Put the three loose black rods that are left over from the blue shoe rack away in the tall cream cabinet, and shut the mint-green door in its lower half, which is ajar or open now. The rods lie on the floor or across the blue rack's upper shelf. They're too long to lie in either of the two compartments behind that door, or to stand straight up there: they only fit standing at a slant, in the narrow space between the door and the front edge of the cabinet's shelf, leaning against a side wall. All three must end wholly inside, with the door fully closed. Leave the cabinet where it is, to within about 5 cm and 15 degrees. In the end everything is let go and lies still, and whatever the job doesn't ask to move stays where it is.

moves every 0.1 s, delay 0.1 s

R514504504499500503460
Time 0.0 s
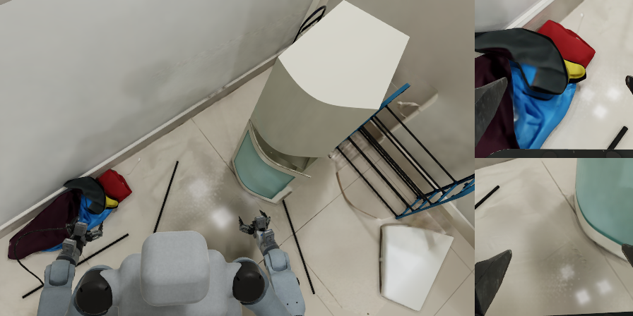C569 R580923334476561576595500530102e606830200 L410923326516560579598501479101e408837185

R527508509498500507460
R539510513497501507460
R526507508498501503460
R526507507498501503460
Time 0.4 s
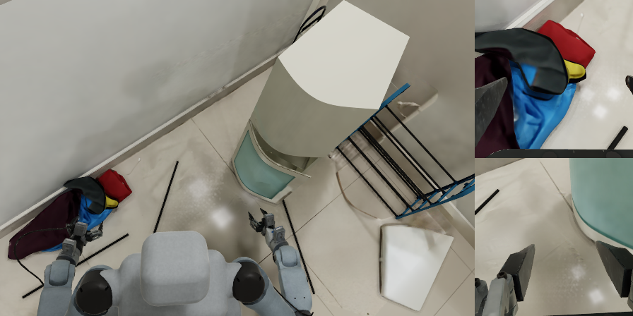C569 R590925338471561574595509530049e610831205 L410923326516560579598501479101e408837185

R529507507498501506460
R541508511498502506467
R526506506498502503480
R527505506498502503495
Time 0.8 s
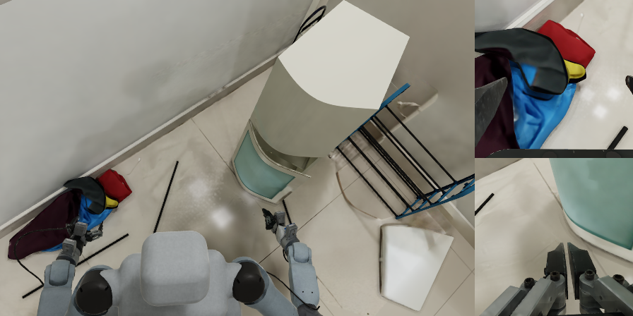C569 R600928340467560573594518528000e614832211 L410923326516560579598501479101e408837185

R530504506497501506500
R541505508497501506500
R541504508497502506500
R541504507496503506500
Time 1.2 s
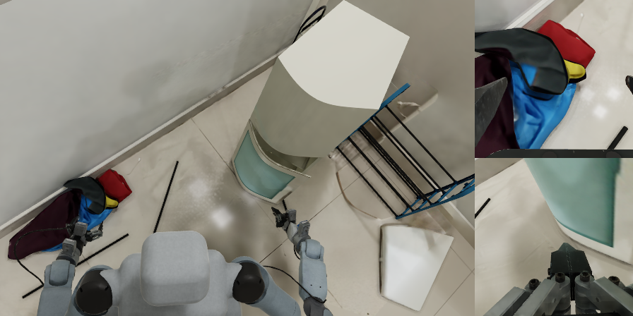C569 R610929342462559571592527527000e617833217 L410923326516560579598501479101e408837185

R540504506496502507500
R540502506496502507500
R541501506496503506500
R540499506496503506500
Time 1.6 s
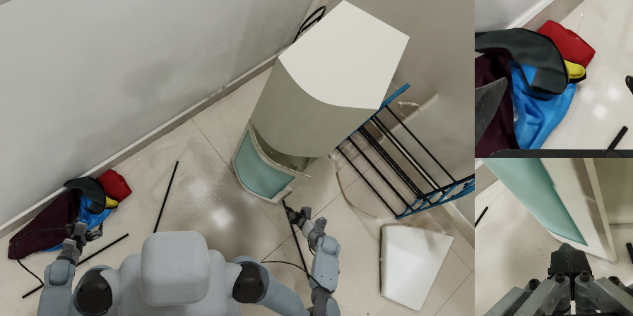C569 R627928345457558569589539523000e622835228 L410923326516560579598501479101e408837185

R537497511496504507500
R535494516496505508500
R533492519496504508500
R524492524496504507500
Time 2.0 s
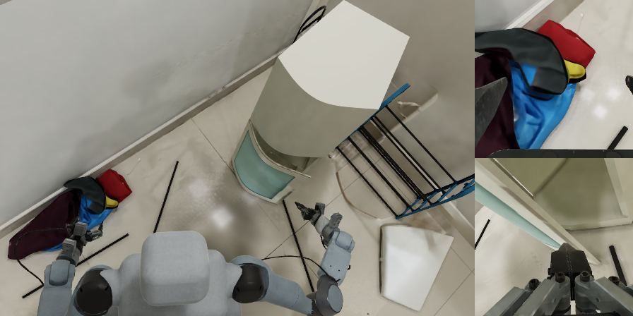C569 R638926349453556568585549518000e624836239 L410923326516560579598501479101e408837185

R515493526496504506500
R507494523497502506500
R506495518497502505500
R505498511498502503500
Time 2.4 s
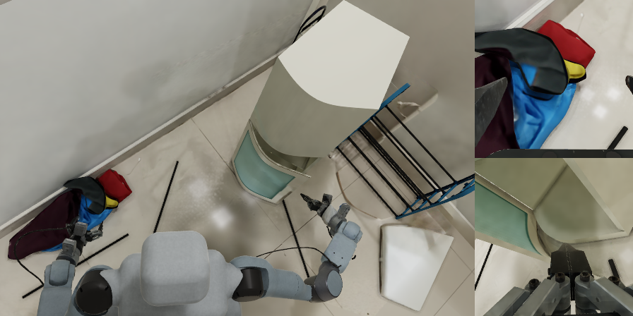C569 R643923359451555567581558512000e625838251 L410923326516560579598501479101e408837185

R499500508499501502500
R495502507499500503500
R493503507499500503500
R496503506
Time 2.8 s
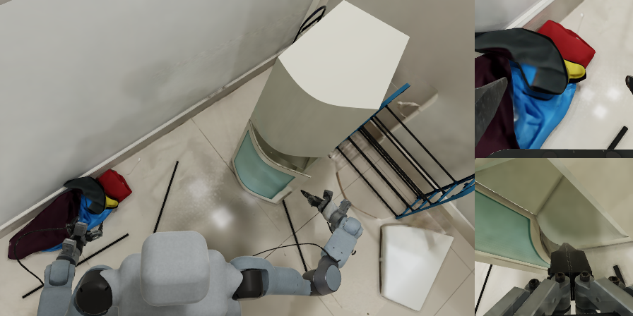C569 R643923363449554567578561510000e625839256 L410923326516560579598501479101e408837185

R496503505499500502500
R496503505e501498508
R495502505498501502500e502497507
R497503503
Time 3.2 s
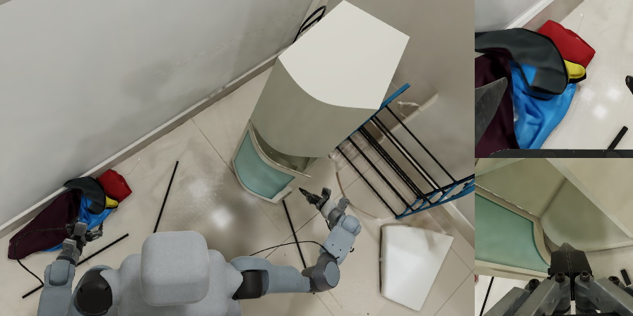C569 R641924365448554566577564508000e625840259 L410923326516560579598501479101e408837185

R497500503
hold
hold
hold
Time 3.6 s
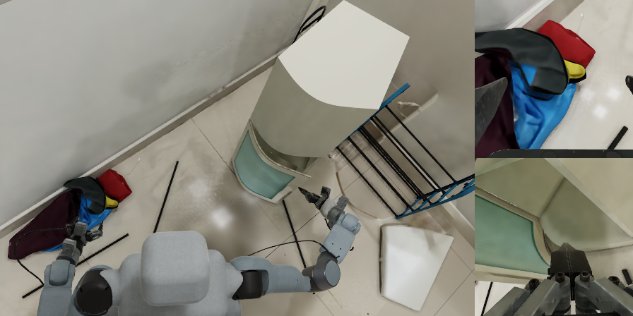C569 R641924366448554566576564508000e624840260 L410923326516560579598501479101e408837185

hold
R491509509
R483518518
R481518519
R480516509501500501500
R476517500
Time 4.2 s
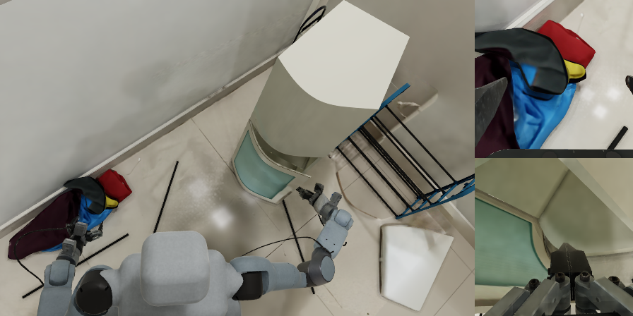C569 R634930372448553566576564508000e621844261 L410923326516560579598501479101e408837185

R472513486500502501500
R474503477500503501500
R478499476
R474499478500501501500e504490467
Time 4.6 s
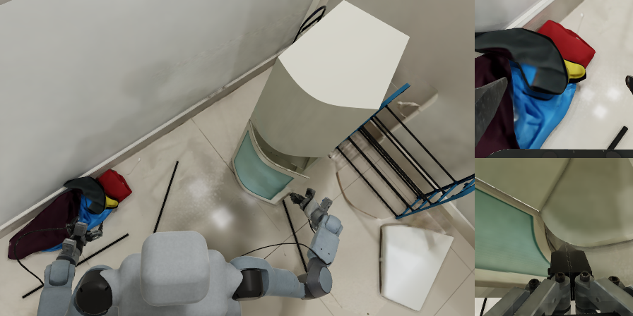C569 R624934364449554568576565505000e620845249 L410923326516560579598501479101e408837185

R473498478500502501500e503488465
R474500477499500501500
R474498480500501501500
R472498481501503501500
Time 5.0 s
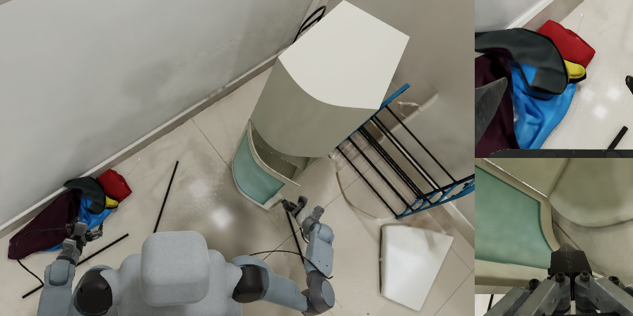C569 R615934356451553569575566502000e620842237 L410923326516560579598501479101e408837185

R472499482
R471499484500502501500
R471497486500503501500
R470498486e494495479
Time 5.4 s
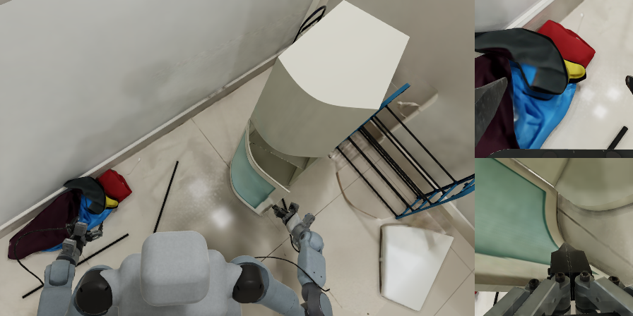C569 R603935349453553571574567499000e616841226 L410923326516560579598501479101e408837185

R470498488500502501500e493497481
R467499487500503501500
R469498488
R470498492500502501500
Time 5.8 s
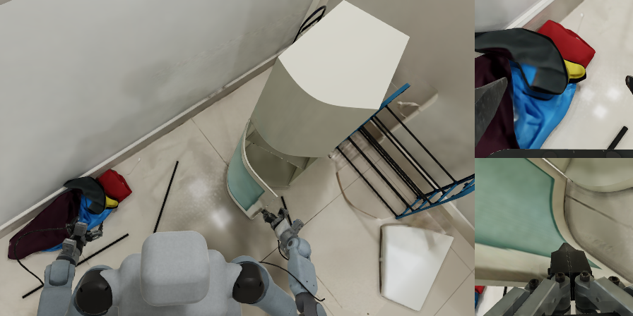C569 R592935345455553572573568496000e613841219 L410923326516560579598501479101e408837185

R467499493500503501500
R467499493
R467499494500502501500
R466499496500503501500
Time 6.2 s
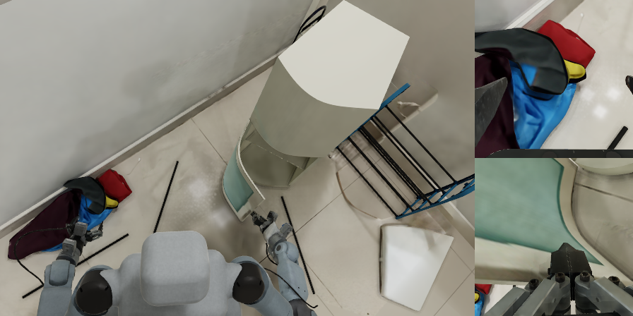C569 R581936342457553573573568493000e608843213 L410923326516560579598501479101e408837185

R465499496
R466500498500502501500
R465500500500503501500
R466499500501502502500
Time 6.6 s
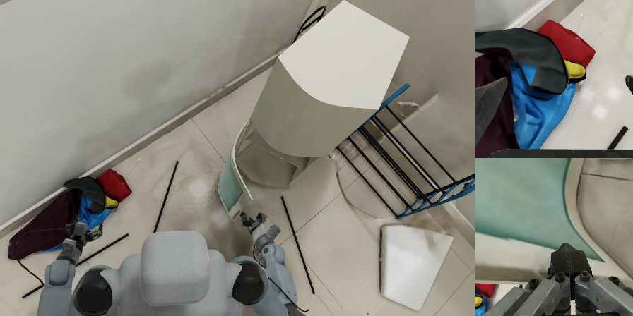C569 R568936341460553575572569489000e602846209 L410923326516560579598501479101e408837185

R467498504501502501500
R466500506500503501500
R466498506501503502500
R468498507501503501500
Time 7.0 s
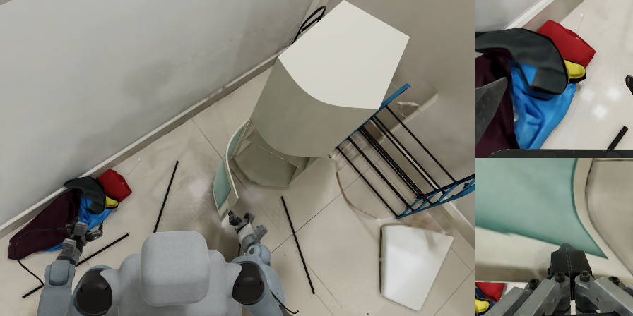C569 R554937342462552576570570487000e594850207 L410923326516560579598501479101e408837185

R466499509500503501500
R467498509
R469499511500502502500
R468500514500503501500
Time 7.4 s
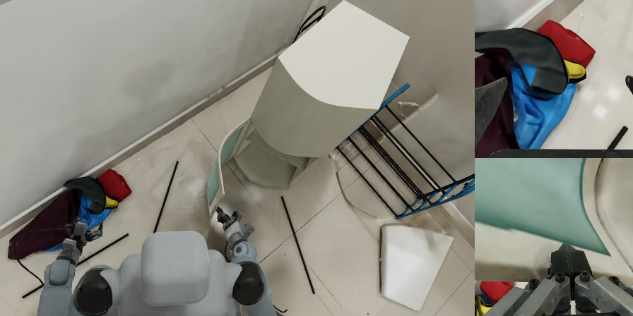C569 R541937346465552578568571483000e586857208 L410923326516560579598501479101e408837185

R469498513501502501500
R473498512501502501500
R479500512500502501500
R481501511
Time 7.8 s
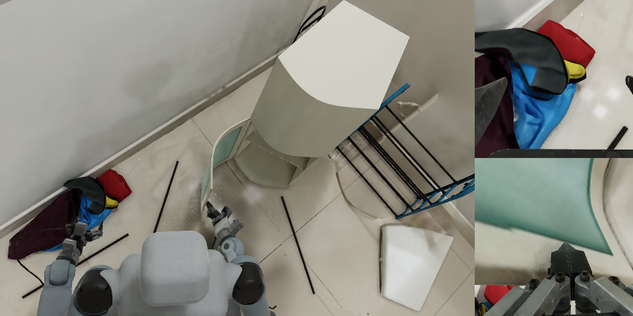C569 R530937351467551579567572481000e580862211 L410923326516560579598501479101e408837185

R486501509500501500500e501507512
R490501505e507503510
R491501504500500500500
R493501504
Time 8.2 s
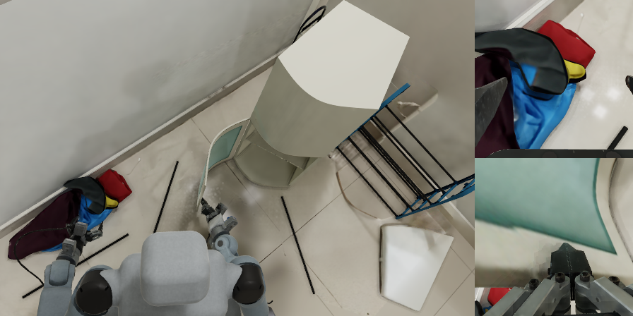C569 R526937353467551579566572480000e579864214 L410923326516560579598501479101e408837185

R493501504500501501500
R494501504e505502508
R494501504e508502509
R494501504
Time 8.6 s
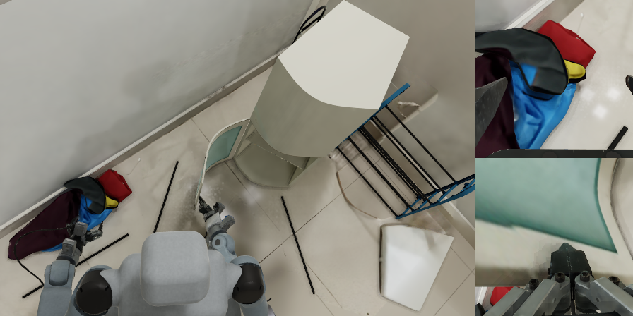C569 R523937355468551580565573479000e579865216 L410923326516560579598501479101e408837185

R494500503500501500500
R497501502
R498500501e504500504
Re506500504
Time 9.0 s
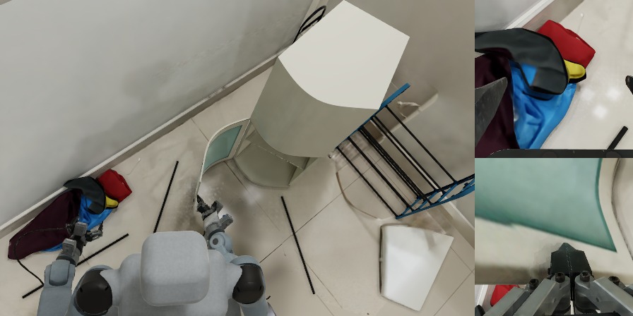C569 R521937356469551580565573479000e579866218 L410923326516560579598501479101e408837185

hold
hold
hold
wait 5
R514498494500500500526 L506499509496499496460
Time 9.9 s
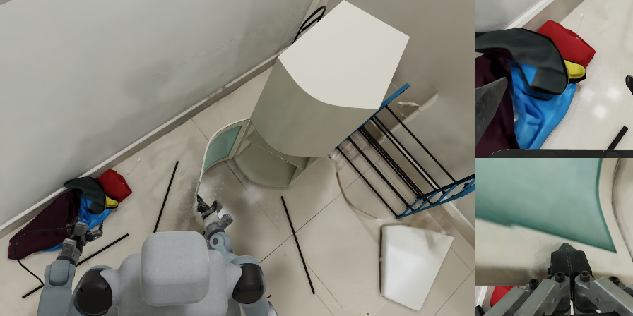C569 R521937356469551580565573479000e581866218 L410923326516560579598501479101e407837186

R527495489500500500526 L511497518492498493460
R534494488500500499520 L514492524494499493460
R528493484501495498506 L519494526494499491463
R524494478502491497500 L523499528493499489475
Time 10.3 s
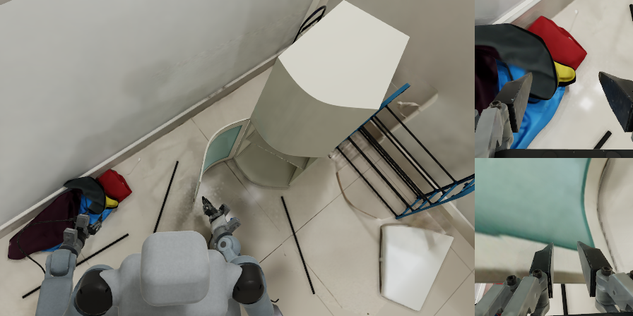C569 R532936351467551579566572481025e588860215 L416923332521567571598487483050e404843192

R520497481501492497500 L519498525495499491487
R504497482501492498500 L519505521497499493500e489514522
R492494482502490498500 L524511520498498494500e490513522
R487494479501489498500 L527514519497499494500
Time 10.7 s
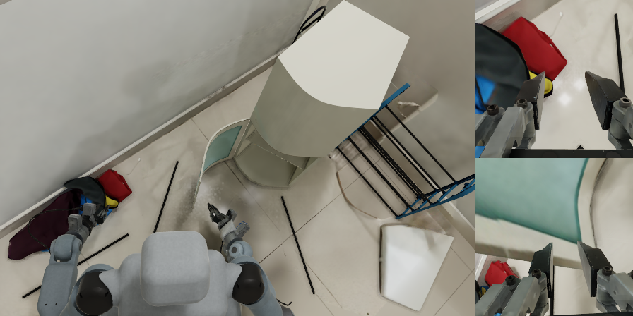C569 R535934343459551575571570492025e597852213 L425924341527568568596475487037e403852201

R484494479501488498500 L529515517497499494500
R481493480501488498500 L528516518498499496500
R480493480501489498500 L530517516497499497500e497513522
R479492480502489498500 L529517515497499498500e494511524
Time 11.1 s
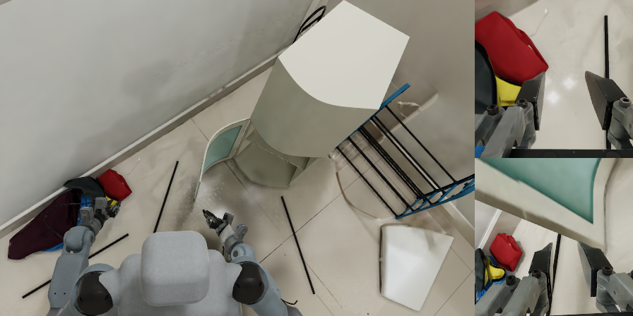C569 R528932335449552569574567504025e603848213 L437931348530569565594468490037e405859210

R478493480502488498500 L529518514497500500500
R478493481501488498500 L530518513497499500500
R479493481501488498500 L531518513497500501500e504513523
R479491481502488499500 L531518512497500502500e498511526
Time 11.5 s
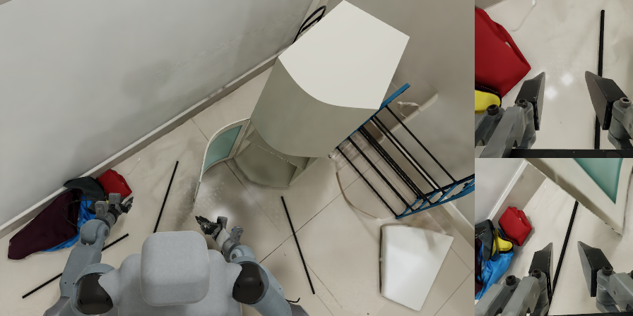C569 R521931328441553561575565516025e607845215 L447937352530572563594468492037e407864217

R479492481502488499500 L530518511497501502500
R479492481501489498500 L532519510497502503500
R479491481501489498500 L530520509497502504500
R480491481502488499500 L530519509497502504500e504510527
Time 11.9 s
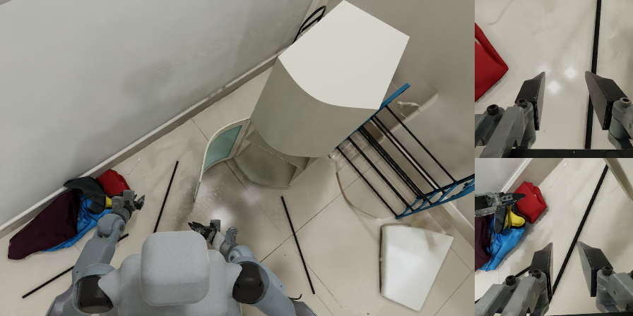C569 R513928320433554552573562529025e611843218 L459945356527576560596472492037e409870227

R488494488501493500500 L529521508497502505500e500508530
R496497496 L529521508498504507500
R498498499 L531521506498504506500
L529521505497505507500
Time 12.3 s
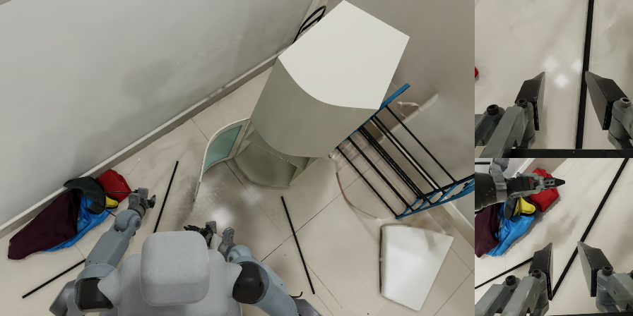C569 R509926317430553547571561536025e613842220 L472954359522580556597481489037e413874239

L523520504498505507500e503505530
L519516504499504506500e497501529
L512514503499504506500
L509509503499502504500
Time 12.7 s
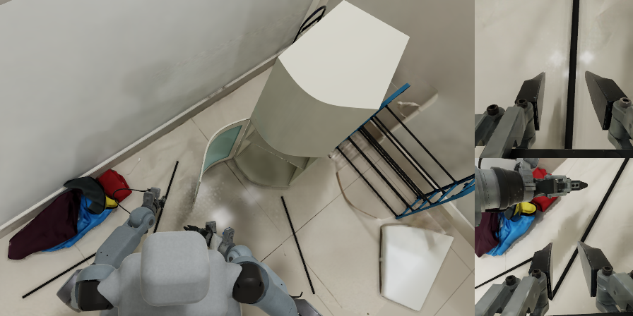C569 R509926317430553547570561536025e613842220 L479960360519583553598488484037e416876247

L507508502499502504500
L506508502498503504500e493497522
L506507502498503504500e489496526
L502505505500503505500
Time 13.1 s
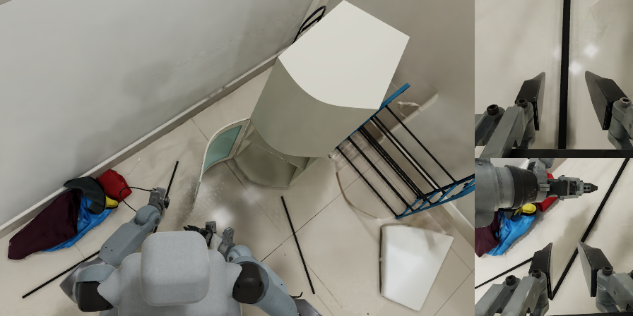C569 R509926317430553547570561536025e613842220 L483963361516585550598493481037e417876253

L504506502499503504500
L504506501498502503500
L504505502499502503500e494496520
L503504502499502503500e490494522
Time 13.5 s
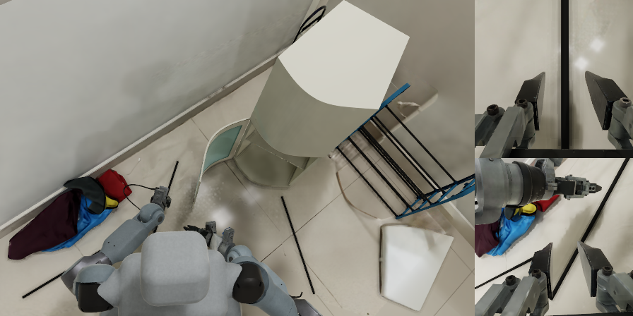C569 R509926317430553547570561536025e613842220 L485966361514587548597497478037e416876259

L499502502500502502500
L499500502
hold
hold
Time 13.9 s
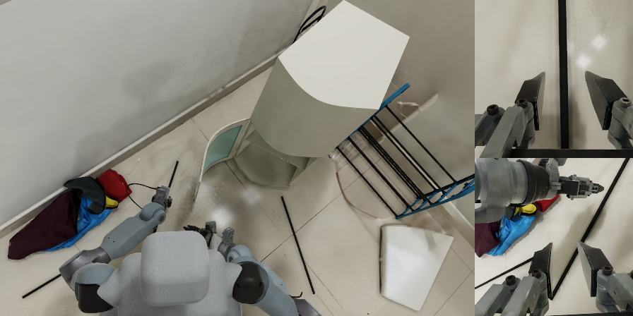C569 R509926317430553547570561536025e613842220 L485966362513587548597499476037e415874263

hold
L500503501
L500506502
L500506502
L502505503e495495514
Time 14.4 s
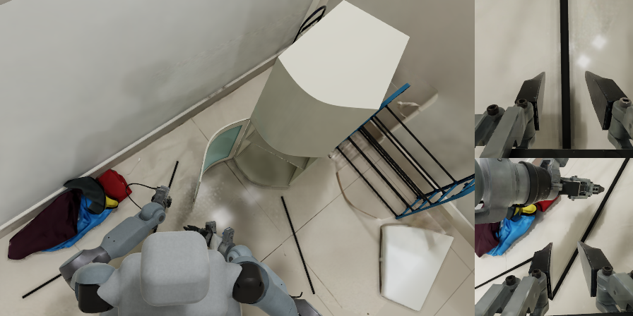C569 R509926317430553547570561536025e613842220 L484967362513587548597499476037e414874264

L503505503e494494517
L498504504
L499506503
L500506503
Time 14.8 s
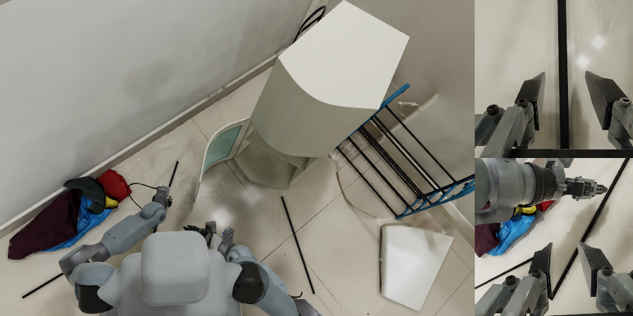C569 R509926317430553547570561536025e613842220 L485970363513587548597499476037e413873269

L502505502e498496511
L502505503e497495513
L498506504
L498505503
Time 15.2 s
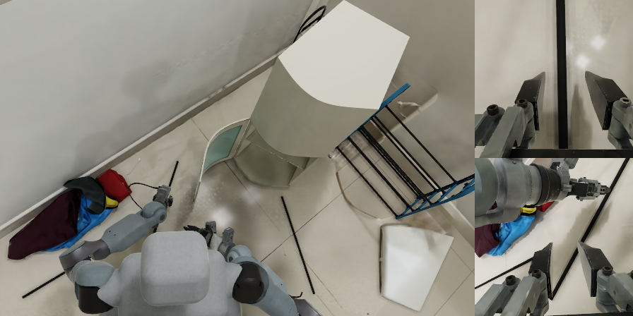C569 R509926317430553547570561536025e613842220 L486972364513587548597499476037e413872272

L501505502
L504505503
L502505503e500497510
L502505503e499496512
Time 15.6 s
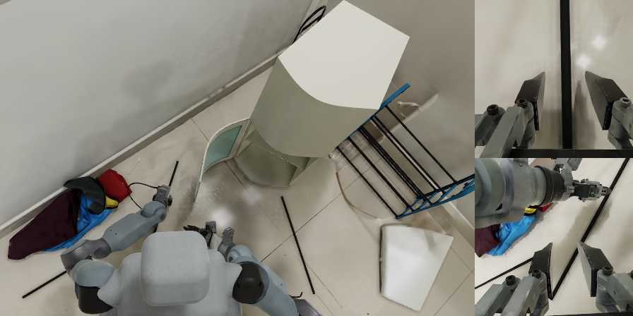C569 R509926317430553547570561536025e613842220 L486974365513587548597498476037e414872274

L499505504
L498506502
L502505502
L503505503
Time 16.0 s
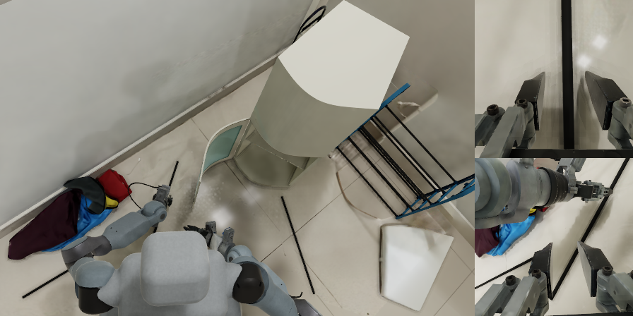C569 R509926317430553547570561536025e613842220 L486977366513587548597499476037e414871276

L502505503
L502504502
L502502501e499497507
L502501501e499497507
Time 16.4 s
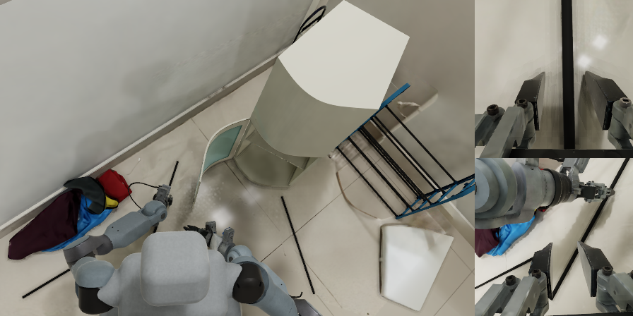C569 R509926317430553547570561536025e613842220 L486978367513587548597499476037e415871277

L499502501
L497503501
L499503500
L501502501
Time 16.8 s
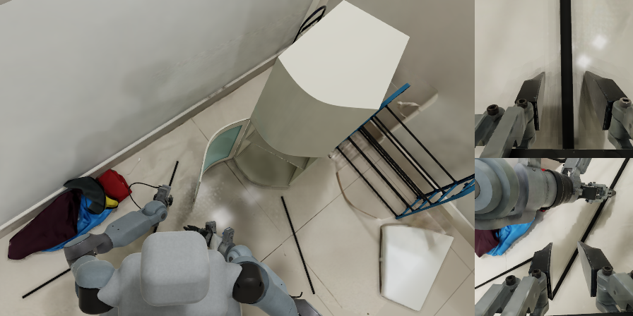C569 R509926317430553547570561536025e613842220 L486979367513587548597499476037e415871279

L500500500
L500500500
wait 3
L500499500
hold
hold
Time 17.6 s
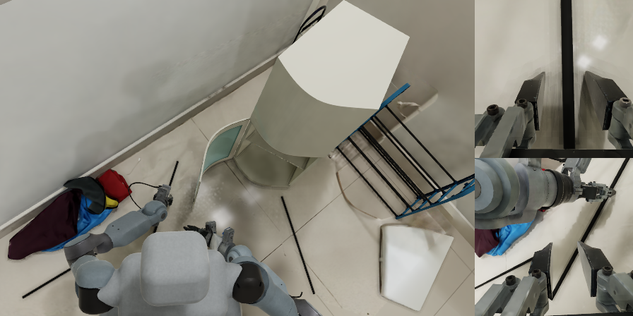C569 R509926317430553547570561536025e613842220 L486979367513587548597499476037e415871279

hold
hold
L500499500500500500463
L500500500500500500463
L500500500500500500475
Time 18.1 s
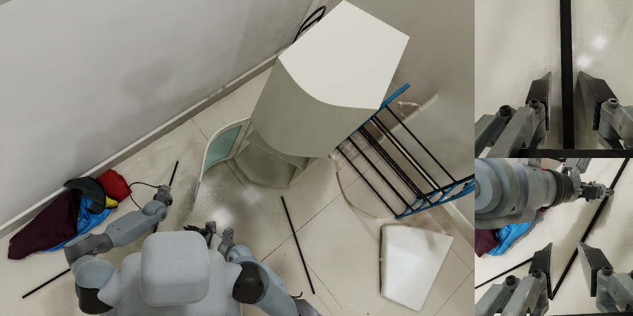C569 R509926317430553547570561536025e613842220 L486979367513587548597499476008e415871279

L500500500500500500493
L500500500500500500493
L500500500500500500493
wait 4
L500478500
L500456500
L507452502503501492493
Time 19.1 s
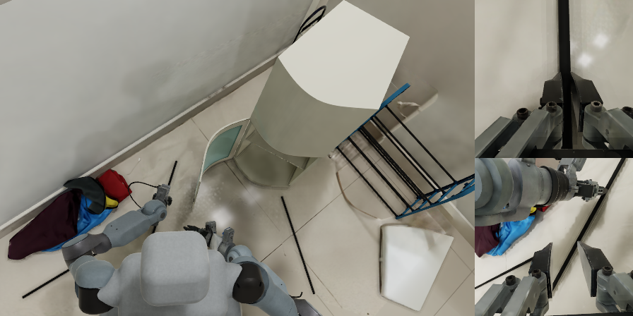C569 R509926317430553547570561536025e613842219 L485974367512587547597500476008e412870278

L514461500505502484493
L510472496505503483493
L512473496505503483492
L513473496506503483492
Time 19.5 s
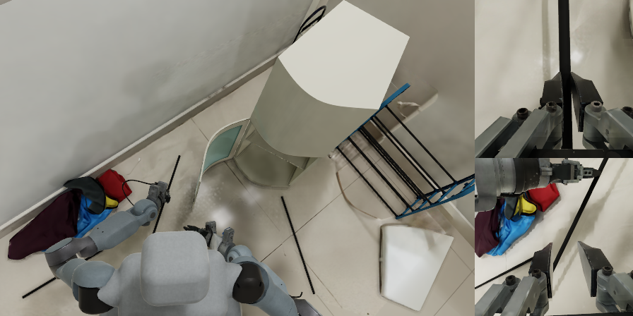C569 R509926317430553547570561536025e613842219 L489959367531580552594481473008e401865273

L512473495506503483492
L511473493505504484492
L511472493505504484492
L510471493506503483492
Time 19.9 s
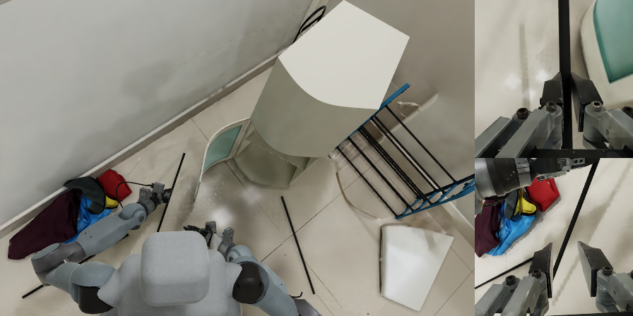C569 R509926317430553547570561536025e613842219 L494947366552565555586461466008e393861268

L509473492506503483492
L508473490506503484492
L507473490506503484492
L507472489506503484492e498501483
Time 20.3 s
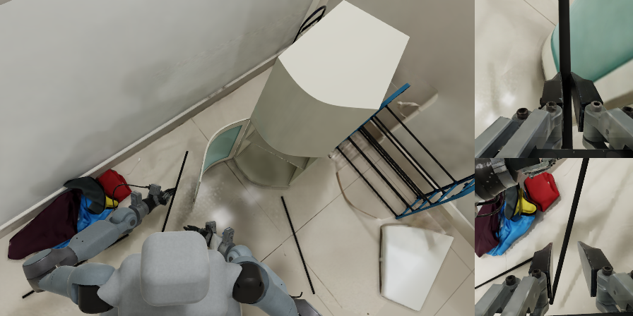C569 R509926317430553547570561536025e613842219 L499932362570542557570443456008e388859262

L506472490506502484492e501503483
L506471489506502484492
L506471488506503484492
L504472488506502485492
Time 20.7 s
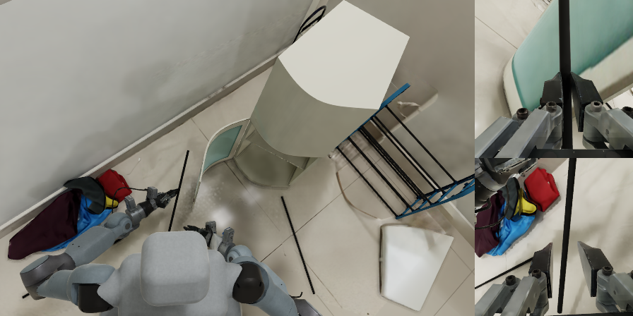C569 R509926317430553547570561536025e613842219 L502920358579521557554433449008e388859257

L504474489505502486492
L504486493503501492492
L501497499
hold
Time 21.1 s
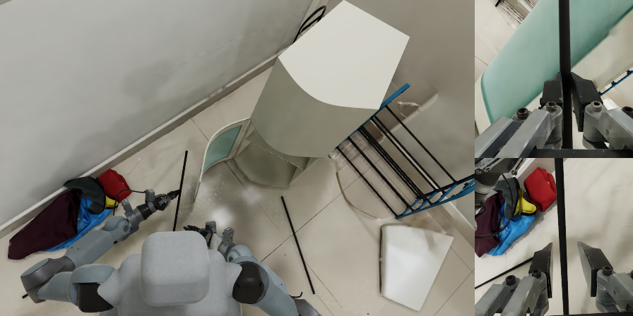C569 R509926317430553547570561536025e612842220 L503912355583506556543429444008e389860255

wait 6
R491507506500500500510
R483513511500500500510
R488510508500500500507
R491510506
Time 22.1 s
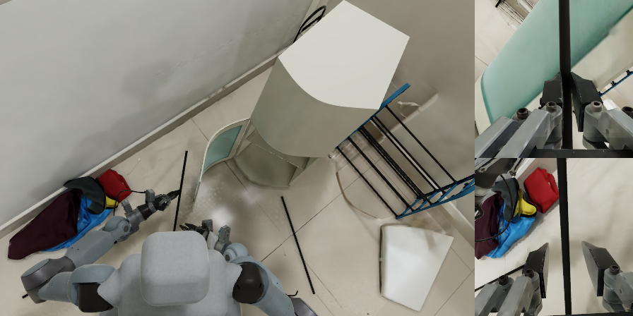C569 R505928319430553547570561536034e609847221 L503912355583506556543429444008e389860255

R489511507
R490509506
R492508505
R493508505
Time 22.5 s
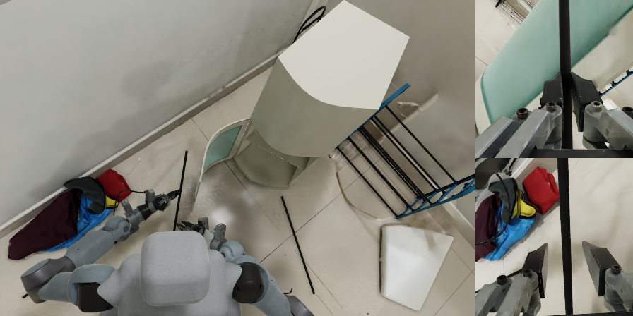C569 R501932322430553547570561536035e605852223 L503912355583506556543429444008e389860255

R494507504
R496506503
R496505502
R496504502
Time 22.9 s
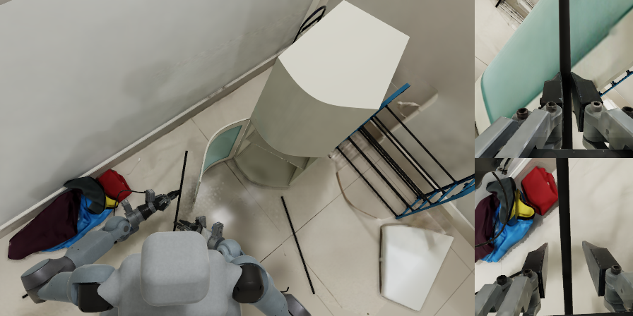C569 R498934324430553547570561536035e603855224 L503912355583506556543429444008e389860255

R496505503
R496505503
R497504502
R499503500
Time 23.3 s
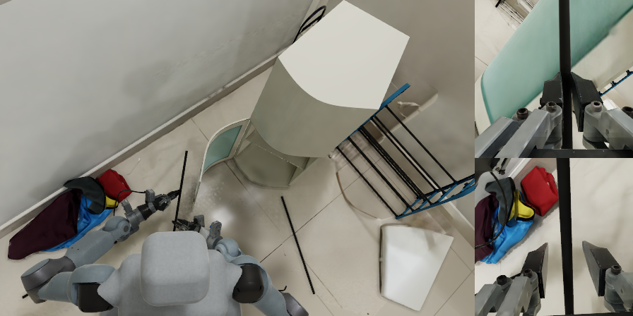C569 R497935325430553547570561536035e602856225 L503912355583506556543429444008e389860255

R500502500
hold
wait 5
R500501500500500500465
R500500500500500500465
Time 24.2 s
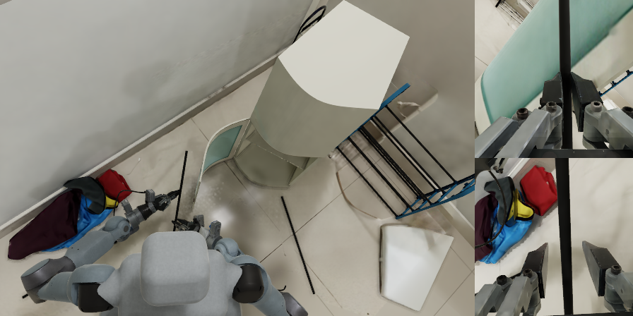C569 R497935325430553547570561536029e602857225 L503912355583506556543429444008e389860255

R500500500500500500476
R500500500500500500491
R500500500500500500491
R500499500500500500491
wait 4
L500501500500500500529
L500501500500500500528
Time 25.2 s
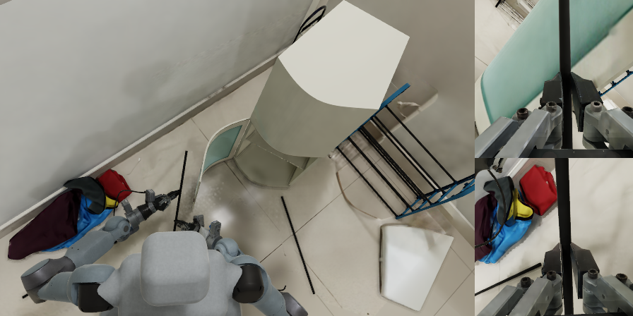C569 R497935325430553547571561536009e602857225 L503912355583505556543429444012e389860255

L500500500500500500523
L500500499500500500507
hold
hold
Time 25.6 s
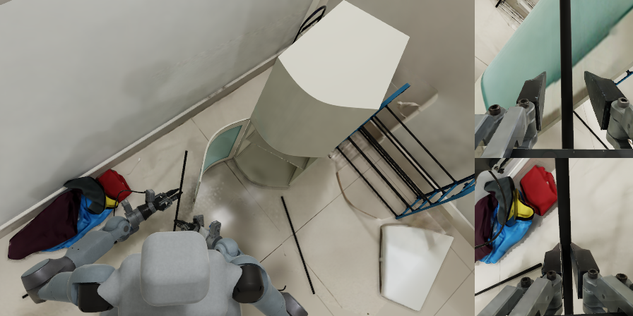C569 R497935325430553547571561536009e602857225 L503912355583505556543429444035e389860254

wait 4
L488499491
L476498483
L469500480
L481498487
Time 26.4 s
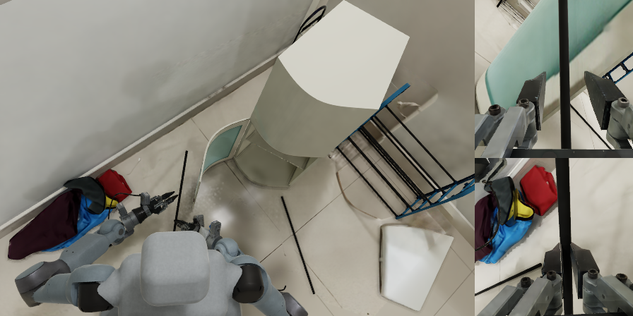C569 R497935325430553547571561536009e602857225 L495912350583505556543429444035e384856251

L483502485501500501500
L479504480504499502500
L472510476504498503500
L484507484
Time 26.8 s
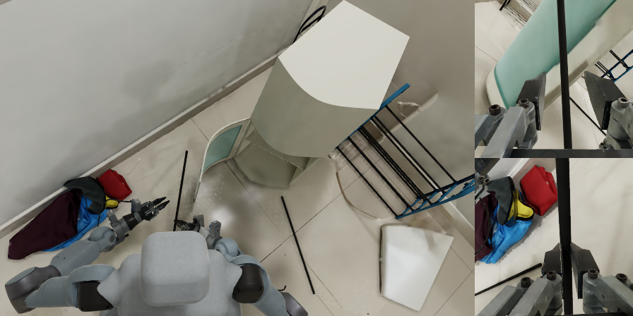C569 R497935325430553547571561536009e602856225 L486913342582505557545433441035e380851246

R505497497504499497491 L485510485503499503500e500498487
R510493495508499494491 L482512480507498504500e501498483
R510489494509499493491 L477519475507497505500
R504491495506499496491 L485515483504499504500
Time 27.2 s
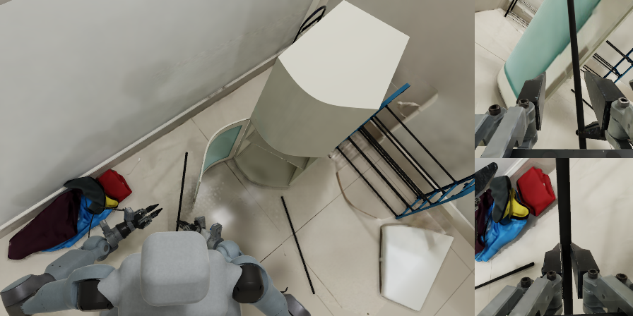C569 R500934324433554551574552541009e604853223 L480917334580503560549440437035e379849241

R505491495506499497491 L484514485503499504500
R509490494508499495491 L480514481505499506500
R510489492509499493491 L476520475504499508500e501495480
R505492495506499496491 L483513484502500505500e504500482
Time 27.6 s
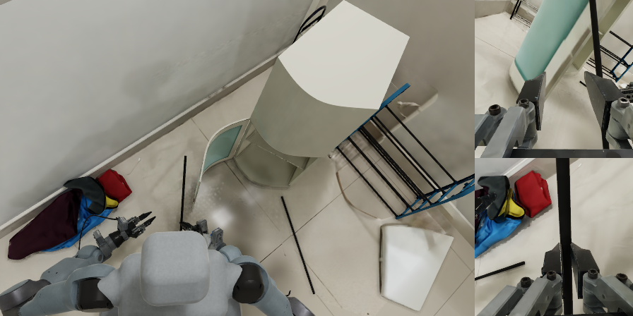C569 R504931322436554555577543547009e607849221 L474922328580505560553447434035e378848237

R505491495505499497491 L483513487502500505500
R510489494508499495491 L479516485502501508500
R512487493509500493491 L473521479501501510500
R507492496506500496491 L481513487501501506500e502496486
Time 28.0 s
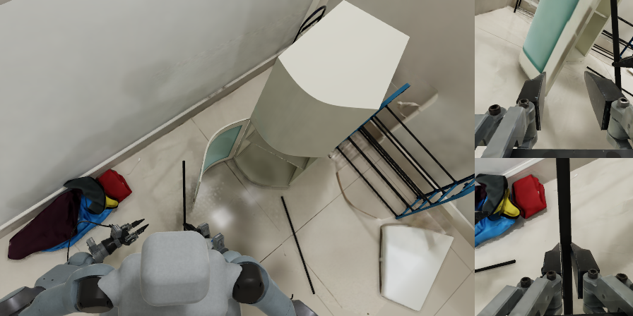C569 R508927320440553560579532551009e610844219 L466928321580510559557455431035e378846232

R507490497506500497491 L483514488500502507500e503497484
R513489496508500494491 L478517486500501510500
R515487494509500493491 L471521482500502512500
R509490496506500496491 L481513488500502507500
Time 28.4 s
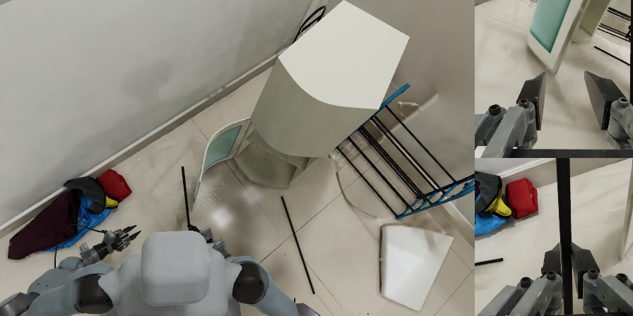C569 R513923318444551566582518555009e614838216 L456935314580521556560465428035e377842227

R511491497506500496491 L482513489500501508500e501496489
R517487497509501495491 L478516485501502511500e501494485
R520486495510501494491 L474519482500502512500
R511492496505501496491 L483512490500501507500
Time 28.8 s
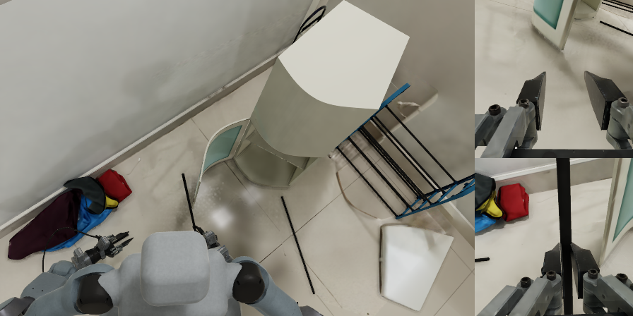C569 R518919316448547571583508556009e616833215 L450940308579530554561473426035e376839224

R515491499505502496491 L483512490500501507500
R524486501509503495491 L479517485500502511500e500493490
R527487499510504494491e502483489 L474519482499503512500e500492488
R530491501508505494491e499486488 L476517486498502512500
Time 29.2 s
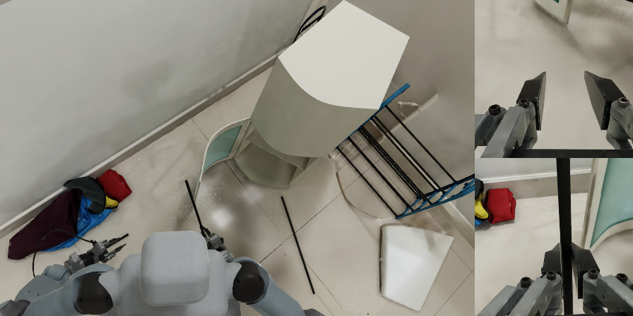C569 R526914316454543577585496553009e618827213 L442946303576540551562482423035e374835223

R534494505507507495491 L478518488498502513500
R535494507508507495491 L480516489498502512500
R534498510506507495491 L483515490496502511500
R534501514504508495491 L483515491495502511500e497492497
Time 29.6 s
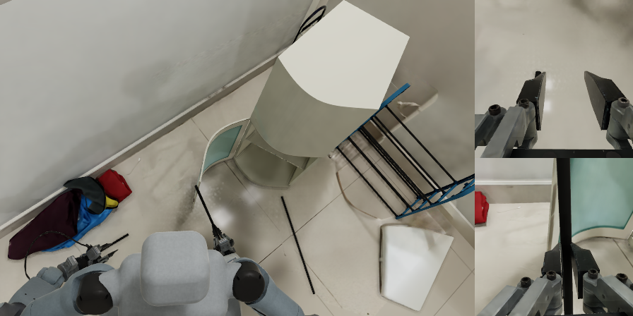C569 R541912318465537586589483543009e617823209 L432955297568557546561491422035e372831221

R533500516504508495491 L484513493496502511500e498493496
R531502517504508495491 L485512495496502511500
R531504520503508495491 L485511495495502511500
R531505521503508495491 L485510497495502511500
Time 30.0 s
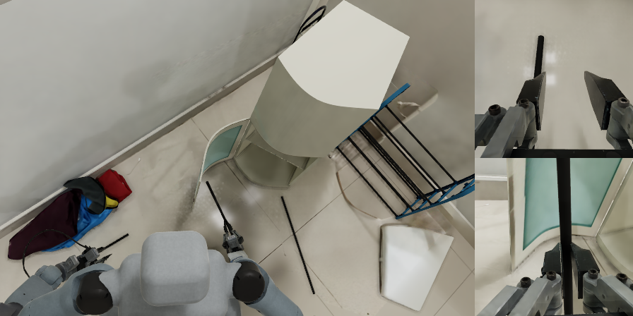C569 R554913325478536591591475532009e616824208 L425961294559570540560496420035e370827222

R531504522503509496491 L486509495494502511500
R530506522502509496491 L486508496494501511500
R529505522502509495491 L487507496494501510500
R530506522502509495491e488517497 L488506495494501510500
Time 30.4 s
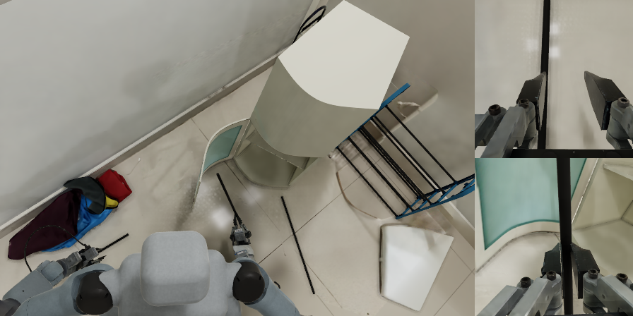C569 R567915333491534594592468520009e613829207 L419965291547582532558498419035e368823224

R530506522502509495491 L486504497494501511500
R530506522502509495491 L487502498494502510500
R530506522502510495491 L486501498494502510500
R530507522502510495491 L485500498493501510500
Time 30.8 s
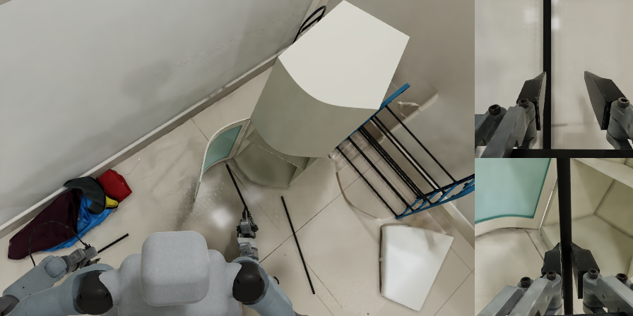C569 R578918340504532594592461509009e609836208 L413967289535590524557499418035e366821226

R529507521502510495491 L487499498493501510500
R530508521502510495491 L488497500493501510500
R530509521502510495491 L488496500493500509500
R530508520502511494491 L488496501494500509500
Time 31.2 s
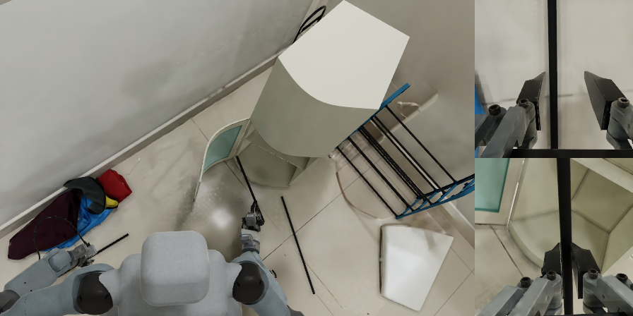C569 R590921348519530593589455496009e604845211 L406966287521597513557499418035e365820229

R530508520502511494491 L493497501497501505500
R529509520502511495491 L501498502
R529509519502511495491
R520506522502507497491
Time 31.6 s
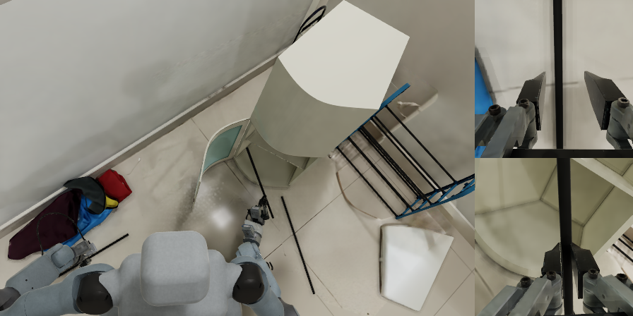C569 R602925356536526590584448481009e598854216 L404966287515598510556499417035e365820230

R513504523501503499491
R509502521501502500491
R507502516
R503502513
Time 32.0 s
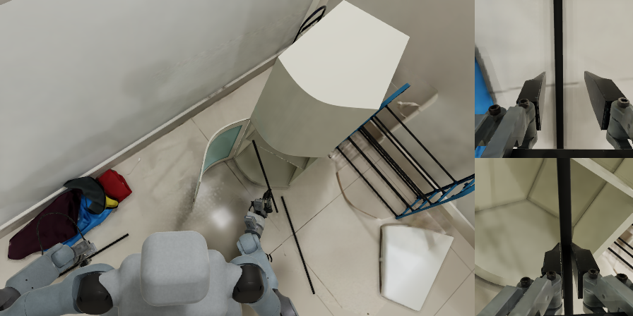C569 R608926365541523588582447476009e596860223 L404965288515598510556500417035e365820230

R502501511501500501491
R501501510
R501501508e494505504
R501500507e494505503
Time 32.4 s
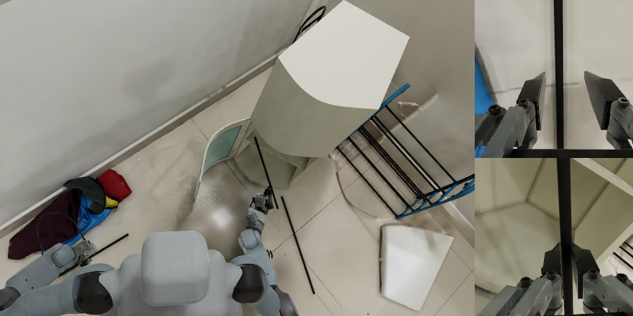C569 R609927368541523588582448476009e595862226 L404965288515598510556500417035e365820230

R501500507
R501500508
R500500506501500501491
R500500502
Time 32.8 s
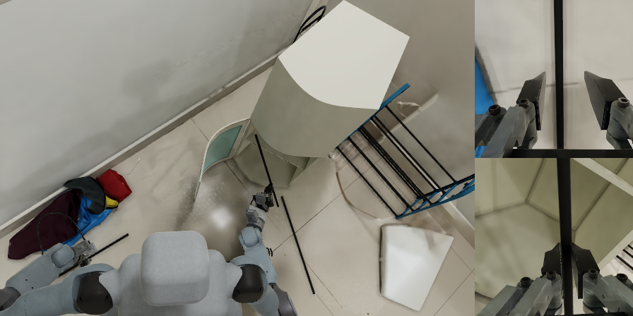C569 R610927371541523588582448476009e594863227 L404965288515598510556500417035e365820230

hold
hold
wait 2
R500501513501500500491
R501502525503499501491
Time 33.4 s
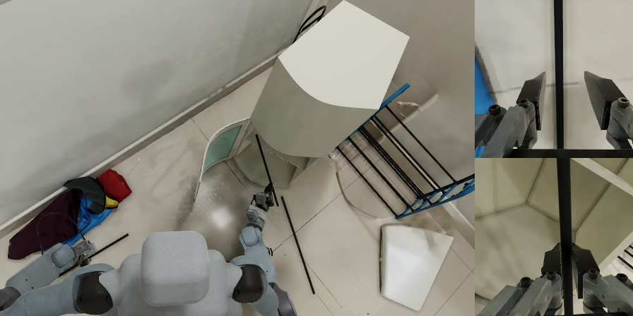C569 R610927372541523588582449475009e594864229 L404965288515598510556500417035e365820230

R500501531504499501491
R501504529503499501491
R499505530504498501491
R499504530504498501491
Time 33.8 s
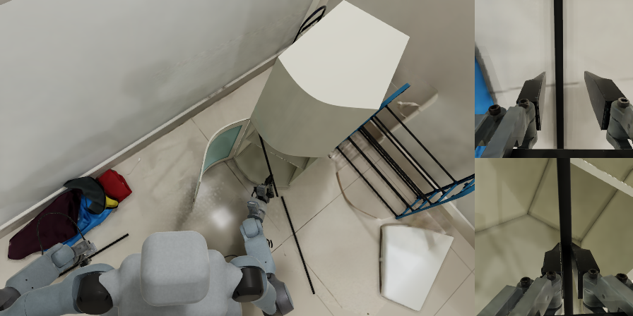C569 R611927385539518591584452473009e591868239 L404965288515598510556500417035e365820230

R495505529504498502491
R493503526504499502491
R494503517
R494503513501499501491
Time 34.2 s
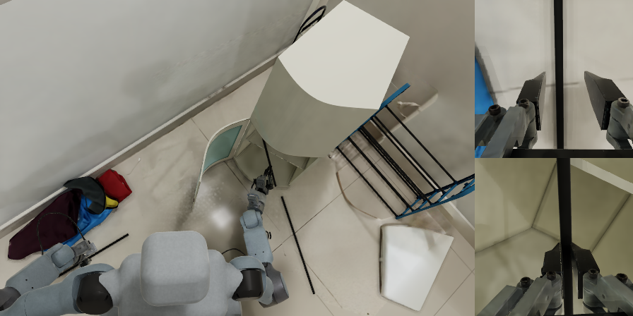C569 R610928394537514592585456472009e589871247 L404965288515598510556500417035e365820230

R493502512502499502491
R493501511
R493502509501499502491
R494502507
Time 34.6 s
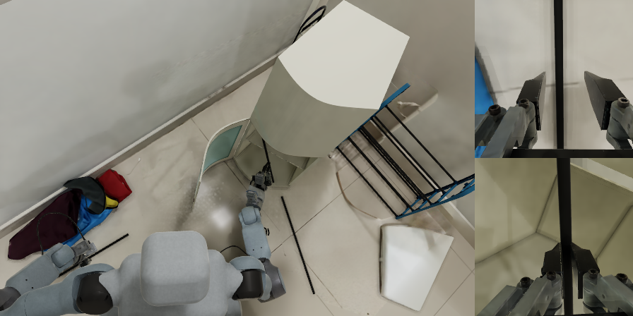C569 R608929399536513592587458472009e587873252 L404965288515598510556500417035e365820230

R495502505501500501491
R494501505
R494501505501500501491
R495500506501500502491
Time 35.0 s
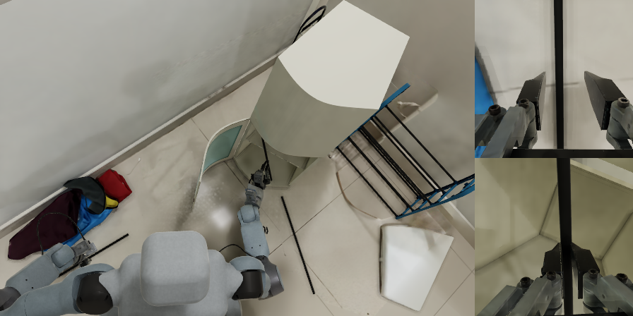C569 R606929401536512593587460471009e585874254 L404965288515598510556500417035e365820230

R495501505
R496500504
R497501502
R497501501
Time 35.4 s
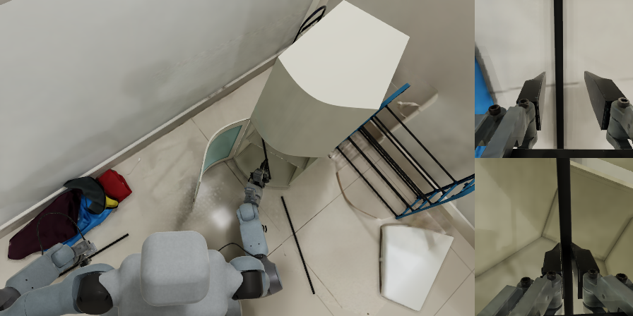C569 R606929402536512592588462471009e584874255 L404965288515598510556500417035e365820230

R497501500
R497501500
R497501500
R497501500
R497501500
R498501500
R498501500
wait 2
R498500500500499500517
R498500500500499500517
R499500500500500500514
R504498500
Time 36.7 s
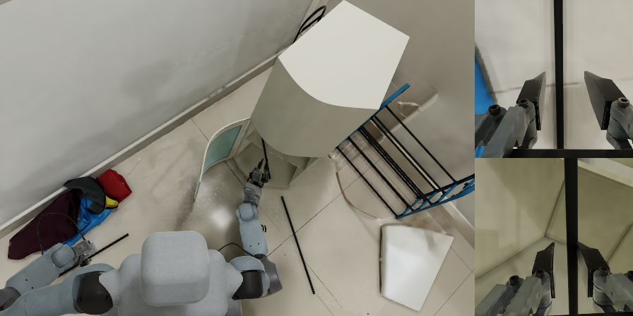C569 R604930402535512593588462472024e584874255 L404965288515598510556500417035e365820230

R504498500
R504498500
R504498500
R503499500
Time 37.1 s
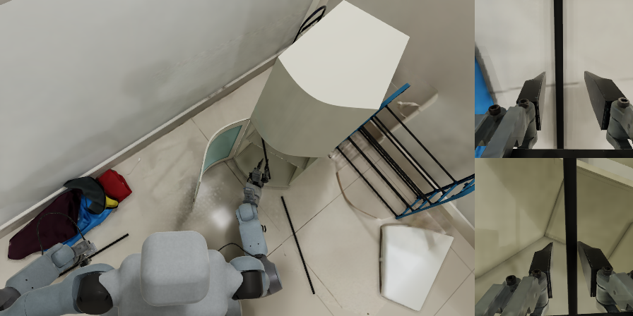C569 R604930402535512593588462472025e584874255 L404965288515598510556500417035e365820230

R502499500
hold
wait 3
L500503501
L500506502
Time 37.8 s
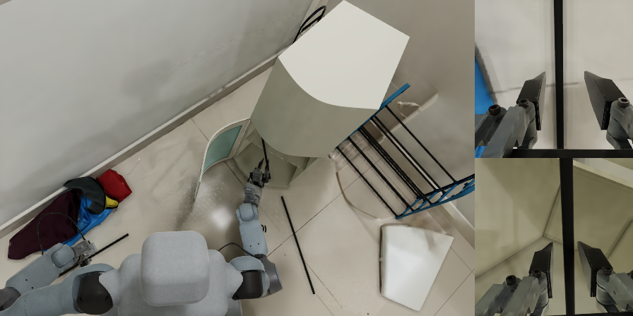C569 R605930402536512593588462471025e584874255 L404966288515598510556500417035e365821230

L499506501
L499506501
L499507502
L500506502
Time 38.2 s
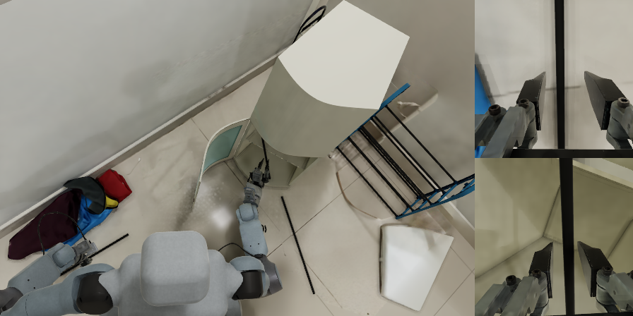C569 R605930402536512593588462471025e584874255 L404968288515598510556499417035e366823230

L499506502
L500507501
L500506501
L500506501
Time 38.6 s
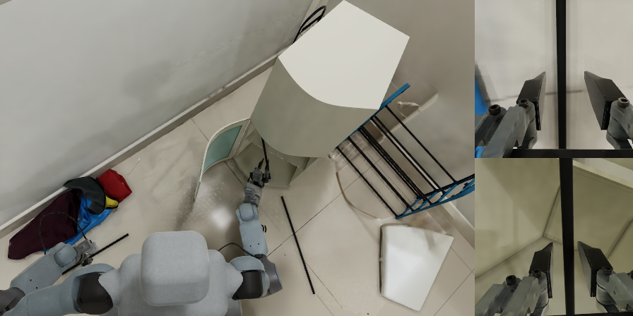C569 R605930402536512593588462471025e584874255 L405971289515598509556499417035e367826229

L499507501
L500507500
L500506501
L500506501
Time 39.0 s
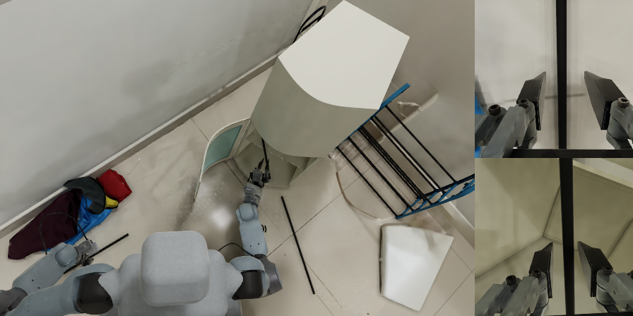C569 R605930402536512593588462471025e584874255 L405973289515598509556499417035e369829229

L499506501
L499507500
L500507501
L500506501
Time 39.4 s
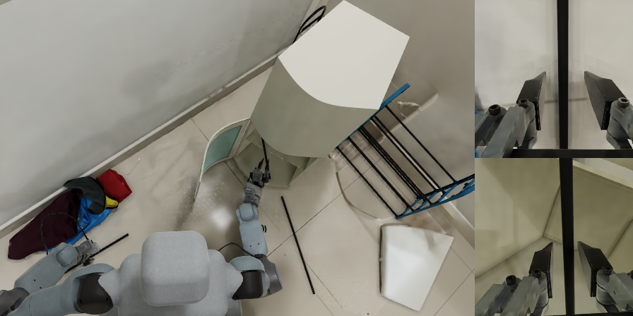C569 R605930402536512593588462471025e584874255 L405976289515598510556500417035e370831229

L500506501
L499507501
L500507500
L499504500
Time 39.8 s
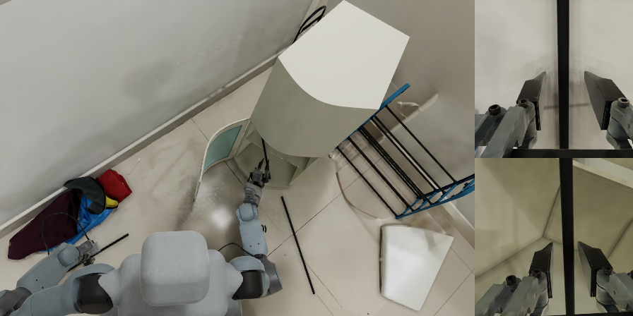C569 R605930402536512593588462471025e584874255 L405978290515598510556500417035e371833229

L499503500
L499503500
L500503500
L500503500
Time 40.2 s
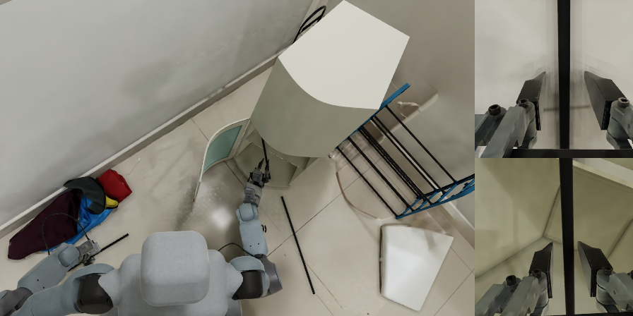C569 R605930402536512593588462471025e584874255 L405979289515598510556500417035e371834229

L500503500
L499503500
L500500500
hold
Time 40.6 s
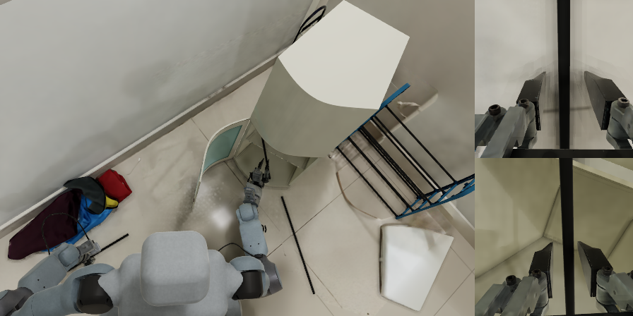C569 R605930402536512593588462471025e584874255 L405980290515598509556499417035e371835229

L500499500
hold
hold
L498499499
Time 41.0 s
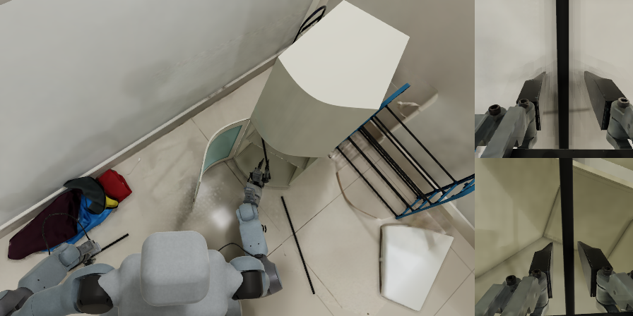C569 R605930402536512593588462471025e584874255 L406980290515598510556499417035e371835229

L498499499
L498499500
hold
hold
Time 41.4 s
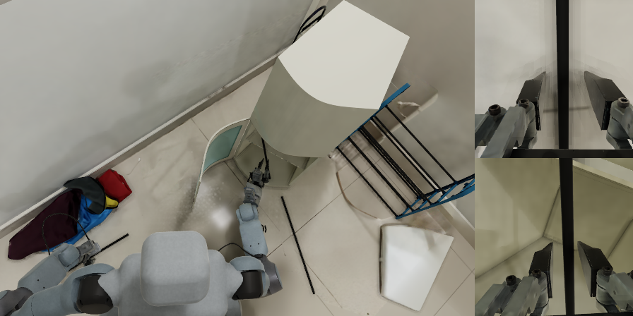C569 R605930402536512593588462471025e584874255 L405979289515598510556499417035e371834229

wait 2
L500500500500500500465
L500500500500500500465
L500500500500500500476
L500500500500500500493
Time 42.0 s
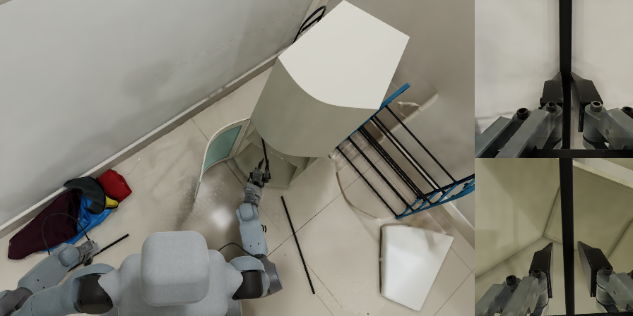C569 R605930402536512593588462471025e584874254 L405979289515598510556500417008e371833229

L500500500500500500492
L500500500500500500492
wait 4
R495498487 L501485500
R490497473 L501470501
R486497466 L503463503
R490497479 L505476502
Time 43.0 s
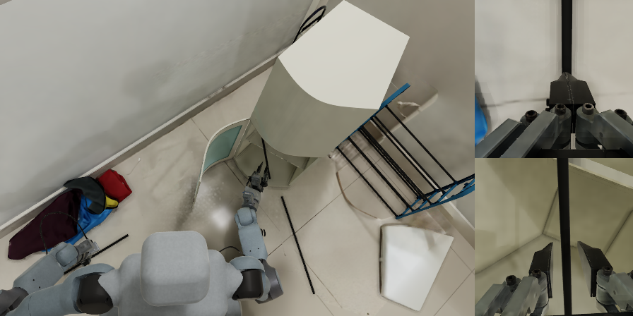C569 R602929394536512592588462471025e585873248 L405970290514598510557500418000e368828230

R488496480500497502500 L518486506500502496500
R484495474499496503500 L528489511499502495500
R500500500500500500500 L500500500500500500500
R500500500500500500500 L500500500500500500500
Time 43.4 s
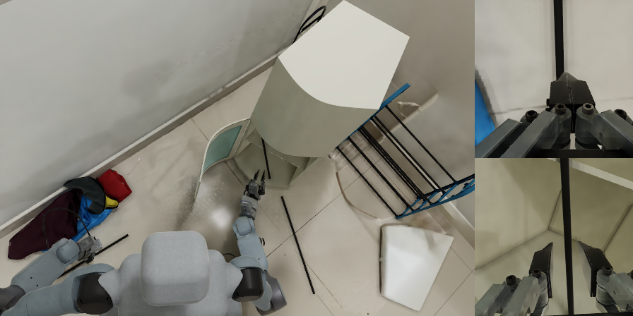C569 R599929388534514593589463473025e586871240 L410966292518598510555498417000e367825231

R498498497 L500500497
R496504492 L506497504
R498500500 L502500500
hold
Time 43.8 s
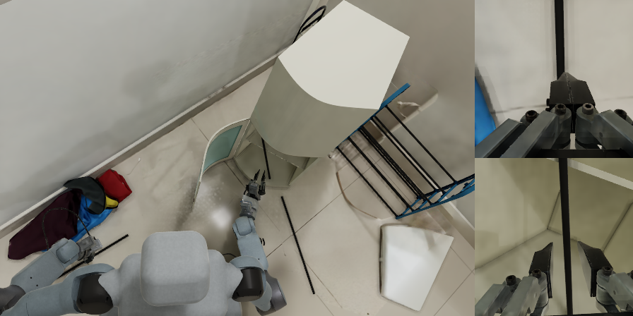C569 R599928387534514593589463473025e586871240 L410966291518598508555497417000e367825231

hold
L500503499500500500536
L498505498500500500536
L497505498500500500529
L496504499500500501511
L497505499
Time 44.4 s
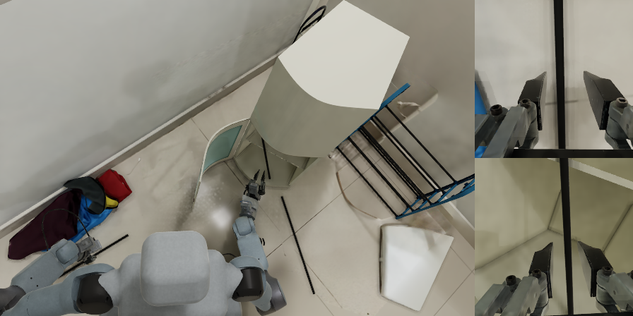C569 R599928387533514593589463473025e586871240 L409967290517598508555497417035e367826230

L497505499
L496505499501499501500
L496505499
L498505497
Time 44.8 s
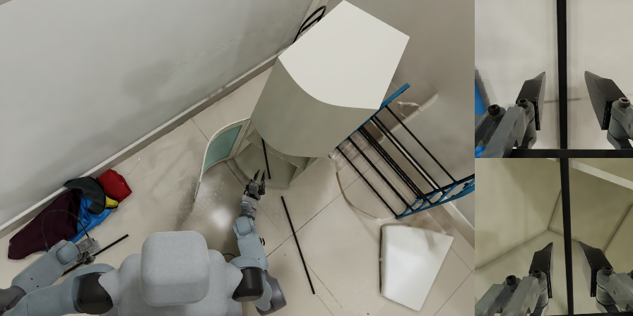C569 R599928387533514593589463473025e586871240 L407969290516598509556498417036e367827230

L497506498
L497507498
L497506499
L498506500
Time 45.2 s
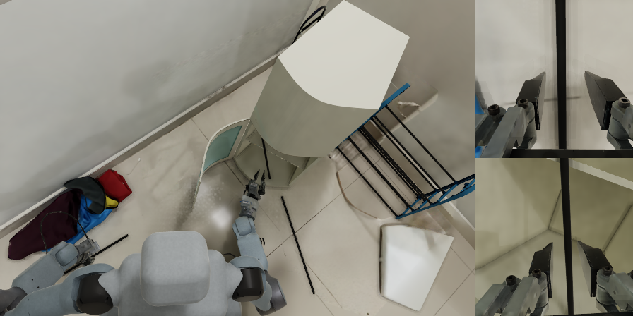C569 R599928387533514593589463473025e586871240 L406971289516598509556499417036e368828229

L499507500501500501500
L500506500
L500506500
L499507501
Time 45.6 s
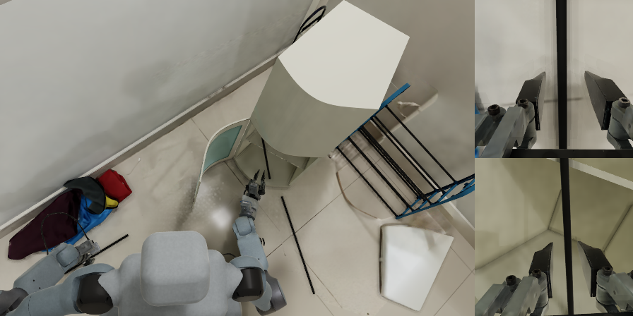C569 R599928387533514593589463473025e586871240 L406974289515598510556499417036e369830229

L500506501
L501506501
L501506501
L501506501
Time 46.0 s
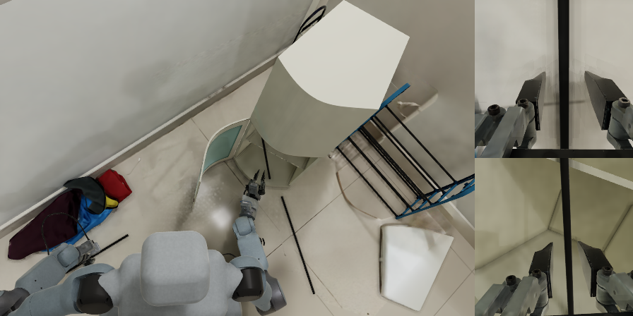C569 R599928387533514593589463473025e586871240 L406976289515598510556500417036e370831229

L500506501
L501507501
L501506500
L501504500
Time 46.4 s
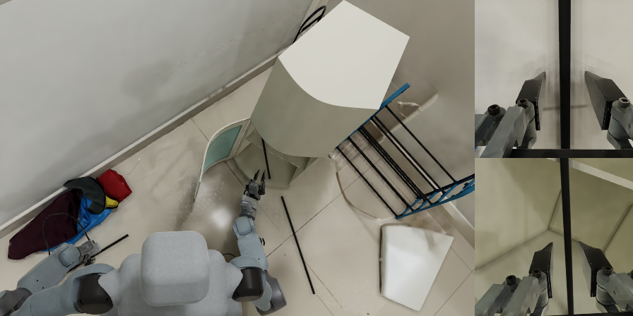C569 R599928387533514593589463473025e586871240 L406978289515598510556500417036e371834229

L500503501
L501503501
L501503500
L501503500
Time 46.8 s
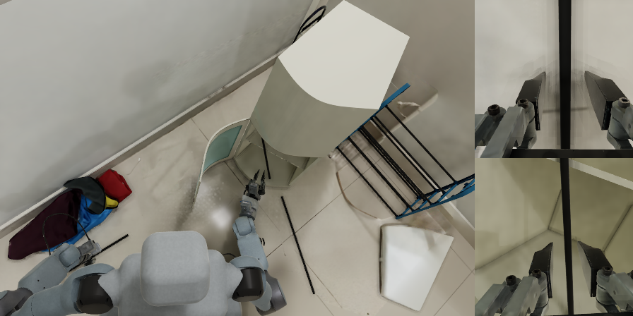C569 R599928387533514593589463473025e586871240 L406979289515598510556500417036e371835229

L500503501
L500503501
L501503500
L500500500
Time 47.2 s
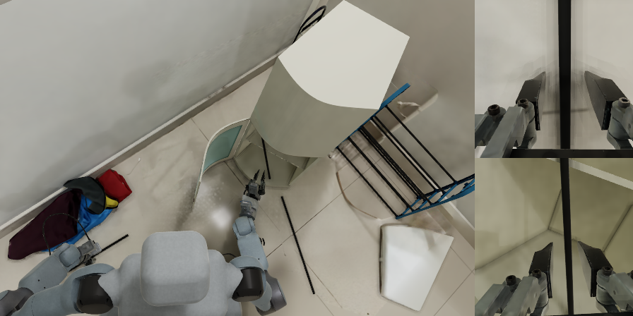C569 R599928387533514593589463473025e586871240 L406980289515598509556499417036e372835229

hold
L500499500
L500498499
hold
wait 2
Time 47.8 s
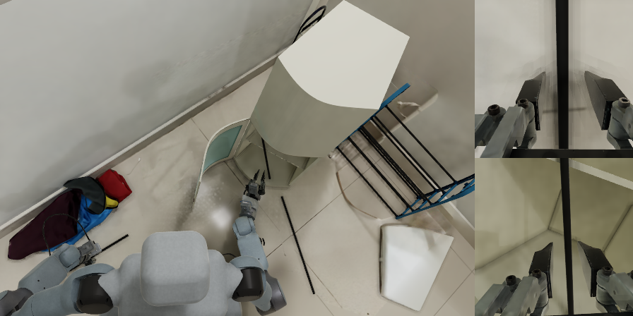C569 R599928387533514593589463473025e586871240 L406979289515598510556499417036e371834229

hold
L499500501500500500464
L500500501500500500464
L500500501500500500476
L500500501500500500493
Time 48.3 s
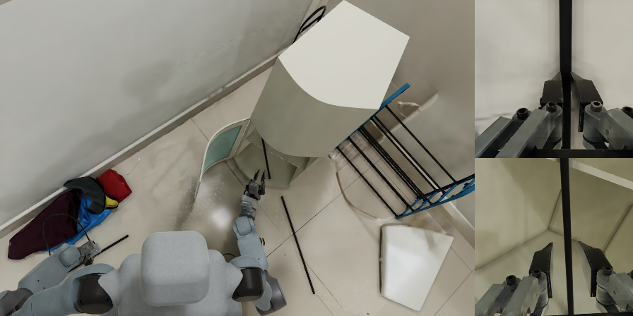C569 R599928387533514593589463473025e587871239 L406979289515598510556500417008e371834229

L500500500500500500493
L500500500500500500493
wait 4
R490498488499496503500 L500498500
R481497477498493507500 L500495500
R480496473498492507500 L500494500
R479493474498492507500 L500492499
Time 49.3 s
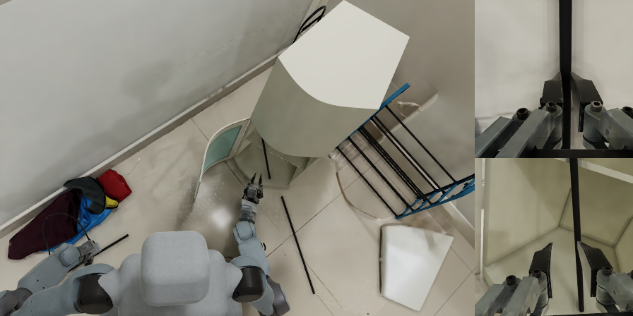C569 R593928381526517595593468480025e589868234 L406978289515598510556500417008e371833229

R479492473498493507500 L501489499
R479492473498493506500 L501488500
R479492473498492507500 L502485500
R479491473498492507500 L501482500
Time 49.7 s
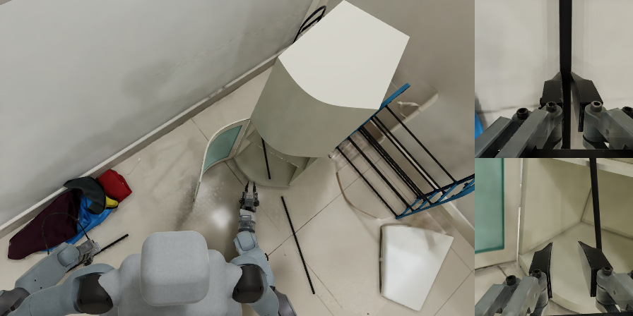C569 R582926369511523597598479493025e595860223 L406973289515598510556499417008e369829229

R480491474498493506500 L501481501
R479491474497493506500 L511484505500501498492
R479491473497493506500 L521486508499502496492
R480490474498493506500 L524487510500502495492
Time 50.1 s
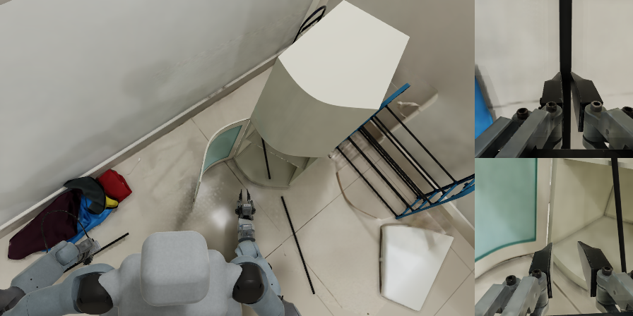C569 R574923360500527596599487503025e600853216 L409967290517598509555498417008e367826230

R480491474497493507500 L526486514501502495492
R480491473497493506500 L530486514500502495492
R479490474498493506500 L532485516500502495492
R479491473497493506500 L534485514501502494492
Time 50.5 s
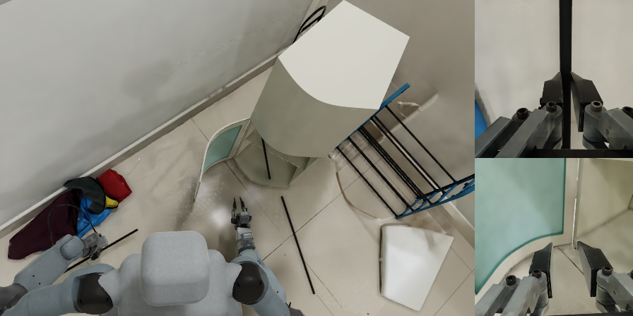C569 R565920349488530595599497514025e605844211 L419962295524597508553494415008e367827231

R479491473497493506500 L533484514502502494492
R479490474497494506500e506481489 L533484513501502494492
R480491474497494506500e504482489 L533482513501502493492
R480491474497494506500 L532481513502501493492
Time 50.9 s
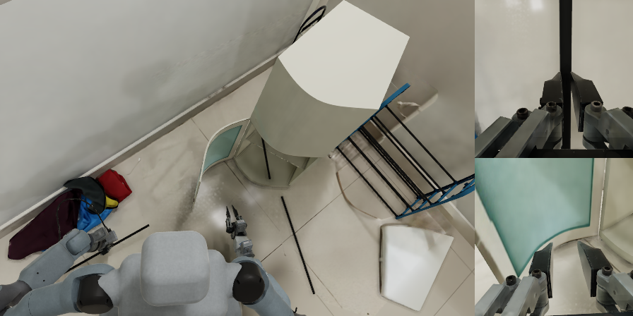C569 R556917338476532592597506524025e608836207 L432956300532594508550491414008e368830233

R481491474497494506500 L532481513502501493492
R480491473497494506500 L532480512501502493492
R479491472497494505500 L531480512502502493492
R478492472497494506500 L531480511502501493492
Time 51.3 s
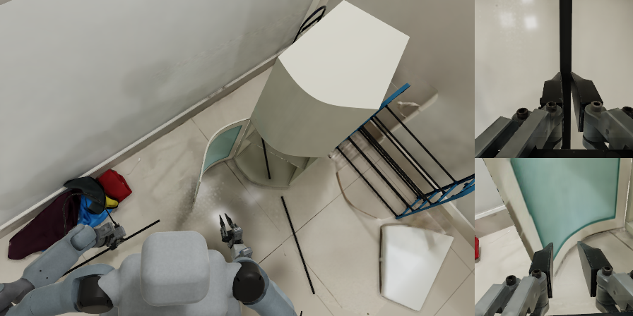C569 R547913328465533588594515532025e611829205 L444948305541591509547488413008e369832234

R478491473497493506500 L532479510502501492492
R479492472497493506500 L532478511502501492492
R479491472496494506500e502485494 L531478511502502493492
R479491472496494506500e500485492 L531477510503502492492e501504507
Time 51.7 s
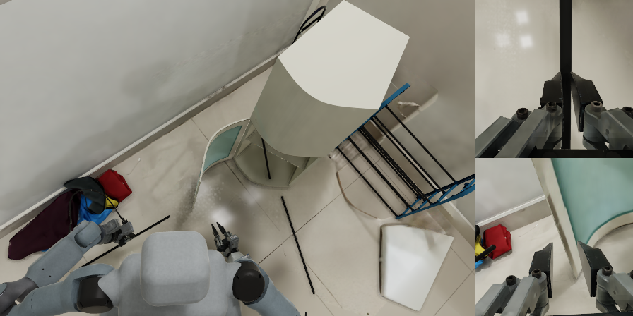C569 R538910316454533582588525540025e614822204 L457940308550586510544485412008e370835235

R480489474497495506500 L531477509503501492492e501503506
R481490474497494505500 L529479508502501493492
R488495483497496503500 L530477509503501492492
R497498495 L530477508503501491492
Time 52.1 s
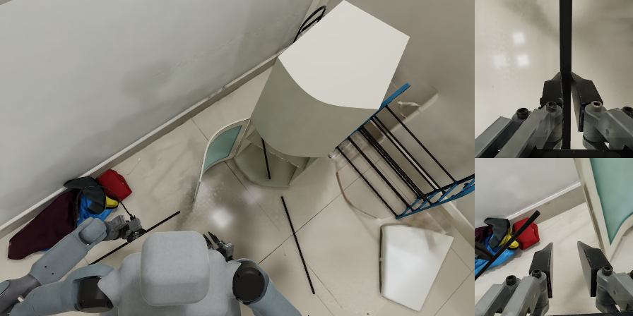C569 R530906306445532577583533546025e614817202 L469931312560579512541483411008e371838236

Re493500492 L530477508503501491492
Re492501491 L530476508503501491492
R502500501 L530475508503501491492
L530475508503501491492
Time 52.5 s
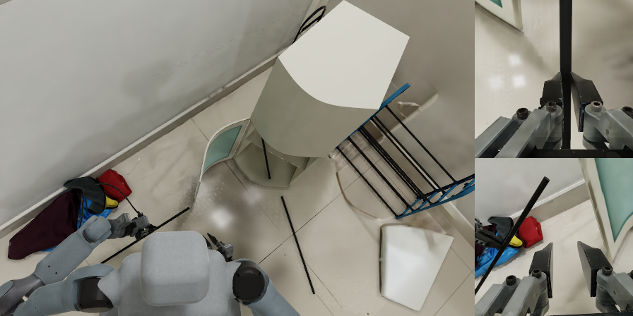C569 R529906305444533576582534546025e613816201 L480922315569571514538481409008e374841237

L530475508503501490492
L529475507503501490492e505509505
Re493502492 L528476507503501491492e506509506
Re492502492 L529476508504501491492
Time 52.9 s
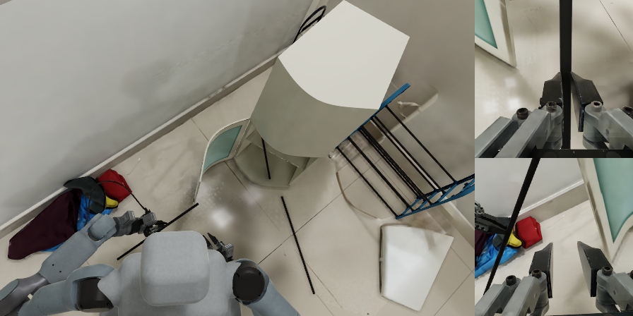C569 R529906306444533576582534546025e613816201 L492912317578560515534479408008e377846238

L530474508504501490492
L529475507503501490492
L528475507503501490492
L528475507503500490492
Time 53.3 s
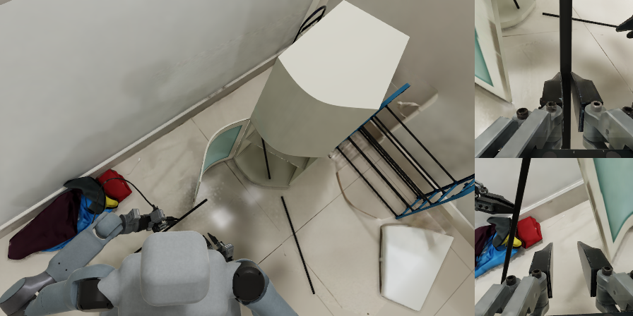C569 R529906306444533576582534546025e612816199 L504902320586548517530480407008e381851239

L527475507503500491492
Re493502494 L527474507503500491492
Re493502493 L527473508503501490492
L526474508503501490492
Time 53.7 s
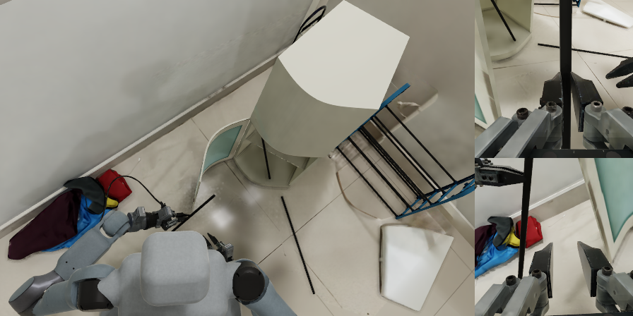C569 R529906306444533576582534546025e611817198 L515892323592536518527479406008e386857240

L524476507503500491492
L522478505503500492492
L519481505502500493492
L515485505502500494492
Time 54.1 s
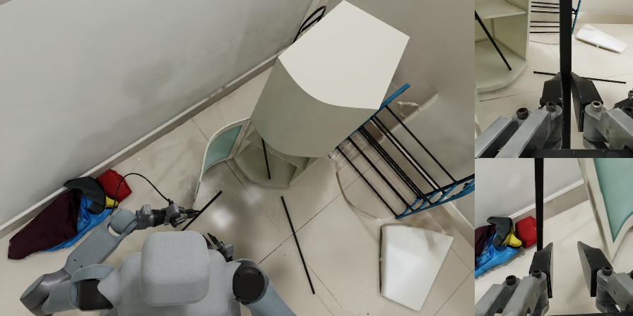C569 R529906306444533576582534546025e610817197 L525882326596522519524480405009e393863242

L509492503501500496492
L507494502501500497492
Re495502495 L508492502
Re494502495 L508491501501500498492
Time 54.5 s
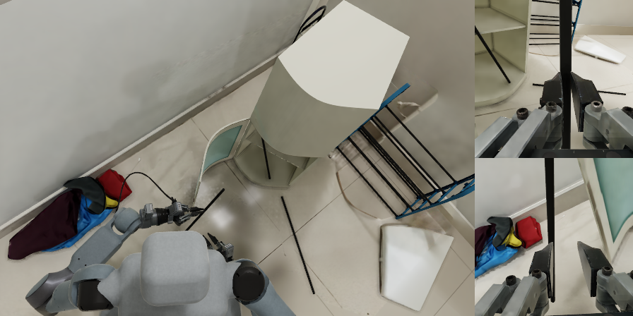C569 R529906306444533576582534546025e610817197 L528879327596518519523480405009e395865243

L507493501501500498492
L506494501501500497492
L506494502
L505495501500500498492
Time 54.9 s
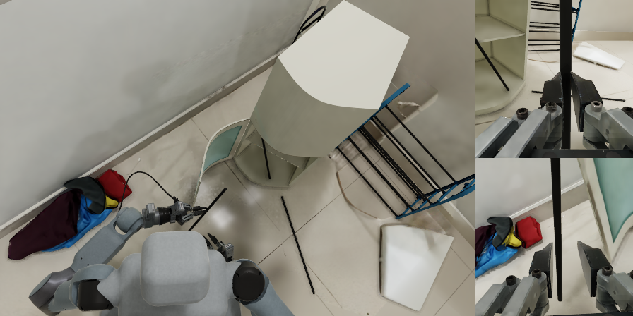C569 R529906306444533576582534546025e609817196 L530876327597515520522480404009e397866244

L505494501
L504497501
L502498500
hold
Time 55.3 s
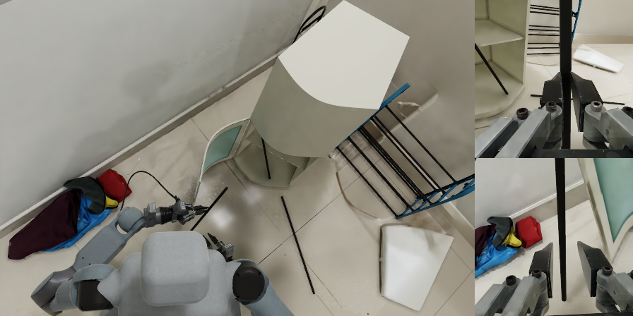C569 R529906306444533576582534546025e608817196 L532875327597513519522480404009e398867244

hold
hold
R492503510500501500511
R485506519500501501511
R486503518501501501507
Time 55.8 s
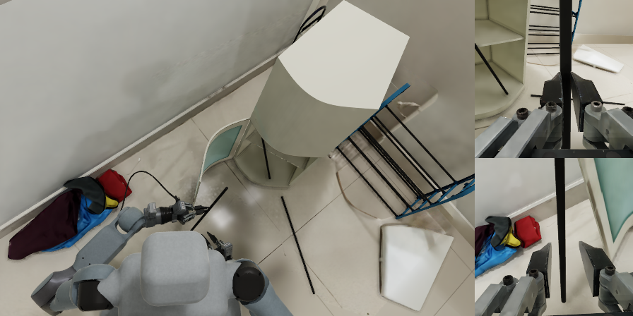C569 R526907309444533577582534545034e607820196 L532875327597513519522480404009e398867244

R490504514
R490506511
R491505511
R495504506
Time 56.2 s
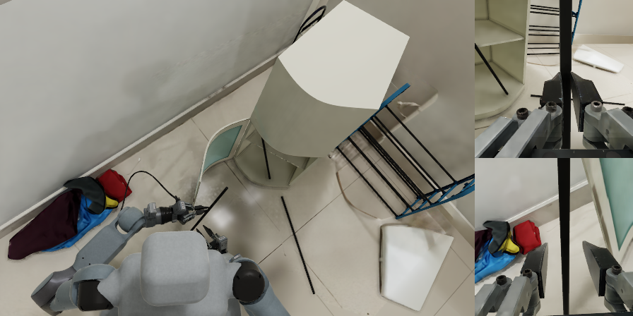C569 R523908314445532577583534545035e605827197 L532874327597513519522480404009e398867244

R496503505
R496504505
R495503505
R497503504
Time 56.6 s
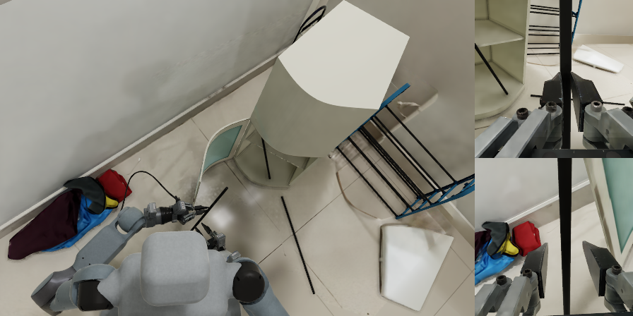C569 R521909316445532577583534545035e604830198 L532874327597513519522480404009e398867244

R497503504
R496504504
R496503504
R498502502
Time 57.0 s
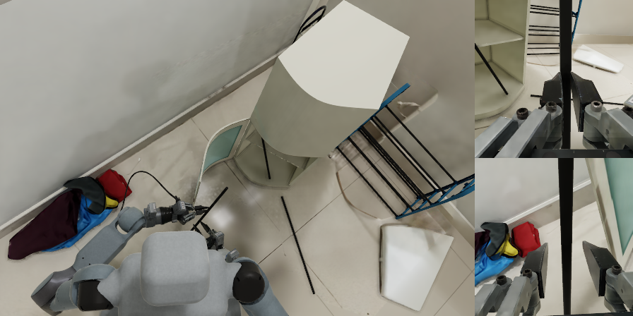C569 R520910318445532577583534545035e603833199 L532874327597513519522480404009e398867244

hold
R499502500
R499502500
hold
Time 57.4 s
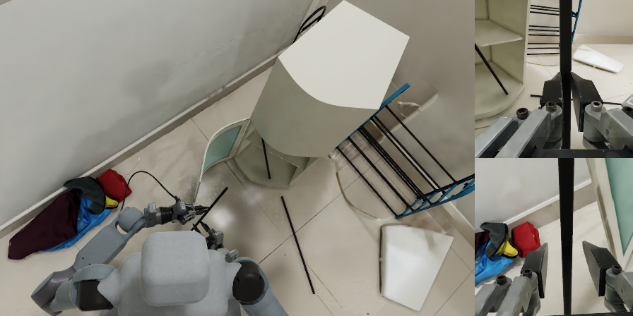C569 R520910319445532577583534545035e602833199 L532874327597513519522480404009e398867244

hold
hold
R500500500500500501465
R500500500500500501465
R500500500500500500476
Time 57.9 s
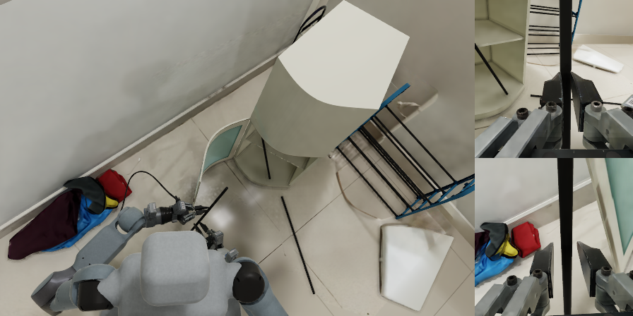C569 R520911319445532577583534545009e602833199 L532874327597513519522480404009e398867244

R500499500500500500491
R500499500500500500491
R500499500500500500491
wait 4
L500501500500500500528
L500501500500500500528
L500501500500500500523
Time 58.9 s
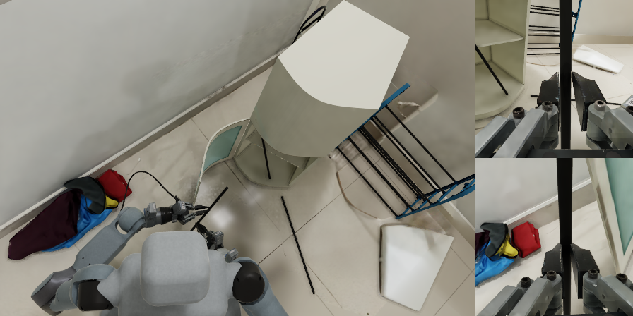C569 R519910319445532577583534545009e602833199 L532874327597513519522480404029e398867244

L500500500500500500507
hold
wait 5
L486498497
L471496494
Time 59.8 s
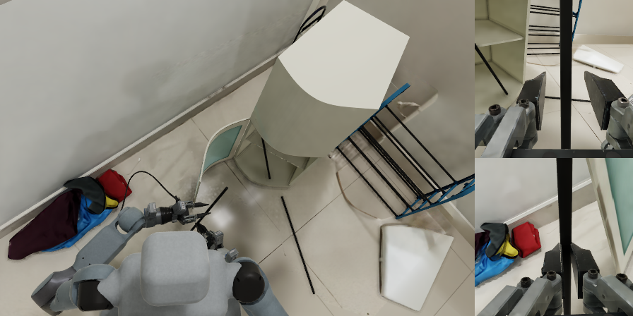C569 R520910319445532577583534545009e602833199 L530874327597513519522480404035e396865243

L464497493
L464499494500498501500
L464501495500496502500
L466502495499495502500
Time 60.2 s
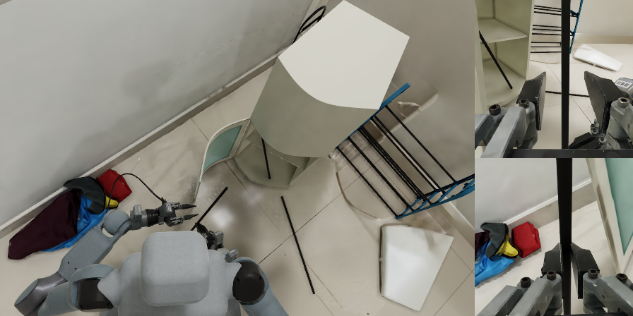C569 R520910319445532577583534545009e602834199 L515874325597514522525480405035e387857236

R510501511499503501491 L468508500498493503500
R520502522499507502491 L468516503498491504500
R524502528499509502491 L468518504498490505500
R524505527499509502491 L469519503497490505500e494482477
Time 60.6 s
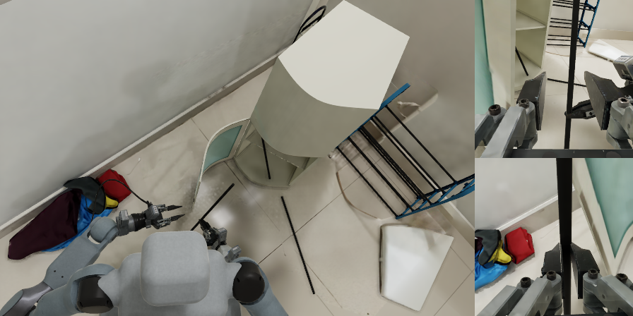C569 R525911324449532580584537539009e602835200 L504878326593519532535479409035e382849229

R525505527500510502491 L469519504498490504500e496484478
R526507526499510502491 L469520504498490504500
R525507526499510503491 L468522504497491505500
R526507527500510503491 L468521504497491505500
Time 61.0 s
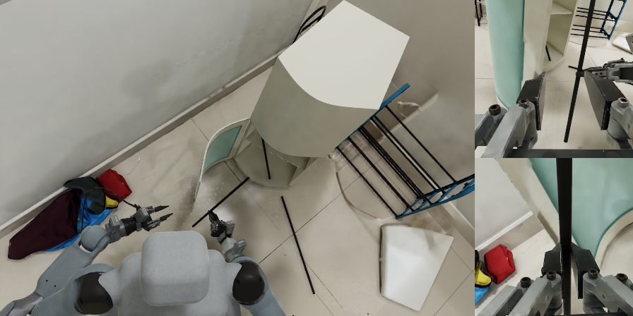C569 R535913334459532586587540527009e599840201 L492886328586525544549479415035e379842221

R526508525500510503491 L468520504497490505500
R526509525500511503491 L468520502497490505500
R526509526500511503491 L468519501498491505500
R525509525500511503491 L468519502498491505500
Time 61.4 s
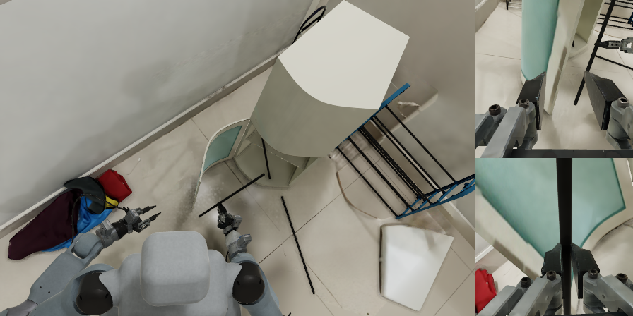C569 R547917345472530591588545512009e594847204 L477894329577533555563480425035e378835215

R526509526500511503491 L467519502497491505500
R524509526500511504491 L466518501497491505500
R524508527501511504491 L466518501498491505500e504491486
R524509526500511504491 L466517499498491505500e506492485
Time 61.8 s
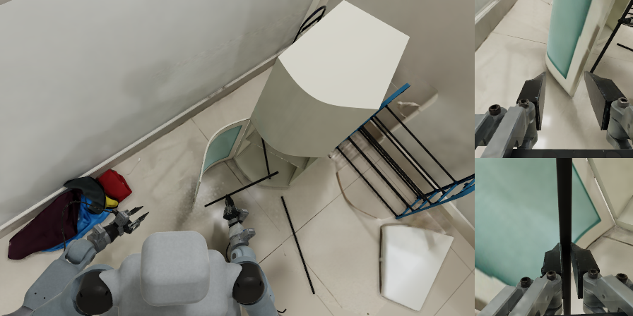C569 R556920354483529594587549501009e589854207 L466901330568539562572482433035e377831210

R525509527500512504491 L465517499498490505500
R524508527500512504491 L466516500498491505500
R524508526500511504491 L466516499498491505500
R525508526500511504491 L465515498498491505500
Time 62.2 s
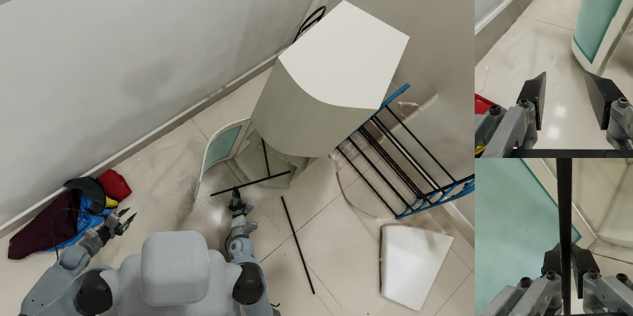C569 R566923365497528596583554487009e583861213 L452908330556545569581486444035e379828205

R524509526500511504491 L466515497497491505500
R521507524500507502491 L465514497497491505500
R520504521500504500491 L464513496498490505500
R520503520e513504520 L464513496498490505500
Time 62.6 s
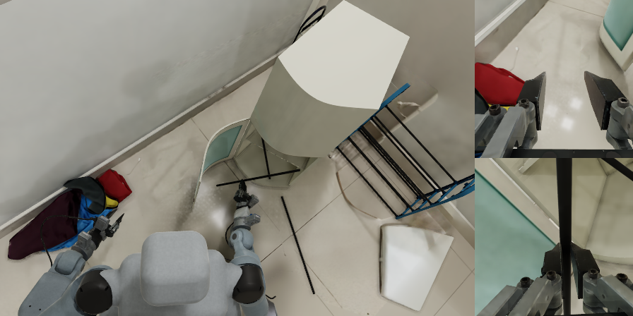C569 R576926375508528596579557477009e580867221 L437914330541552575590491457035e381825201

R517503518499501499491e515502518 L465513495498491505500
R513503515 L464512495497492505500
R509503512499500499491 L467511494497492504500
R507502508 L478507497499494503500e507501493
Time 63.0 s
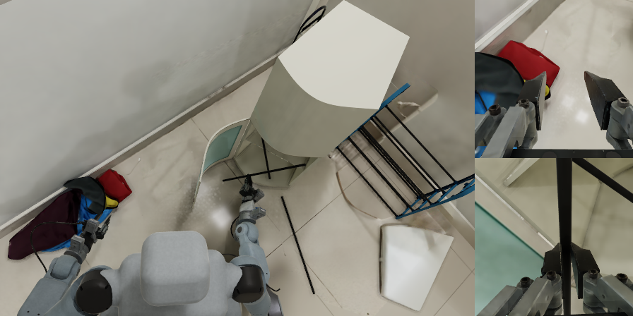C569 R582927381509528595579556476009e584868226 L425918328530556577594495467035e383824197

R504500504 L483506497499496503500
L482505497499496503500
L481505497499496502500
L485505497499496502500
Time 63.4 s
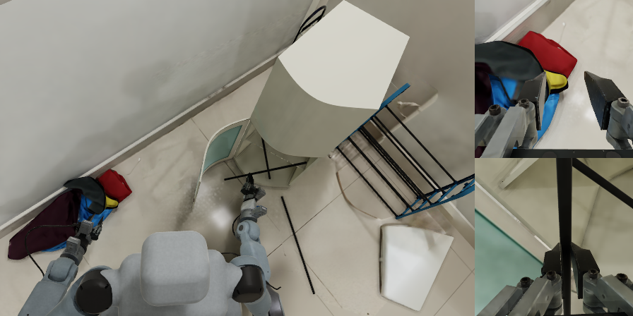C569 R583927382509529595580555476009e584868228 L417921327523558578596498474035e385823195

L488503499499497502500
L491502499
L491502499499498501500
L492503498
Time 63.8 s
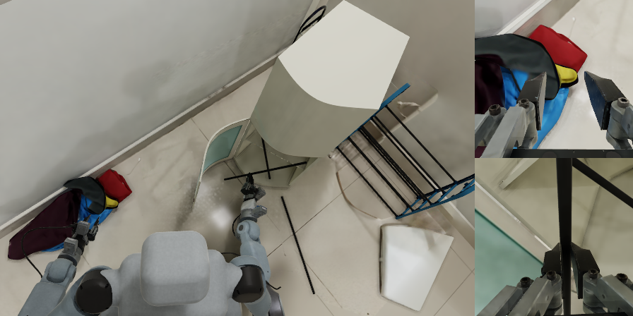C569 R583927382509529595580555476009e584869228 L413922326519559578597500477035e386823194

L493502499500498501500
L492502499500498501500
L494501499
L496500500
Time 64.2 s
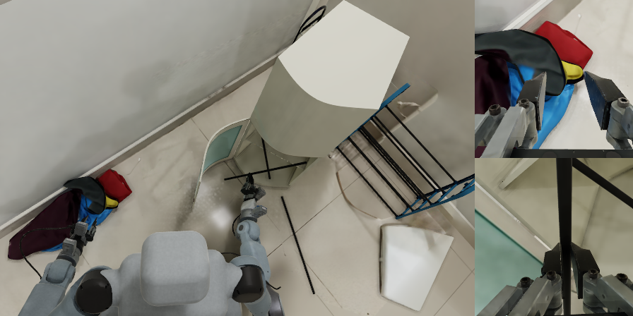C569 R583927382510529595580555475009e584869228 L411922326517560578598501478035e386823194

hold
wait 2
R509500508500500498491
R519501515501501497491
R526500519502502496491
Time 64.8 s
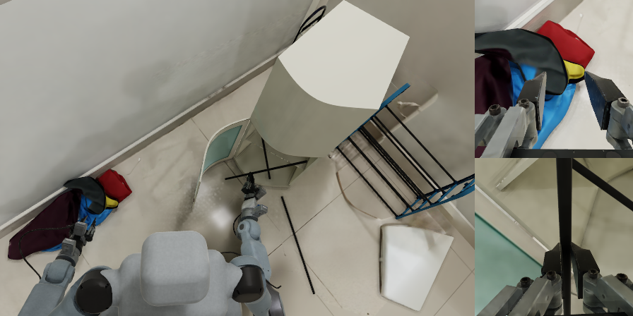C569 R587927385511528595581554475009e585869230 L410922326516560579598501479035e386823194

R525502518502502496491
R526502517501502496491
R526502515501502496491
R527501513501502495491
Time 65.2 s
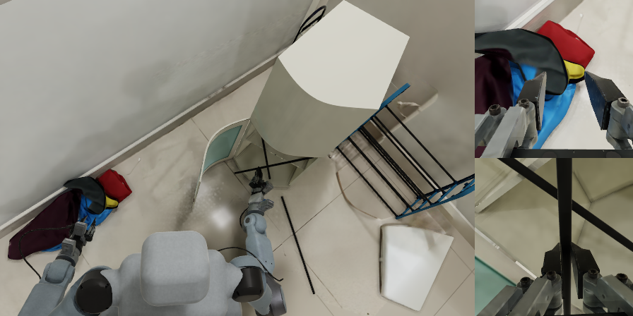C569 R596927391514526596582550474009e587870236 L410922326516560579598501479035e386823194

R524502510500502495491
R517502506500501496491
R514502503500500497491
R513502502500500497491
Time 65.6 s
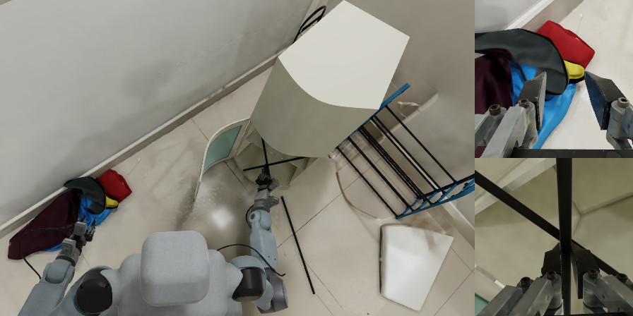C569 R605928395518525595585545473009e589870241 L410922326516560579598501479035e386823194

R512501502500501497491
R508501501499500498491
R508502500499500498491
R508501499
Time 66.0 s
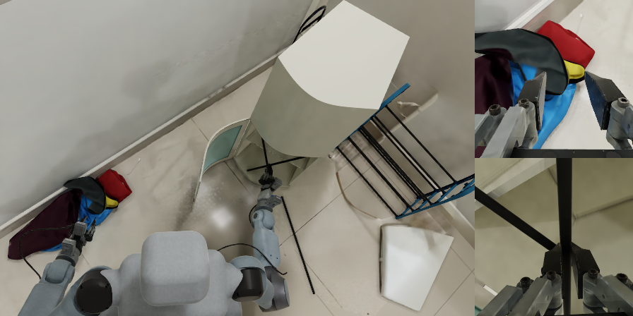C569 R610928395519525595586542472009e590870242 L410922326516560579598501479035e386823194

R506501499499500498491
R506501500
R506501499
R505502499499500498491
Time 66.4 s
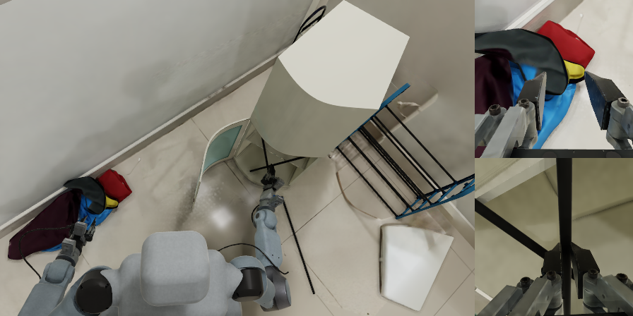C569 R612928395520525595587541471009e591869242 L410922326516560579598501479035e386823194

R503501499
hold
hold
hold
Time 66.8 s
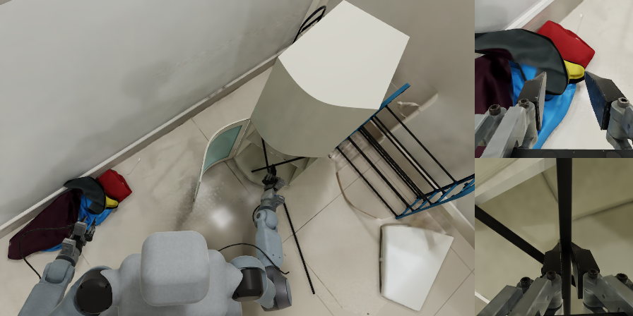C569 R613929395520526595587539471009e592869242 L410922326516560579598501479035e386823194

R499501500500499500517
R499501500500499500517
R500501499500500500514
R499501499500500500505
hold
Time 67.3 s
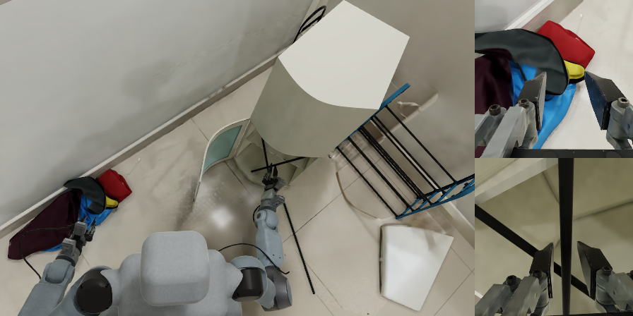C569 R613929395520526595587539471025e592869241 L410922326516560579598501479035e386823194

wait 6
R497496486
R495492472
R495490465
R498490479
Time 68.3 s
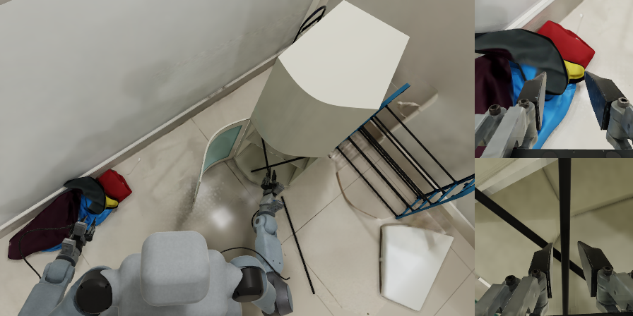C569 R610927386519526595587539471025e592866234 L410922326516560579598501479035e386823194

R503497479499499499500
R509501472497497498500
R510504468495497498500
R513508472494496497500
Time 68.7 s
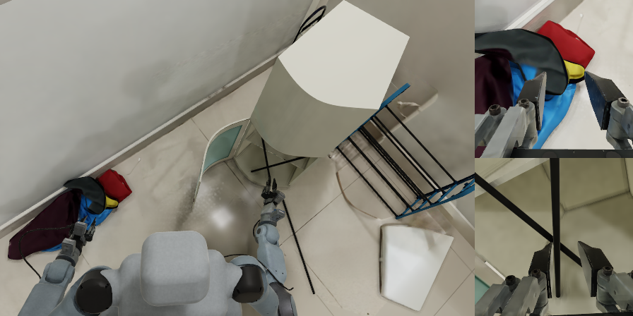C569 R611928376517529594589537473025e595862227 L410922326516560579598501479035e386823194

R516513475493494497500
R521517473491494496500
R516511483494497497500
R515510483495497497500
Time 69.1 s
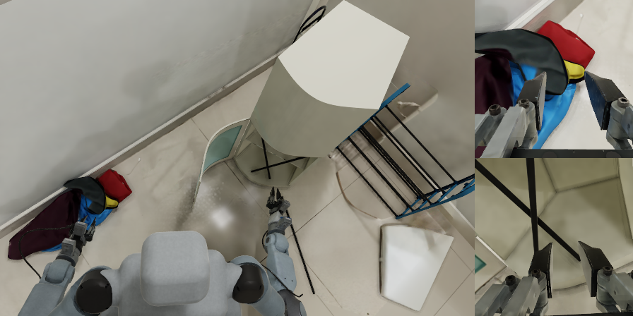C569 R616933366511538592592530476025e601855221 L410922326516560579598501479035e386823194

R516513478493495497500
R523518472491494496500
R515510483494496497500
R516510482494497497500
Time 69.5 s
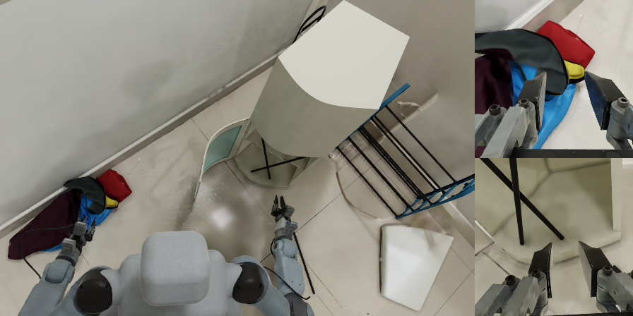C569 R621939357506546589595525481025e607848219 L410922326516560579598501479035e386823194

R516512477492495497500
R522516472491494496500
R515509483495497497500e506491498
R515509482494497497500
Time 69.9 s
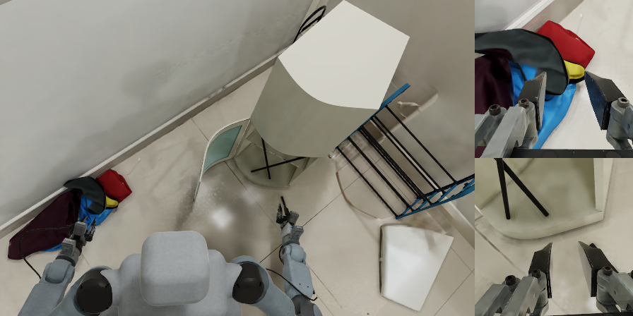C569 R627944348502555584597519485025e612842218 L410922326516560579598501479035e386823194

R516511476492495497500
R522514471491494496500
R515509482494497497500
R515509482494497497500
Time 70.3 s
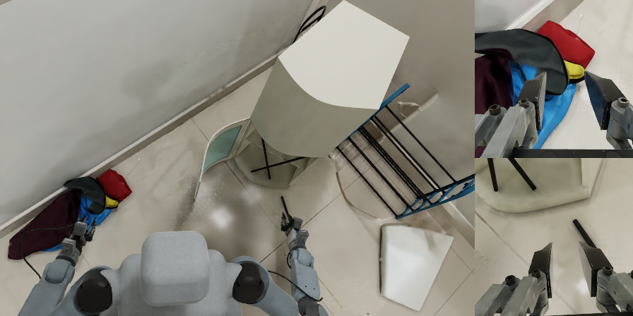C569 R632950338499564577599514490025e616837218 L410922326516560579598501479035e386823194

R516510477492494497500
R521513470490494496500
R514508481494497497500
R513508481493496497500
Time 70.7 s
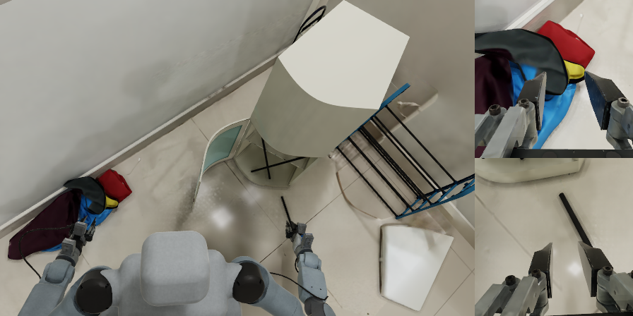C569 R638954328496572570599509496025e619832219 L410922326516560579598501479035e386823194

R515510475491494497500
R520512469490494496500
R513509479494497498500
R513508480493497498500
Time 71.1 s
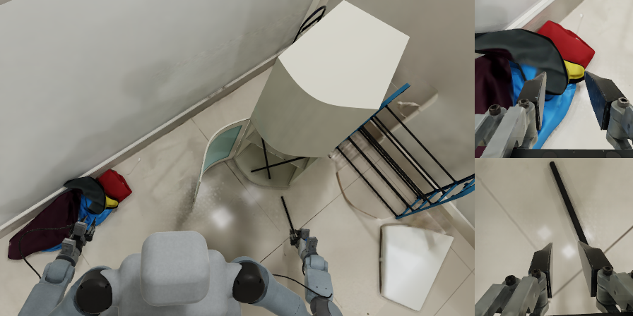C569 R642957319494579561600506502025e622828221 L410922326516560579598501479035e386823194

R515509474491495497500
R520510469490494496500
R512507480493496497500
R513506480493496497500
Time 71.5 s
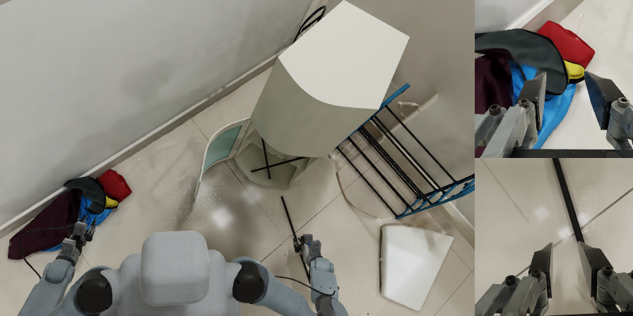C569 R648961308493586550600503508025e625823223 L410922326516560579598501479035e386823194

R515507474491495497500
R519508469489494496500
R517506472489494497500
R515504477491495497500
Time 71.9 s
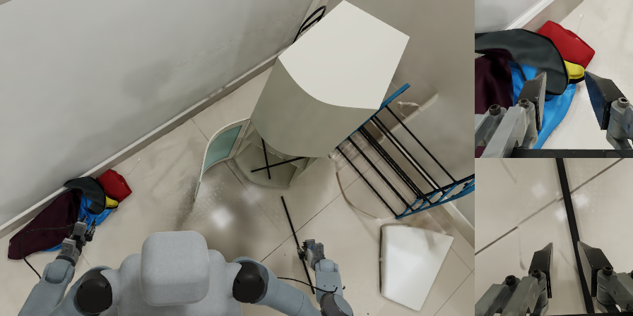C569 R652964299493592539599501515025e627820226 L410922326516560579598501479035e386823194

R513503481492496497500e503496505
R510503483493497498500
R508501493497498499500
R507499495496497498500
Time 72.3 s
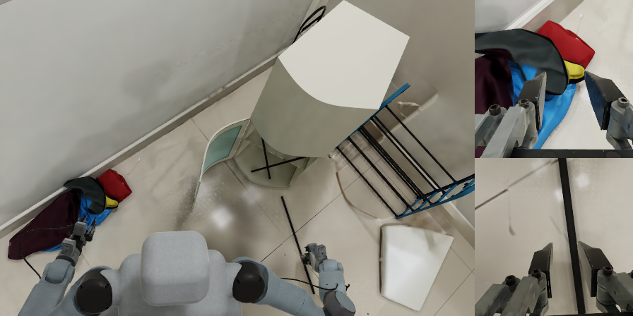C569 R657965290494596529598500521025e629818229 L410922326516560579598501479035e386823194

R506499493495497498500
R505499495495497499500
R504500494496497499500
R505499496496498499500
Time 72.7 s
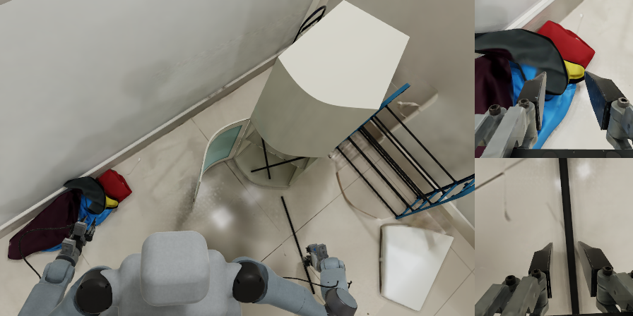C569 R658966287494597522597500525025e630817231 L410922326516560579598501479035e386823194

R505499496496498499500
R505499496496497498500
R504499498498498499500
hold
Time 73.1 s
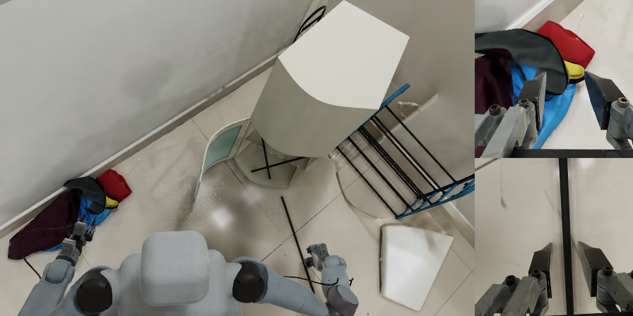C569 R659965285495598517596500528025e631816233 L410922326516560579598501479035e386823194

hold
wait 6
R500503500500500500510
R500506500500500500510
R499506500500501500507
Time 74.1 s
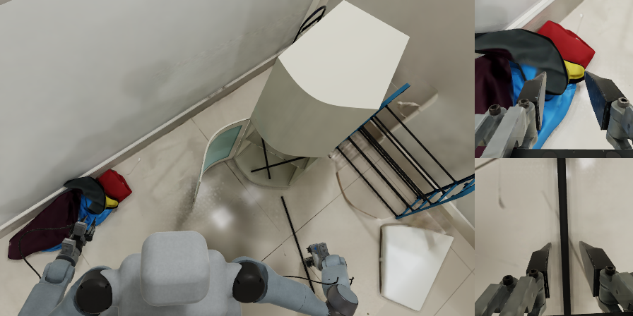C569 R660966286495598517596500529031e631817233 L410922326516560579598501479035e386823194

R499506499
R500507500
R500507499
R499507500
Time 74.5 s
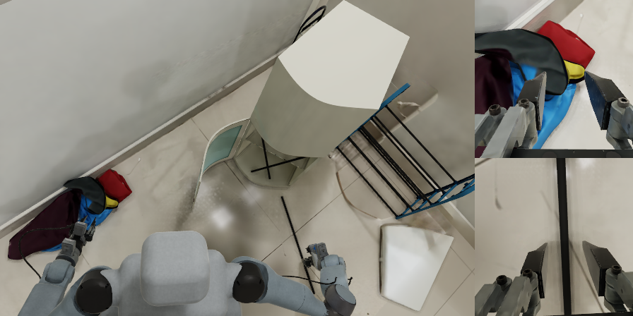C569 R660968286495598517596500528035e630820233 L410922326516560579598501479035e386823194

R499507500
R499507500
R499507499
R499507500
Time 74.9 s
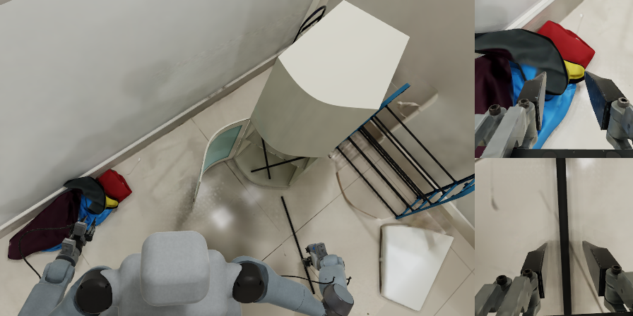C569 R660971286495598517596500528035e630822234 L410922326516560579598501479035e386823194

R499506500
R499506500
R499507499
R499507499
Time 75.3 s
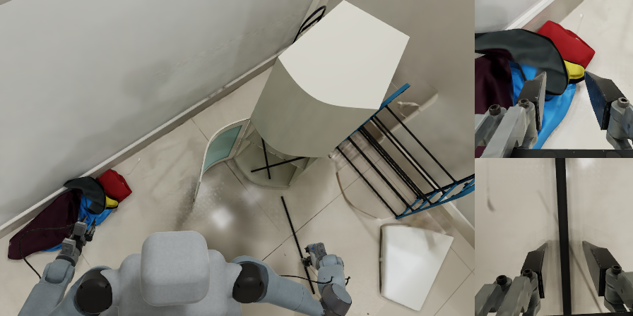C569 R660973286495598517596500528035e629825234 L410922326516560579598501479035e386823194

R499507500
R499507500
R499507500
R499507500
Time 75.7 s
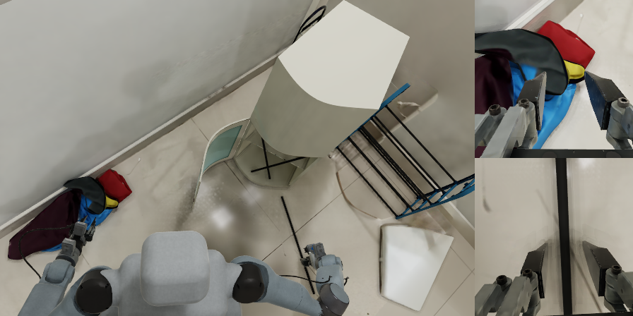C569 R660976287495598517596500528035e628828235 L410922326516560579598501479035e386823194

R499507500
R499507499
R499505499
R499504499
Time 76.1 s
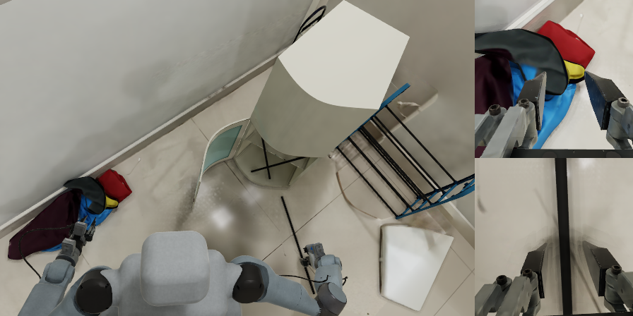C569 R660978287495598517596500528035e627830235 L410922326516560579598501479035e386823194

R498503500
R498504499
R499504499
R499504499
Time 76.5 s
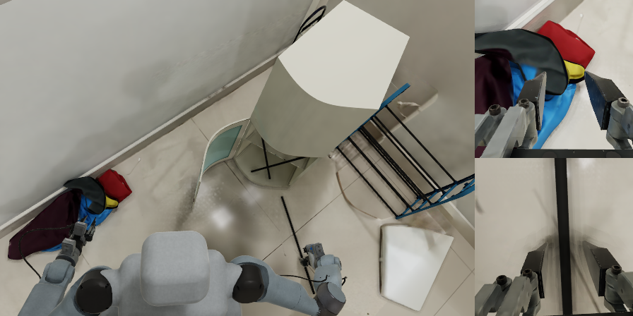C569 R660979287495598517596500528035e626831236 L410922326516560579598501479035e386823194

R499503499
R500500500
hold
R500499500
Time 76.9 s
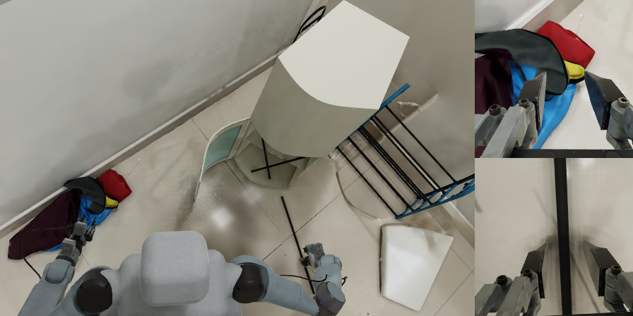C569 R660979287495598517596500528035e626831236 L410922326516560579598501479035e386823194

hold
hold
hold
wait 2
R500500500500500500465
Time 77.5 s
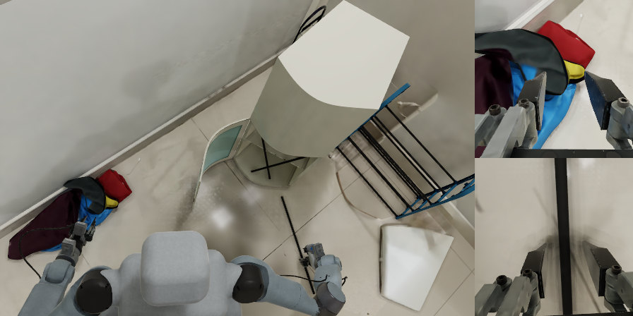C569 R660979287495598517596500528035e626831236 L410922326516560579598501479035e386823194

R500500500500500500465
R500500500500500500476
R500500500500500500492
R500500500500500500492
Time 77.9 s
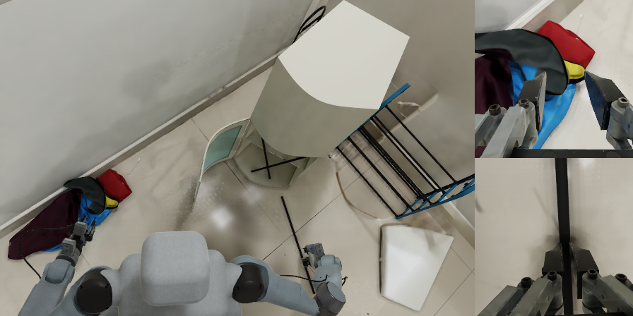C569 R660979287495598517596500528008e627831236 L410922326516560579598501479035e386823194

R500500500500500500492
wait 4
R500497500
R500493500
R500488501
R499485501
R499479501
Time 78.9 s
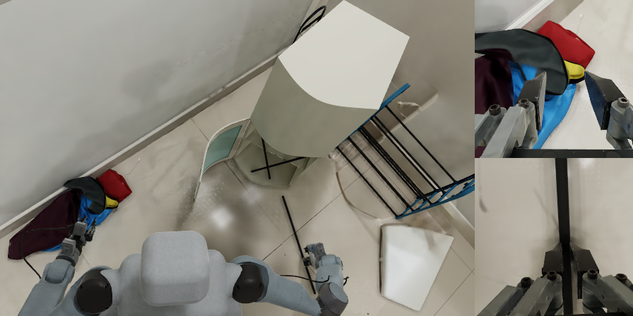C569 R660975287495598517596500528009e628827235 L410922326516560579598501479035e386823194

R498474501
R494476507506499498492
R488481512510498496492
R478482515512498496492
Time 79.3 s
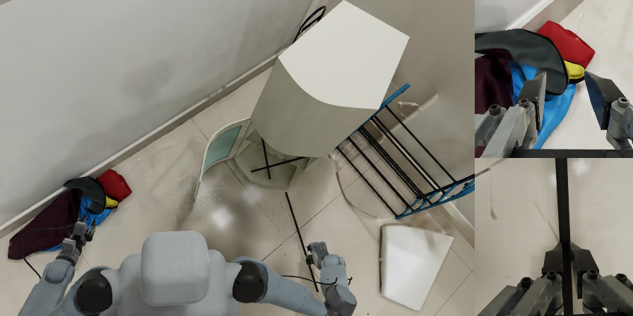C569 R660966289498597522596495528009e631817232 L410922326516560579598501479035e386823194

R473480522515498495492
R470481523515497496492
R470483522513497497492
R478487518510498498492
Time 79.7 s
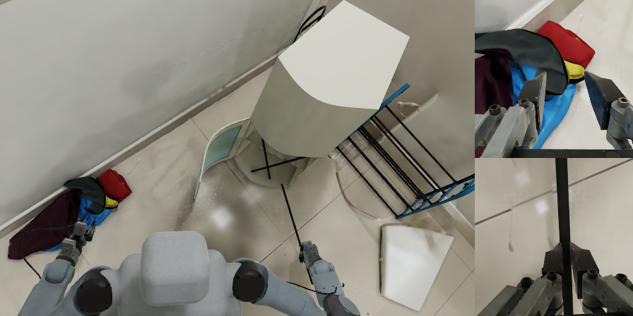C569 R652958298505591541594482529009e629812224 L410922326516560579598501479035e386823194

R477487518510499498492
R477486521512499497492
R476487520511498499492
R477488520511499499492
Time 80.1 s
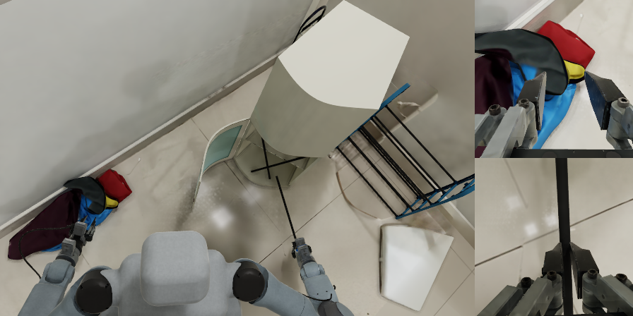C569 R643952307508582556592473527009e626813218 L410922326516560579598501479035e386823194

R476487522512500498492
R474489520511500499492
R475488522511500499492
R475488524511501498492
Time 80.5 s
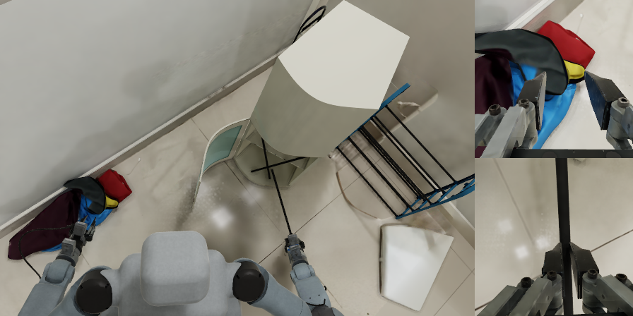C569 R635946317511572569591465522009e622817214 L410922326516560579598501479035e386823194

R475489523511501499492
R474488524511501500492
R475488525512501499492
R475488524512501499492
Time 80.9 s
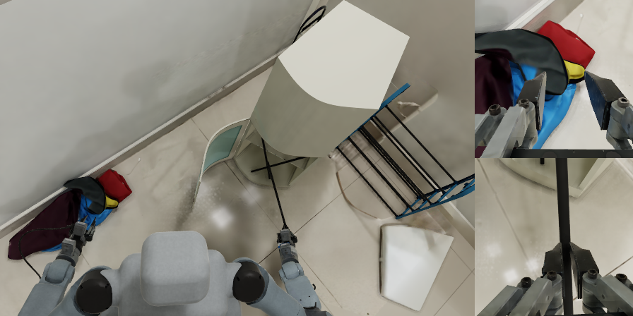C569 R627942326514561578590460515009e619824211 L410922326516560579598501479035e386823194

R475489523511501499492
R474488524511501499492
R474488524511501500492
R475488523511501500492
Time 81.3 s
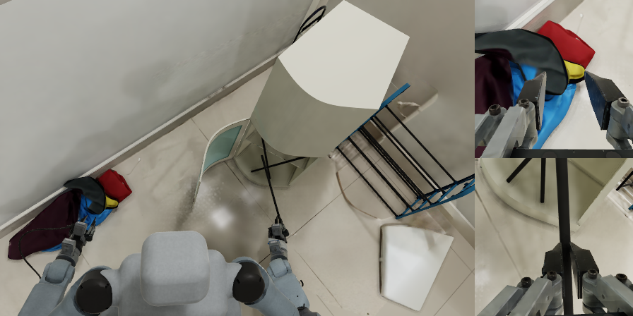C569 R617936337517545588589455505009e612834210 L410922326516560579598501479035e386823194

R475488524511502499492
R476489522510502499492e479527501
R476489523510501500492
R478488524511501500492
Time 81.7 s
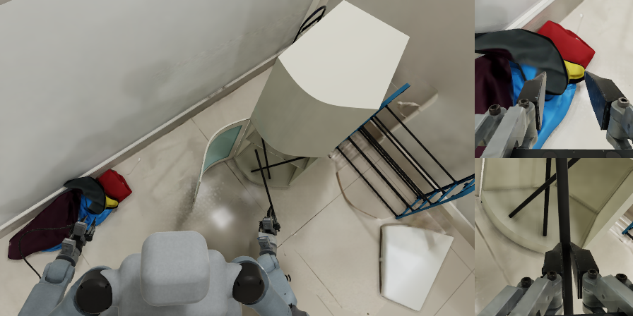C569 R609931345520532592588453498009e606843211 L410922326516560579598501479035e386823194

R479490522509501499492
R488496522505501500492
R495499522503501501492
R499500521503500501492
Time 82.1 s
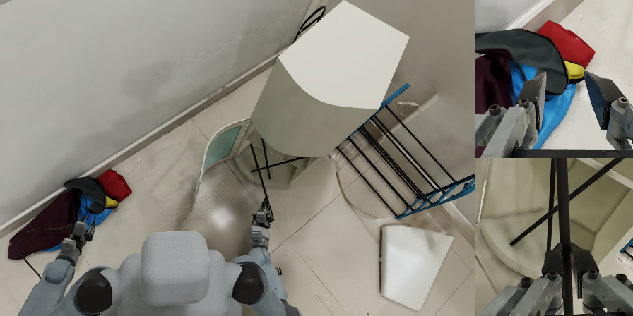C569 R604927355522522595588453491009e600851215 L410922326516560579598501479035e386823194

R497502515
R499502512501500501492
R499503510
R499503508
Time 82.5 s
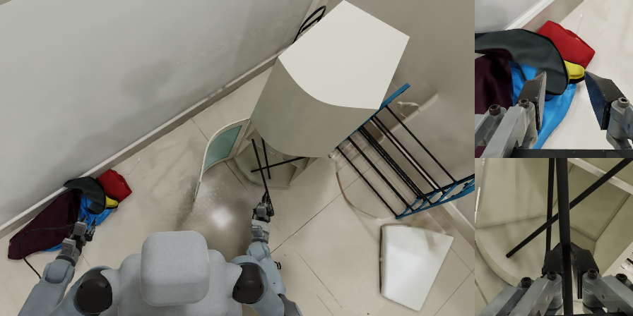C569 R604926361522520596588454489009e599855219 L410922326516560579598501479035e386823194

R499503506500500502492
R499503506
R499502507
R499502507
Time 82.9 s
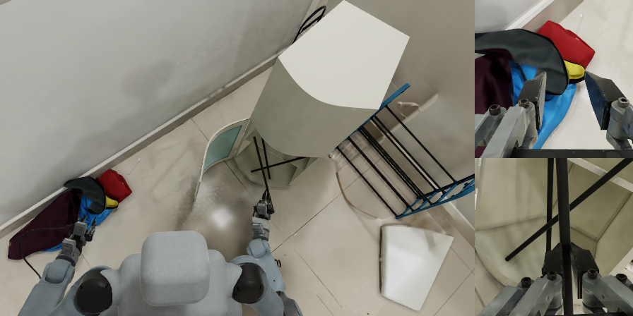C569 R605927364522520596589455489009e599856221 L410922326516560579598501479035e386823194

R499502504
R498502501
R498502500
R498502500
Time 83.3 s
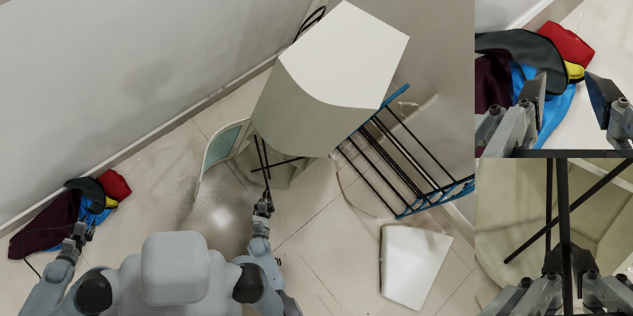C569 R605927365522520596589456489009e599857222 L410922326516560579598501479035e386823194

R498502500
R498501500
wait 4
R502501512502499500492
R504502524504498500492
R506502530504499500492
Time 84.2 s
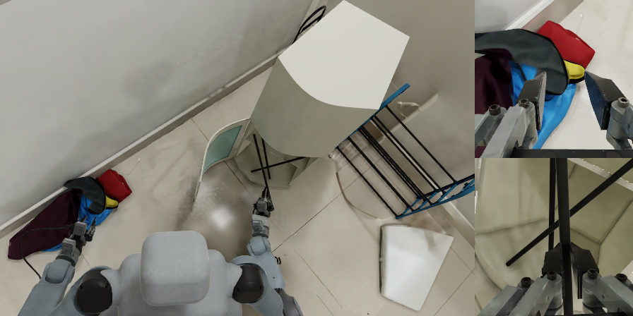C569 R605927370520517597589457489009e598859226 L410922326516560579598501479035e386823194

R506503529504499500492
R503503529504498501492
R503504529504499501492
R500504528504499502492
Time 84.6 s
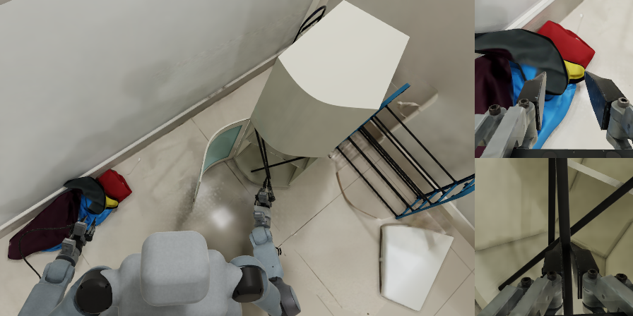C569 R606928381518512598590458489009e597864235 L410922326516560579598501479035e386823194

R497504524504499502492
R499503516
R497503512501500501492
R495502511502499501492
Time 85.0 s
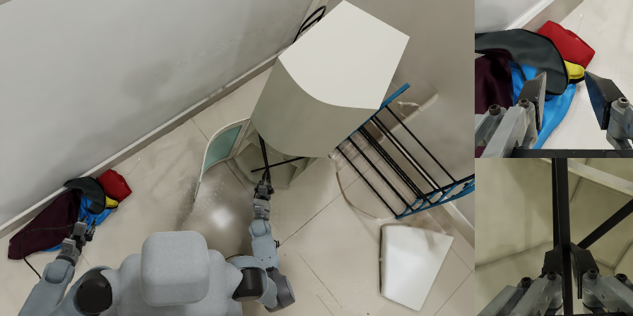C569 R605929390516508598591461488009e593868243 L410922326516560579598501479035e386823194

R495502510502499502492
R497503507
R497502506501500501492
R497501505
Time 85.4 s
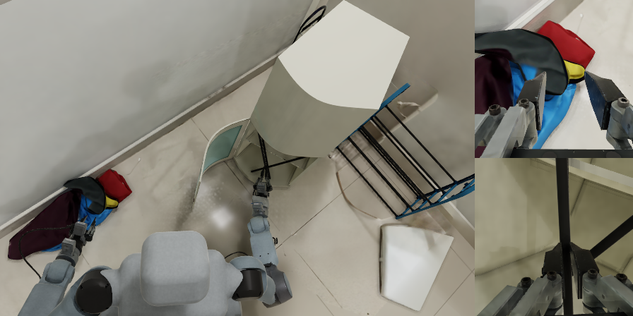C569 R603929393515506599592463488009e592870247 L410922326516560579598501479035e386823194

R497501504500500501492
R497501504501500501492
R496501505e491505504
R496502505500500501492
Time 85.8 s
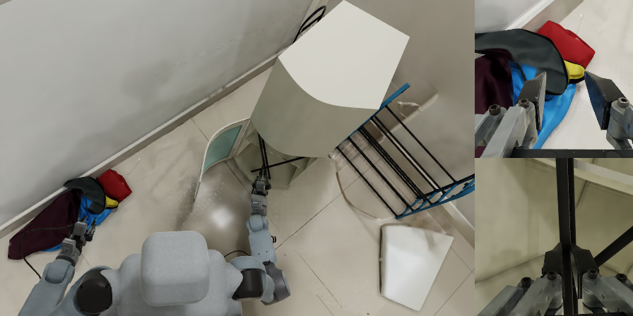C569 R601930396515505599593465488009e590871249 L410922326516560579598501479035e386823194

R501500503
R502500501
R502500500
R502500500
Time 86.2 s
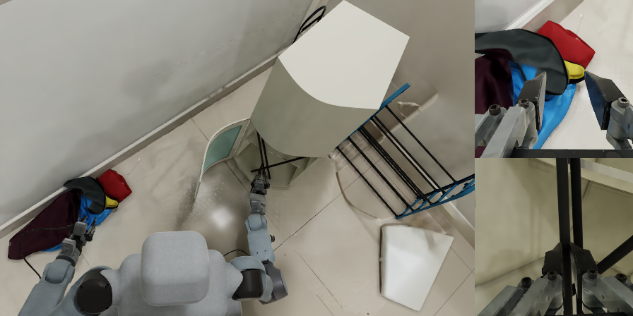C569 R601930396515505599593466488009e588872249 L410922326516560579598501479035e386823194

R502500500
R502500500
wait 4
R500500500500500500518
R500500500500500500518
R500500500500500500515
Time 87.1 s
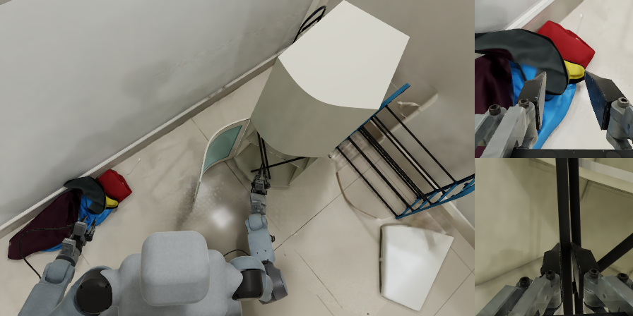C569 R601930396515505599593465487016e588872249 L410922326516560579598501479035e386823194

R500500500500500500505
hold
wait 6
R498499485
R496499470
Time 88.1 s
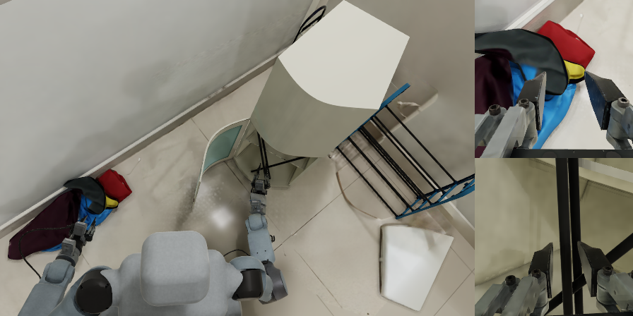C569 R601929395515505599593466487025e589871247 L410922326516560579598501479035e386823194

R495499462
R497497477
R490497480500498498500
R483497475499495495500
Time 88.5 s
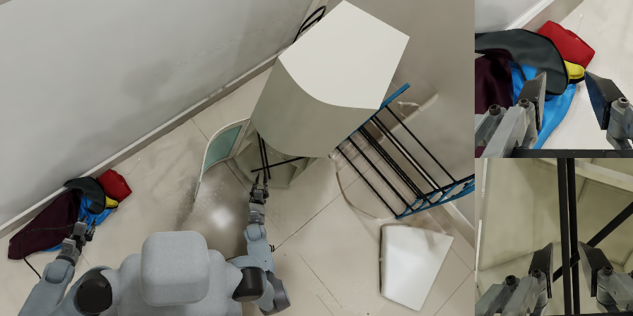C569 R598929384514505599593464488025e590869238 L410922326516560579598501479035e386823194

R483501473497495495500
R477501479496492493500
R468500482496489491500
R476500488497492493500
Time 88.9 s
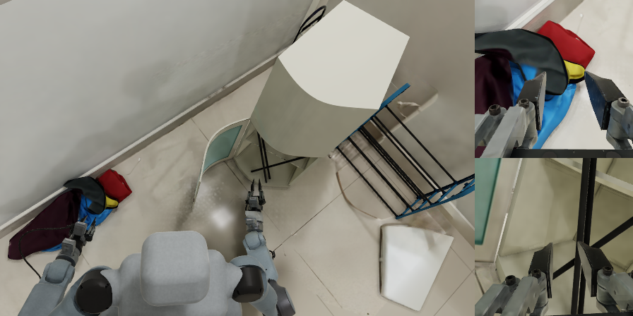C569 R589930375504510599589454501025e594865231 L410922326516560579598501479035e386823194

R476501487496492493500
R471501485495490490500
R476501487497492493500
R474501486497491494500
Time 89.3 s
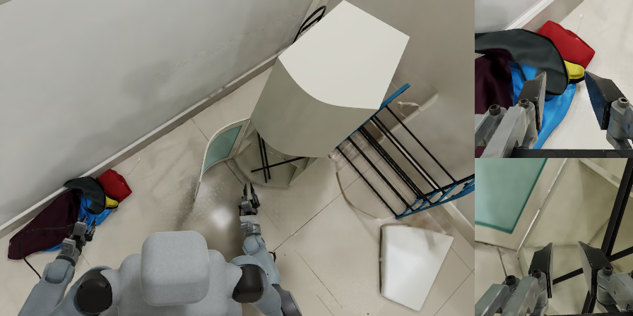C569 R580931370494515599582445513025e598860227 L410922326516560579598501479035e386823194

R470502483496489491500
R475501486496492493500e506492492
R474501486496492493500e505492492
R471501483496490491500
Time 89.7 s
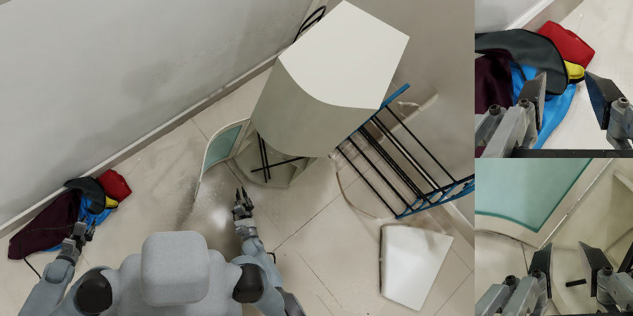C569 R571932365485522596574438525025e601857225 L410922326516560579598501479035e386823194

R477500486497492493500
R475501485497491493500
R470502481497489491500
R475501484497491493500
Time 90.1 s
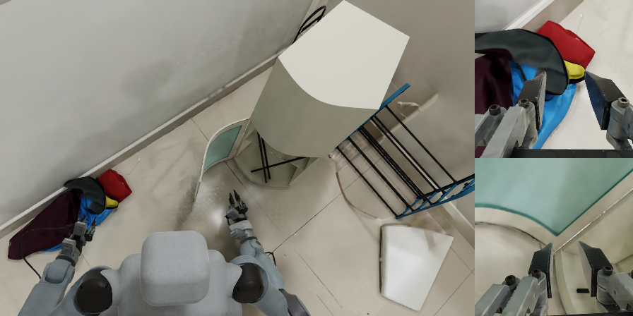C569 R561933359476529593562431537026e604854224 L410922326516560579598501479035e386823194

R474501484497492493500
R471501481497490491500
R473501482497491494500
R475500483497491493500
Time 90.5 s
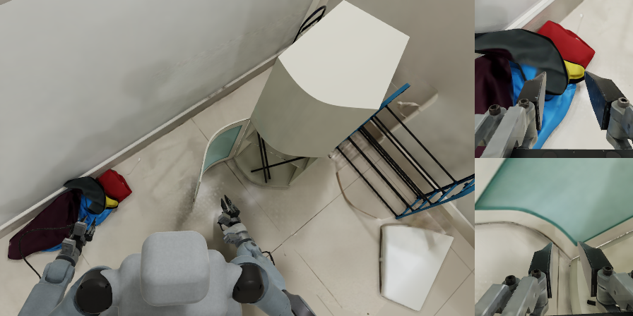C569 R550934352468537587547426549026e608850224 L410922326516560579598501479035e386823194

R471501480497490490500
R474500482497492493500
R473500482497491494500
R471501480497490491500
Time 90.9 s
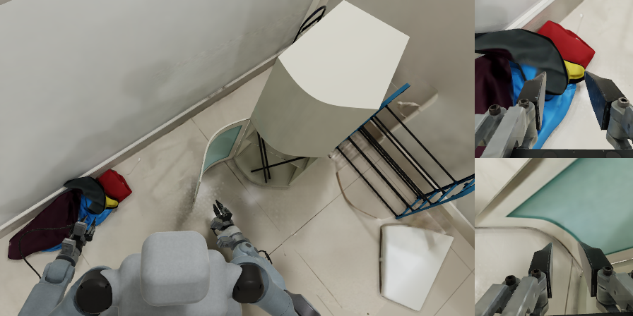C569 R540935346463546581530424557026e611848224 L410922326516560579598501479035e386823194

R473500482498491493500
R471499483499491493500
R470502482499490491500
R470500483498492493500
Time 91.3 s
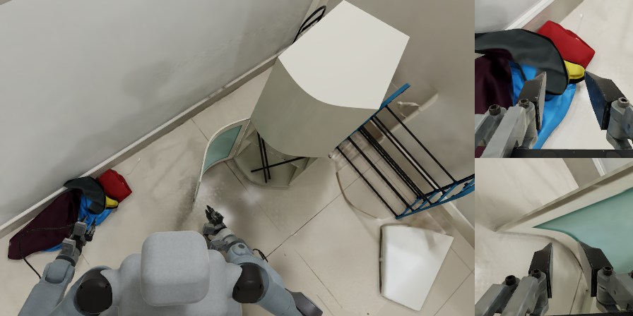C569 R529936339459553574512422562026e612847227 L410922326516560579598501479035e386823194

R470499488499492492500
R465499490499490491500
R468498493499491493500
R468497501500492492500
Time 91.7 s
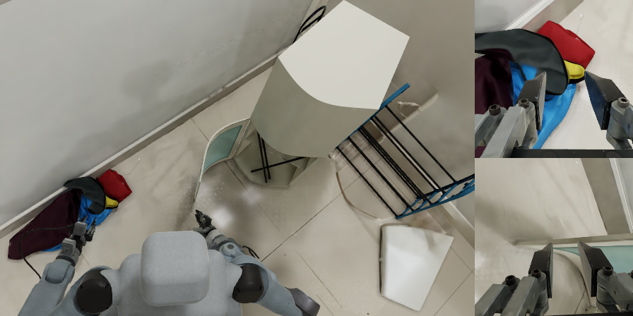C569 R519937335458560568496423564026e611850230 L410922326516560579598501479035e386823194

R466498507501491490500
R469495508501492493500
R473495513501493492500
R471495518501493490500e479523524
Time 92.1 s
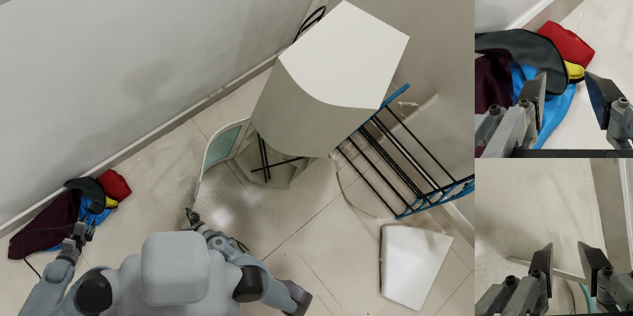C569 R508937338459565564478425563026e607857238 L410922326516560579598501479035e386823194

R472493518501494492500e479521520
R477493520502495491500
R478493524502494488500
R479492522502495490500
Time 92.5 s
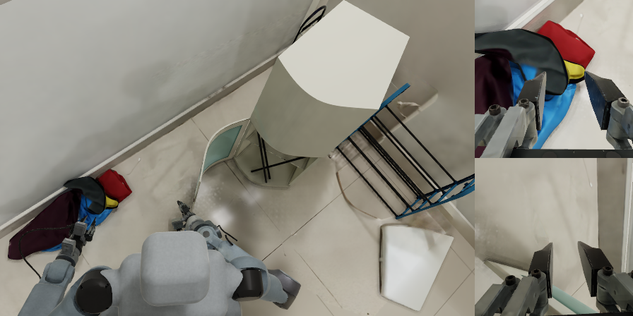C569 R499935346465571561461429559026e599865248 L410922326516560579598501479035e386823194

R483490525504497489500e473517523
R485491526505498486500e467518524
R486491519503499491500
R493491517505501491500
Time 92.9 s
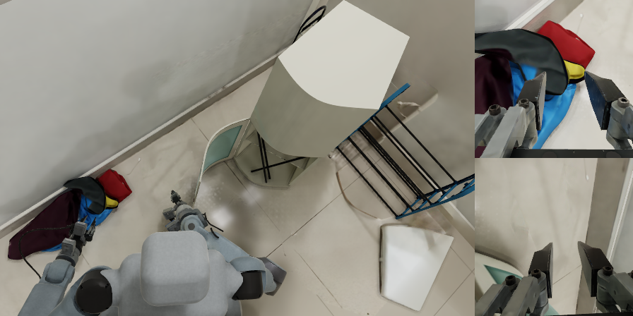C569 R493931357475573564447434554026e588872259 L410922326516560579598501479035e386823194

R498490521508502487500
R494493513505501492500e479508505
R502494508506502493500e483507494
R511495508508504492500
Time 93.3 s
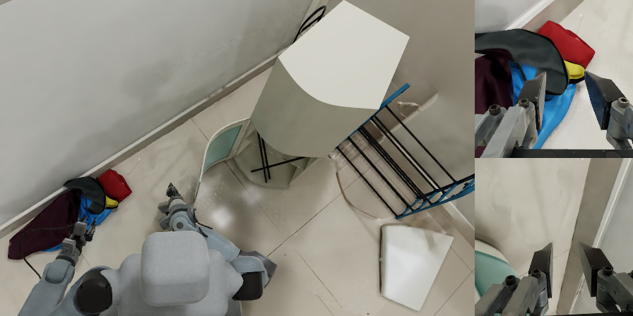C569 R494926365489568572439438549026e580875264 L410922326516560579598501479035e386823194

R507496506506504494500
R506498502505503496500
R506496502505502497500e492503486
R506499500504502497500e492504483
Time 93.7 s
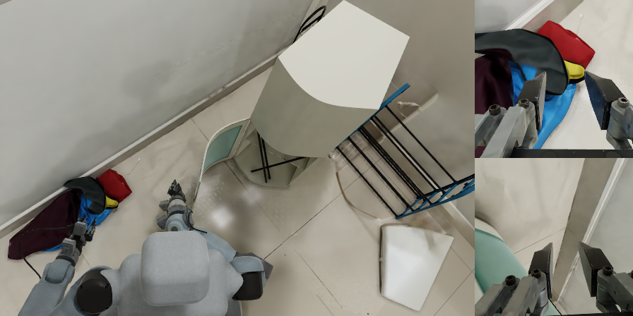C569 R497924368497563578437438547026e577876263 L410922326516560579598501479035e386823194

R506500499503502498500
R506499501503502498500
R506498501503502498500
R505499500503501498500e494502487
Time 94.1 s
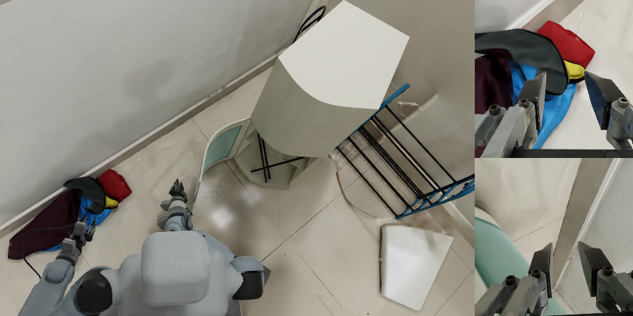C569 R501923369502558582436438546026e575877258 L410922326516560579598501479035e386823194

R502500498e493502485
R502502498
hold
hold
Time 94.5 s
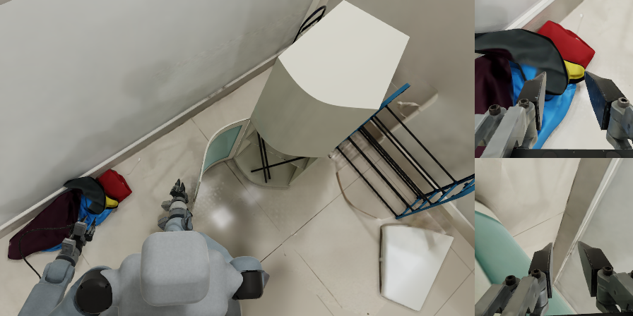C569 R502923368503557582435438545026e574877255 L410922326516560579598501479035e386823194

hold
hold
R513500495500500500474
R528500491500500501474
R536500489500501501484
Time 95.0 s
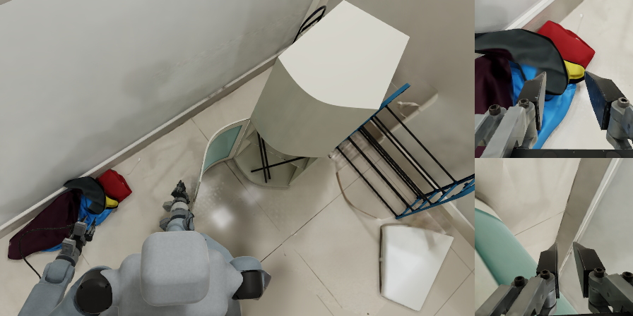C569 R507923366503557582435438545000e578876251 L410922326516560579598501479035e386823194

R532499485e520489467
R528500480501500502500e517488460
R530504476500500503500
R532503478500500503500
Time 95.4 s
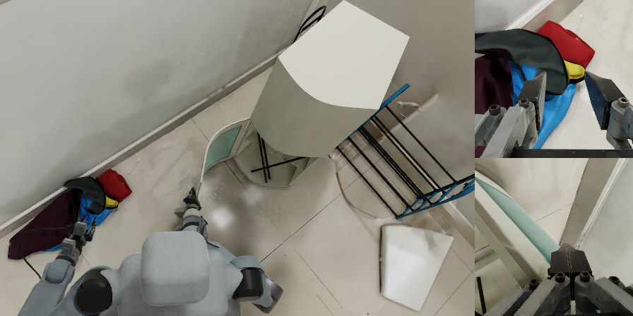C569 R517924360501556583437436544000e586871241 L410922326516560579598501479035e386823194

R531502480500500503500e520480466
R531502480500500503500e515479462
R534504480499501503500
R535503483500501503500
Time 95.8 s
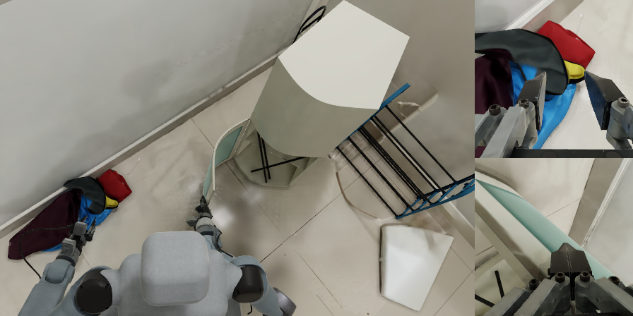C569 R529925352498556583440433544000e595863228 L410922326516560579598501479035e386823194

R534501485501500503500e517474474
R535503486500500503500e513475472
R538504487499501503500
R538503490500500502500
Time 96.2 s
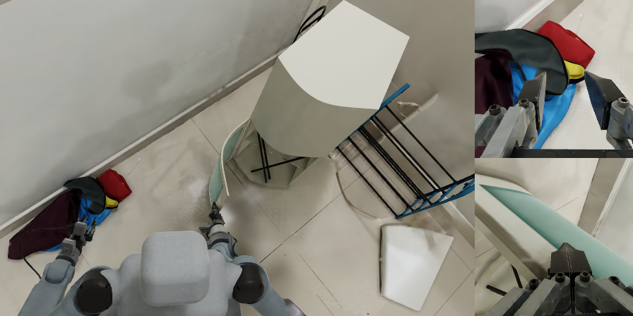C569 R545926345495556583444430544000e603851219 L410922326516560579598501479035e386823194

R537503492500500503500
R537505493500500503500e510477485
R539505494500500502500e507479485
R540506495499500503500
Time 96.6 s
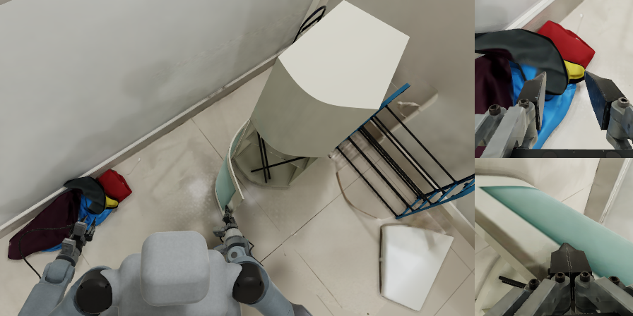C569 R556927342492555583448427543000e609842215 L410922326516560579598501479035e386823194

R540506498499500503500
R540506500499500503500
R539506502499500503500
R540505504500500502500
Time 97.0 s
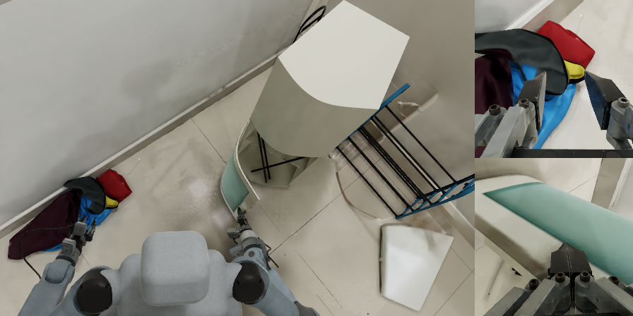C569 R571929341488555583452424544000e614834213 L410922326516560579598501479035e386823194

R540505504500500503500
R540506506499500503500
R540506509499500503500
R539505510499500503500
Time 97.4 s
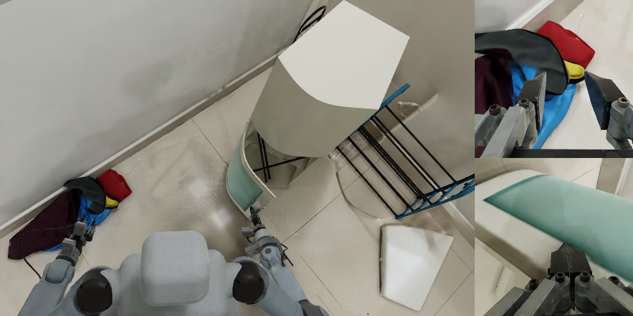C569 R585930343484554582457421544000e618830215 L410922326516560579598501479035e386823194

R539506512499500503500
R538505515500500503500
R538505516500501503500
R537505518499501503500
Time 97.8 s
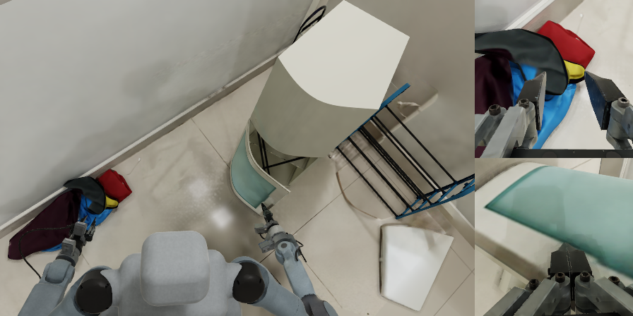C569 R599932348480554582461419544000e621829220 L410922326516560579598501479035e386823194

R536505520499500503500
R536504521500500503500
R534505521499500503500
R532507521498500503500e505507526
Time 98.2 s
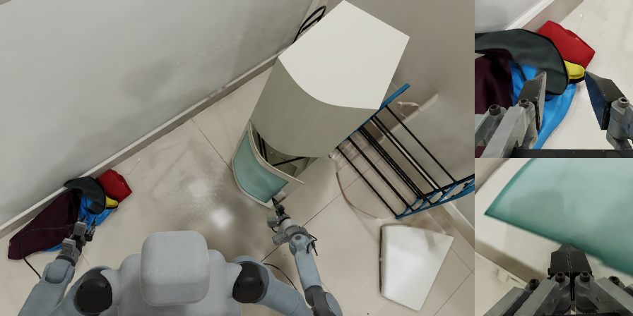C569 R614934356476553581466417545000e623833229 L410922326516560579598501479035e386823194

R531505524499501503500
R530506525499501503500
R526506524499500503500
R524504522499500503500
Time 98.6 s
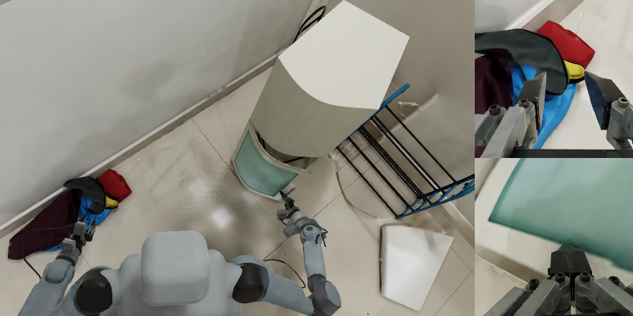C569 R624935366473553581471416545000e624837238 L410922326516560579598501479035e386823194

R516503513
R513503510
R509504510499500501500
R509503511e502500518
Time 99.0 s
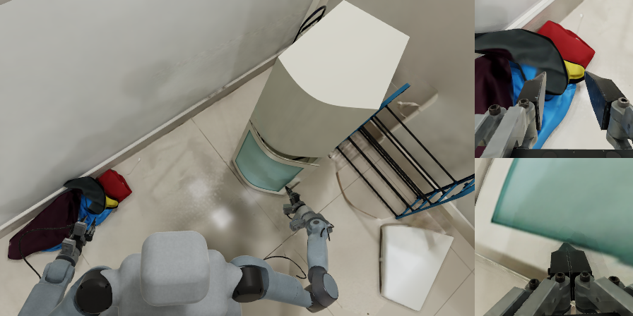C569 R629936371472553580472416546000e624839244 L410922326516560579598501479035e386823194

R508503508499500501500e503497516
R506503504
R505502504
R504502504500500501500
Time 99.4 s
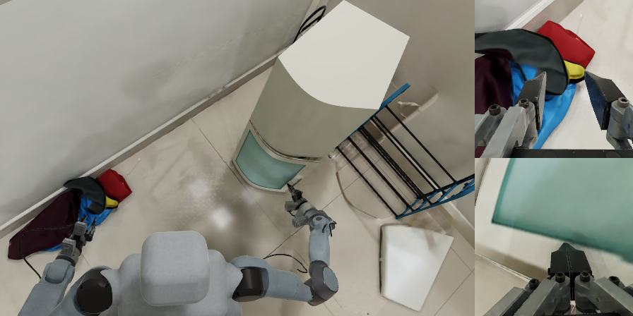C569 R632936374471553580474416547000e624840250 L410922326516560579598501479035e386823194

R504502505
R504503505e503497511
R504502505499500501500e504495512
R504502502
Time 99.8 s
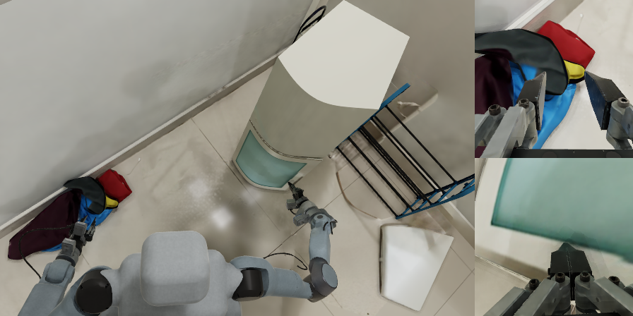C569 R633937377470553580475415547000e624840253 L410922326516560579598501479035e386823194

R503501501
hold
hold
hold
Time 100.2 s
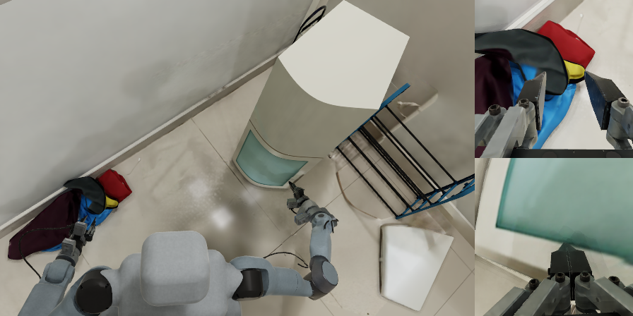C569 R634937377470553579475415547000e625840255 L410922326516560579598501479035e386823194

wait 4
R501500501
R502500503
R502501504
R501501504
R501502503e502497507
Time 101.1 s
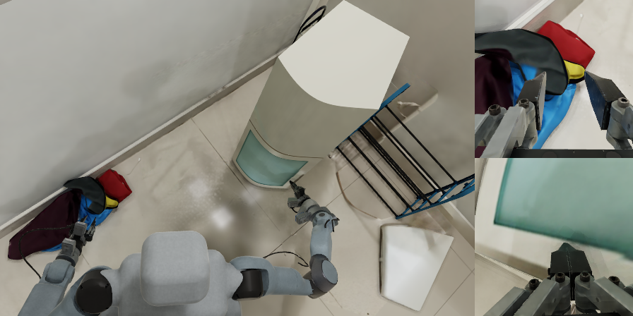C569 R635937378470553579475415547000e625840256 L410922326516560579598501479035e386823194

R501502503e503495508
R503501503
R503500505
R500500500
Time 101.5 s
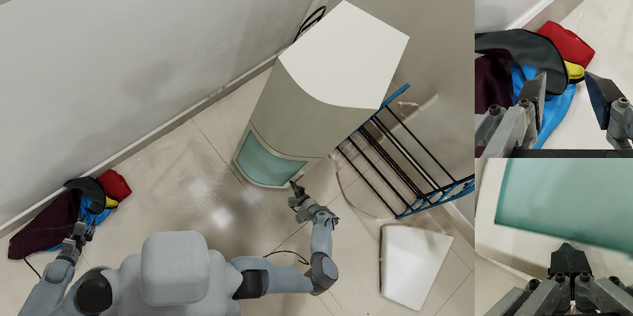C569 R636938379470554579475416548000e625839258 L410922326516560579598501479035e386823194

R500500500500500500500
hold
hold
hold
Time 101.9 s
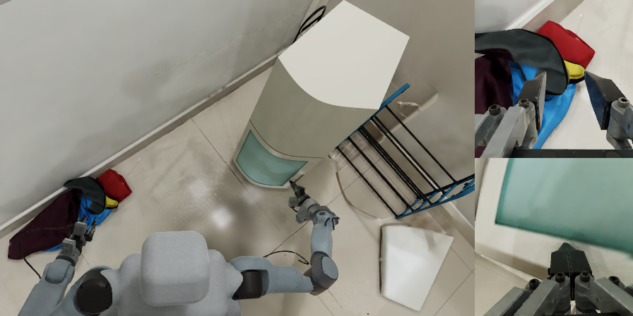C569 R635938379470554579475416548000e625838258 L410922326516560579598501479035e386823194

hold
R501494487500500500536
R502489473500500500536
R500491477500499500528
R496492478500499500510
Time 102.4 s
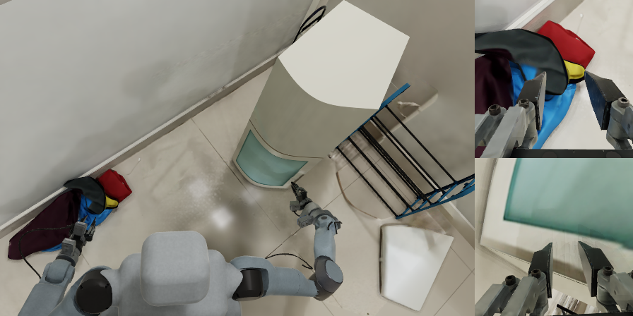C569 R637935372470554579475416548030e628833254 L410922326516560579598501479035e386823194

R497489478
R498491477e512472493
R496495487e507482499
R497498487
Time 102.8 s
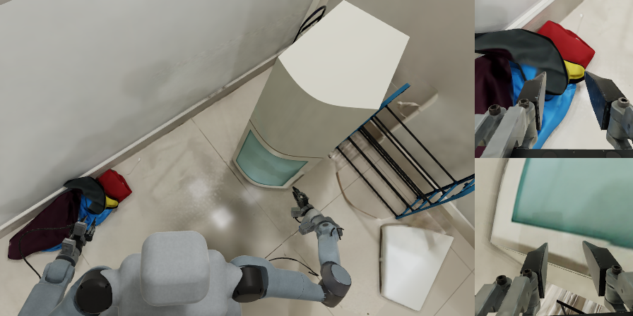C569 R637931364470554579474416548035e632824249 L410922326516560579598501479035e386823194

R497497487
R499496488
R498495491
R499496493
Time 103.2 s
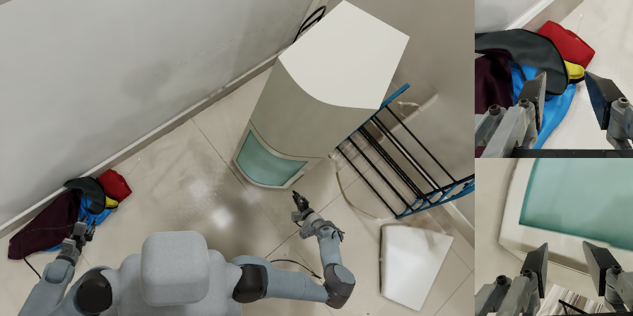C569 R636930360470554579474416548035e633820248 L410922326516560579598501479035e386823194

R499496494
R499496494
R499496494
R499497495
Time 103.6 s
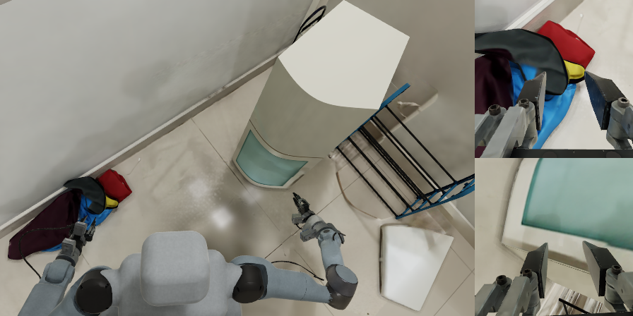C569 R636929357470554579474416548035e634817248 L410922326516560579598501479035e386823194

R499498497
hold
R499499501
R499498502
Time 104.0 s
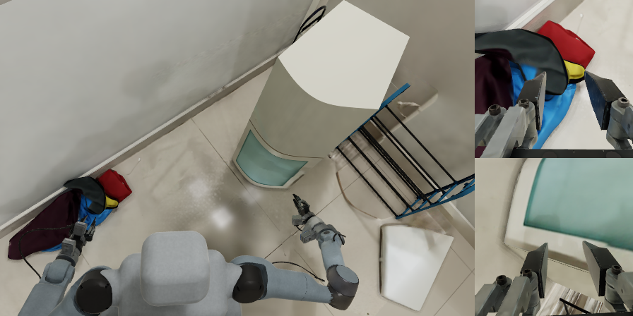C569 R636929356470554579474416548035e634815248 L410922326516560579598501479035e386823194

R499498502
hold
hold
hold
hold
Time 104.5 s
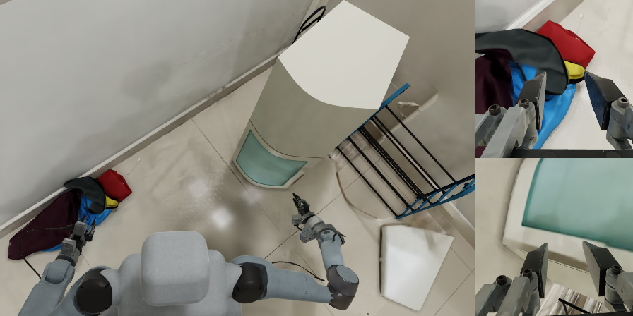C569 R636928356470554579475416548035e634815248 L410922326516560579598501479035e386823194

hold
hold
hold
hold
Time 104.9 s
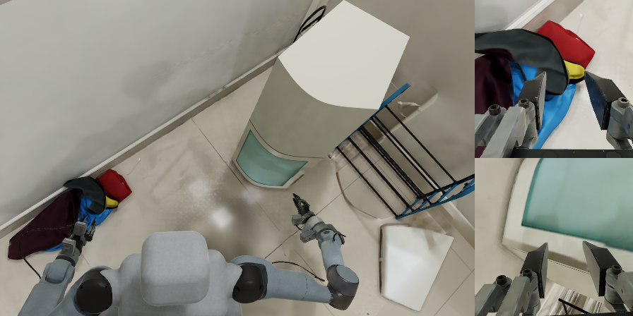C569 R636928356470554579475416548035e634815248 L410922326516560579598501479035e386823194

hold
hold
hold
hold
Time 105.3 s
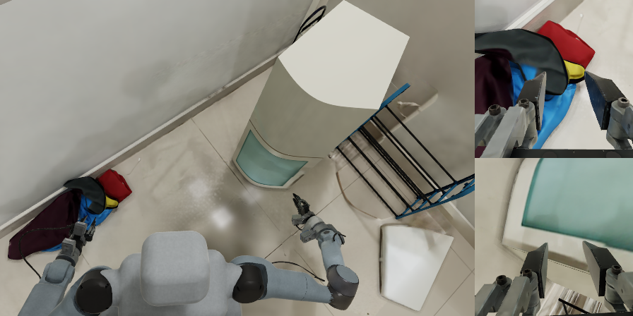C569 R636928356470554579475416548035e634815248 L410922326516560579598501479035e386823194

hold
hold
hold
hold
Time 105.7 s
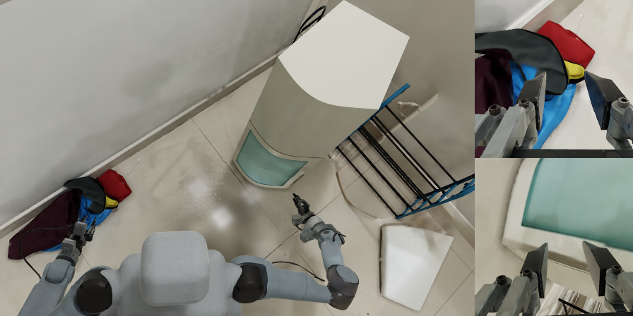C569 R636928356470554579475416548035e634815248 L410922326516560579598501479035e386823194

done
